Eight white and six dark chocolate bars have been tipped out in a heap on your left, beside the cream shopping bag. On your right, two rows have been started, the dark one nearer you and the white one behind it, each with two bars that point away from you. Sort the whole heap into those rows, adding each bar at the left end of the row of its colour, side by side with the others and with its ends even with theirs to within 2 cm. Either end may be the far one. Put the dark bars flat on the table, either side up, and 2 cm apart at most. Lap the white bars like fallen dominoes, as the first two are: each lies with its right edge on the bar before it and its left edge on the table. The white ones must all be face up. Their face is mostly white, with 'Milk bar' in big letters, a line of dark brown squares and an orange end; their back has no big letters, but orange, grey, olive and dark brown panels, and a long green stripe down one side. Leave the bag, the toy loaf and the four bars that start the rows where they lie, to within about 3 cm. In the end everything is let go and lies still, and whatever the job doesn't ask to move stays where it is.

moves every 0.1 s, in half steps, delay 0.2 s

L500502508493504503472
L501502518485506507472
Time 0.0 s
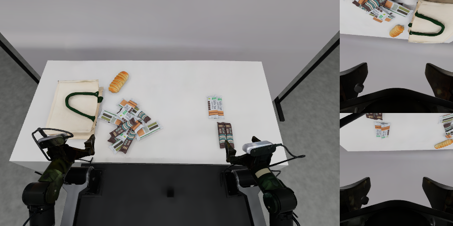C563 R565670307482544588402492484100 L419674311505550586400509501099

L504510540468514514484
L505512558458522523500
L516528580445532533500
L523544595441538540500
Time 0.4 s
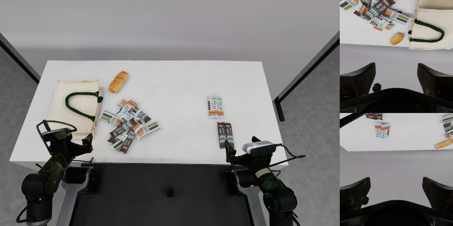C563 R565670307482544588402492484100 L420677315507562578400506504072

L536570601438542547500
L546588601438548549500
L554610591442552550500
L560624580446552549500
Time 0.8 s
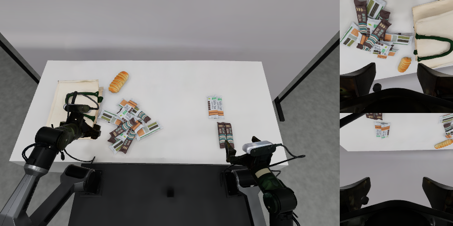C563 R565670307482544588402492484100 L424686329504587549404489527071

L560640560450554546500
L558650546452552544500
L548640527460546536500
L540632517467542531500
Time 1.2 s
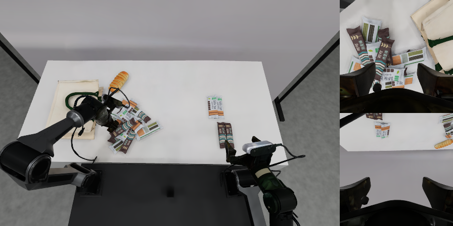C563 R565670307482544588402492484100 L433709340487598516422480559071

L526600509478530521500
L518572507487520515500
L509538506493512507500
L505516505499506504500
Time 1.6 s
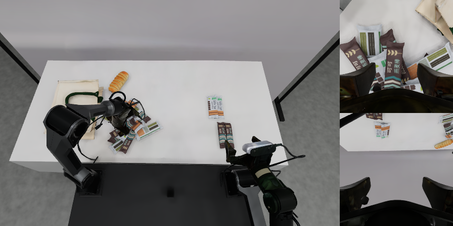C563 R565670307482544588402492484100 L439731342472596501440482578071

L503504506
L503502504
L503502504
L504502501
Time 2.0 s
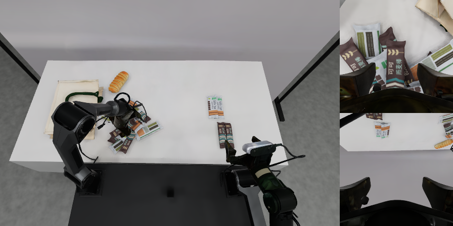C563 R565670307482544588402492484100 L439733343471596501443481580071

L504502501
hold
hold
hold
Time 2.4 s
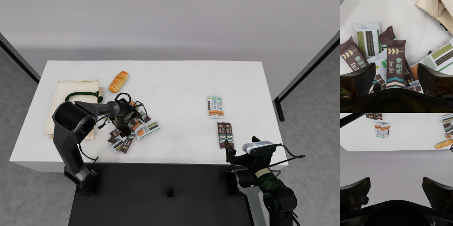C563 R565670307482544588402492484100 L440733343471596502443481580071

hold
L505502507
L513502514
L508522519
L502542520500498500500
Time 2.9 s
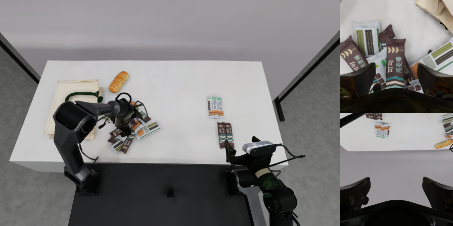C563 R565670307482544588402492484100 L441733344471596502443481580071

L496540513
L496530511
L498516509
L497512507
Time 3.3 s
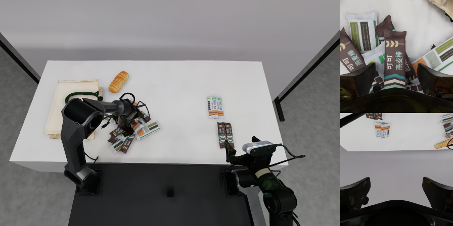C563 R565670307482544588402492484100 L442739346470596502443481580071

L497510505
L494508503
L496508503500498500460
L496508503500498500460
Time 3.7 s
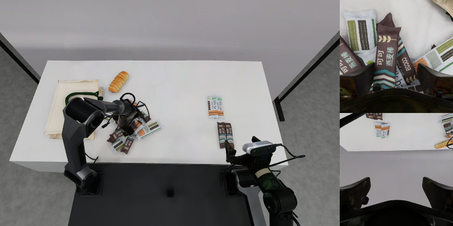C563 R565670307482544588402492484100 L441740346470595502443481580071

L496506503500498500460
L496504503500498500462
L496504503500498500467
L496502503500498500467
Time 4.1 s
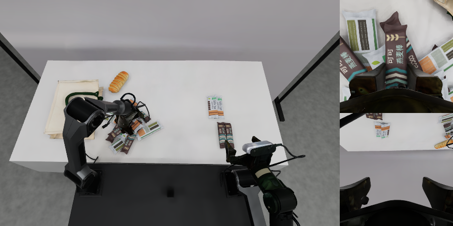C563 R565670307482544588402492484100 L441740346470595502443481580034

L498502502500500500467
hold
hold
hold
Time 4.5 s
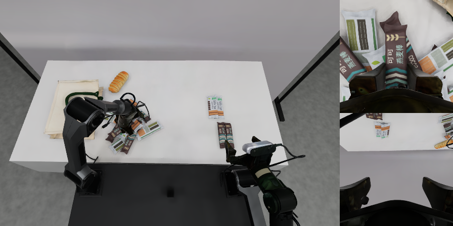C563 R565670307482544588402492484100 L441740347470595502443481580034

hold
L500486498
L501470496
L501450494
L503432493
L505426495500502500490
L507430495500504500490
L507450493
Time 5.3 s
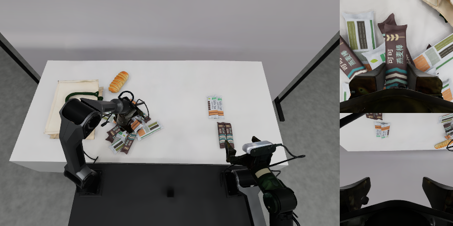C563 R565670307482544588402492484100 L441735348470595503443480579034

L508466490
L506478489
L506482489
L508482490
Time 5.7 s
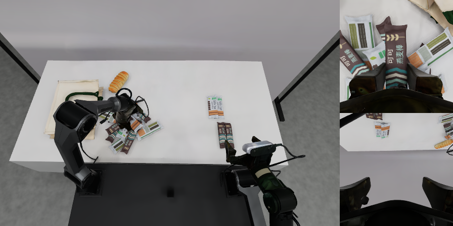C563 R565670307482544588402492484100 L441730348470595503444479580034

L506482489
L504486491
L503492495
L501498496
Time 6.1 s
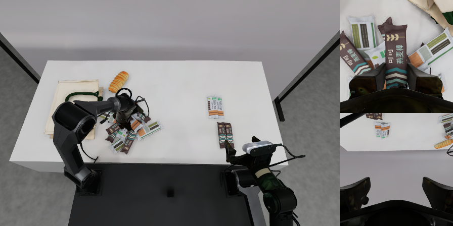C563 R565670307482544588402492484100 L442728347470595503444480580034

hold
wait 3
R502494510494502499500 L518500509500510498490
R504488522487504498500 L536500517500520498490
R510482553473510495500 L578498534501544496490
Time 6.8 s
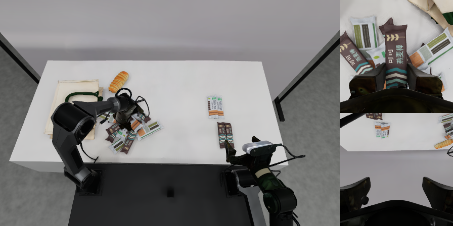C563 R565670307482545588402492484100 L442727347470595503445480581034

R517474578462514493500 L608500544501560496490
R524484615453518491500 L641500546501578496490
R531496641447518488500 L661498544503586495490
R536526656445518488500 L674498534504590497490
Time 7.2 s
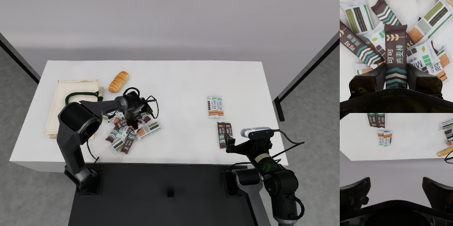C563 R566669317488564576401492491100 L459726354476596513471480593034

R541548659447516488500 L678500525506590499490
R543578650451514489500 L679502510506590501490
R546594642453512491500 L678502502508588500490
R544604620458510492500 L677504490510588500490
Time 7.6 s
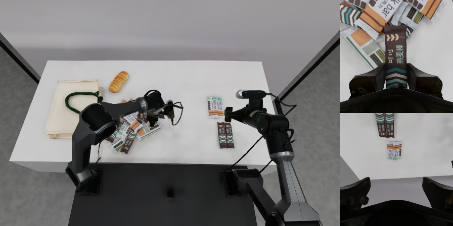C563 R570674339496584554400495501100 L485725359487596525514477596034

R542604600464508493500 L676504482511588502490
R534580571475506495500 L676508472515588501490
R526560550483504495500 L676510464517588503490
R517530527493502495500 L674516454519590502490
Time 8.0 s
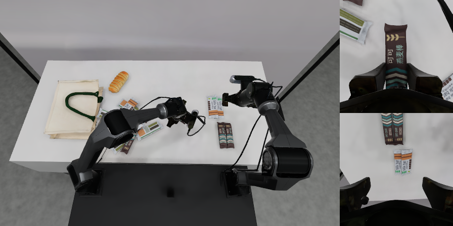C563 R576693358501595530400499507100 L515724357503594533559471576034

R513512516 L671520448523590502490
R510500510 L654526444523584504490
R510498508 L640532442525578501490
R508498509 L603544454518558500490
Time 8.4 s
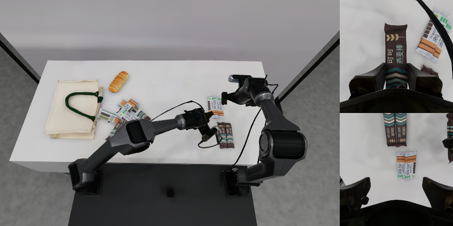C563 R578699361503597524400501508100 L547727348522590537590466528034

R507498507 L573554466514542499490
R507498507 L540566484508522498490
R505500503 L520576498504510497490
L513562504504504497490
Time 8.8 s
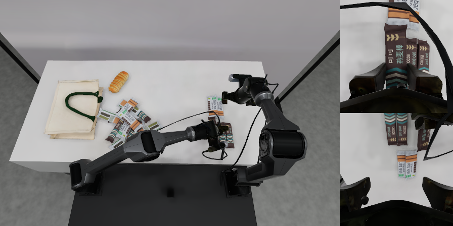C563 R578698362504597525400502508100 L560735341531588536594467500034

L513546506
L514530508
L518516507
L515504505503500495514
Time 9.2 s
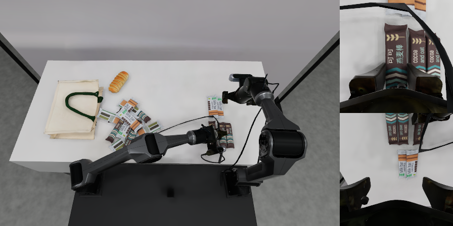C563 R579698362504597525400502508100 L561744340531588536595467498034

L509496504502500498508
L505498503502500498506
L503502504
L500506502
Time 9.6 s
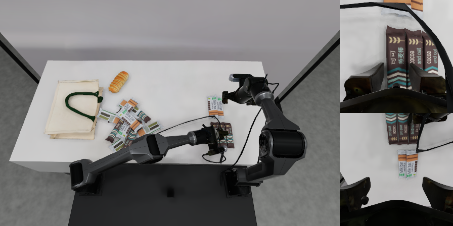C563 R579698362504597525400502508100 L563744341533587537594466498042

L500506502
L500506502
L500506502
L500504502
L500504502
hold
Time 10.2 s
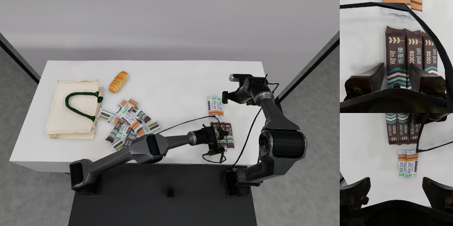C563 R579698362504597525400502508100 L563744341533587537594465498042

hold
hold
hold
L500484500
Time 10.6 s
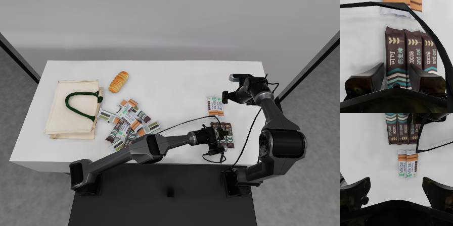C563 R579698362504597525400502508100 L563744341533587537594465498042

L500468500
L498450500
L500432500
R481490498500506510473 L484424513493488497529
R462478495501514518473 L466428525487476494529
R425454490503526538486 L429448542471448489517
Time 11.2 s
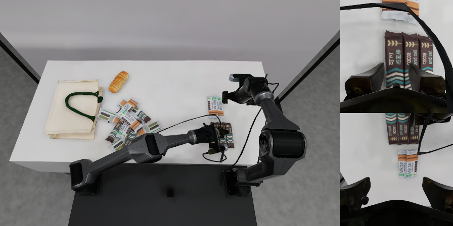C563 R579698362504597525400502508094 L562739341532587538594466498048

R393432484505536556500 L393472555461426487500
R361410478502540573500 L363494559452408485500
R344398473498540584500 L350500556451398481500
R338390464493534589500 L345504542453394479500
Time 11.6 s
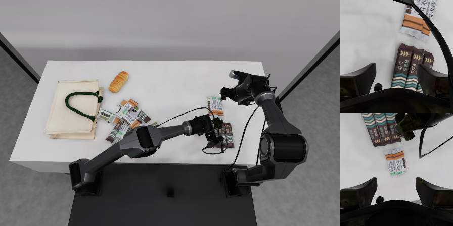C563 R566690362485595528406478527073 L547731348524592532587465535070

R337384456491530589500 L343506532457392480500
R343380449485522589500 L343508520460390481500
R347374444481518589500 L343510512462388481500
R355368436475512590500 L345514500464388483500
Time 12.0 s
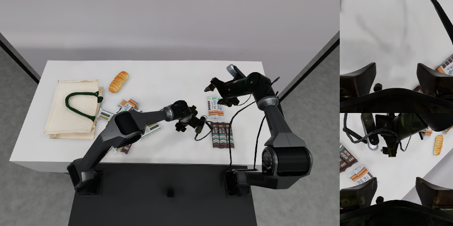C563 R544676358454583532430444544073 L523733354516596523552472580070

R362362431473510593500 L348516493466388484500
R380366430469506590500 L360520484469394486500
R397372430466504586500 L372524480473400487500
R426400445470502567500 L409528483480424490500
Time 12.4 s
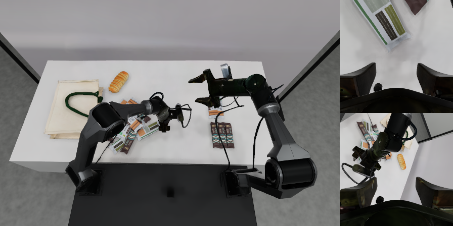C563 R522655350423556530468425557073 L496736353511599513493488599070

R449422457477500551500 L440532487486446492500
R473454475488500531500 L475520495493470495500
R487474484495500517500 L492508500497484496500
R494486489498498509500 L498500500500492498500
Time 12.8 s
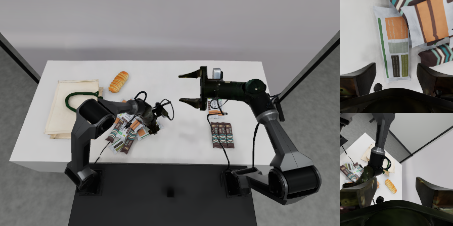C563 R510641343408530526495428569073 L480741350511599506454499589070

R496490489
R496492489
R496492489
R496494491
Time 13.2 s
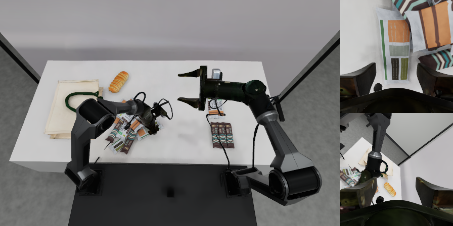C563 R509639343407527526499429570073 L479742350511599507450500587070

R497496493
R497498494
R499500496
hold
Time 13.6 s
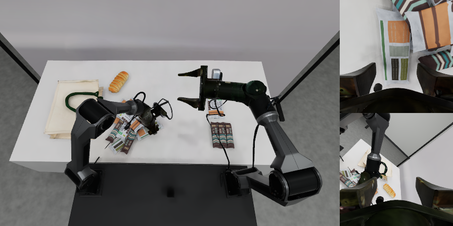C563 R509638342407526526500429571073 L479742350511599507450500587070

hold
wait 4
L498508498
L497514496
L497528496
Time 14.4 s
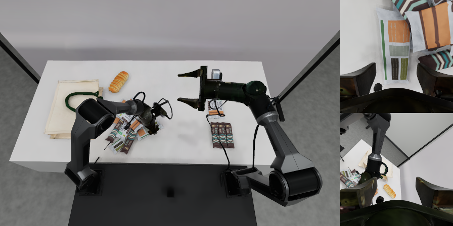C563 R509639342407526525500429570073 L479742350511599507450500586070

L497542496
L497544496
L495540495
L495526495
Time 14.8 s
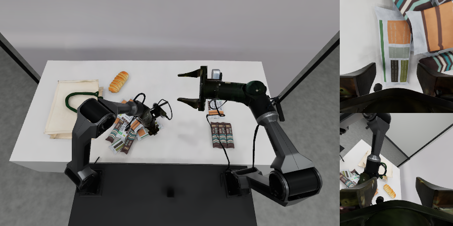C563 R509639342407526525500429570073 L479745350512599508449500586070

L497518496
L497514494498504502460
L497512494498504502460
L497512494498504502460
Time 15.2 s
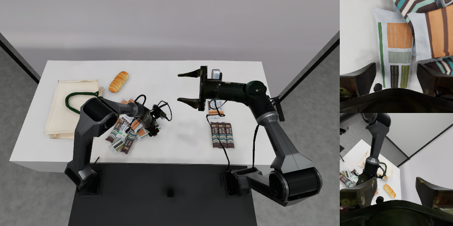C563 R509639342407526525500429570073 L479747350512599508448500586063

L497512494496504503460
L497510494496502503460
L497510494496502503460
L511496492
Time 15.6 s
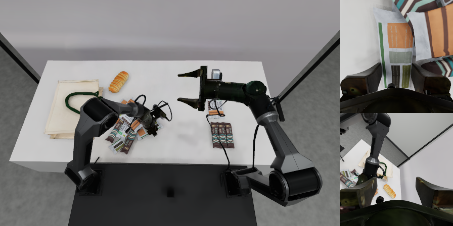C563 R509639342407526525500429570073 L479747350513599508449500586049

L524484487498502502490
L526464487
L523446492498500500490
L511416504496480491490
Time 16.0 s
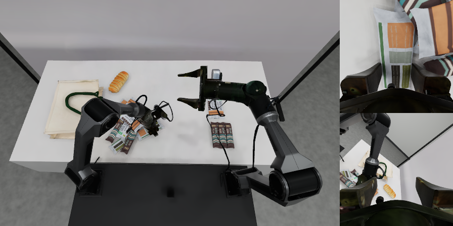C563 R509639342407526525500429570073 L481747348511599506450500587049

L505388515495462483490
L501366516486434470490
L494356513478414461490
L500352508470404453490
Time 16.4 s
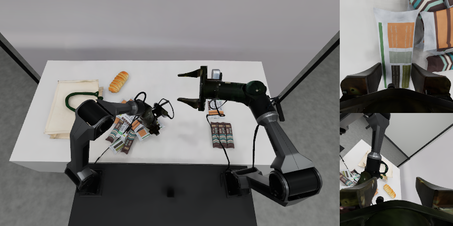C563 R509639342407526525500429570073 L481735348515599503438507578049

L502352502467402447490
L505356495463406444490
L508358490462408440490
L511354492461412434490
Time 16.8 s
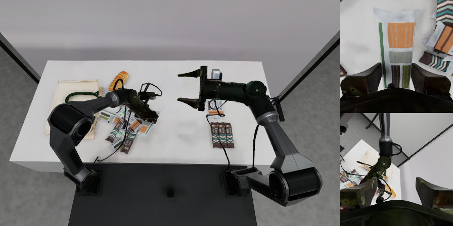C563 R509639342407526525500429570073 L480716349536593501414533538049

L511352496460416428490
L508346500461420424490
L505342505462424420490
R487500505502494500500 L494338511464428417490
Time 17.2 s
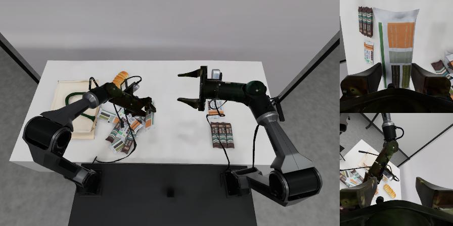C563 R509639342407526525500429570073 L481695349564576508425565484049

R474500511504488499500 L485336515465430413490
R441508524506476499500 L474344515469438416490
R417512534508466500500 L466354515474444419490
R401522536508464500500 L467382510483458436490
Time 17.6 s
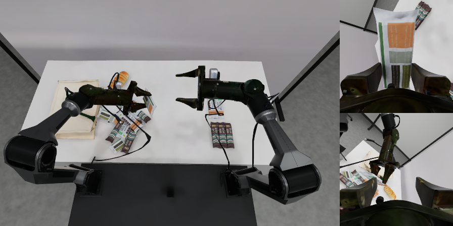C563 R505639343406526520495428569073 L479670353585542531482580442049

R396528530508466500500 L473406505490470449490
R418522518506478501500 L484438499496484470490
R439514510504486501500 L493460493501494484490
R467504506502494502500 L500470490502500491490
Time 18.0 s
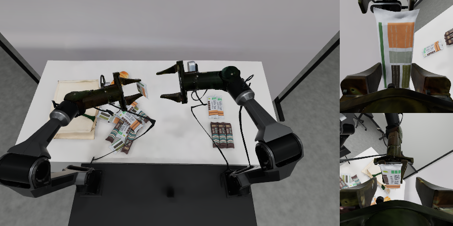C563 R491643347403526504483426565073 L474658356585523547515575435049

R483500509 L502474487503500493490
R494498511 L502474487505502493490
R496498513 L502476487505502495490
R498498513 L502480491
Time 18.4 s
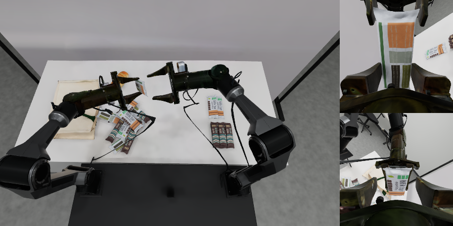C563 R485645346403525498479426564073 L474657356585521548519573435049

R498498513 L501488494
R498500511 L499492496
R500500508 L500496498
R499500504
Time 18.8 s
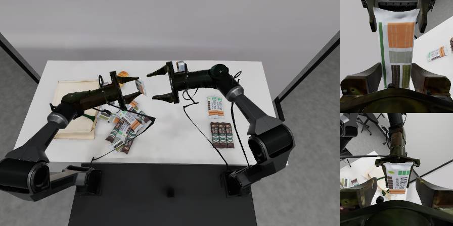C563 R485645346403525498479426564073 L474654355586519548520574436049

hold
hold
hold
R490502500
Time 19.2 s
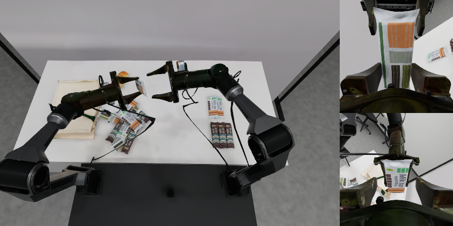C563 R485645347403525499480425564073 L474654354586518547520574436049

R478506500
R460510502
R447514500
R453512501
R464510501500502500500
R482504500
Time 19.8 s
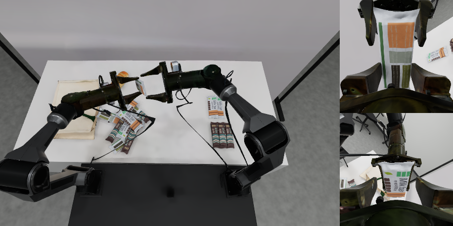C563 R478647348403525499480425564073 L474654354586518547520574436049

R492500500
R498498498500500502460
R500498498500500502460
R500500498500500500460
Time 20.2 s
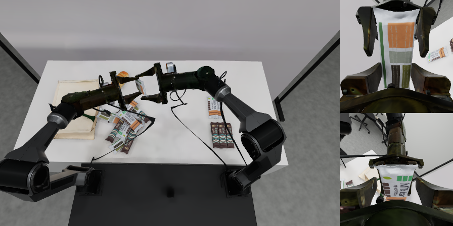C563 R475648348403525500481425564066 L474654354586518547520574436049

R500500500500500500460
R500500498498500500460
R500500498498500500460
hold
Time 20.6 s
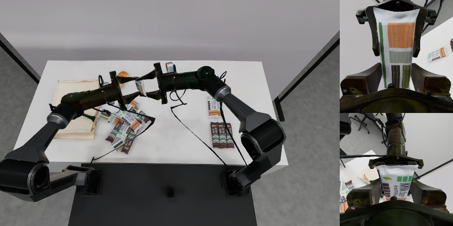C563 R475647348403525500481425563049 L474654355586518548520574436049

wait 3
L500500502500500500518
L500500500500500500518
L500500500500500500515
hold
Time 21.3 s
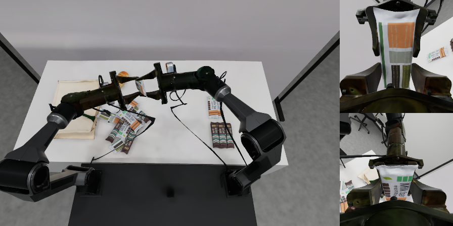C563 R475647348403525500481426564049 L474654355586518548520574436064

hold
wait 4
L487498494
L475494488
R521500502502500498490 L464500483499502504500
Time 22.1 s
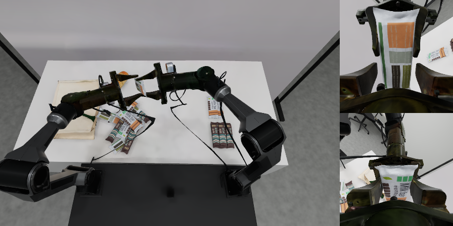C563 R474647348403525500481426564049 L474654355586518548520574436066

R539498503 L459512477496504509500
R549514499504498487490 L464544485488510521521
R549528492506494478490 L470570494481514528521
R553562488507490460490 L475608507474520544511
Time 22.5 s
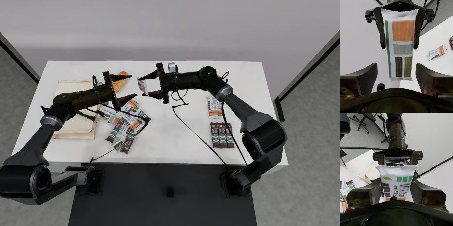C563 R478648349403526502481426565049 L467654353586521547518574435076

R557588489506488446490 L475638517468526553500
R579622497508490427490 L466664523465528562500
R597640508511492412490 L458676524466530566500
R618644528514498406490 L453678521468532567500
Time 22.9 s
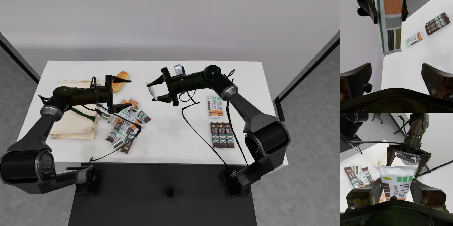C563 R485658347411546498463430561049 L463669354583544534495566425086

R631642544516502403490 L449678520472532567500
R643632556518506405490 L443676521476532566500
R651622564522506406490 L439676524480534565500
R658608571527504407490 L443662523485532558500
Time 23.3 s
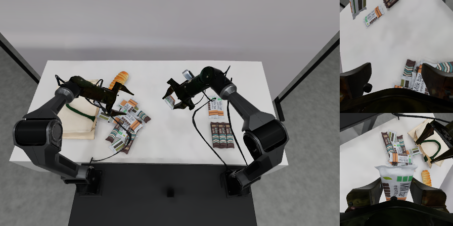C563 R507684352450587503429457556049 L455701357563578505456540419086

R662600577529500409490 L447648522489530549500
R663594586533492408490 L463612517494522534500
R662590591537482407490 L474584515498516523500
R644592590535464410490 L488548512500508512500
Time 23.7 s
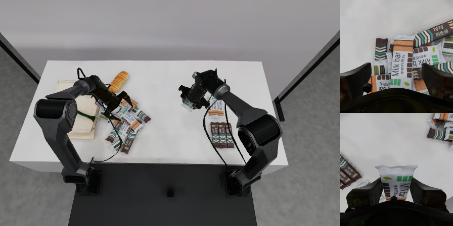C563 R531701362497599515415490552049 L447725360539591488435518426086

R625592590534448412490 L496524509503504507500
R585606573524432426490 L499512506503504504500
R552620557514422438490 L499508504
R519628535505438460490 L499508504
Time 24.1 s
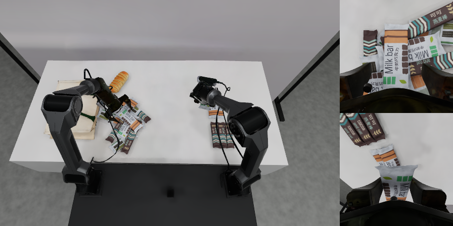C563 R554718375537586536409527531049 L445730361535593487433516428086

R502630520500458478490 L499508504
R498594511502480491490 L498508502
R498562509504490497490 L500506502
R497532507
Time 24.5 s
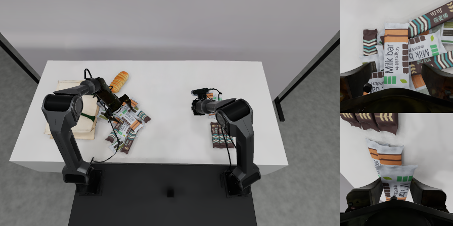C563 R556740378539580546409541505049 L445730361534593487432515428086

R499518506
R501510504
R501504504
R503502504
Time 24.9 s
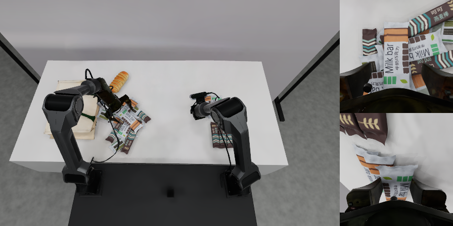C563 R556744378538579548409541504049 L445731361534593487432515429086

R503500504
hold
hold
hold
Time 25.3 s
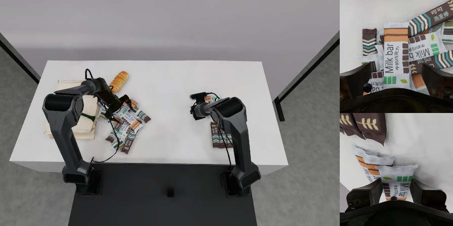C563 R556744378537579548409541504049 L445731361534593487432515429086

hold
hold
hold
hold
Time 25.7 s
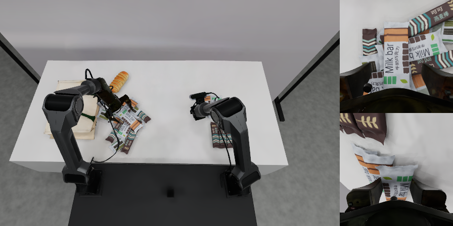C563 R555744379537579549409541503049 L445731361534593487432515429086

R502500500500502498514 L493498505505498507500
R502500500500502498510 L487496509511496512500
R504484499500502498508 L483514516515494515500
R500472498 L481528520515494515500
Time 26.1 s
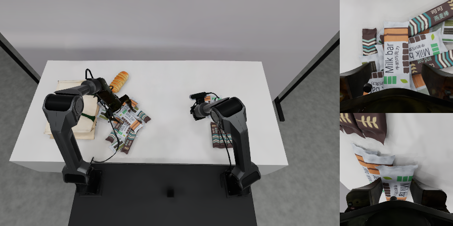C563 R556744379538579549409542503054 L445731362533594488431515429086

R500454500 L485530515510496510500
R498438502 L489528508505498505500
R517428503500506502500 L494524499
R534422506500512500500 L495520495
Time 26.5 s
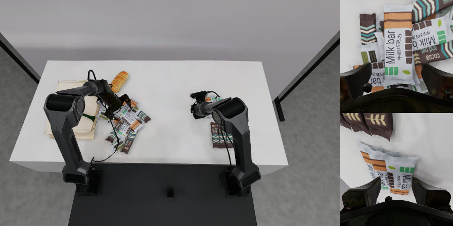C563 R556740378538579548409542503059 L443734366526597497431516429086

R576418504492526502500 L495514493
R613416503487538505500 L495510493
R641418491479544516500 L497506493498498500460
R653424479472546526500 L497504493498498500460
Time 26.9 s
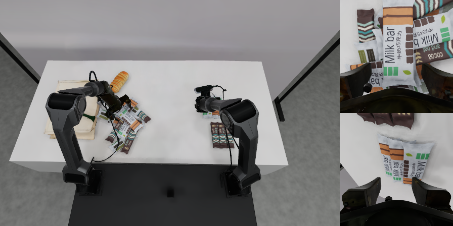C563 R563729379542580543410542509059 L442737366525597497432516429086

R647426471475538541500 L496504491498498500460
R634428468482532552500 L496504491498498500460
R613430476496520554500 L496504491498498500460
R597430485508512551500 L497502493498498500460
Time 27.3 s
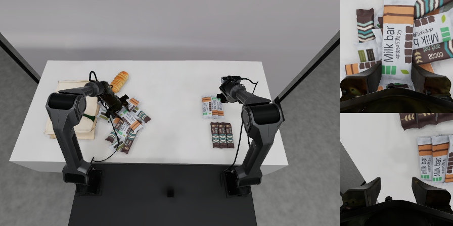C563 R592716375535592517409529530059 L442737366525597497431516429050

R569440497516504540500 L497502496498498500460
R550448505517500527500
R524462510515498513500
R509474513511498506500
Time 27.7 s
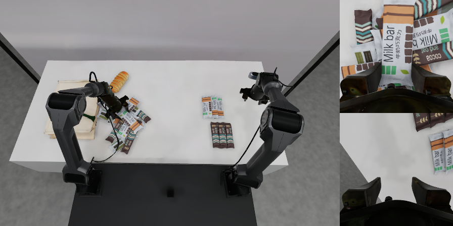C563 R605709371514598517407508537059 L442737365525597497432515428050

R502480512509498502500
R500482512508500500500
R502482512508500500500
R502482512508500500500
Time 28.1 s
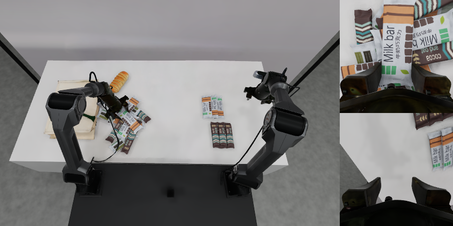C563 R607707371510598519407503536059 L442737365525597497432515428050

R502484510506500501500
R502488508
R501494506
hold
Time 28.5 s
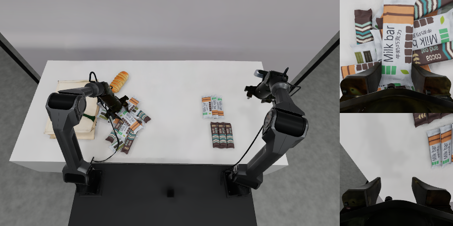C563 R607706372510597521407502536059 L442737365525597497432515428050

hold
hold
L502486500
L504472497500502500490
L504456497
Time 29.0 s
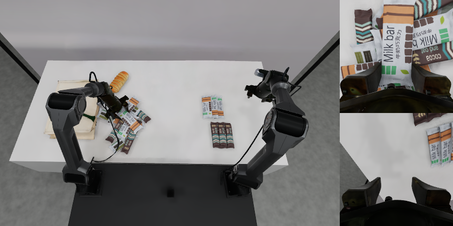C563 R607705373510597522407501536059 L442737365525597497432515428050

L506442497
L506428501
L509418504504504497490
L519414513510520498490
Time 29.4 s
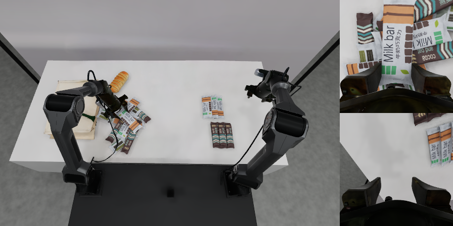C563 R607705373510597522407501536059 L442733364524597495433514427050

L530414519515538501490
L534436518515542501490
L531456514513538502490
L520474508508524500490
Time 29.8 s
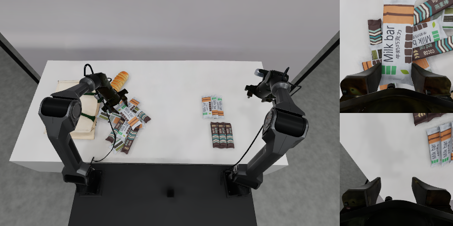C563 R607705373510597522407501536059 L445720367524597497424517437050

L513482504506514501490
L509486502504508499490
L507486503504506499490
L507486503504506499490
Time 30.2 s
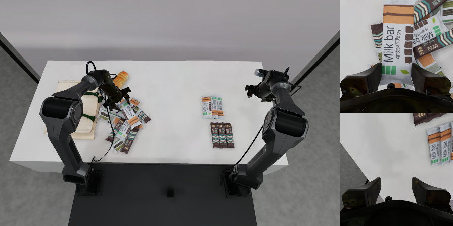C563 R607705373510597522407501536059 L446719367523597497419517444050

L507486503504506499490
L507486503
L505490503
L502494502
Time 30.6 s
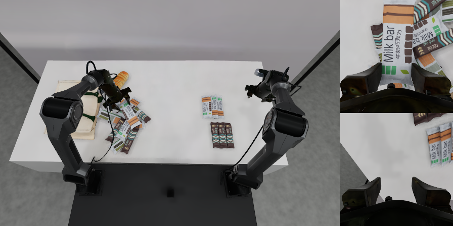C563 R607705373510597522407501536059 L447718367523597498418518446050

hold
hold
hold
hold
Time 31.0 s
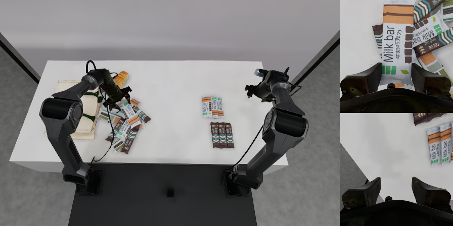C563 R607705373510597522407501536059 L447717368523597498418519446050

L509500506502512502490
L519500513509524502490
L539504523515550505490
L555510530522570506490
L572514535526588509490
L581516537529598511490
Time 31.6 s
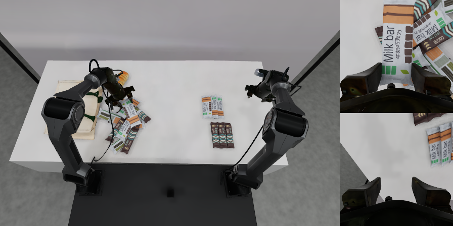C563 R607705373510597522407501536059 L451716370522598500409520463050

L589516540531604510490
L593516539533606512490
L598516534533606512490
L602516531533606512490
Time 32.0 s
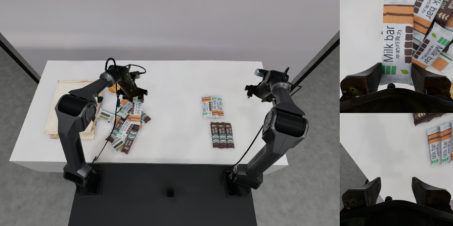C563 R607705373510597522407501536059 L465717376518598504404517520050

L605516526535606514490
L607516524535606514490
L610516519536606515490
L611516517536606515490
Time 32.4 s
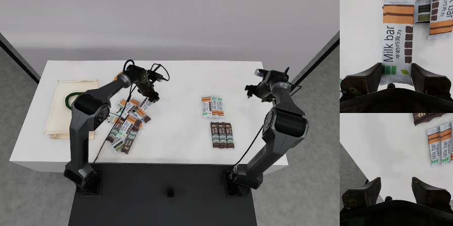C563 R607705373510597522407501536059 L484718380518598512439501579050

L614518510536604517490
L616520508538604517490
L616520502538604519490
L618522498540604519490
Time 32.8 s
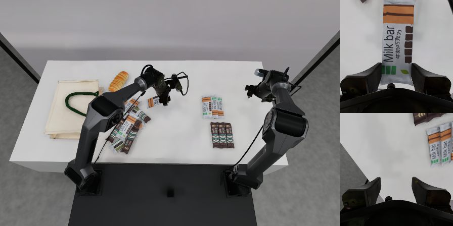C563 R607705373510597522407501536059 L501719382519596519488483598050

L617524492540602519490
L616526490541602521490
L615528484543600520490
L614530480545600522490
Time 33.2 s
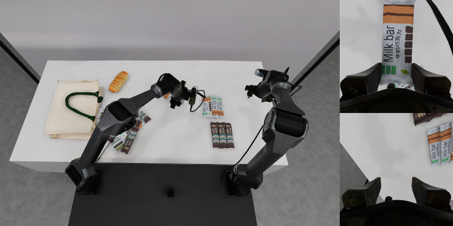C563 R607705373510597522407501536059 L520722380523594526547465581050

L607536473545596522490
L603540472543592522490
L581552476536576517490
L563560480529560515490
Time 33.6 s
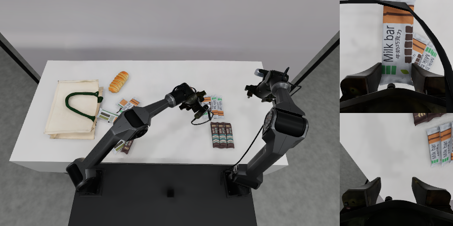C563 R607705373510597522407501536059 L539726376530590533585460533050

L533574492518534509490
L515584503509516502490
L505570507
L500558508
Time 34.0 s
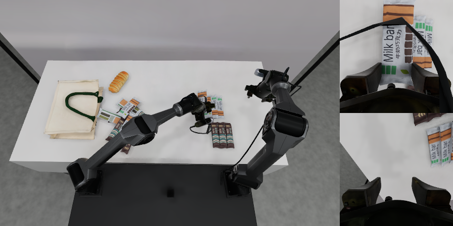C563 R607705373510597522407501536059 L549736372534587535593464498050

L495542507
L495532507
L493520507500498500514
L493514507500498500510
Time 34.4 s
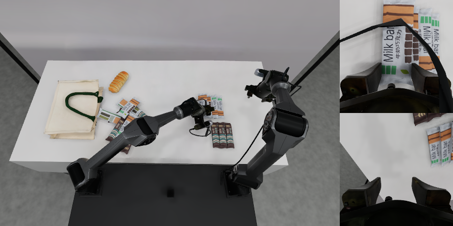C563 R607705373510597522407501536059 L549742371535587535593464497050

L493514507500498500508
L493514507
L493514507
L491514508
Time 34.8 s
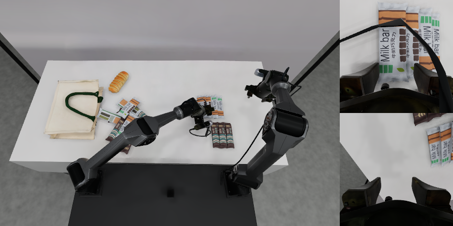C563 R607705373510597522407501536059 L549742372535587535593464496059

L493514505
L493514505
L494510503
L496506503
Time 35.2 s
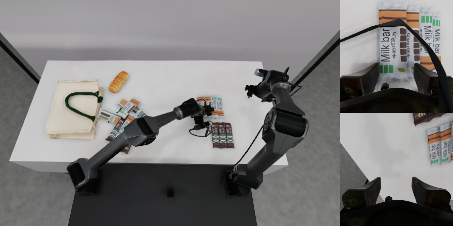C563 R607705373510597522407501536059 L549743372535587535593463496059

L498506500
L498504500
hold
hold
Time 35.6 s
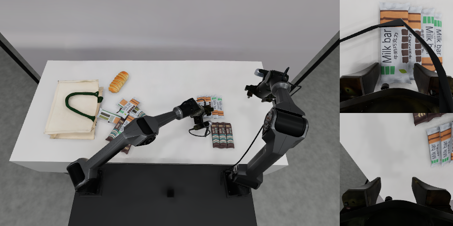C563 R607705373510597522407501536059 L549744372535587535593463497059

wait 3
L502482498
L504464497
L504446497
L506426497
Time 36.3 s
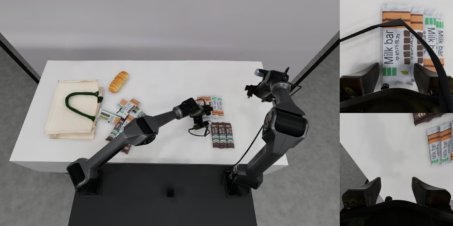C563 R607705373510597522407501536059 L548744373534587535593464498059

L490416500495484495520
L470416502488470492520
L436436494473440487511
L408458487462420483500
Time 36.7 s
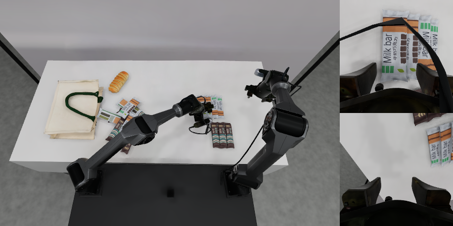C563 R607705373510597522407501536059 L547736373533588535593464502073

L384478480458402482500
L375484475457396480500
L371488464462392481500
L368488458464392481500
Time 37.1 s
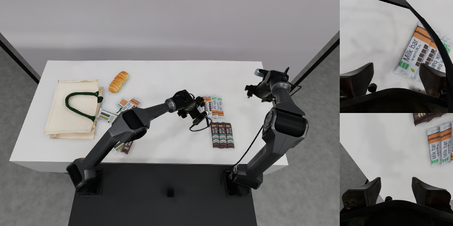C563 R607705373510597522407501536059 L531731370524592530579464549079

L364492449466390482500
L361496444468390484500
L361500435469386486500
L360502431471386487500
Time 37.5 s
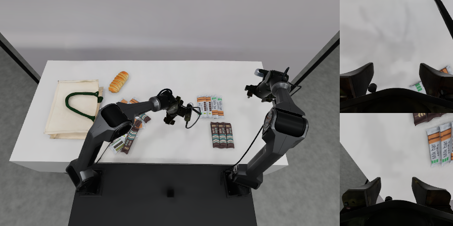C563 R607705373510597522407501536059 L504731361512597521525476594079

L361506423473384489500
L362508417476384492500
L364512408478384494500
L367516404479384496500
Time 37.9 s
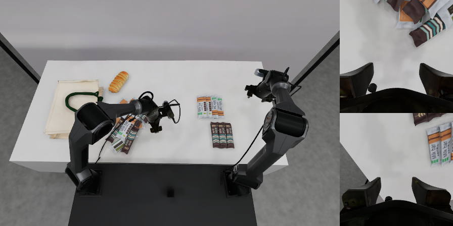C563 R607705373510597522407501536059 L482732350505599513469489595079

L379520403481390498500
L390524405484396499500
L420528426490422500500
L447530447494444501500
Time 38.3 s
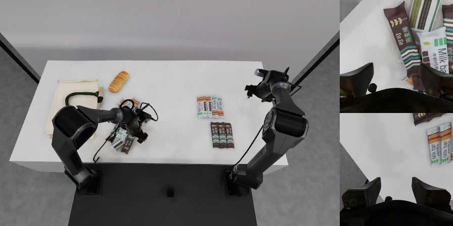C563 R607705373510597522407501536059 L457736331498600501415498552079

L477518474498470498500
L492506491500486498500
hold
hold
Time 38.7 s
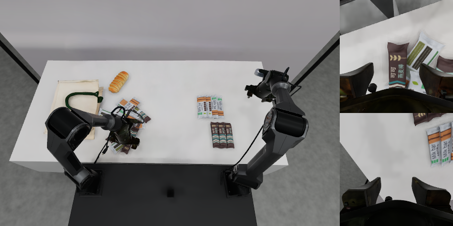C563 R607705373510597522407501536059 L450739325498600498405498532079

hold
L499500496
hold
hold
hold
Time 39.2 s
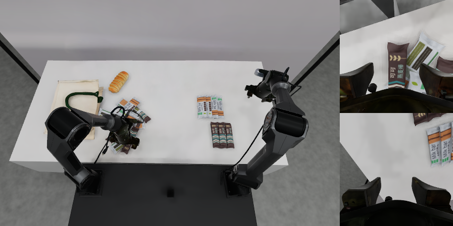C563 R607705373510597522407501536059 L450739325498600498405499530079

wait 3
L502502500500502502500
L504506499501502506500
L502524500501502506500
L502542500501504506500
L500544502
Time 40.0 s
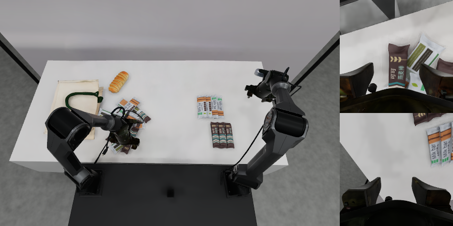C563 R607705373510597522407501536059 L450740324497600498404498529079

L498538500
L497524496
L497514496
L497508496498502502460
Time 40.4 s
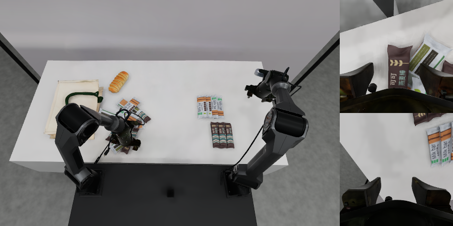C563 R607705373510597522407501536059 L450745325496600499405497530079

L497508494498502502460
L497508494498502502460
L495508495498502502460
L497506496498502502467
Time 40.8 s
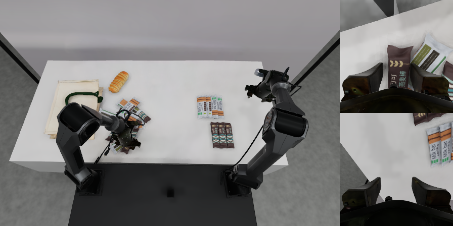C563 R607705373510597522407501536059 L450746325496600499404497529034

L497506496498502502467
L497506496498502502467
L497504496
L497504496
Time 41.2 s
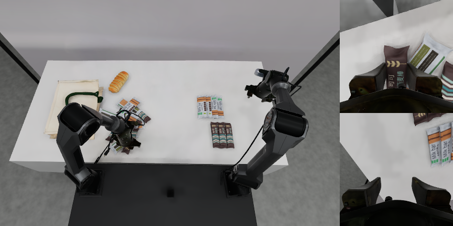C563 R607705373510597522407501536059 L450746325496600500405496530034

L497504496
L497504496
L497504496
L497504496
L497504496
L497504496
L497504496
L497504496
L497504496
L497504496
L497504496
L499492496
L500480498
L502466498
L502450502
L507438507
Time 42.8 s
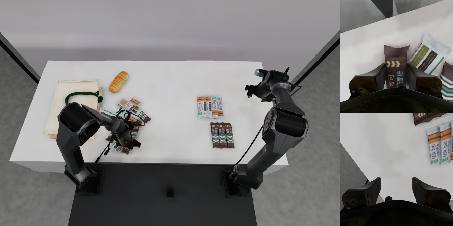C563 R607705373510597522407501536059 L450745324495600499405495530034

L512432510
L519438513
L523448516503498495490
L521464514503498495490
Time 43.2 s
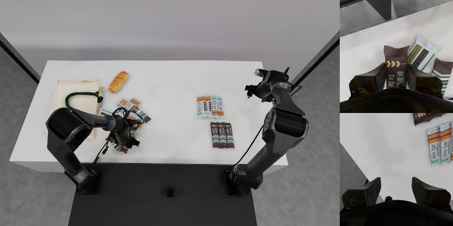C563 R607705373510597522407501536059 L449738324494600498405495531034

L516476511
L512482508
L512484508
L512484508
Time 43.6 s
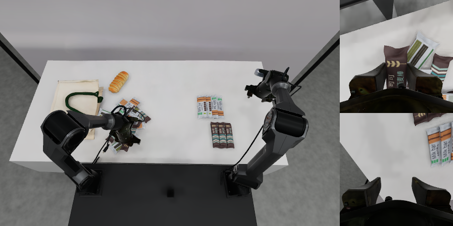C563 R607705373510597522407501536059 L451734325494600498405495530034

L510484508
L510488508
L505492505
L502496502
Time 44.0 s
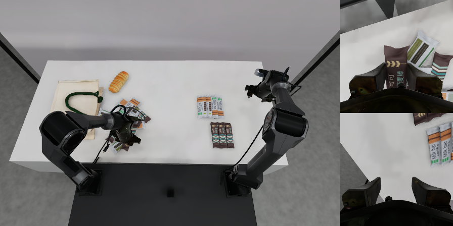C563 R607705373510597522407501536059 L452733325495600499405495530034

hold
hold
hold
L516498509
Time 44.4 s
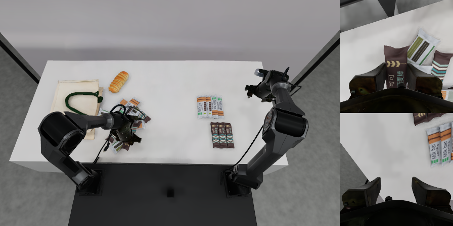C563 R607705373510597522407501536059 L452732326496600499405496530034

L532498518502498498490
L570494535503492495490
L597494546503488493490
L630492550504484491490
L648492549504482489490
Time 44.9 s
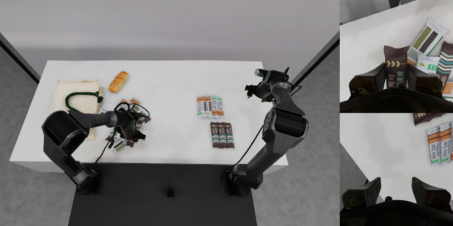C563 R607705373510597522407501536059 L462730332499600502404498529034

L660494538502482489490
L663494532500482488490
L665496519498482488490
L667498510495482487490
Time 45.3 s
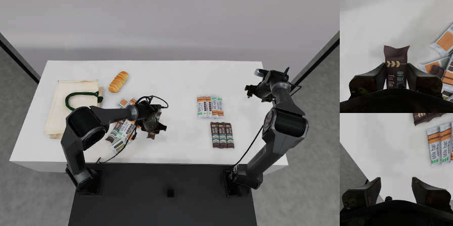C563 R607705373510597522407501536059 L486728339505600505403504522034

L667502498495482487490
L667506490493484485490
L665512478491484485490
L665518470491484485490
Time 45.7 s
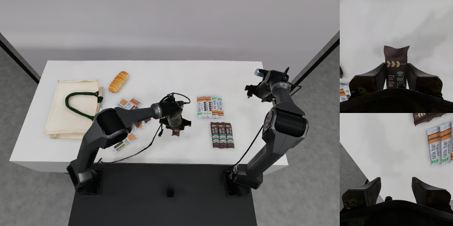C563 R607705373510597522407501536059 L519727341515599505402514513034

L643528462489486488490
L622536458489490488490
L583550466491492494490
L554560475493494497490
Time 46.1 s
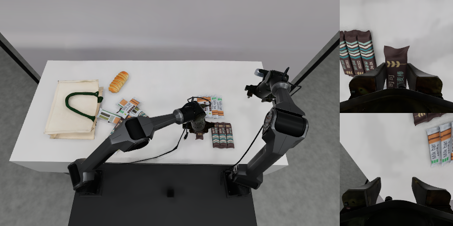C563 R607705373510597522407501536059 L545730336523597502403523506034

L524572487496494501490
L507580497
L507566503
L509552504
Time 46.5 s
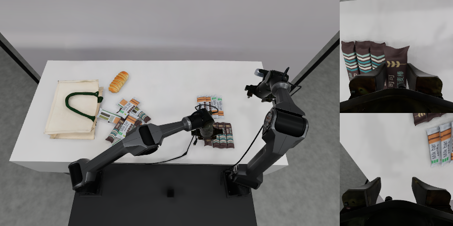C563 R607705373510597522407501536059 L551738332524597500403524504034

L509536504
L513522504
L513508504499498496514
L511500502500498498508
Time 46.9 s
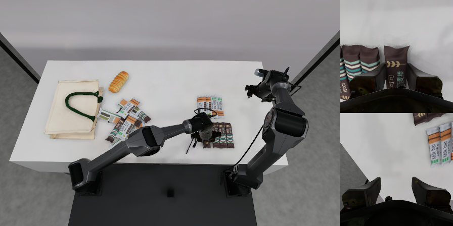C563 R607705373510597522407501536059 L551746332523597500403523503034

L504502501500498498506
L498506500
L496512501
L500508500
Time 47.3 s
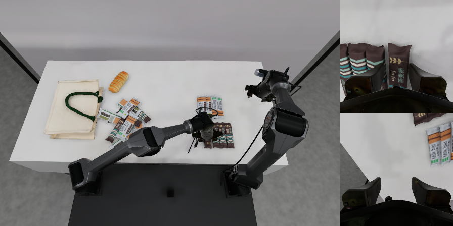C563 R607705373510597522407501536059 L553745333525597500403525503042

L502504502
L500504502
L500504502
hold
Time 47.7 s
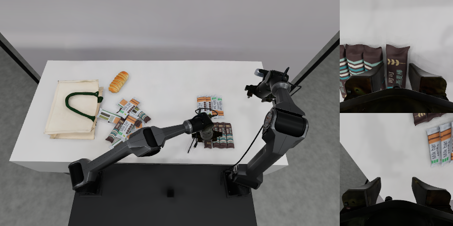C563 R607705373510597522407501536059 L553746332524597500403524503042

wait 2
R490486502504496499500 L500484500
R479470506507494497500 L498468500
R459434510515488495500 L498452500
R443404511521484494500 L498440500
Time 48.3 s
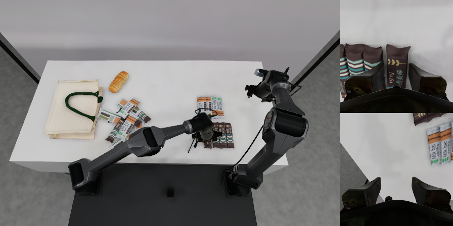C563 R607704373510597523406501535059 L553745332525597500403525502042

R426376506527480493500 L489438514502502500540
R414360500529476492500 L479436530504502497540
R407352492531474494500 L453448564508508498539
R403350484533474494500 L428464593510512500520
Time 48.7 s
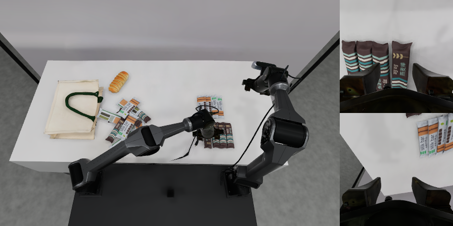C563 R598689375511593536404501527059 L553737333525597500403525503065

R403354472534472495500 L401478619513516502508
R403356464534472495500 L385484630513518502500
R414370456532476498500 L372490627515522501500
R424384454528478499500 L368492619515524501500
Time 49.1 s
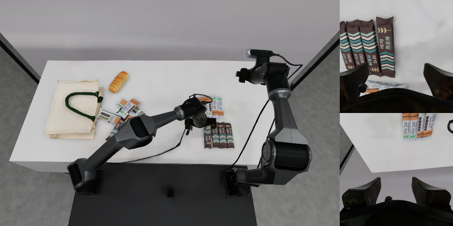C563 R581662373507582557401501511059 L538731349525597503404525511094

R443414460520482500500 L360496609515524503500
R459438467515488501500 L357496603515522503500
R478468480508494500500 L353500592515522505500
R488484488 L350502586515524505500
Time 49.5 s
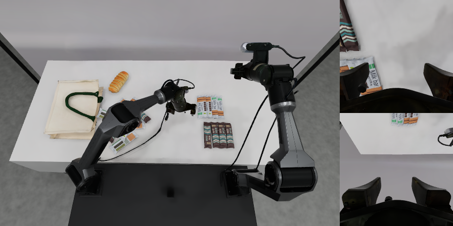C563 R571647367500574568400500500059 L518730366524597506405523521094

R495494493 L344504579516524507500
R497496494 L341506574514524508500
R499496494 L335510565514524508500
R497496494 L333514555514524508500
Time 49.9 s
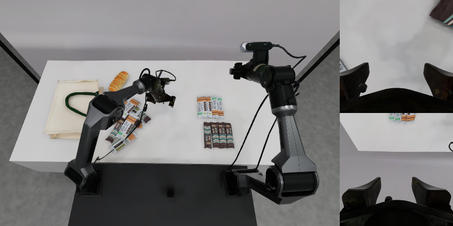C563 R569644366499572569400500498059 L492730380523597510407518533094

R499496496 L343520543512522508500
L357524532512520508500
L398528518507516507500
L428532508505512505500
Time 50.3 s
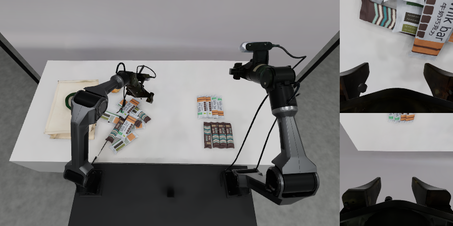C563 R569644366499572570400500498059 L465733388520597514411512544094

L466522503503508504500
L486514501
L496508499
L496508499
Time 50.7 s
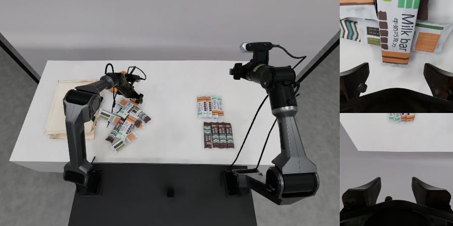C563 R569644366499572570400500498059 L454736390519597516414509550094

L496508499
L495508497
L497508496
L498508498
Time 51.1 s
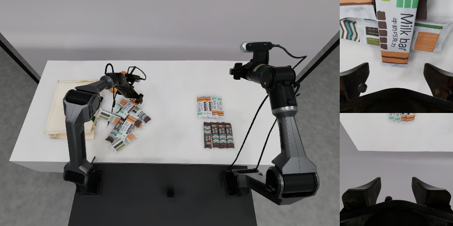C563 R569643366499572570400500498059 L454736390519597516414508550094

L498506498
L498504498
hold
hold
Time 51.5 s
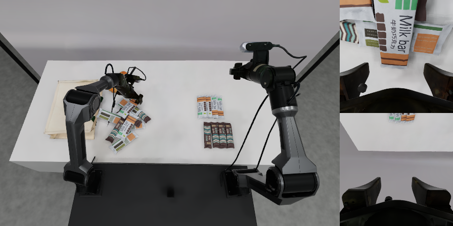C563 R569643366499572570400500498059 L454737390519597515414508551094

hold
L504510499499498496500
L506520497497498493500
L503532495497498494500
L499540494
L499536494
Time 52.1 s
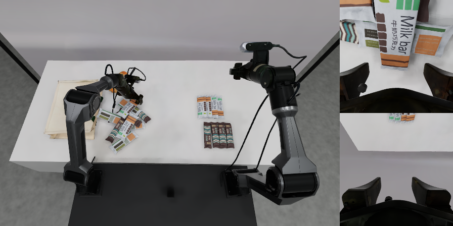C563 R569643366499572570400500498059 L454739389521597515414511550094

L501530496
L502516498
L502506500
L502500500500502500460
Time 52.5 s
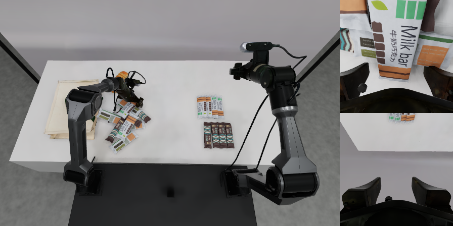C563 R569643366499572570400500498059 L454745388521597514414512549094

L502500500500502500460
L502500500500500500460
L502500500500500500460
L502500500500500500460
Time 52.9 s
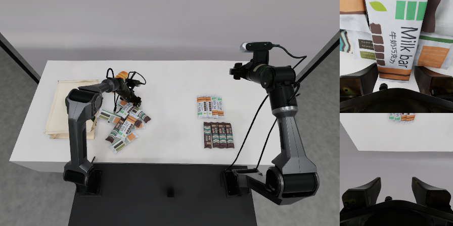C563 R569643366499572570400500498059 L454745388521597514414512550050

L502500500500500500460
L502500500500500500460
hold
hold
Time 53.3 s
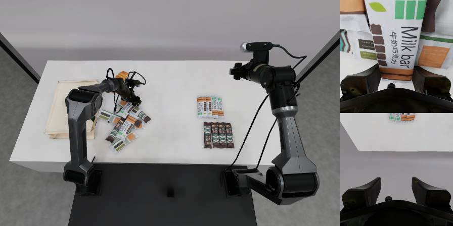C563 R569643366499572570400500498059 L454745388521597514414512550050

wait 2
L500484502
L501470504
L503452504
L502434508
L509418513
L515412513506500499490
L525428515506498499490
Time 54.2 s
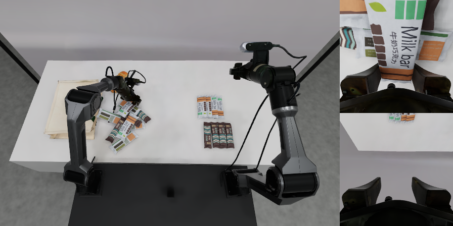C563 R569643366499572570400500498059 L454741388521597512414513549050

L532444518506494497490
L523464516504494497490
L510474510
L502482508
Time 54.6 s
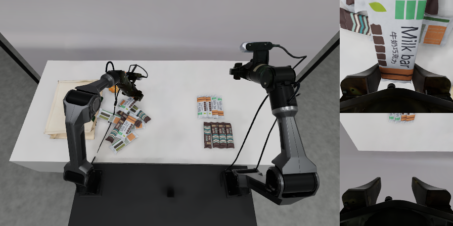C563 R569643366499572570400500498059 L459732390522596514413513548050

L497484507
L498482509
L498482509
L497484507
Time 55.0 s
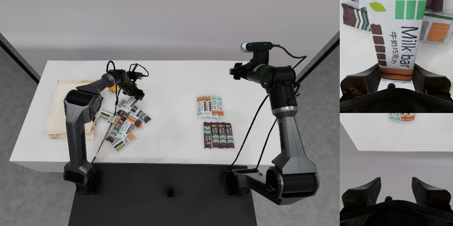C563 R569643366499572570400500498059 L459732390522596514413513547050

L499488504
L499492504
L498496502
hold
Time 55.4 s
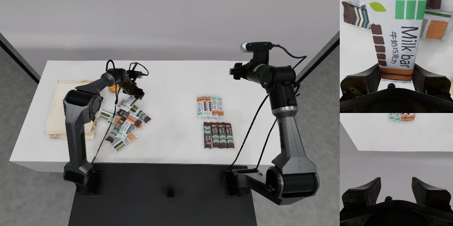C563 R569643366499572570400500498059 L459730391522596515413513547049

hold
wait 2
L518498509502496500490
L538498519506490499490
L586494532509480496490
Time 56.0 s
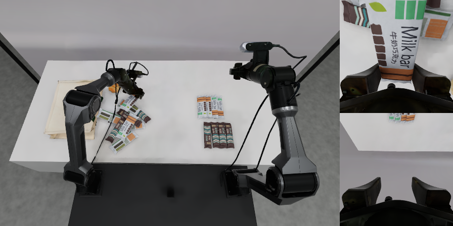C563 R569643366499572570400500498059 L459729391522596516413513547049

L626498541511474492490
L663498542513466485490
L681498538515462481490
L691498528513460475490
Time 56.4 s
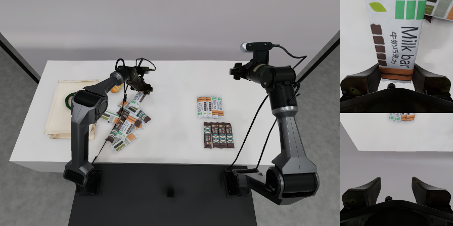C563 R569643366499572570400500498059 L473727397522595523408512538049

L693498518513462471490
L692504503512464465490
L693506495511464461490
L680516483508468460490
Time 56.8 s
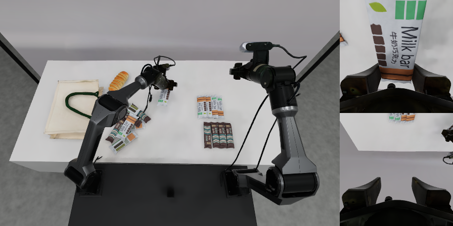C563 R569643366499572570400500498059 L504725401528589536404522519049

L666524476505470460490
L626538476502478467490
L592550478501484475490
L549570489501492485490
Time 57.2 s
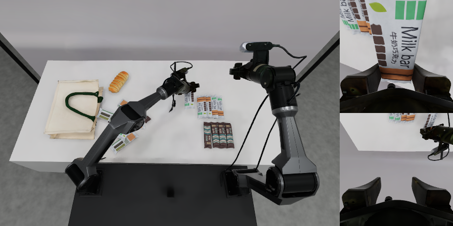C563 R569643366499572570400500498059 L535728398539579547410544501049

L522584498503496493490
L511572502
L506556501
L506536501
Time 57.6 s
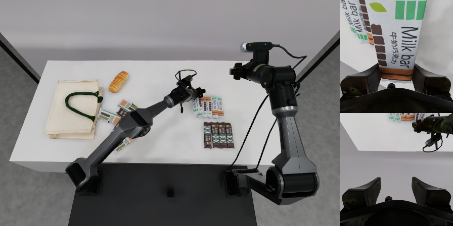C563 R569643366499572570400500498059 L540739397541577549412548497049

L508520500
L508508500504502497514
L506502501502502498510
L506504499502502498508
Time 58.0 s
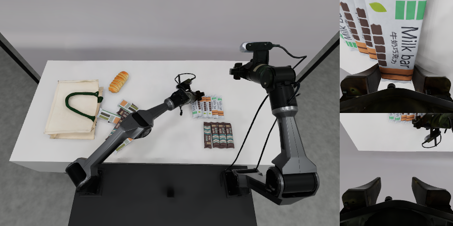C563 R569643366499572570400500498059 L540743396540578549412548497050

L506504499
L506506499
L504506499
L504506499
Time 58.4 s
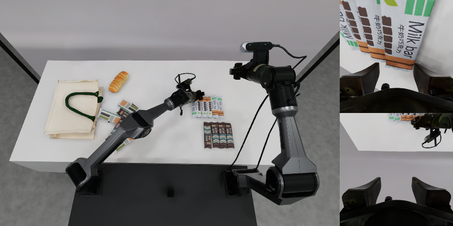C563 R569643366499572570400500498059 L540743397541577549413548497059

L504506499
L502508498
L499508496
L499508496
L499508496
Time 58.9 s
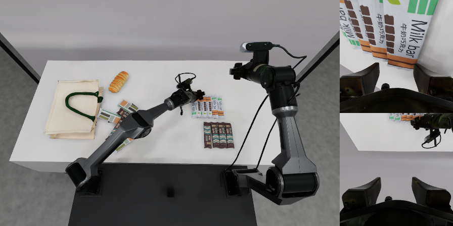C563 R569643366499572570400500498059 L541742397542576550413550498059

L500506498
L500504498
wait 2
R487504505496500511514 L500486498
R475508509494502520514 L500470498
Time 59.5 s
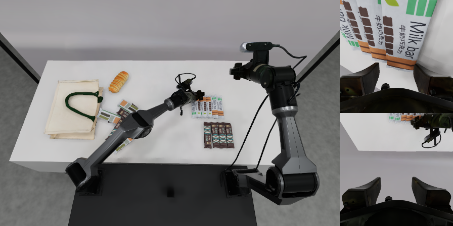C563 R569643366499572570400500498059 L541743397542576549413549498059

R445514519486506541508 L500452498
R420522528479508561500 L502432498
R390526532471512579500 L483422509498496500516
R370526533463512591500 L463422517496492501516
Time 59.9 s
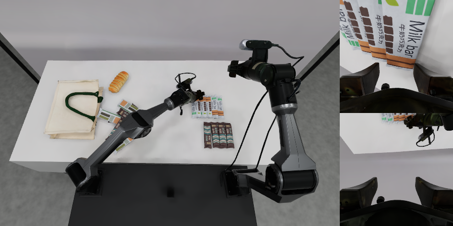C563 R563644368489574567401484502073 L540740397541577549412548498059

R361520531456514596500 L416442531491482506509
R361514529452512599500 L377462540483474509500
R365506526449512595500 L337482544478466510500
R368500526447514594500 L316490538474462511500
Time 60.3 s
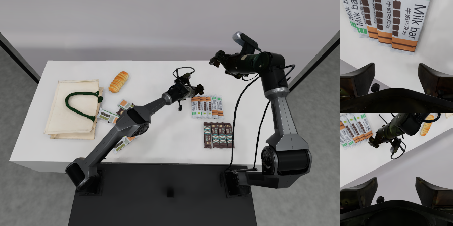C563 R545647373461574555418445516073 L535731398538579548412546493074

R377496526442514591500 L311494524474460511500
R385494528438514591500 L311496514473460509500
R404492531442516580500 L314500499473460509500
R421492532445516574500 L316504489473460507500
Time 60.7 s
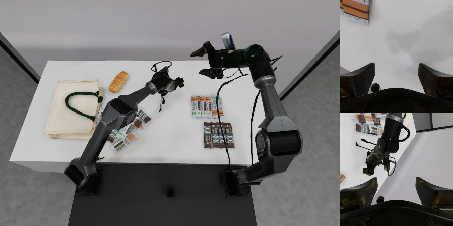C563 R525648377430560540456421543073 L505731404522588542412537469074

R444494527458514555500 L317506479473458507500
R461496522467510541500 L317506470473458505500
R478502514480506522500 L319510458471458506500
R490506510488504512500 L321512449470458504500
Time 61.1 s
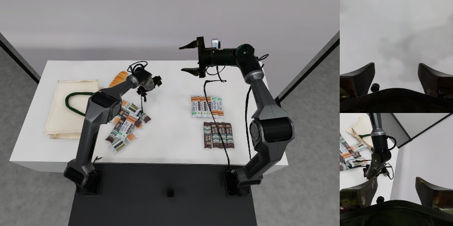C563 R512646381414540532491427567073 L471733402507595530421524443074

R495506507495502507500 L338516440470460504500
R497506507497502505500 L353520437472462501500
R497508505 L398524446478470500500
R497508505 L433528458485478499500
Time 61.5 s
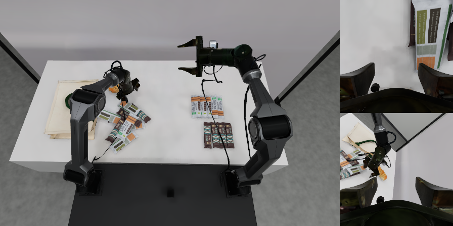C563 R511646381413537531494429570073 L446736395501599517433513427074

R499508504 L468516474492488500500
R498506502 L487504486496492499500
L497496496
L498496498
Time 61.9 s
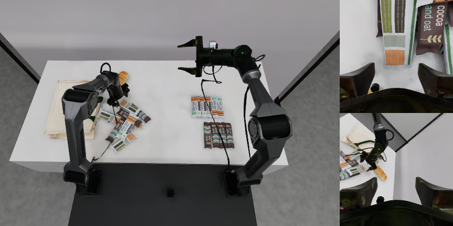C563 R511647382412537531496429571073 L435741388499600508441506419074

L498494498
L496494499
L496496499
L498496498
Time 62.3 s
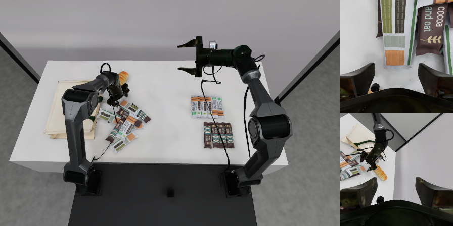C563 R511647382412537532496430571073 L435741388499600508442506419074

L498496500
L500496500
hold
hold
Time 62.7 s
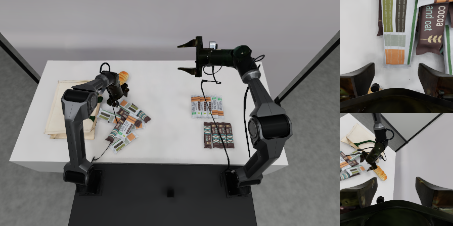C563 R511647382412537532496430571073 L435740388499600508443507418075

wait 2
L501510496502502500500
L503518493
L507532493
L512542498
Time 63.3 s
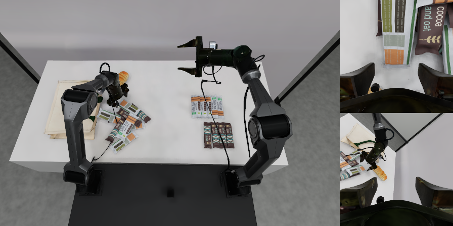C563 R511647382412537532496430571073 L435741387499600508443506418075

L514544497
L513544495
L509532496
L507520497
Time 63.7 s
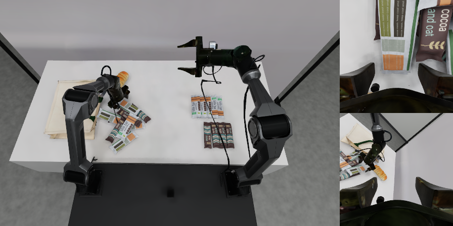C563 R511647382412537532496430571073 L436746387500600509444508418075

L506514497500504502460
L506514497500504502460
L504514497498504502460
L504512497498504502460
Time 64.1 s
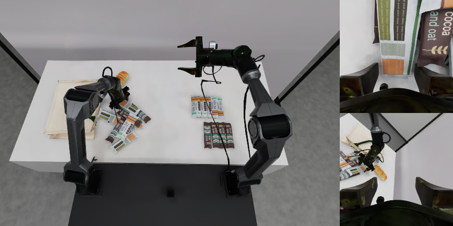C563 R511647382412537532496430571073 L436747387500600509444508418050

L504512497498504502460
L504510497498502502460
L500506498
L498500498
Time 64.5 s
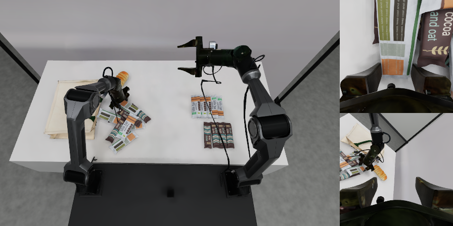C563 R511647382412537532496430571073 L437747387500600510443508418050

hold
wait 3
L494484501
L492470502
L492452502
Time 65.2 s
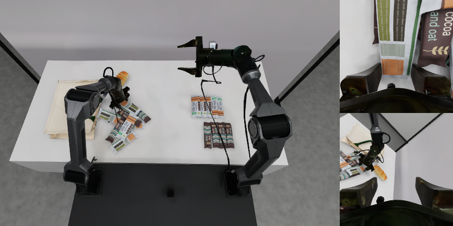C563 R511647382412537532496430571073 L437747387499600510443508418050

L491434508
L499412506505496493490
L507398503504494489490
L543392479494488467490
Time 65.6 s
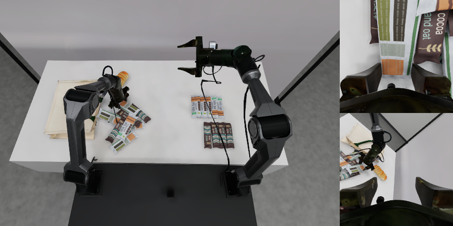C563 R511647382412537532496430571073 L436743385498600506442504418050

L573392457485484446490
L610388446483484424490
L633382442485484411490
R493512497494498501500 L643376448489486402490
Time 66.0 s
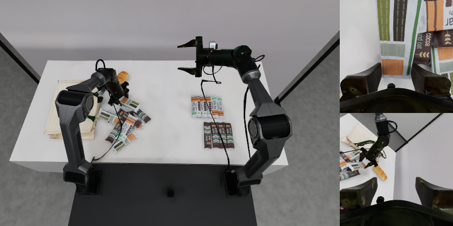C563 R511647382412537532496430571073 L446728380521598500451511414050

R487524494490494502500 L644368456495484399490
R471554485480490504500 L630360477505476401490
R457578478471486506500 L613356492514470404490
R438602465463482507500 L582366511519462417490
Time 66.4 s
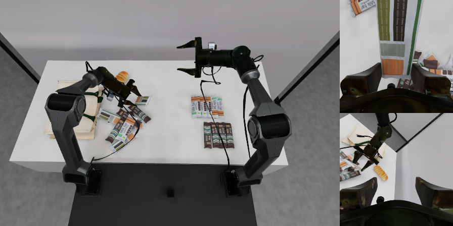C563 R510649382412537530496431573073 L466713373562578498467524409050

R426616453457478508500 L554380526519456429490
R423608452459480508500 L524408530517460450490
R428592455465482507500 L509432527514468465490
R443558468479488506500 L503452516511482482490
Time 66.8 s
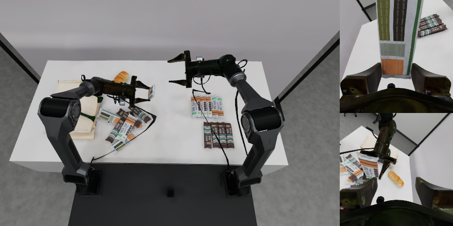C563 R500666377409539515492447585073 L480697373588544517499537407050

R455534478489492504500 L500464508508490490490
R474512491494496503500 L499470504507496495490
R489504498 L498472502507498495490
L500472502507498495490
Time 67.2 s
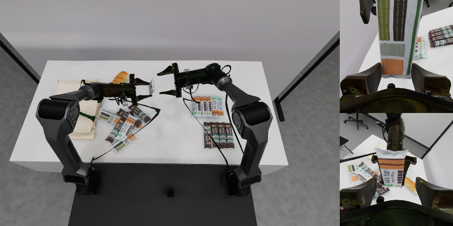C563 R490677371408538504487458590073 L481693375590536527512538408050

L500474500505498495490
L500478500506498497490
L500486500
L500492500
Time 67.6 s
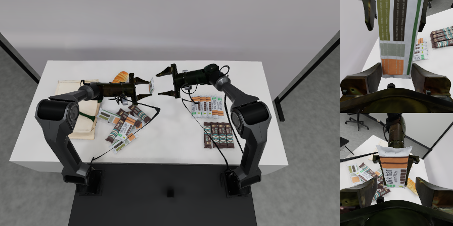C563 R490677371408538504487459590073 L481691376590534528513540409050

hold
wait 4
R488500500
R478506500500500502500
R459514500
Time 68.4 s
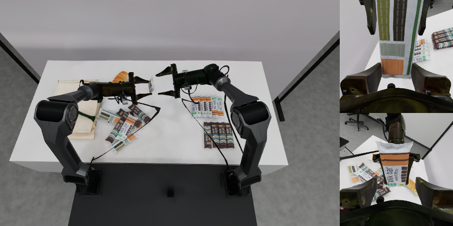C563 R490677372407538504487459590073 L481690376590533529514541410050

R447520500
R449518500
R459514500
R478506500
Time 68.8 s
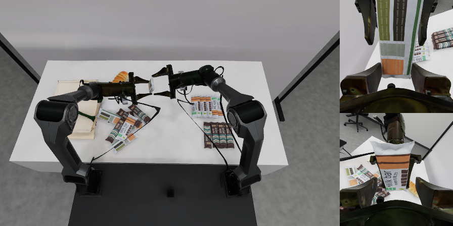C563 R484680372407537504487460591073 L481690376590533529514541410050

R490502502
R496500501504500499460
R496500501504500499460
R496500499504500499460
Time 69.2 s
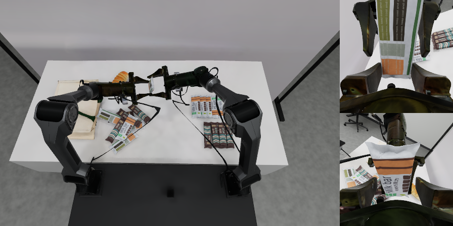C563 R480681372407537503487459591066 L481690376590533529514541410050

R498500500502500500460
R498500502502500500460
R500500502502500500460
hold
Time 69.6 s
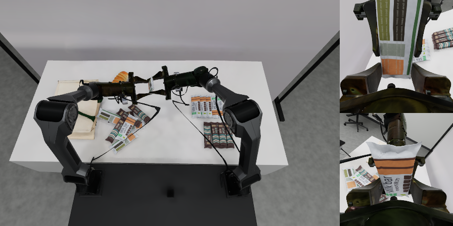C563 R480681372407537503487459590050 L481690376590533529514541410050

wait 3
L502500498498500500518
L500500498500500500518
L500500498500500500515
R499500496
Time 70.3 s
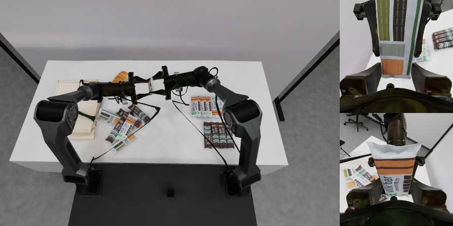C563 R480681372407537504487458590050 L481690376590533529514541410058

R499498494
R499498494
R499498496
R499498496
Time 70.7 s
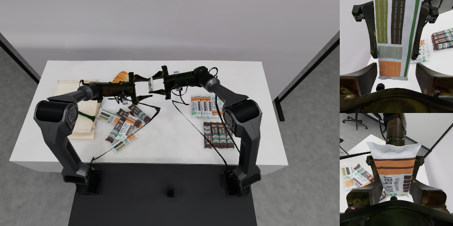C563 R480681372407537505487457589050 L481690375590533529514541410066

R499498496
R499500496 L484496499
L469492496
R518496497 L457492490499504504500
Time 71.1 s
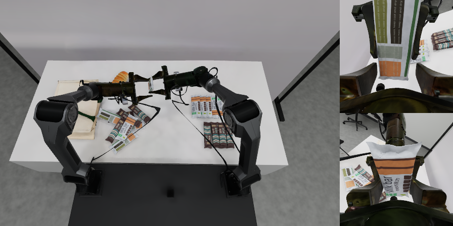C563 R480681372407537504487458590050 L481689375590533529514541410066

R536492497 L452496483497510507500
R547502489504492487490 L464520474494524520481
R551514480510486476490 L478542472490536532481
R548544466514476459490 L475580478486546556489
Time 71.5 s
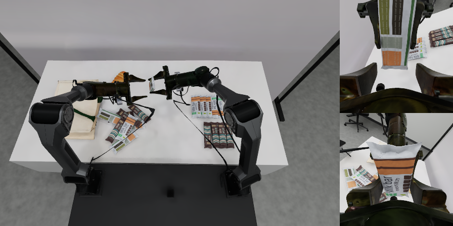C563 R483681372407537503486459590050 L474689373590537525509540409058

R548564456518468446490 L464618483482550573500
R569590466522464424490 L443646499485546591500
R589608477527460409490 L425658513491540600500
R612612501535464399490 L412656538504534603500
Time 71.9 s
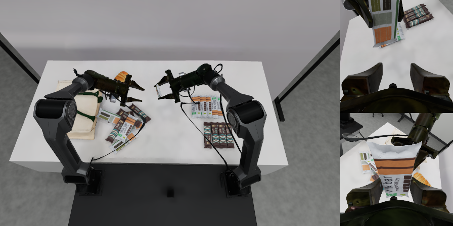C563 R490688367418557494465459584050 L470701370578562502476533408047

R631612523539468397490 L403650558514532603500
R640606548543468398490 L413632576524528593500
R643596566548468399490 L425616584530528582500
R634580580553460404490 L450588569525520554500
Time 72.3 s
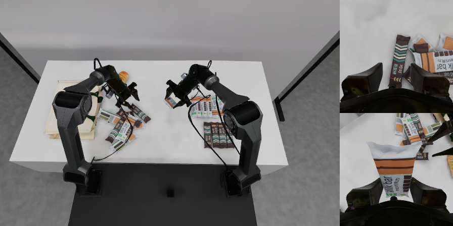C563 R506705365461592493429475566050 L457725374532594489445510417047

R621568591557452407490 L471568552519514533500
R594562588555440416490 L488540533511506516500
R569560584550430423490 L496520523509504506500
R534566573541424437490 L501508518507502503500
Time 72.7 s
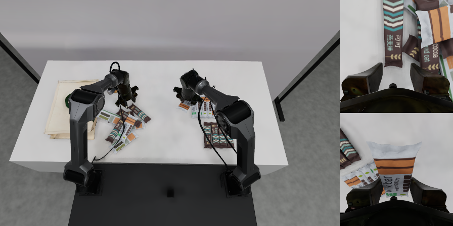C563 R527718375512598515410504543050 L449739382502600497434499425047

R506572560532424447490 L501506514
R491588538518444468490 L502506512
R490600522511466484490 L502506512
R492584510505484495490 L502504510
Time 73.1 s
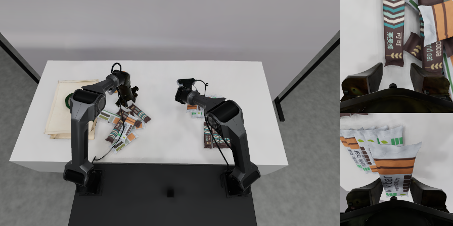C563 R534732386533583546406533507050 L448740383500600499434499425047

R497560505502492498490 L501504506
R496534503500494500490 L501502504
R494520503500494500490
R494510503502494502490
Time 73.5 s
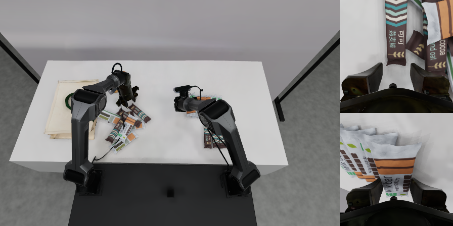C563 R533743387533581548407536503050 L448741384500600500433500426047

R494506503502494500490
R494502503502492500490
R494504501500492500490
R496504501500494500490
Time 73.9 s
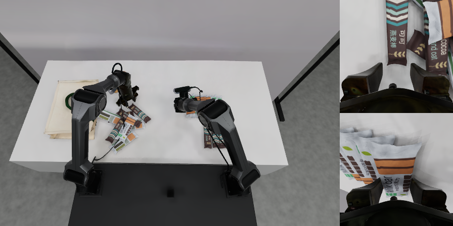C563 R533744387532581549406535504050 L449741384500600500433500426047

R496504499
R498504498
hold
hold
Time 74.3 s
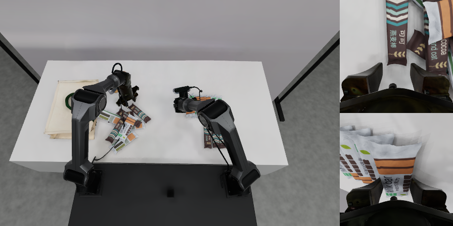C563 R533744387531581550406535502050 L449741384500600500433500426047

hold
hold
R502500500500500500514 L509490492500500502500
R502500500500500500510 L515480485501500504500
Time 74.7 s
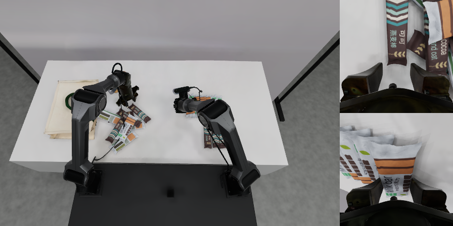C563 R532745387531581550406535501050 L449741384500600500433500426047

R502482500500500500507 L534462467505500507500
R504468499 L550446452508500511500
R504448501 L554460445511498512500
R504434501 L555484447512498512500
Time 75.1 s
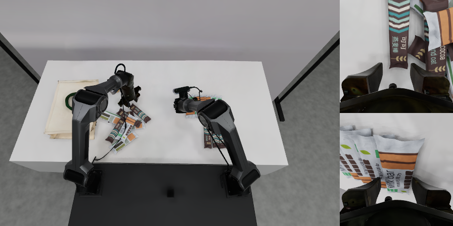C563 R532743387531581550406535500059 L454737381497600503433500426047

R519414502500506502500 L536526456508498509500
R530398506500510502500 L523558471507498505500
R552368504501514506500 L508566486
R569346501502518510500 L497570493
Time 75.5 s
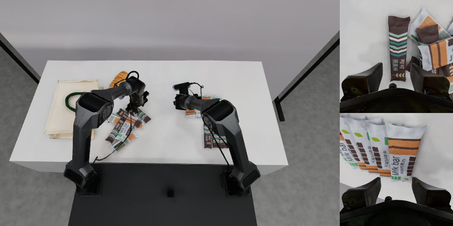C563 R532734388529581551406534500059 L461737374491599508433500426047

R580330493503516516500 L493552493
R584328484503514518500 L493536495
R586332471504510522500 L493524495
R587338463502506522500 L493520493
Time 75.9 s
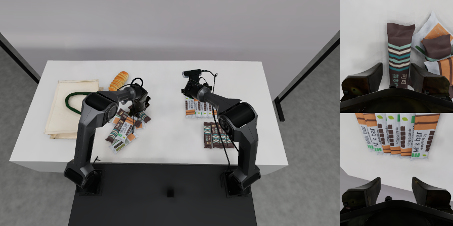C563 R544705388527582551404527509059 L462747373491599509433501426047

R582342451505500524500 L493514493
R577342444508496523500 L491510494
R567338438515490524500 L491510494498500502460
R560334433521484522500 L493510493498500502460
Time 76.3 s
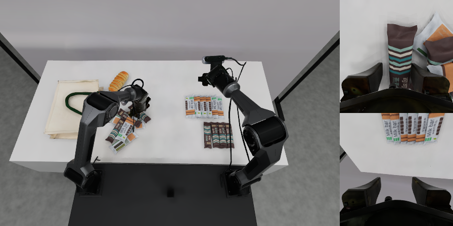C563 R557683383521583552402517512059 L462748373491599510433501425047

R549344429524480520500 L492510491496500503467
R537356428525478515500 L490510490496500503467
R521388441522482510500 L492510491496500501467
R512414455520484506500 L492510491
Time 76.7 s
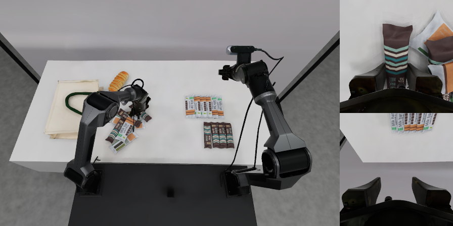C563 R567657372507578562400504507059 L462748374491599510433502426034

R503450475511490504500 L492496491
R500472488507494503500 L495482493
R497482494 L497468493
R497484496 L497452493
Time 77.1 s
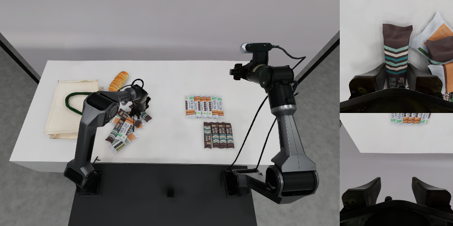C563 R570646366501573568400501500059 L462748374491599510433502426034

R497484496 L500436498
R498484498 L505420507
R498486498 L514424509506500497490
R498490498 L521432512505502495490
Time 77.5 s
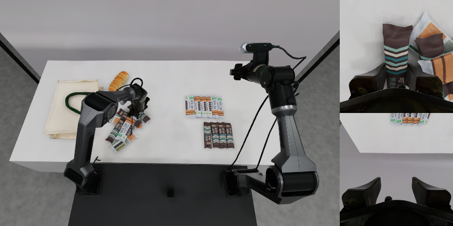C563 R570645366500573569400500499059 L460743371489599507433497426034

R498496500 L523448514507502495490
L523458512507502495490
L519464513507502495490
L517468513505502495490
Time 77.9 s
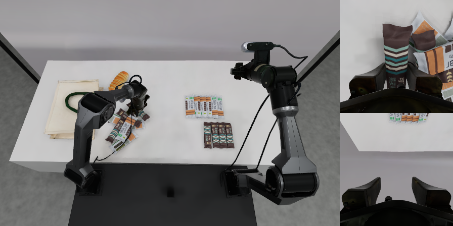C563 R570643365499572569400500499059 L461739371488599507433497426034

L517468513505500495490
L517468513505500495490
L514474511505500495490
L509484506
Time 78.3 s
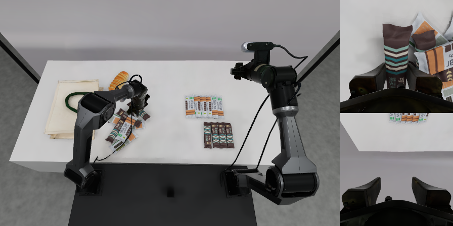C563 R570643365499572569400500499059 L462737372489599508432498426034

L504494501
hold
hold
hold
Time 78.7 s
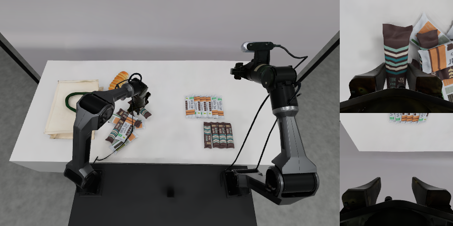C563 R570643365499572569400500499059 L463735373490599509432500426034

L520498500502506500490
L542496498502512498490
L588490489503526495490
L625490482503536495490
L656494466501546496490
L670496453501552496490
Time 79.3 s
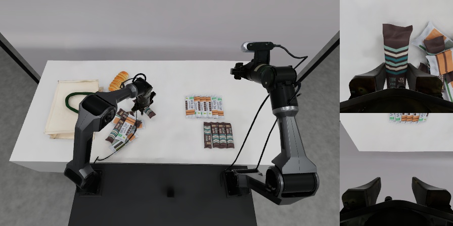C563 R570643365499572569400500499059 L472732373494599513426504433034

L671498438501554494490
L669500428501552494490
L666504419501552494490
L662508411501552494490
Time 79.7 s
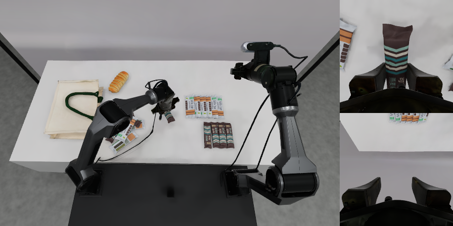C563 R570643365499572569400500499059 L505729364504599516408510461034

L649518406501552494490
L638526404501550496490
L605540423501538496490
L576552438502528498490
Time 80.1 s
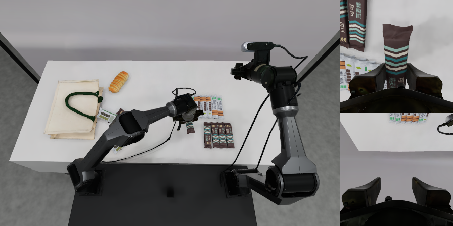C563 R570643365499572569400500499059 L532729349514598515402515490034

L537576468500516500490
L517592491500506500490
L509580502
L507562505
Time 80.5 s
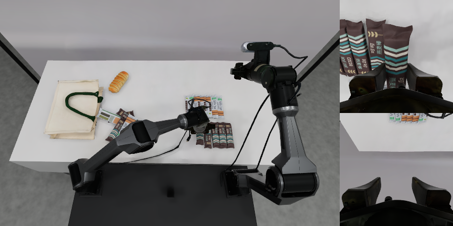C563 R570643365499572569400500499059 L541736341515598513401515502034

L507542505
L511530504
L511514504502500498514
L507506503502500498508
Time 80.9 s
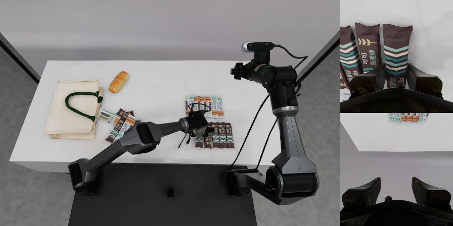C563 R570643365499572569400500499059 L542745341515598512401515503034

L505506503500500498506
L503508504
L501508504
L498512502
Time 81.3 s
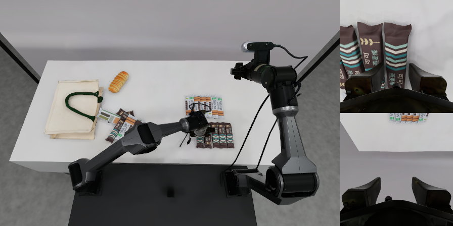C563 R570643365499572569400500499059 L543745341516598513401516503042

L496512503
L498512502
L498510502
L496508503
L498504502
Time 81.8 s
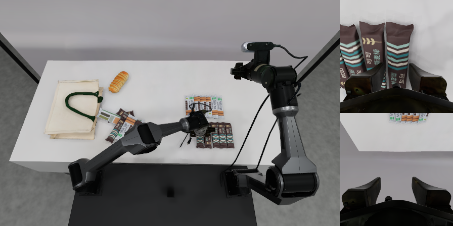C563 R570643365499572569400500499059 L543746341516598513401516503042

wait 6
L498486500
L498470500
L498452498
L498434498
L480420514500500502536
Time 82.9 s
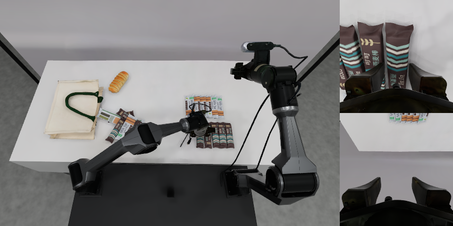C563 R570643365499572569400500499059 L543745341516598512401516503042

L465414529501502504536
L420428552500508512522
L380446566498514519505
L346466569494518524500
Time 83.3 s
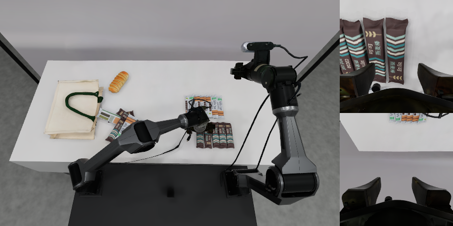C563 R570643365499572569400500499059 L538734344514598512401514505077

L332474567490522524500
L325478554488524523500
L323480544486524521500
L319484531483524520500
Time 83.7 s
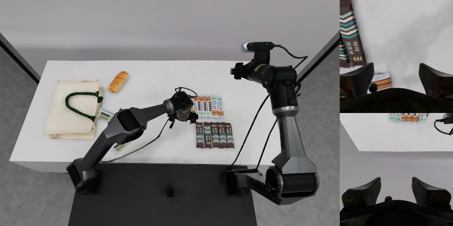C563 R570643365499572569400500499059 L515732355504600507401503513077

L317486523481526516500
L318490507476526515500
L318492499474526511500
L330500486475524507500
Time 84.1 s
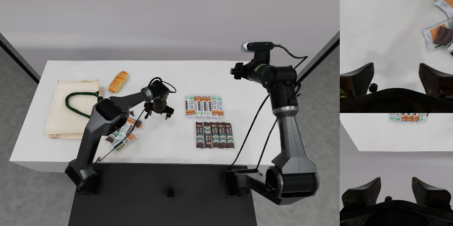C563 R570643365499572569400500499059 L485731361493600497403494525077

L345506477474524503500
L388514479480518502500
L428520485487514498500
L468512492496508499500
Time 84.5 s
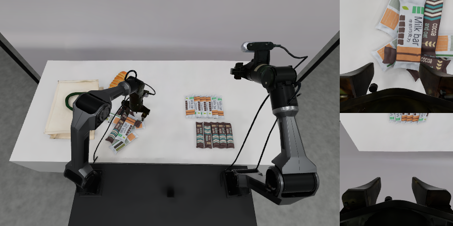C563 R570643365499572569400500499059 L457732359488598483408495538077

L489504496
hold
L497494496
L497494496
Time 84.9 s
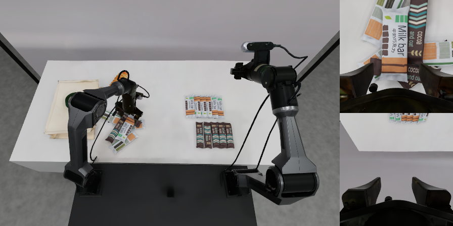C563 R570643365499572569400500499059 L451735358488597480409498542077

L497494496
L500494498
L500494500
L500496500
hold
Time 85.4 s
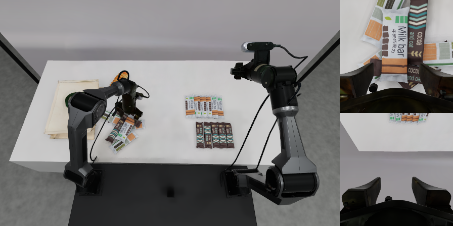C563 R570643365499572569400500499059 L450735358488597480409498542077

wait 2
L500506500
L500514500500498498500
L503528504
L501542506
L502544508
L502538508
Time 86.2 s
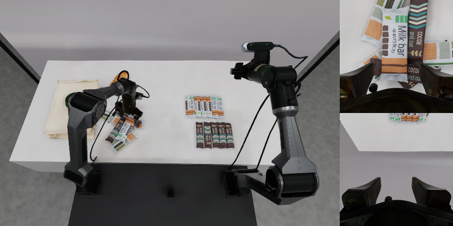C563 R570643365499572570400500499059 L451735358489597481409498542077

L501526506
L501518506
L501512506502498498460
L501512506502498498460
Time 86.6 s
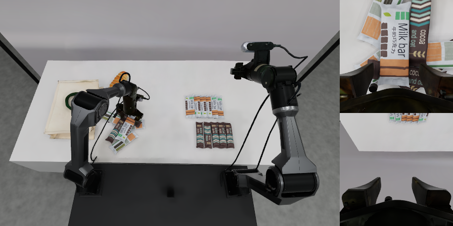C563 R570643365499572570400500499059 L451740358488597480409498542077

L501512506502498498460
L501510504500498498460
L500510502500498498460
L500510502500500500460
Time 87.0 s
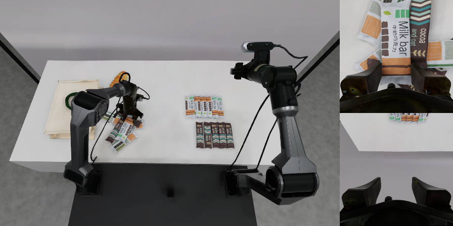C563 R570643365499572570400500499059 L451740359489597480409498542050

L502504500
L500500498
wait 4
L500486498
L502470498
L501450496
L504432497
L508406498507508495490
L515388501513516491490
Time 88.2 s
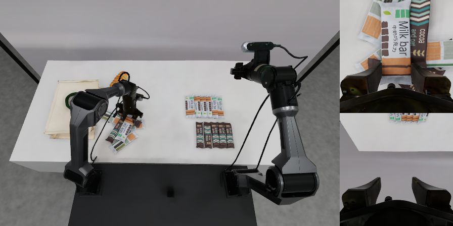C563 R570643365499572570400500499059 L450738359489597480409498542050

L524402510517524491490
L528428509515530491490
L522456506507524497490
L513470504506514497490
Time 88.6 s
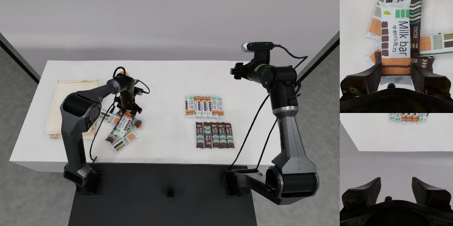C563 R570643365499572570400500499059 L452725360492599487412499548050

L509474502504506499490
L507476503
L507476503
L505476503
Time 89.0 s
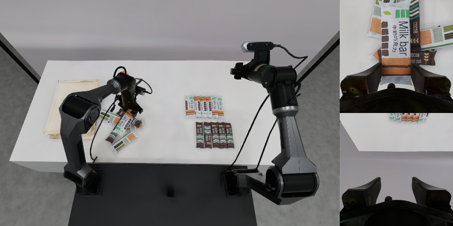C563 R570643365499572570400500499059 L454723360492599489416500555050

L502480502
L502488502
L500494500
hold
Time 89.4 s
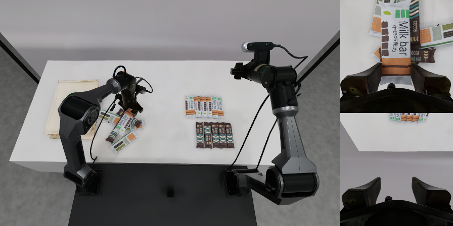C563 R570643365499572570400500499059 L455721360493599490417499555050

hold
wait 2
L509504506502514500490
L520506510506526497490
L545508522511554496490
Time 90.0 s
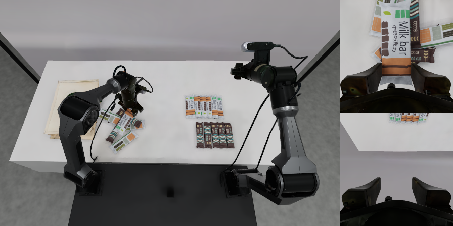C563 R570643365499572570400500499059 L455720360493599490417499556050

L565512532515576493490
L585514540519598494490
L595520541522608496490
L603520537524614497490
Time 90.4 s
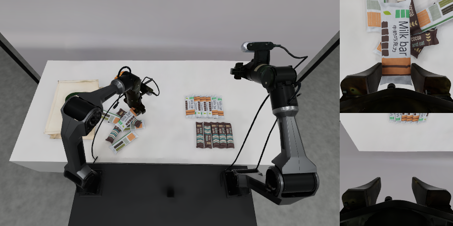C563 R570643365499572570400500499059 L462720363494600498437497578050

L606520534526616499490
L610518532529616503490
L612518529529614504490
L615520525532614506490
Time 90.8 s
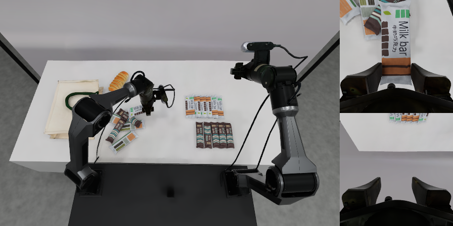C563 R570643365499572570400500499059 L481722369501599515504485599050

L616520520534614508490
L619522516536612509490
L620524511539612511490
L619530505541608512490
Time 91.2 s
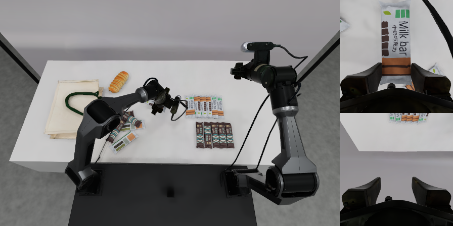C563 R570643365499572570400500499059 L497723372510596527556472578050

L616534502543606512490
L600544499537588511490
L583552498532574508490
L549572503519544504490
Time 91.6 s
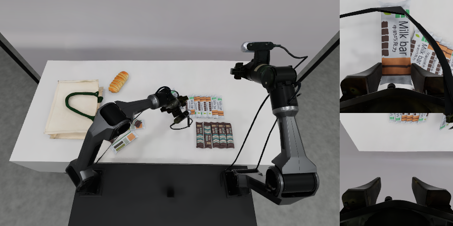C563 R570643365499572570400500499059 L515728372524590536591466525050

L522588508509524502490
L506576509502510500490
L502558508
L502536508502502498490
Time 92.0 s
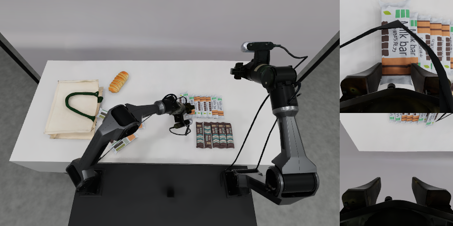C563 R570643365499572570400500499059 L523738372531588537595468497050

L502524508502502498490
L501516506502502498514
L501508504502502498510
L502506502502500498508
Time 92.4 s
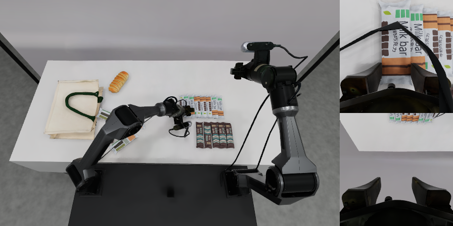C563 R570643365499572570400500499059 L523743372531587537595468495050

L500508502
L498510500
L500510500
L500508500
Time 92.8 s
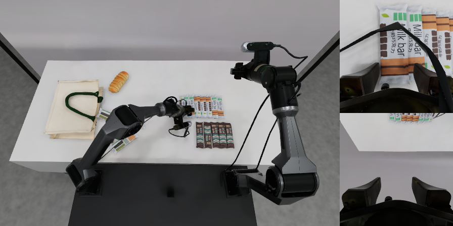C563 R570643365499572570400500499059 L524743372532587538595468494059

L500510498
L498510498
L496510499
L495510497
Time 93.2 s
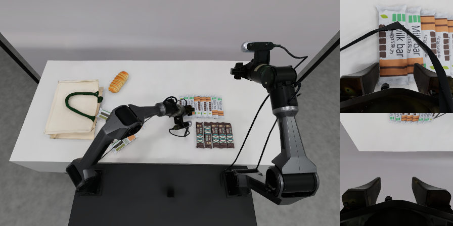C563 R570643365499572570400500499059 L524743373533586538594467494059

L495510497
L496506499
L498504500
hold
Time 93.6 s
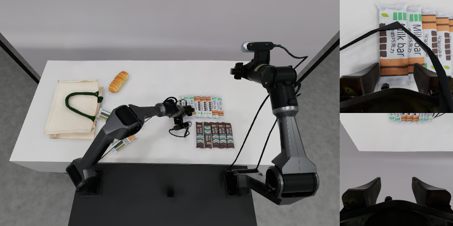C563 R570643365499572570400500499059 L524744372533587538594467494059

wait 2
L500486500
L500470500
L500452500502500502500
L502436500
L488426502500492500500
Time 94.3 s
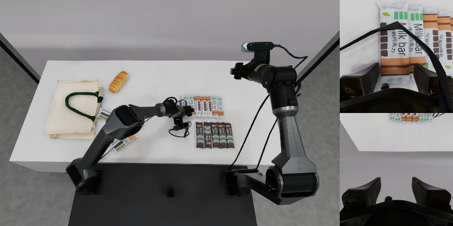C563 R570643365499572570400500499059 L523743372532587538595468494059

L476424505498488500500
L435440502491472504500
L396460500483458505500
L354482494475442509500
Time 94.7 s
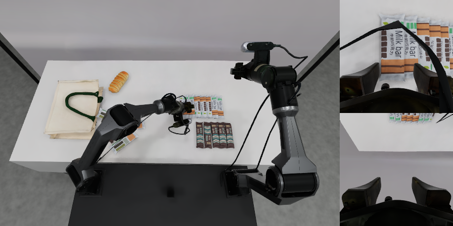C563 R570643365499572570400500499059 L521733372529587539595468500059

L331492490474436511500
L323498481474432511500
L324500475476430511500
L326504464476428511500
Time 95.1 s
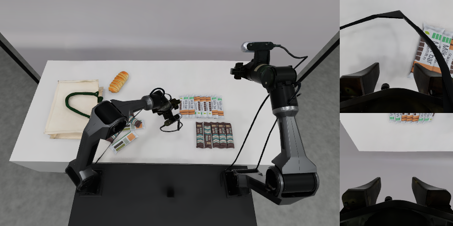C563 R570643366499572570400500499059 L499732371514593534592475531059

L327508458478428512500
L346514452480434512500
L360518452482440514500
L403522464487458509500
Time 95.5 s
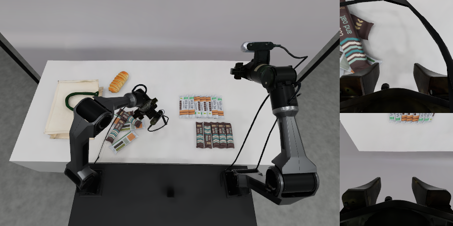C563 R570643366499572570400500499059 L470734366497597523573487567059

L438524475493472505500
L471514489498486502500
L487506496500494502500
L496500499
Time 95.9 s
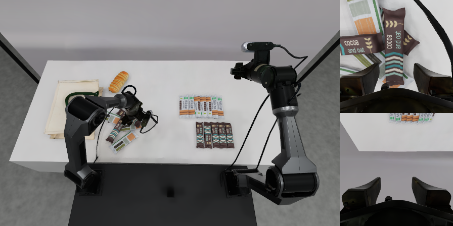C563 R570643366499572570400500499059 L454738360487598514555496583059

L496500499
L497500496
L497500496
L497500496
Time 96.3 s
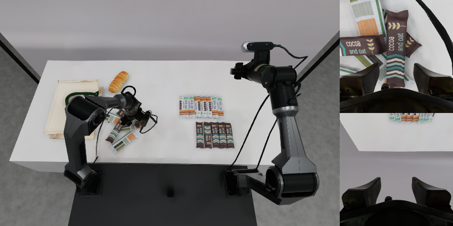C563 R570643366499572570400500499059 L454738360486598514554496584059

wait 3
L496506503496500503500
L493510507494500503500
L493526507494500503500
L495536507
L499534506
L502528510
L504514511
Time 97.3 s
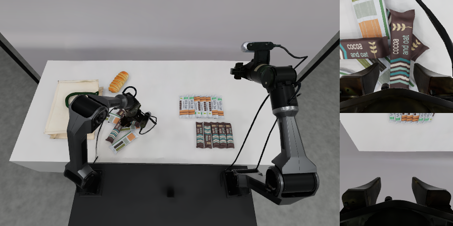C563 R570643366499572570400500499059 L452744359484598510554501584059

L504506509
L504504509502500500460
L504504509502500500460
L504504509502500498460
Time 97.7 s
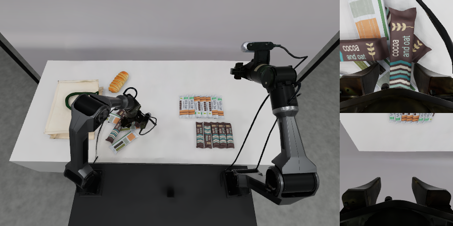C563 R570643366499572570400500499059 L452745360484598510554500584045

L506504509502500498465
L505504507502500498465
L505502505502500498465
L505500505
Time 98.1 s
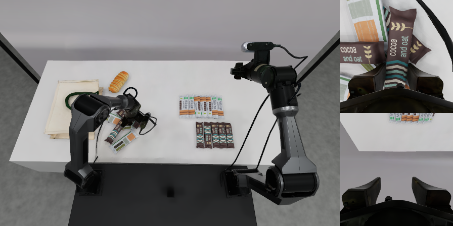C563 R570643366499572570400500499059 L452745360483598510554500584036

L505498505
L503498504
hold
hold
hold
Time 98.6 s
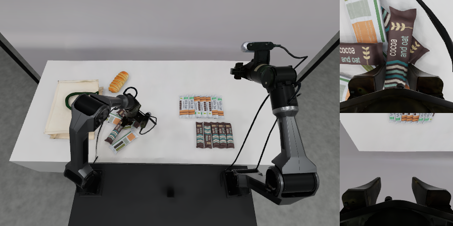C563 R570643366499572570400500499059 L452745361484598511554500584035

hold
L504484501
L506468501
L506450499500502500490
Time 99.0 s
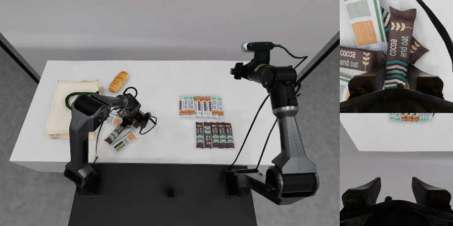C563 R570643366499572570400500499059 L452745361484598511554499584035

L506432499
L514420497500506500490
L526414495500510500490
L539432492500514500490
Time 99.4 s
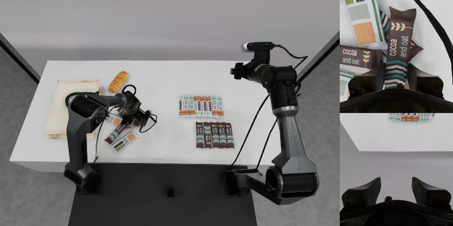C563 R570643366499572570400500499059 L453738362485598512554498584035

L547452491500516500490
L533472490498512500490
L517480491498508500490
L504484491
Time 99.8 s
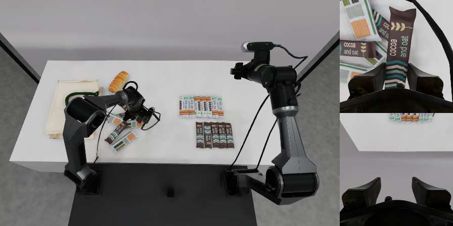C563 R570643366499572570400500499059 L460731362487598514561497579035

L502484491
L500484492
L501484494
L501486496
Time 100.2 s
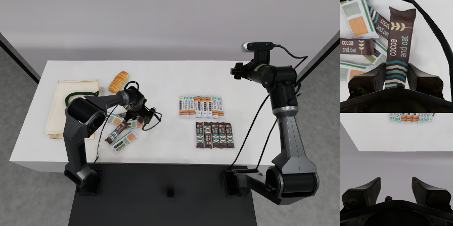C563 R570643366499572570400500499059 L460731362487598513562498579035

L502490498
L502496500
hold
hold
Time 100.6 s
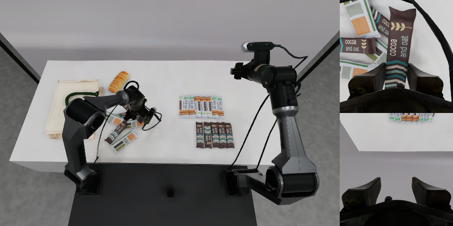C563 R570643366499572570400500499059 L460729361487598513562498578035

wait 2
L518498499500506498490
L536498499500512498490
L576496493501526496490
L606498490501538496490
L636504476499550494490
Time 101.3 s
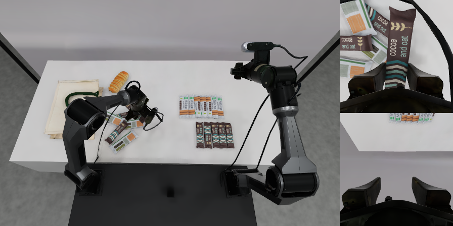C563 R570643366499572570400500499059 L466727361490598515567496574035

L654506466497556493490
L662508452497560493490
L660510444498560492490
L656514435499560494490
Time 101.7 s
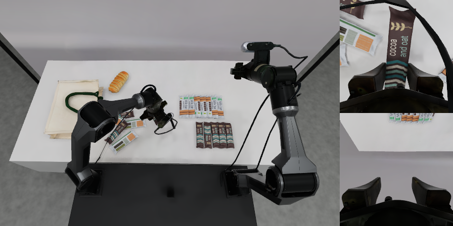C563 R570643366499572570400500499059 L491726357500598517586491551035

L653518429499560494490
L640528426499558494490
L628534426499554494490
L596550441499542494490
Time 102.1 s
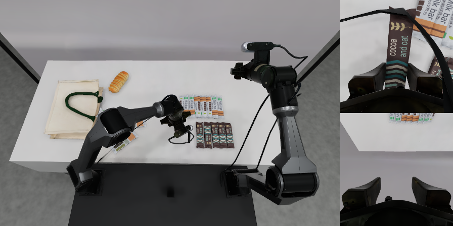C563 R570643366499572570400500499059 L518727346511598516597486518035

L571560456499530496490
L536578477500516498490
L517588493500506498490
L509574502
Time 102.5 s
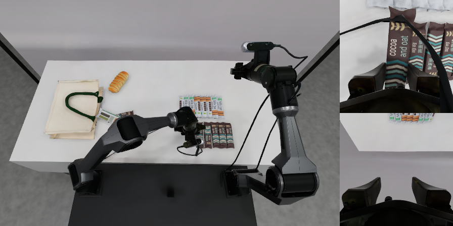C563 R570643366499572570400500499059 L531736337515598512599485498035

L507558503
L504540501
L508530500
L509514502500500500514
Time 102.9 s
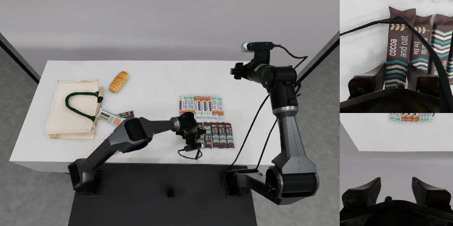C563 R570643366499572570400500499059 L532744337516598512599485497035

L509506502502500498507
L504504501
L500508500
L500508500
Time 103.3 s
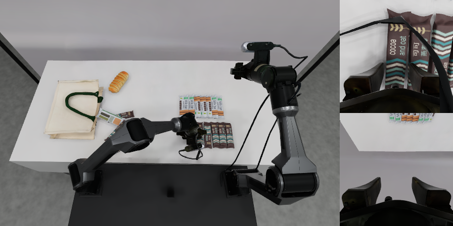C563 R570643366499572570400500499059 L533745337516598512599484497043

L500508500
L500508500
L498508500
L496508499
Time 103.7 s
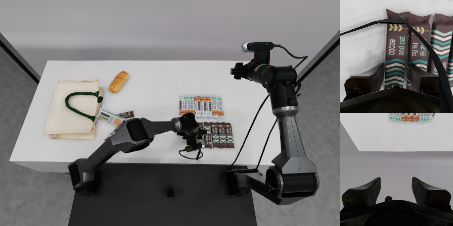C563 R570643366499572570400500499059 L534745337517598512599483497042

L496508499
L496508499
L496506499
L496504499
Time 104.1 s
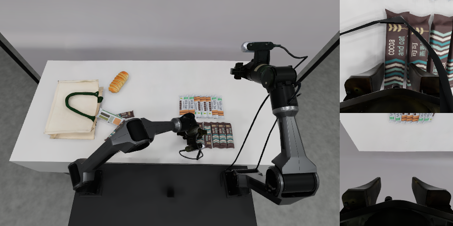C563 R570643366499572570400500499059 L534745337517598512599483497042

hold
hold
hold
hold
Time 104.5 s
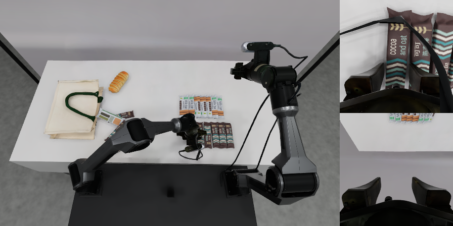C563 R570643366499572570400500499059 L533746337517598512599484497042

L500482500
L500466500
L500448500
L502432502
L496414509500494500518
L489400516500490498518
L451404532494464501510
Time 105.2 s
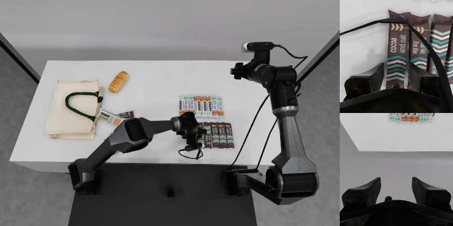C563 R570643366499572570400500499059 L532741337515598512599485498046

L417414547491440504500
L375438559485412507500
L349458560483398509500
L337474552484390511500
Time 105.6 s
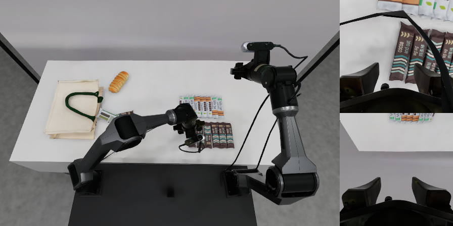C563 R570643366499572570400500499059 L523727342511599511596487525060

L336480546486388511500
L334488536488388512500
L334492528490388512500
L336498518491388514500
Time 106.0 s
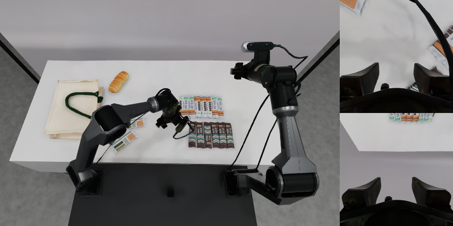C563 R570643366499572570400500499059 L499725349500600506569496572060

L337502511492388514500
L340506503493390516500
L342510494493390516500
L346518483495390517500
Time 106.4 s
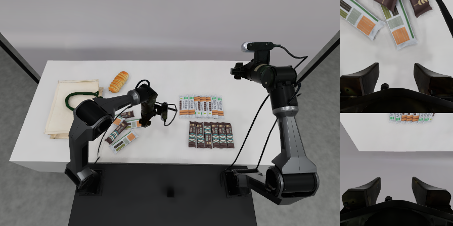C563 R570643366499572570400500499059 L469726352489599496505505600060

L350524474496390519500
L368540469498398519500
L384552468498406519500
L424556476500436512500
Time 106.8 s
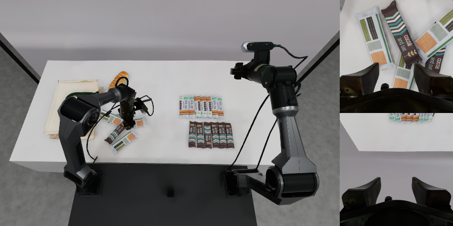C563 R570643366499572570400500499059 L444731347484597482446506584060

L454556484500460508500
L480538494501484504500
L492518500500492502500
L494506501
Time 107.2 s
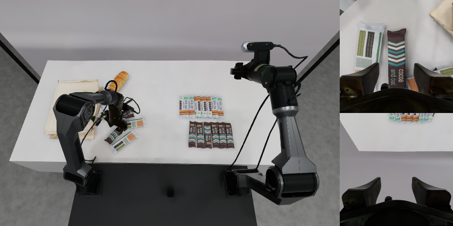C563 R570643366499572570400500499059 L434739344484596477424502565060

L494502501
L496502501
L496502501
L496502501
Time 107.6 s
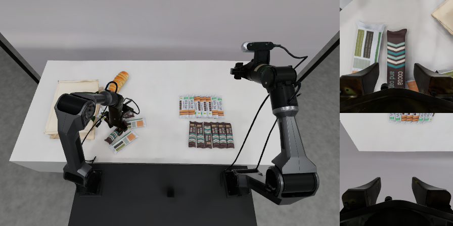C563 R570643366499572570400500499059 L434740344484596477423502564060

hold
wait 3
L507502505500498500500
L512506508498494502500
L512522512500494502500
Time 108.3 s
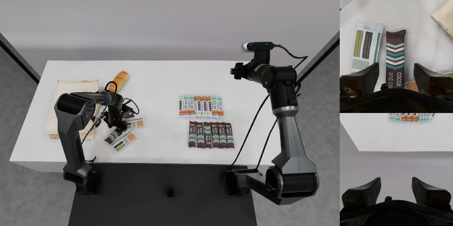C563 R570643366499572570400500499059 L433740344483596477422502563060

L514536511
L512536508
L510528510
L510514510
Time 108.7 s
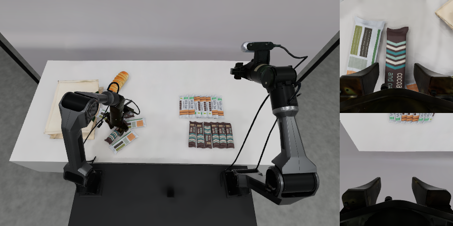C563 R570643366499572570400500499059 L434746344483595475420502560060

L508504509
L508502509504500497460
L508502509502500498460
L507502507502500498460
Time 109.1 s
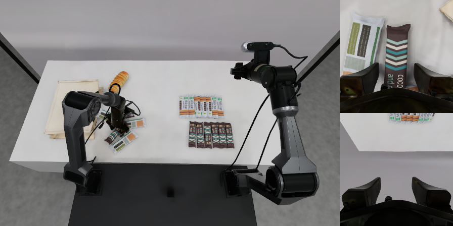C563 R570643366499572570400500499059 L434747344483595475420501560053

L507502505502502498467
L507502505502500498467
L507502505502500500467
L507500503
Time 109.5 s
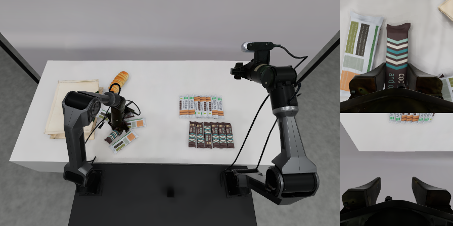C563 R570643366499572570400500499059 L434747345483595476420501560034

L507500503
L504502501
hold
hold
hold
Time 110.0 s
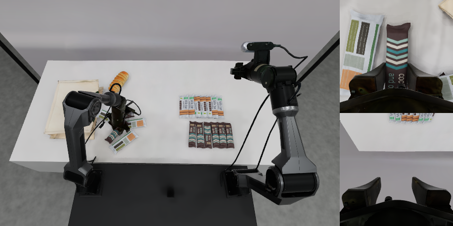C563 R570643366499572570400500499059 L435747345483596476421501561034

L500486500
L500472498
L500456498
L498440498
L493424497
L493414497
L497420496498506500490
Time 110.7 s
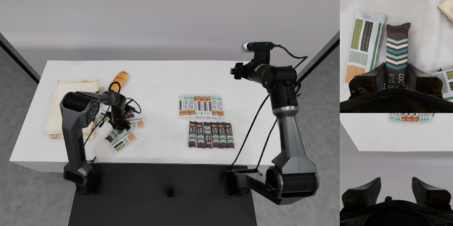C563 R570643366499572570400500499059 L436743346484596478420501560034

L502430498498512500490
L499452496498510500490
L497468494498506500490
L493478493
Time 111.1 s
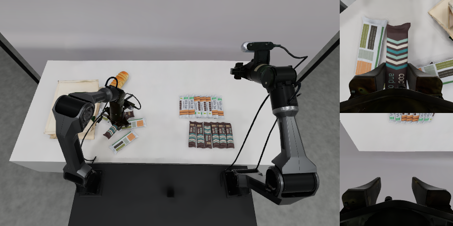C563 R570643366499572570400500499059 L437733347484596478422501563034

L493482493
L493482493
L493482493
L493486495
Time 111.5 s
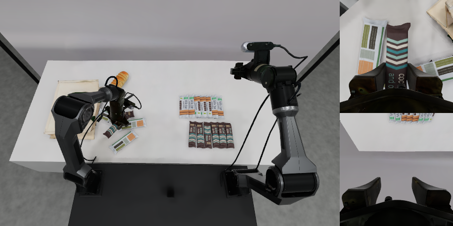C563 R570643366499572570400500499059 L437731347484596479423501564034

L495492497
L496496499
hold
hold
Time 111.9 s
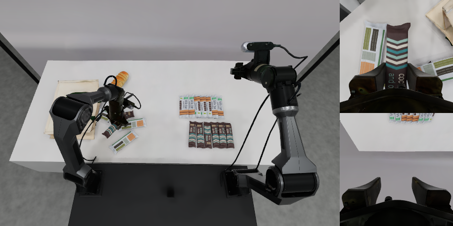C563 R570643366499572570400500499059 L436730346483596478423501564034

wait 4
L511502506502512500490
L525502512504524499490
L553500520507552497490
L575500528511574494490
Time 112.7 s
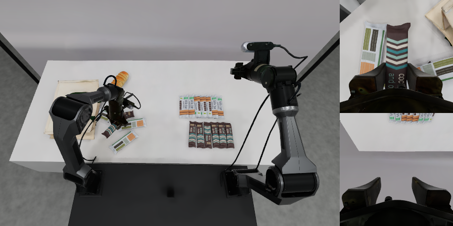C563 R570643366499572570400500499059 L437729346483596478425501566034

L600502534513594493490
L616504532513606493490
L627504526513612495490
L634504521513614495490
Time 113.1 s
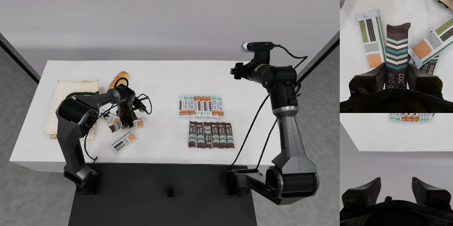C563 R570643366499572570400500499059 L449728350480598491456499590034

L639504512516614497490
L642504505516614499490
L646506494516614501490
L649506489518614500490
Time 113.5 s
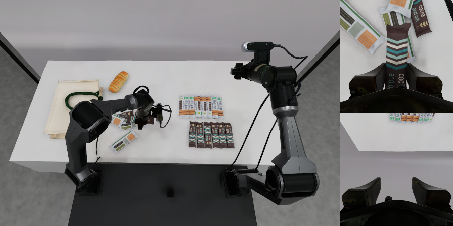C563 R570643366499572570400500499059 L470728352483598510518493598034

L653508480519614502490
L654510474521614504490
L652516464524612506490
L651522458524610506490
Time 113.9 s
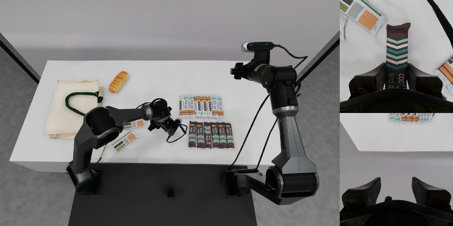C563 R570643366499572570400500499059 L494728350495596526573486567034

L628534459521594504490
L608544461519578504490
L568568473513550502490
L538586485506528501490
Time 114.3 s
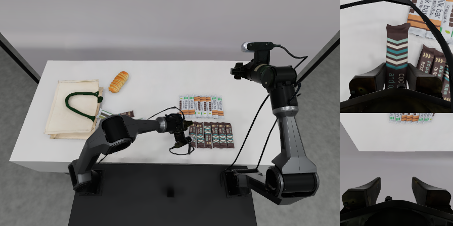C563 R570643366499572570400500499059 L515731344510593536598484515034

L521576494502512500490
L515560495
L515540493
L519524494
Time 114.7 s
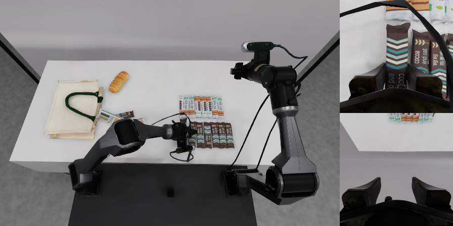C563 R570643366499572570400500499059 L521743342514592537599486498034

L519512494501502496514
L517504495501502496508
L515502493501502496506
L513506493
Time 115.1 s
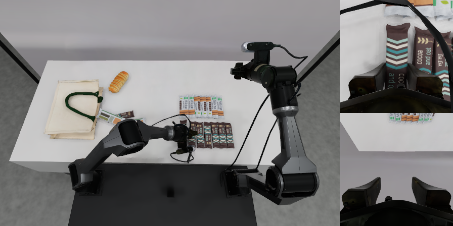C563 R570643366499572570400500499059 L522745342514592537599486499039

L511506494
L511506494
L511506492
L511506492
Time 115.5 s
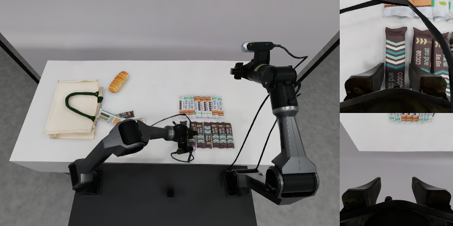C563 R570643366499572570400500499059 L522745342514592538599485499042

L509506494
L506506497
L502506498
L500504498
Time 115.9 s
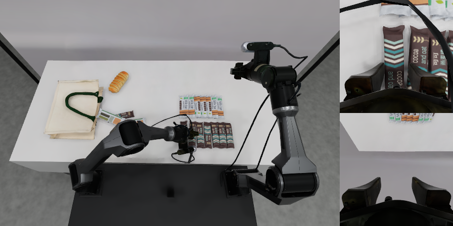C563 R570643366499572570400500499059 L523745341516591538599484498042

hold
hold
hold
hold
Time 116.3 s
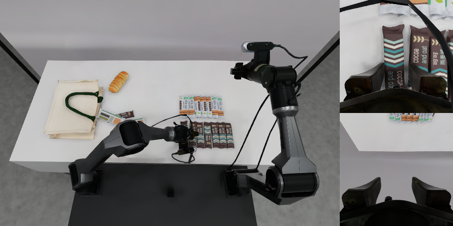C563 R570643366499572570400500499059 L524745341516591538599484498042

hold
R492500489500504510514 L498484500
R484500479498506523514 L498470500
R459498455497512549508 L498452500
R440494434496518572500 L498434500
R420486416494522593500 L481428508495488497531
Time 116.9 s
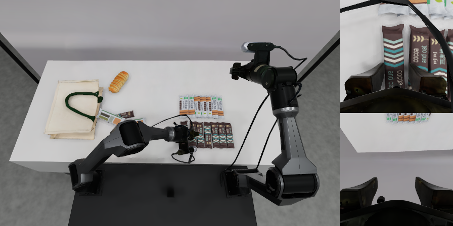C563 R567643363494572570401490502072 L524744341516591537599484497042

R409480408490524604500 L464428515493476495531
R401476401485522611500 L427446520484448491518
R399472399481518614500 L391468525475426488500
R403468401477514612500 L364490522471404485500
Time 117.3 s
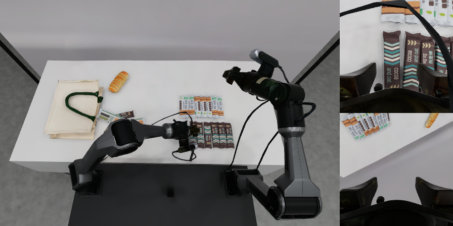C563 R555640352470565570417446514073 L523734342516592537598481503071

R408464402475512613500 L354498516468396484500
R418464402471510612500 L353500508470390483500
R424464403469506612500 L356502502472390483500
R440468412465502605500 L360504495474388483500
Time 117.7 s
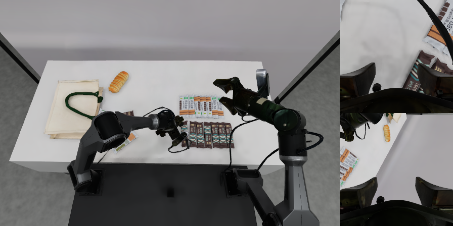C563 R538635333438541567473409532073 L499733346505596527578479559072

R452472422466500596500 L366506489476388482500
R468478441471498573500 L370508482479388484500
R482488459478498553500 L373508478480388483500
R494494479488500531500 L380512470483388485500
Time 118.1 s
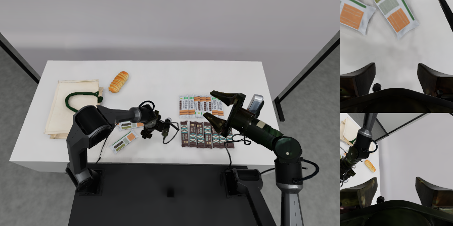C563 R530630320425517563518413546073 L478734345499599517534484593072

R496498489495500515500 L383514466483388487500
R499498496497500507500 L397518461486394489500
L409522461486402491500
R502504498 L435526468490424492500
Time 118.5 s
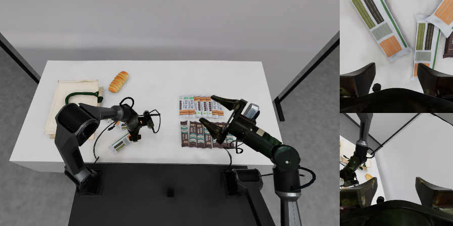C563 R528629317422508562533421552073 L456737339498600505466495594072

R497504494 L457528476493446495500
R497504493 L479518486497470496500
R497502496 L488510490498484498500
L492506491498492498500
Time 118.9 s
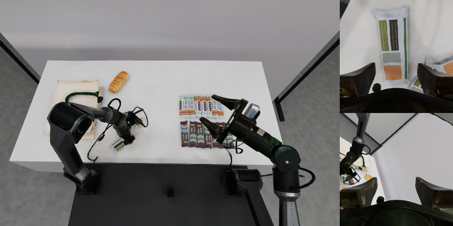C563 R529629317422508562534422552073 L447741335500600501437499578072

L492504491498494498500
L492504491
L492504491
L495502495
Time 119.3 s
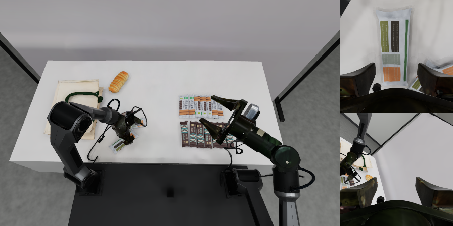C563 R529629317422508562533421552073 L447742335501600501435499576072

L497500496
hold
hold
hold
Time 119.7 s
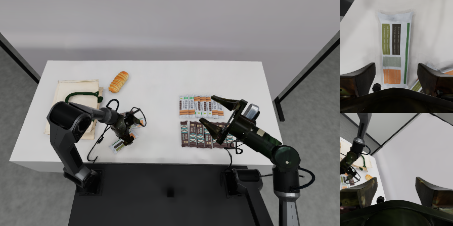C563 R529629317422508562533421552073 L446742334501600500434500575072

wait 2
L502508500
L502514500
L502528500
L502538500
L502536500
L500530502
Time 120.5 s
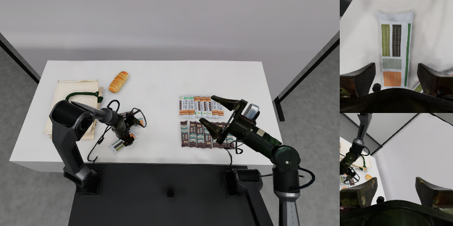C563 R529629317422508562533421552073 L447745334501600500434501575072

L500518502
L500510502
L500510502500502502460
L500510502500502502460
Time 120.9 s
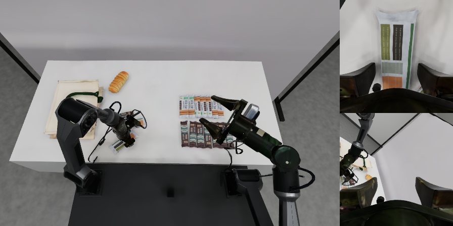C563 R529629317422508562533421552073 L447748334501600500433501574072

L500510500500502502460
L498504500500504502460
L498504500500502502460
L498504500500502502460
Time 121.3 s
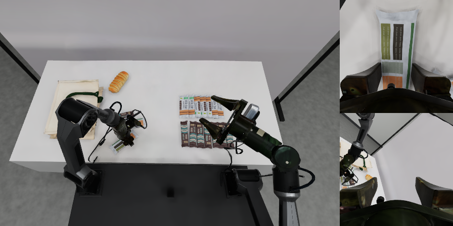C563 R529629317422508562533421552073 L447748334501600500433501574050

L500488500
L500470502
L502452502
L502440502500504500490
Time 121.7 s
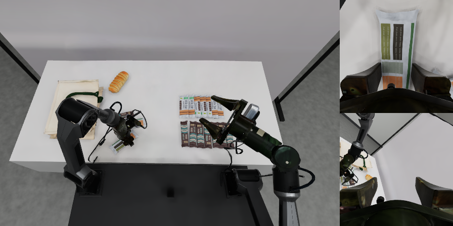C563 R529629317422508562533421552073 L447747334501600500433500574050

L514422508501494496490
L525406512502482491490
L552386516500450478490
L574370516495424464490
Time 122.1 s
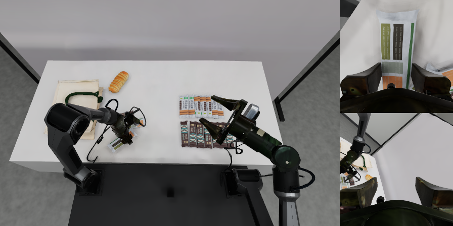C563 R529629317422508562533421552073 L447738334501600500432501574050

L597360508487410452490
L610352501479408443490
L620350489471416436490
L624346480466422431490
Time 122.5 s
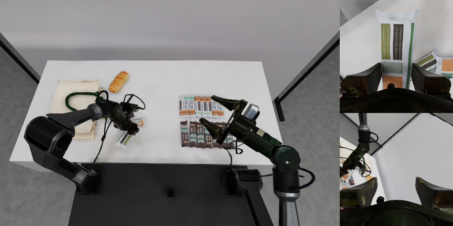C563 R529629317422508562533421552073 L458719336520598501411518541050

L623342474461432426490
L623338470457440425490
L617332471454448421490
L610326470452454422490
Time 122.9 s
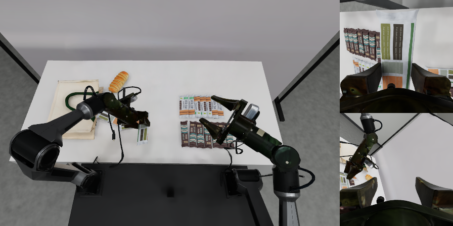C563 R529629317422508562533421552073 L477696333554584500416554494050

R492500502498494498500 L599318475448458419490
R482500503493488495500 L590310479445460415490
R463504507484472491500 L569318487444466419490
R449502512477460488500 L551328492446470423490
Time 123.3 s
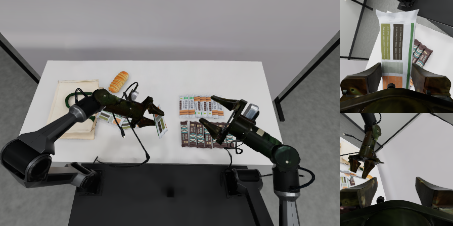C563 R528629317421509561532422554073 L494671330584554501452575455050

R436510515475454485500 L532364498458478441490
R429516514477452484500 L518396500469484455490
R441516511486466489500 L510438498483492473490
R455514511492478491500 L505462495493498485490
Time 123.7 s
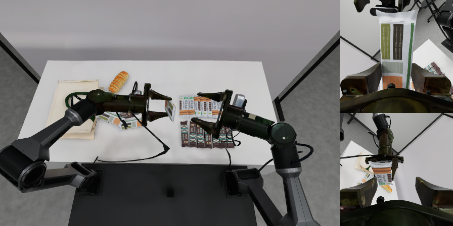C563 R517631319409522536512431571073 L503647330598518508494568427050

R475506507499490496500 L502478491498500492490
R489500506 L502482489
R500496508 L502484489
R502496508 L500484490
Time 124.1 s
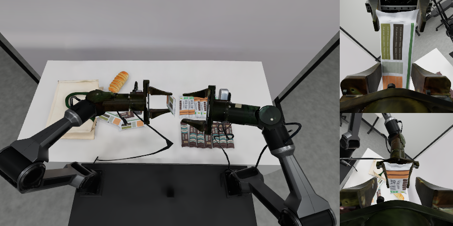C563 R512633319407526525502434575073 L503644331599514510499565424050

R502496508 L500486492
R501496506 L501490496
R501496506 L501494496
R501496504 L502494498
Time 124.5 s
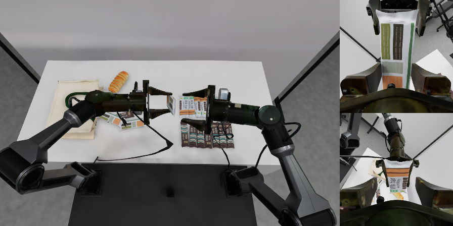C563 R512633320407526526503434575073 L503643330599512510499566425050

L500496498
L500496500
hold
hold
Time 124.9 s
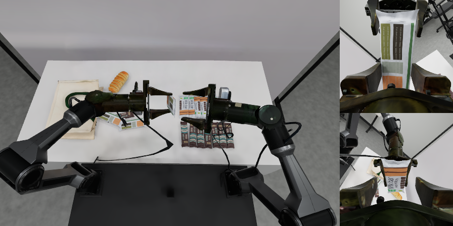C563 R512632320407525527503433574073 L503643329599512510499566424050

hold
hold
hold
hold
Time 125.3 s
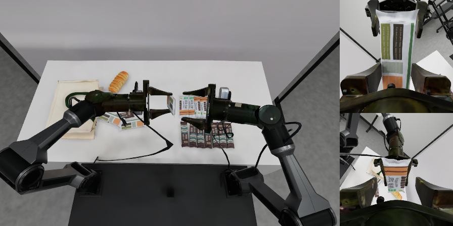C563 R512633320407526527503433574073 L503642329599512509499566425050

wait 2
R493502503
R483504505
R465506511
R452510515
R454510515
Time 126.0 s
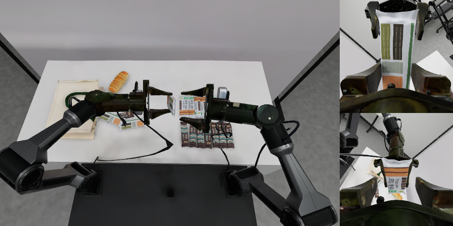C563 R510633321407526526502433574073 L503642329599512509499566425050

R464508513
R482506510
R493500503
R500498500500500500460
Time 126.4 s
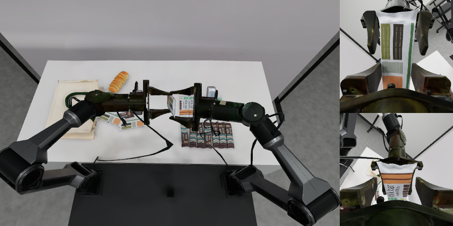C563 R502636323407527526502434575073 L503642329599512509499566425050

R500498500500500500460
R500498500498500500460
R500500498498498500460
R500500500498500500460
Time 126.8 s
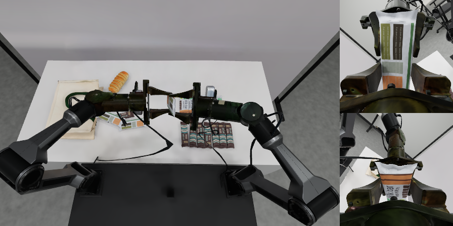C563 R502636324407527526502434575049 L503642329599512509499566425050

R500500498500498500460
hold
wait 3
L500502500500500502518
L500502500500500502518
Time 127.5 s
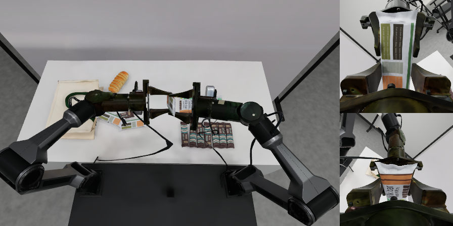C563 R502636324407527526502434575049 L503642329599512509499566425050

L500502500500500500515
L500502500
hold
hold
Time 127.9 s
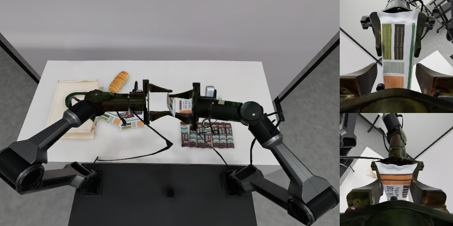C563 R502636323407527525501434575049 L503642330599512509499566425066

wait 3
L484500499
L467498500
R518498499500502498490 L453506499497500507500
R534494497 L448516496496502511500
R537510501499498486490 L451548499489502527508
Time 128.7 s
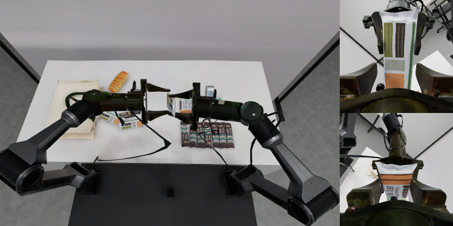C563 R502636324407527526501434575049 L500642330599511510500566425066

R529528504501492473490 L454574505483502538508
R519554515500488459490 L445614521476496556505
R512578530500486449490 L434636535473490568500
R517610554501486431490 L422654552470482575500
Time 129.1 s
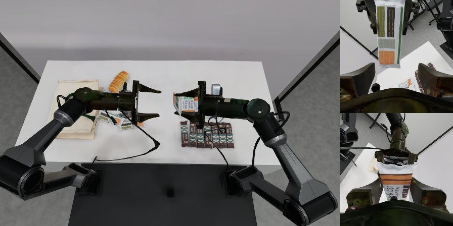C563 R507637325409534525495433574049 L492649331596526508490561422074

R522632569502484418490 L412656560472478577500
R530648582505482409490 L400654564478474576500
R538654588506482407490 L393648568484472574500
R543652594510480406490 L387642571489472571500
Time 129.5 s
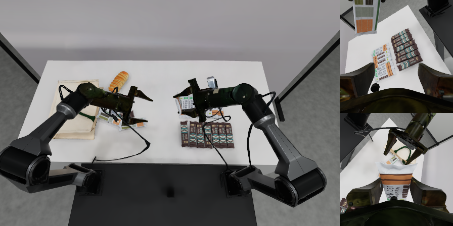C563 R509654335426564518466440572049 L480673337578563507475540412075

R546646599515480408490 L383638570493472569500
R544640601521476408490 L381634568498476565500
R545638603525472408490 L376634567502480565500
R537636605529464409490 L377638559506490564500
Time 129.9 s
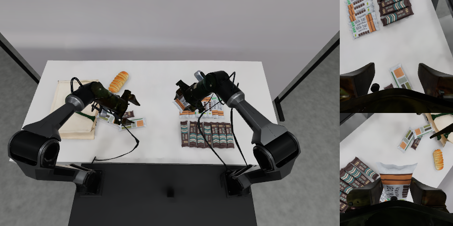C563 R515683352469594515428467561049 L461699347542590510474522406075

R530634610532456412490 L378642552508496562500
R511632608535446416490 L394636543508504553500
R497632602535438418490 L411630536509510545500
R482634585531436429490 L443604523508512529500
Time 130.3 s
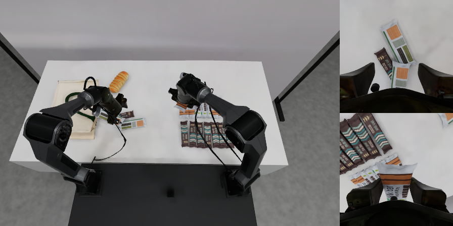C563 R520708367513596526408502538049 L442722356509599513471515405075

R471638571527436440490 L464580515505510517500
R475622548517456462490 L483546509503506507500
R483606530513474481490 L491522506
R493568518509490494490 L494510503
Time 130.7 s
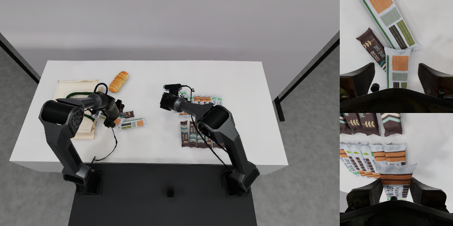C563 R517730376532585542405531510049 L435735358498599515464513408075

R496540513508496498490 L496506499
R497520507506498499490 L496506499
R499510504 L496506499
R497502505 L496506499
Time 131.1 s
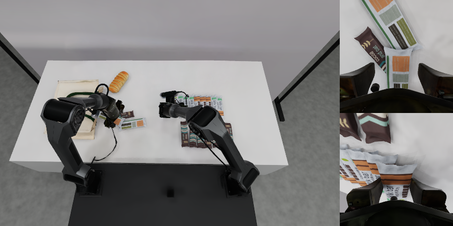C563 R516744379533582547406535504049 L435736359497599515463513408075

R497496505 L498504498
R497496505
R497496505
R497496505
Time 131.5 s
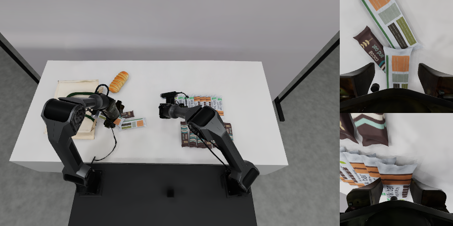C563 R516745379533582547406535505049 L434737359497599516463513408075

R499496504
R499496504
R500496502
hold
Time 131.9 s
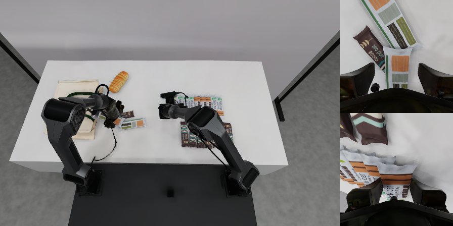C563 R516745379533581548406535504049 L434737359497599516463513408075

hold
R500498500500500500514 L497506505
R500498500500500500510 L495514507
R502482500500500500508 L494528511
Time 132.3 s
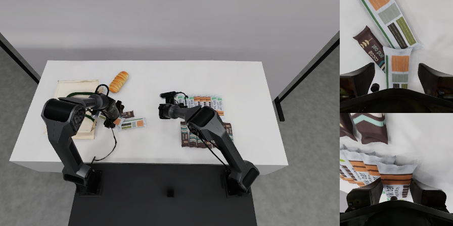C563 R516745379533581549406535504050 L434737359497599515463513408075

R502466500 L495538515
R504448501 L497534515
R506440499 L499526515
R517426493495512505514 L501510514
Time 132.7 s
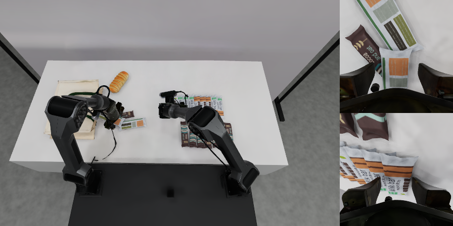C563 R515742380532581550406535504059 L433742359497599514463512408075

R526416489492522512514 L500502512
R532390467484542534507 L502496512504500499460
R535370448475558552500 L502496510502498500460
R522360424465562570500 L502496510502498500460
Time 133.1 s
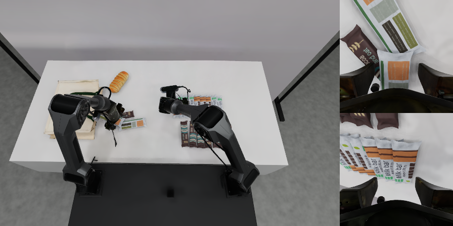C563 R517727379530584545405528511072 L433745359497599515463512408061

R506362407459558581500 L499498506500500500460
R482364398458544590500 L499498504500500500460
R465366391459534594500 L501498504500500500460
R453364393463524595500 L500498502
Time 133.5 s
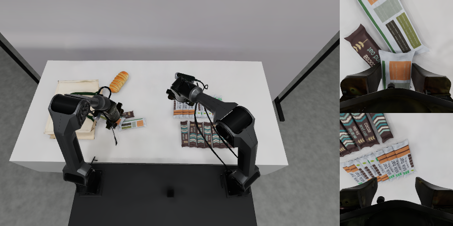C563 R519706369507596525408497539072 L433745360497599516464514408050

R446360398470518596500
R446350411478512596500
R448344419486510596500
R458334429494510597500
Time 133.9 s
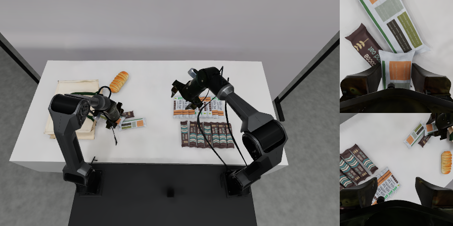C563 R511679352454588510431457558072 L433745361497599516463513408050

R467328437498512596500
R483334452503514591500
R495344462506516584500
R504378477507514566500
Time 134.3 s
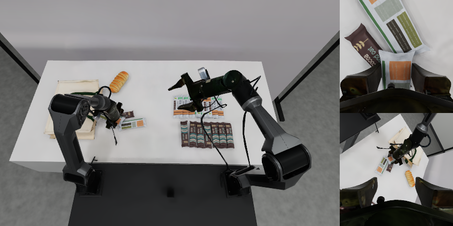C563 R506652341417554514465431563072 L433745361497599516463513408050

R508408486508512549500
R507446497504510530500
R505474503503506516500
R503488506502504508500
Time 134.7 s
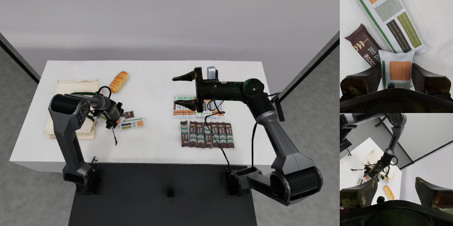C563 R506637337406529520489422562072 L433745361497599516463513408050

R503494506501504506500
R503494506501504504500
R503494506
R501494504
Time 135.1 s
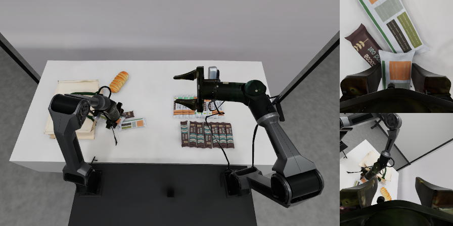C563 R506635337406526521492422562072 L433745361497599516463513408050

R500496502
hold
hold
hold
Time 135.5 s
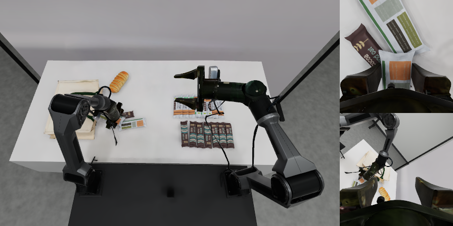C563 R506634338406525523494421561072 L433745361497599516463513408050

L517496495
L534494487
L551490480
L559488476
L566472473
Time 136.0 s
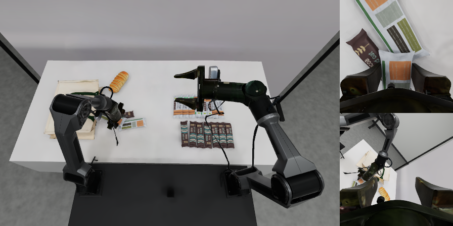C563 R506634338406525523494421561072 L436745360497599515463513408050

L574458469
L564426471501498496490
L555398477504494487490
L550366474504490469490
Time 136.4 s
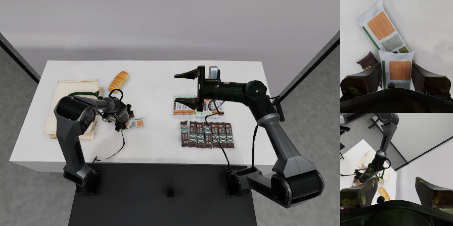C563 R506634338406525523494421561072 L447740356497599515463513408050

L555346467503488455490
L569336458507494442490
L578334452509498433490
L583336447516506428490
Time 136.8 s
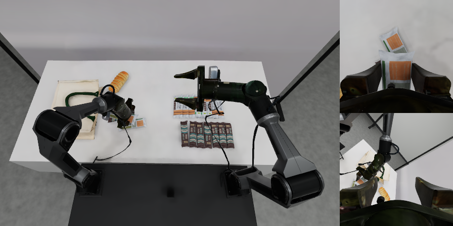C563 R506634338406525523494421561072 L457714351517597519473523406050

L587340442520510425490
L580342440526512426490
L576338440530512425490
R485506499498492500500 L562332439536510424490
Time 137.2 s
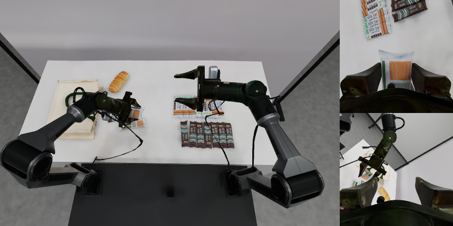C563 R506634338406525523494421561072 L469690344551582527483540410050

R471512497496486499500 L551326439542508423490
R440528493491472498500 L530334443543502427490
R413540492489460498500 L511340451544496430490
R400546487490458500500 L497378464534494444490
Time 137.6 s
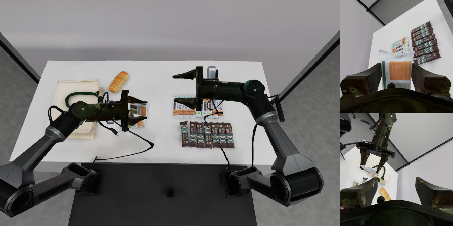C563 R504636338405525520492422562072 L480662334582546536500562421050

R395548484490462500500 L489410476525492459490
R415532484494474501500 L491454487514494477490
R436520486496484501500 L495482495506496491490
R464506493500492502500
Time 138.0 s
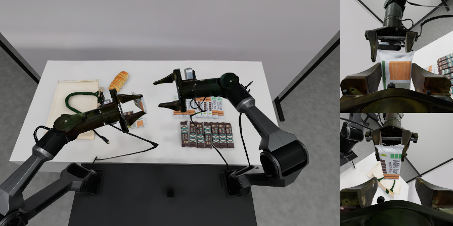C563 R487645336404528497477427564072 L480641328589510544524572435050

R482500500
R490498502
R492498502
R492498502
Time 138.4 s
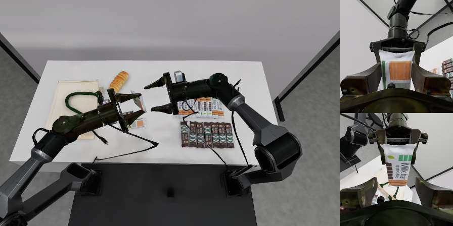C563 R484646335404527494475427564072 L480640328589509544525573436050

R492498502
R494498501
hold
hold
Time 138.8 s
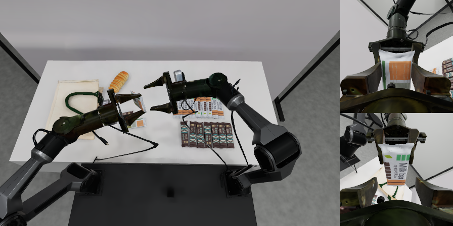C563 R483646336404527494475427564072 L480641328589509545525573436050

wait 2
R490502500
R479504498
R462506495
R450510495
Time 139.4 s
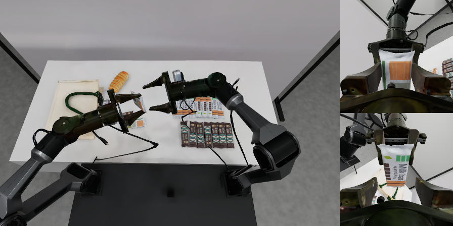C563 R481646335404527493475427563072 L480641328589509545525573436050

R455510497
R463508499
R482504501
R492500502
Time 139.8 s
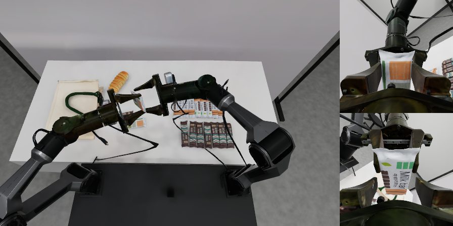C563 R474648334404527493475427563072 L480641328589509545525573436050

R498500500500502500460
R500498500500500500460
R500500500500500500460
R502498500500500502460
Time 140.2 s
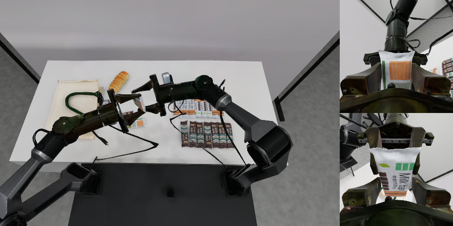C563 R473648334404527493475427563054 L480641328589509545525573436050

R500498500500500500460
R500498500500500500460
hold
hold
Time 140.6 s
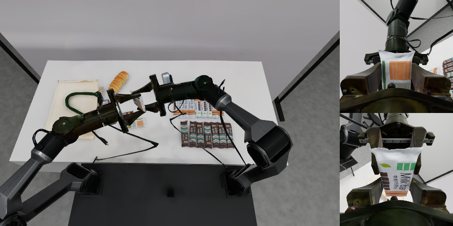C563 R473648334404527493475427563049 L480640328589509545525573437050

hold
hold
L500500500498500498518
L500500500500500498518
L500500500500500500515
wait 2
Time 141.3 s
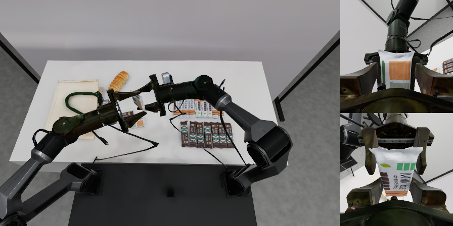C563 R473648334404527494475427564049 L480640328589508545526572436065

hold
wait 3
L485498497
L472496493
R519500502 L462504491505500505500
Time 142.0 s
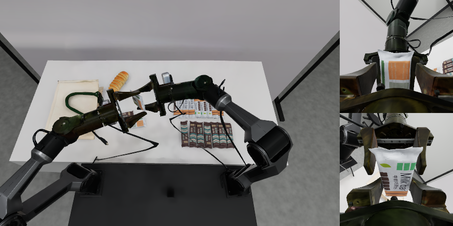C563 R473648335404527494475427564049 L480640328589508545526573436066

R538498505502500498490 L459516490507502513500
R544516504504496487490 L468538502514506528500
R541536500508490476490 L476552515520508539500
R533572500512482457490 L481576536531514555500
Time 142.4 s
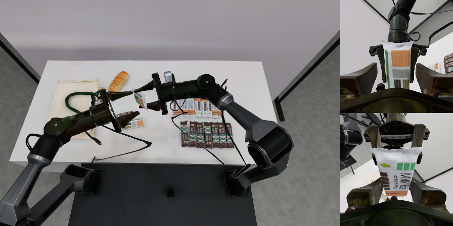C563 R476648337404528495475427563049 L472642328587512547522577440066

R527594505516478446490 L482596556538518568500
R538634527520478427490 L488572545528514552500
R548660546526480411490 L493536526517508527500
R562668567530484404490 L492554534524518538500
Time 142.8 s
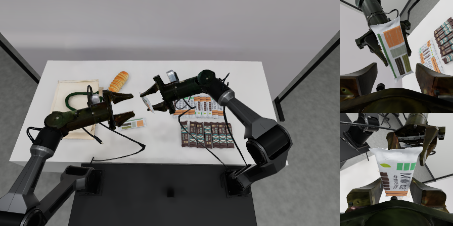C563 R481661338416553490451431553049 L469656334584532543490588453066

R573666582532488404490 L490590553537532562500
R580654597537490407490 L486622566548546580500
R583644604539492409490 L485634568551556584500
R583636614544488410490 L484636564550564580500
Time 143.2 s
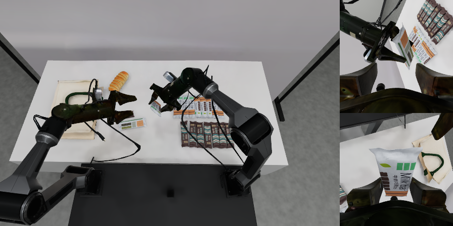C563 R490688350454589497417458536049 L468668340579549537460587470066

R582630620548484411490 L483632558550570578500
R572626629554474410490 L484630552547578572500
R558622633558466411490 L485628550544582569500
R535618619556462422490 L488620541540582559500
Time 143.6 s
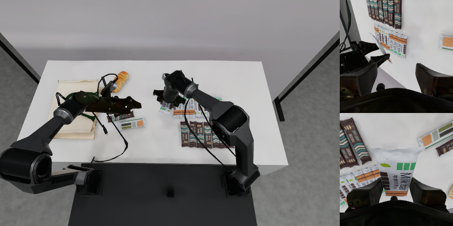C563 R502708366496599514403492524049 L466689348566571527425566507066

R516614605550458433490 L489612537535580552500
R503608567533470459490 L491584528526562538500
R499600537519482480490 L496560521519546527500
R500572518509492494490 L499532515511526514500
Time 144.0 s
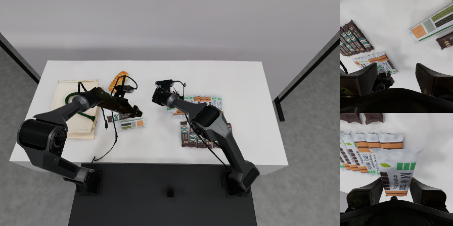C563 R508730383530585543405530505049 L463709354549586516423535554066

R502548510506498497490 L502514510505512507500
R505528505 L502504508502504502500
R505518503 L503502506
R503508504 L503502506
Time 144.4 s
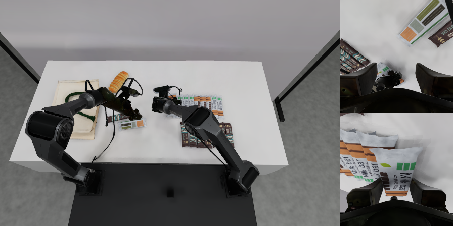C563 R507743386531582548406534502049 L462714355544589513430525567066

L503502506
R499496504 L503500506
R501496504 L503500504
R501496504
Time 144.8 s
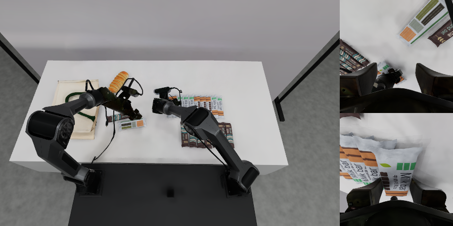C563 R507744386531582548406534502049 L462714356544589514430524567066

R501498504
hold
hold
hold
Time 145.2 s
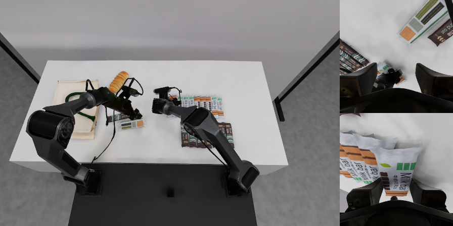C563 R507744386531581550406535502049 L463715356544589514430524567066

hold
R502500500500500500514
R500500500500500500511
R500500498500500500508
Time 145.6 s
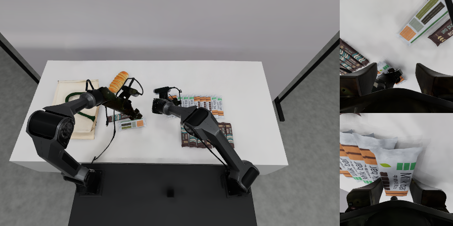C563 R507744386531581550406535502050 L463714356544589514430524567066

R500500498
hold
hold
R502482500
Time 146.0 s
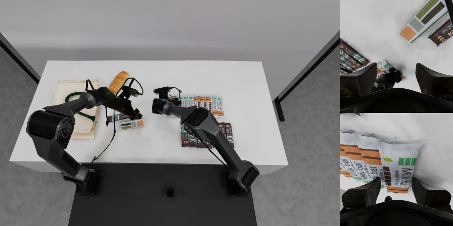C563 R507744386531581550406535502059 L463714356544589514430524567066

R504466499
R504446501
R508436500
R522422488493514507514
R535410479487526519514
R544392455473548542508 L498512502503510506500
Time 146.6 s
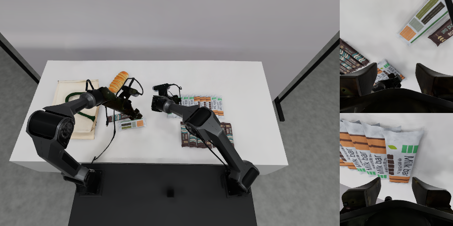C563 R506736387530581551406534502062 L463714356544589514430524567066

R549384436465562560500 L496524503506520511500
R534378414455564574500 L493556507512544522500
R517378399453560582500 L490582510518564531500
R493374391452552591500 L487604509521580535500
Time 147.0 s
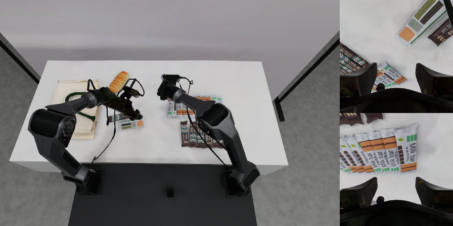C563 R512718381520592535404512524073 L463717356542590512434522572066

R478370388454546597500 L485612507521586535500
R465358395459540602500 L489594504515566526500
R461346402463538605500 L491572504512546518500
R461332416470536608500 L494538503506522509500
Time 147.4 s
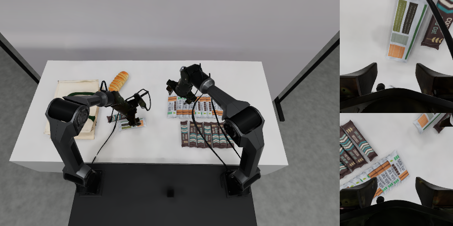C563 R512696366478597512420475554073 L461734357530595506466505594066

R466322427476536609500 L495516505503512506500
R479328445483534601500 L496502503
R492334459488534596500
R502368477494528574500
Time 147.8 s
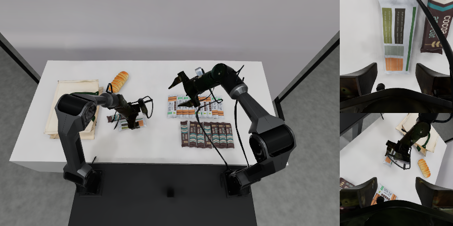C563 R507669352430571509458449575073 L461741358526596505480501598066

R506398489499522557500
R506442499501514535500
R504470501501508518500
R503486504502504508500
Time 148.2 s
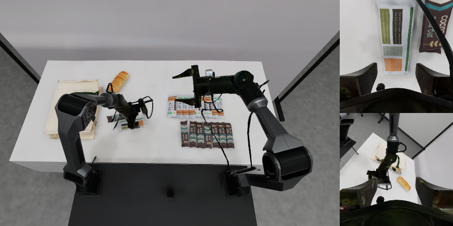C563 R507649348410540518491443581073 L461741358526597505481500598066

R501490504501502506500
R501490504
R501490504
R500494502
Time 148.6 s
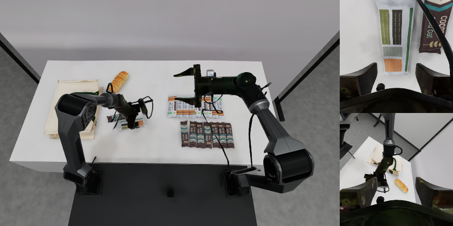C563 R507647348409537520495442582073 L460741358525597505481500598066

R500496502
hold
hold
hold
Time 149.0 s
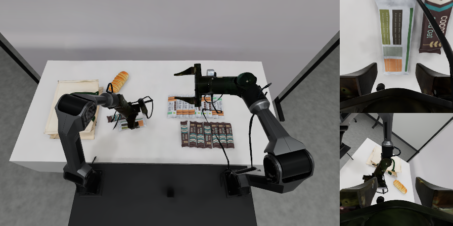C563 R507647348409535521496442582073 L460741358525597505481500598066

hold
R498504519 L500508500
R495510538502500498500 L500516498
R489526582 L499530496
R486542617501500496500 L499544496
R487560635 L499542494
R487572635501498496500 L497536493
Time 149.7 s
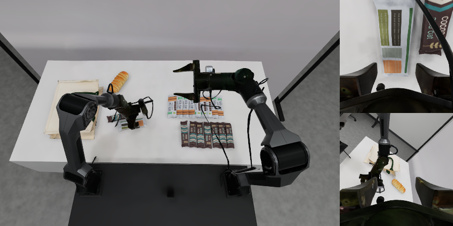C563 R506650358409536521495442581073 L461744358526597506481499598066

R492562604 L496522491
R494548574 L496514491
R495524538 L496510489496498501460
R495506517 L494510489496498501460
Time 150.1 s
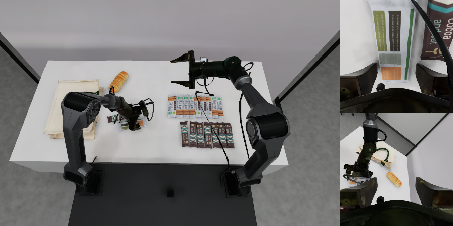C563 R505661377410538521495442581073 L461747359526596506482499598066

R497500507 L496510489496498501460
R496498503 L496510489496498501460
L496510489496498501460
L496510489496498501460
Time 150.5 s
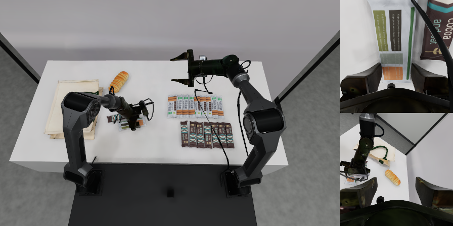C563 R504662379410538521495441581073 L461747359526596506481499598050

L496490491
L498472492498500498490
L498454492
L501436496
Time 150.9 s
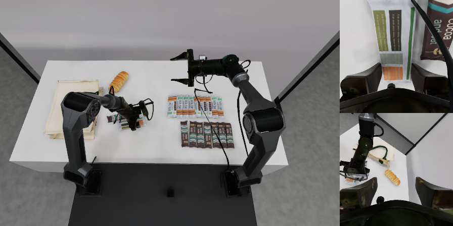C563 R504662380410537521495441581073 L461747358526596506480500598050

L500420502495486495490
L499410506490470492490
L505410515480442481490
L511412524472420473490
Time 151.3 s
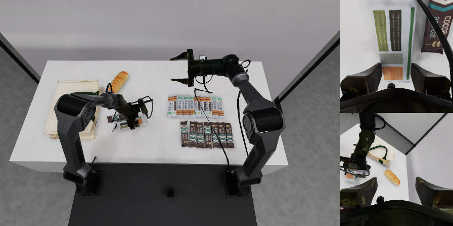C563 R504662380410537521495441581073 L461739357527596504477502597050

L517418527463406466490
L524418528458400461490
L528416529455400458490
L532414530454402454490
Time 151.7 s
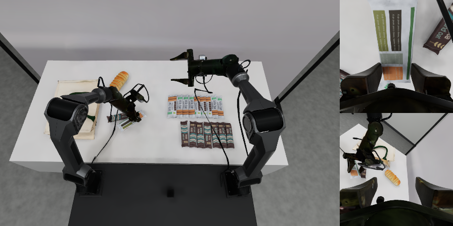C563 R504662379410537521494441581073 L462728359538593501440523577050

L533412534452406450490
L534412536449408449490
L533408543447412445490
L529406545446414443490
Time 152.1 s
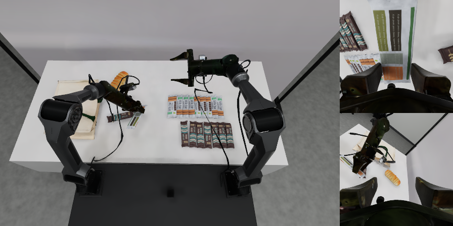C563 R504662379410537521494441581073 L467717363559580504420558517050

L524402550445418439490
L520402553445420437490
R485508499500496500500 L513402557442424434490
R471514497498490502500 L506402560442426432490
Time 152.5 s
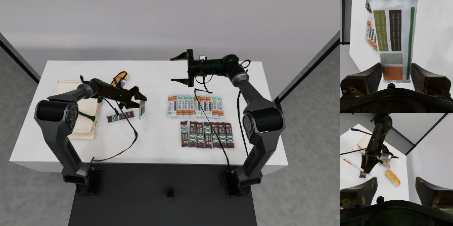C563 R504662379410537521494441581073 L471707369575565513441574467050

R441532499497482505500 L495406560444434433490
R418546500495476505500 L489414557449440435490
R404554500493476505500 L488428543461454446490
R402554497495478505500 L488444533471466457490
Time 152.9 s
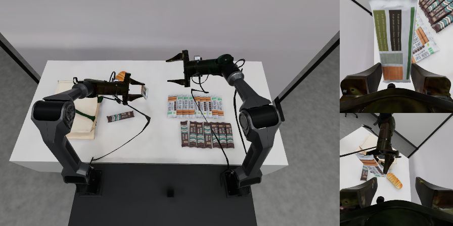C563 R496666380408536513489443581073 L471694380585542532496565425050

R422540497497486505500 L493460518487482474490
R442526497499492504500 L497468507495492485490
R472510501 L500476500500500492490
R491500506 L500478498503502495490
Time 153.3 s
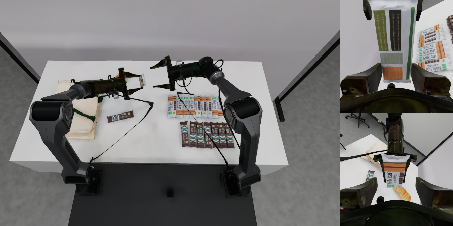C563 R483674378406534502481446582073 L470690384585533541518554418050

R500498508 L502478498503502495490
R502498508 L502478498503502495490
R502498508 L502480500
R502498508 L500484500
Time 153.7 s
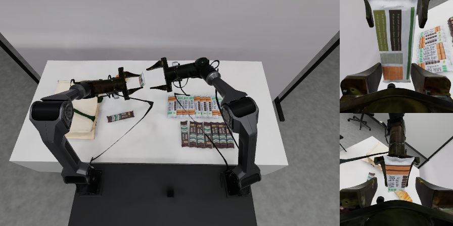C563 R480675378406533500481446582073 L470689384586532540519553418050

R502498508 L498488502
R501498506 L498492502
L501494504
L500496502
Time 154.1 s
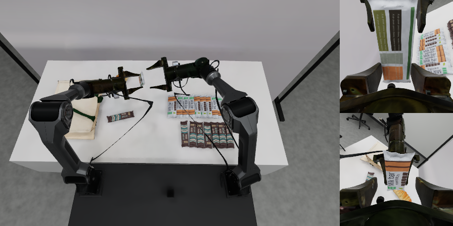C563 R480675379406533501481445581073 L470687384586531540519554418050

hold
hold
hold
hold
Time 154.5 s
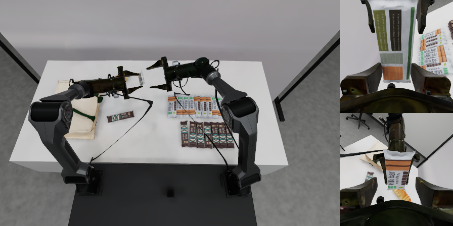C563 R480675379406534501482445581073 L469687384586531540519554418050

R488502500
R476504501
R459510500
R444516497
R448518496
R458516496
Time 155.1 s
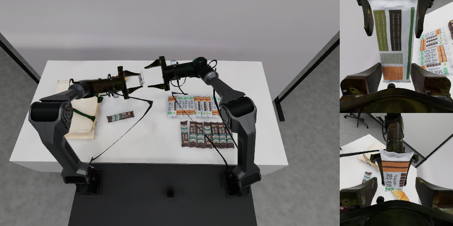C563 R477675380406533503482444581073 L469687384586531540519554418050

R477510496
R490506500
R496502499498502498460
R496502499498502498460
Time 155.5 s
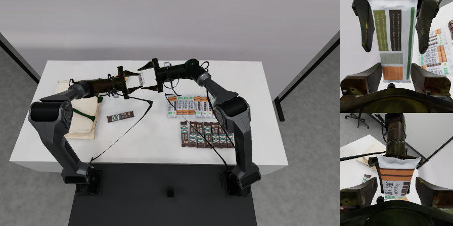C563 R471677379406534502482444581073 L469687384586531540519554418050

R495504497498500498460
R497502496498500500460
R497502496498500500460
R498502498498500498460
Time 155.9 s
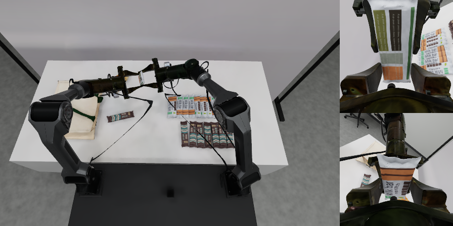C563 R470678379406534502482444581050 L469687384586530541520554418050

hold
hold
hold
hold
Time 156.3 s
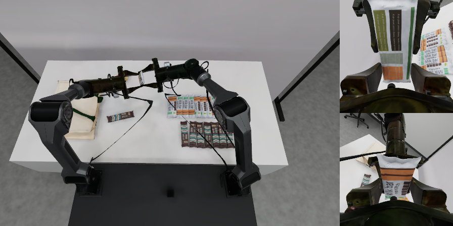C563 R470678379406534502482444581050 L469687384586530541520554418050

L502502500500500500518
L502502500500500500518
L500502500502500500515
hold
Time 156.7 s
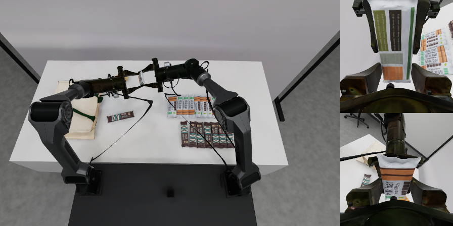C563 R470678379406534502482446582050 L470687384586530540520554418064

hold
R504498501
R504498501
R504498501
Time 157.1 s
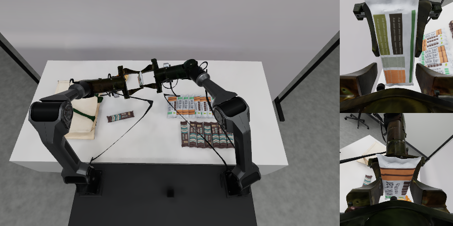C563 R470678379406534502482446582050 L470686384586530541519555419066

R504498501 L498504498
L484498491
L469492486500500502500
R518494499 L464492472506512511500
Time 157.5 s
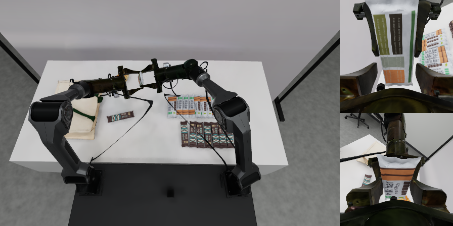C563 R470678379406534502482445582050 L470687384586530541520555419066

R536490497502500498490 L464500462512522520500
R542504484504492489490 L481528447524544538489
R537518470506486478490 L496546440535560552489
R525548452511476463490 L496566440543576563494
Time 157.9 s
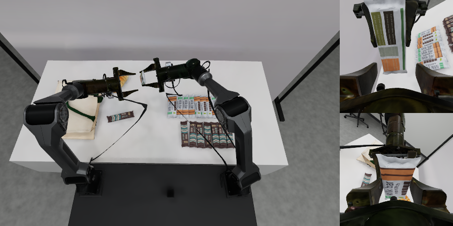C563 R473677380406535502482445581050 L464686380587533536511558420064

R517570440515470450490 L491582443546582569500
R527600440521464431490 L478596449546588569500
R536616444526458415490 L465606456544590569500
R552622465533460408490 L453606466544592567500
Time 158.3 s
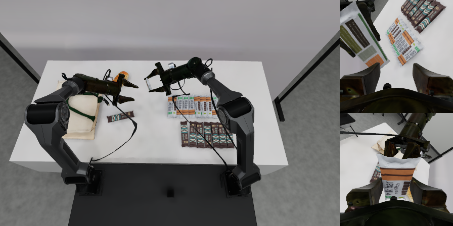C563 R478685374416554495460445573050 L463696370582556512461570441056

R567626487536464403490 L446604474543594565500
R576624512542468402490 L438600486543596563500
R581616527546468403490 L434596496542598559500
R574600545551466407490 L434588509541600555500
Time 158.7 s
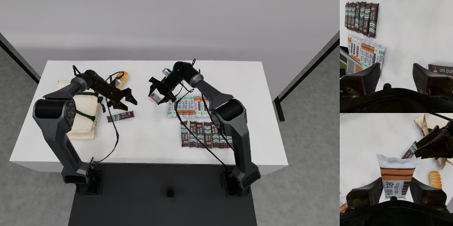C563 R486704368454588493421463549050 L456711362558581490418557489056

R564586555554464410490 L436582517539604552500
R547572562557460414490 L440576526536608548500
R529560566560456419490 L443572531532610547500
R510560561555458434490 L454566537528606541500
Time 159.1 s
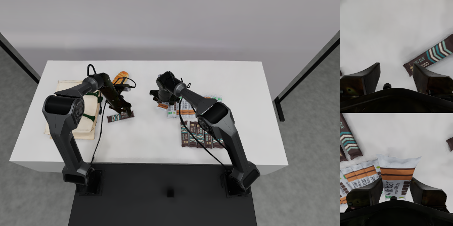C563 R498720374504599514403500524050 L446725360524596483417529547056

R492562554547460448490 L463562542523600536500
R488576533529474470490 L476558535517578525500
R493588516515486485490 L485556525512558518500
R495574507507494495490 L493538516508532511500
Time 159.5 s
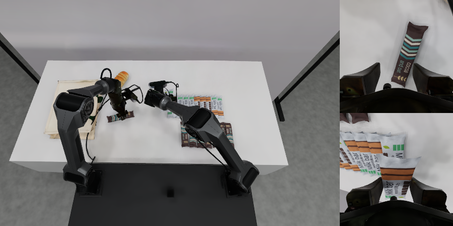C563 R500732383532583546406534504050 L439736365493599492458505591056

R496556503 L498522511505516505500
R496534501 L502512510505508503500
R496520499 L502508508502504502500
R496512499 L502508508
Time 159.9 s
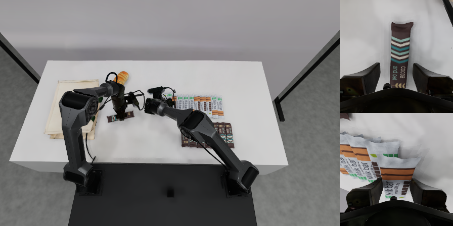C563 R500742384532581548406535503050 L438740366489599495469501595056

R495510497 L502508508
R495508497 L503506507
R497508496 L503502507
R497508496 L503500506
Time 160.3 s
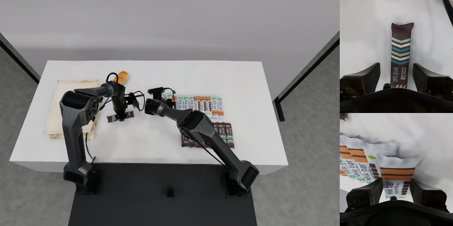C563 R500743384532581549406535503050 L438741366488599494470502596056

R497508496 L501498504
R497508496
R500506498
hold
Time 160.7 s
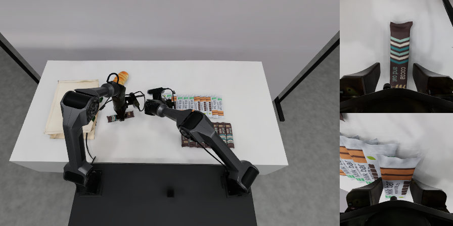C563 R499743384532581549406535503050 L438741366488599495471501596056

hold
hold
hold
R500500500500500500514 L496508503
R500500500500500500510 L493514505
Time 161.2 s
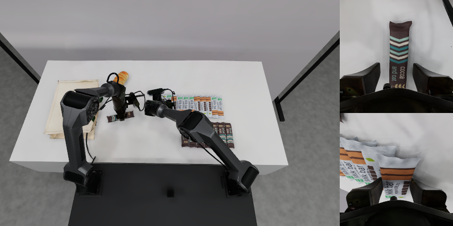C563 R499744384532581550406535502050 L438741367488599496471501596056

R502482500500502500508 L493528503
R502464502 L492540502
R504444501 L494538501
R504428501 L493532497
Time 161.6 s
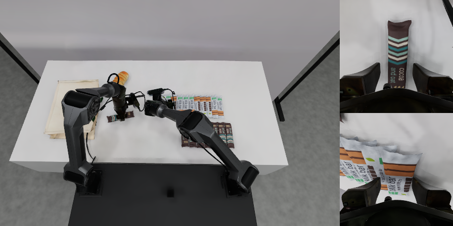C563 R499743384532581550406535503059 L438745367488599496472501596056

R519410504498504502500 L493518495
R534398508495506505500 L493510495
R565374512494506511500 L493508495500496500460
R590358513491506516500 L493508495500496500460
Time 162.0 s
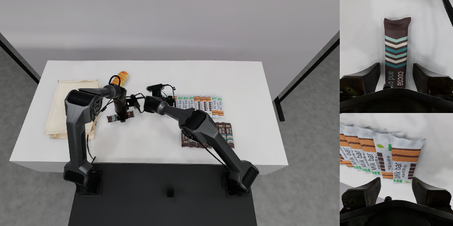C563 R500731385530581551406534503059 L438747368488599496473500596056

R610352509491506518500 L493508495500496500460
R615352504494504522500 L493508493498496500467
R617356494496502521500 L495508493498498500467
R617362485498500523500 L497506493498498500467
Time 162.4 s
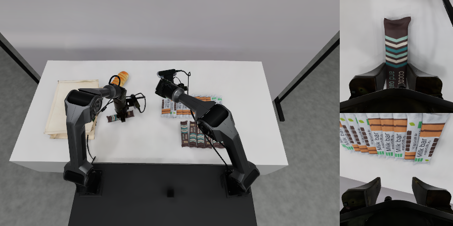C563 R514710387526584547404527505059 L438747368489599497472500596034

R619366475502498522500 L503498483
R620368469506496521500 L508490476498500500490
R617368461510494520500 L506476470
R614368456514492520500 L506460470
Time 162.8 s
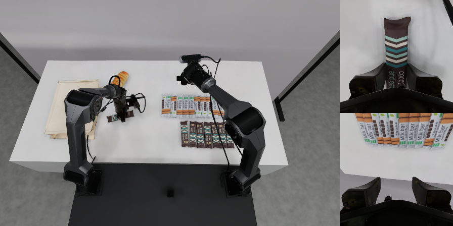C563 R534686386517587547401515507059 L438747368489599497472499596034

R609370444520492519500 L515442481500498500490
R607374434523490516500 L522430490502494500490
R596382428525490512500 L529440492502488498490
R584388427528488507500 L535452493499484496490
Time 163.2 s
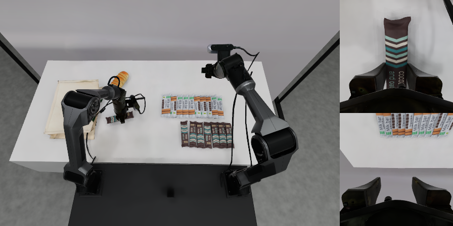C563 R554664378507583555400505505059 L438743365488599497472499596034

R557414438523490504500 L528466497499488496490
R537438450516492501500 L520472500502494498490
R515468471508494500500 L513478502
R503488485 L511480502
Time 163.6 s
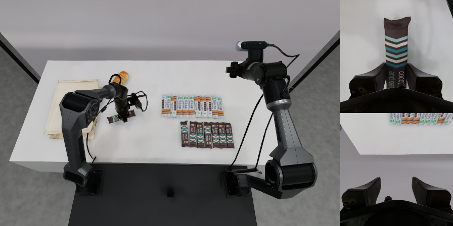C563 R569646368502574567400501502059 L442739363489599496466500594034

R497496494 L509480502
R495498497 L509480502
R495496497 L507484503
R495496497 L505490503
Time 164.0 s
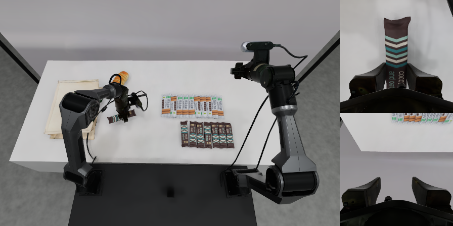C563 R571644366502572569400502501059 L442737363489599497465499594034

R497498496 L504496501
R498496498
hold
hold
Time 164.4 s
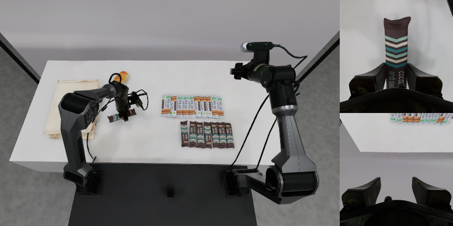C563 R570644366500573569400501500059 L443736364489599497465499594034

hold
L518498500500490498490
L538496499501478496490
L584490494502456491490
L622488487502438487490
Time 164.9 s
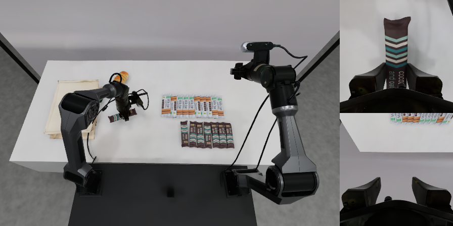C563 R570644365500573569400501500059 L445735364490599497463499593034

L654486472499422484490
L670488461495412483490
L675492446489408484490
L673496438483408485490
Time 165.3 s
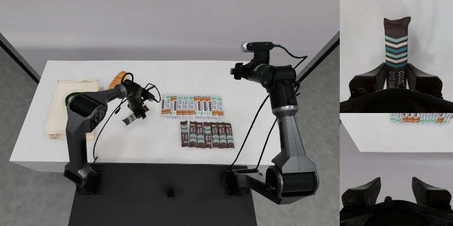C563 R570644365500573569400501500059 L465731362498600498434500575034

L667504429479412488490
L660510424477416488490
L631526432478430492490
L605540443480442494490
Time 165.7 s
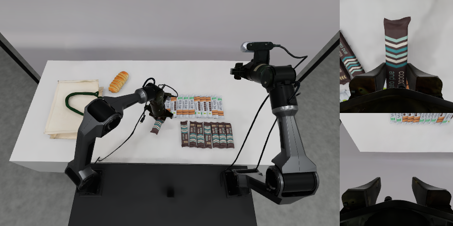C563 R570644366500572569400501500059 L498729351511599492405513529034

L558570464485464499490
L525594483492480500490
L510586498498492500490
L507568505
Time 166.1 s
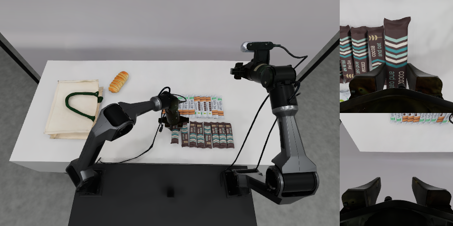C563 R570644366500572569400501500059 L511735343515598487401516505034

L507546503
L508532500
L509518502502500500514
L507508503502500498508
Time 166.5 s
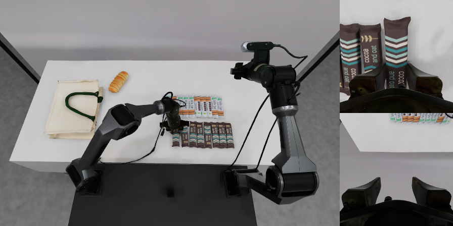C563 R570644366500572569400501500059 L512745343514598486401515502034

L505506503502500498506
L503508504
L501508504
L501508504
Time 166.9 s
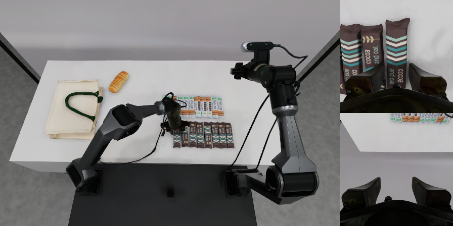C563 R570644366500572569400501500059 L513745343515598486401515502042

L501508504
L498508502
L498508500
L496508499
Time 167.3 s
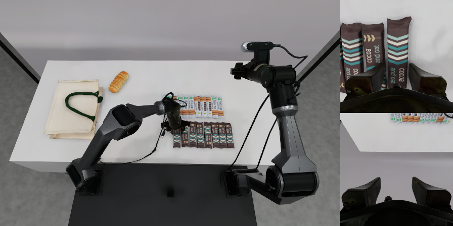C563 R570644366500572569400501500059 L513745343516598487401516502042

L495508497
L495506497
L495506497
L496504499
L498504498
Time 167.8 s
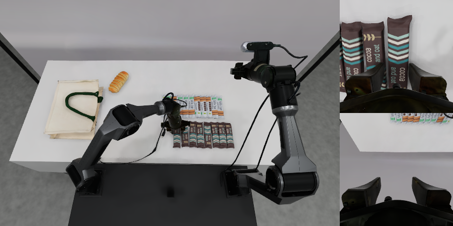C563 R570644366500572569400501500059 L513745344516598488401517502042

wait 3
L500484500
L498468500
L498448500
L500430502
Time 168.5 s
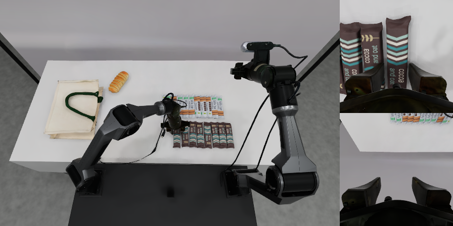C563 R570644366500572569400501500059 L513746343516598487401516503042

L489406516509512496519
L478390533521526494519
L453372554541554490510
L431368566557576489500
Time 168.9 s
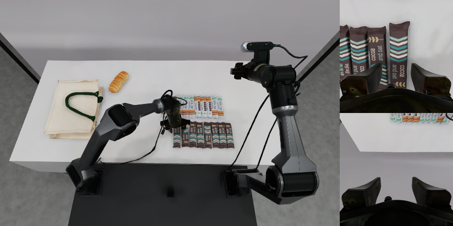C563 R570644366500572569400501500059 L513734344517598489402518508059

L423378566564586494500
L429386563567586497500
L444412548553566500500
L459434532541550502500
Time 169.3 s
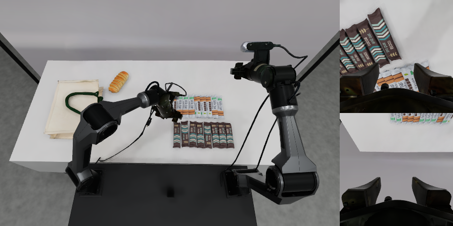C563 R570644366500572569400501500059 L502717352521598506413515547060

L479460520525526501500
L490476512514512499500
L496482509508504498500
L498484509506502499500
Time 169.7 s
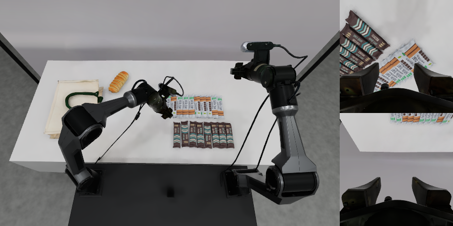C563 R570644366500572569400501500059 L496709356524595519429504570060

L500484508
L500484508
L500486508
L501490506
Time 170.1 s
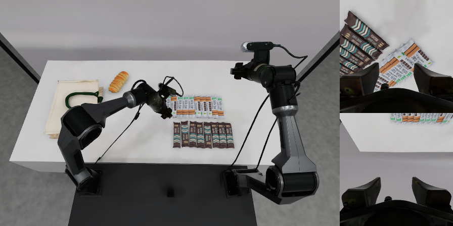C563 R570644366500572569400501500059 L496709356524595519429503571060

L501494504
L503496504
L503496504
L502496502
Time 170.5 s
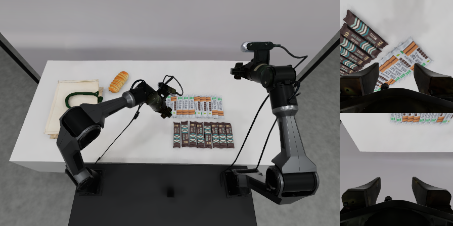C563 R570644366500572569400501500059 L495708357524595521430502571060

hold
hold
hold
hold
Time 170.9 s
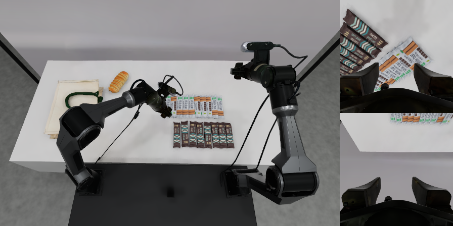C563 R570644366500572569400501500059 L495707357524595521430502571060

hold
hold
hold
hold
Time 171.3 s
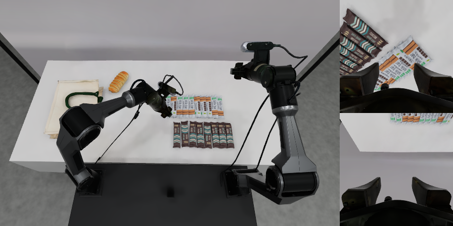C563 R570644366500572569400501500059 L496707357524595521430502571060

hold
hold
hold
hold
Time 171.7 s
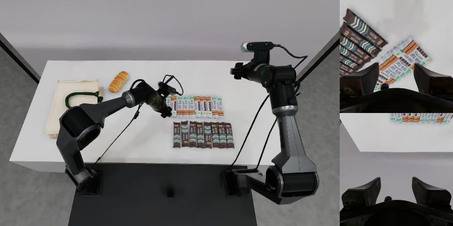C563 R570644366500572569400501500059 L496707357524595521430502571060

done
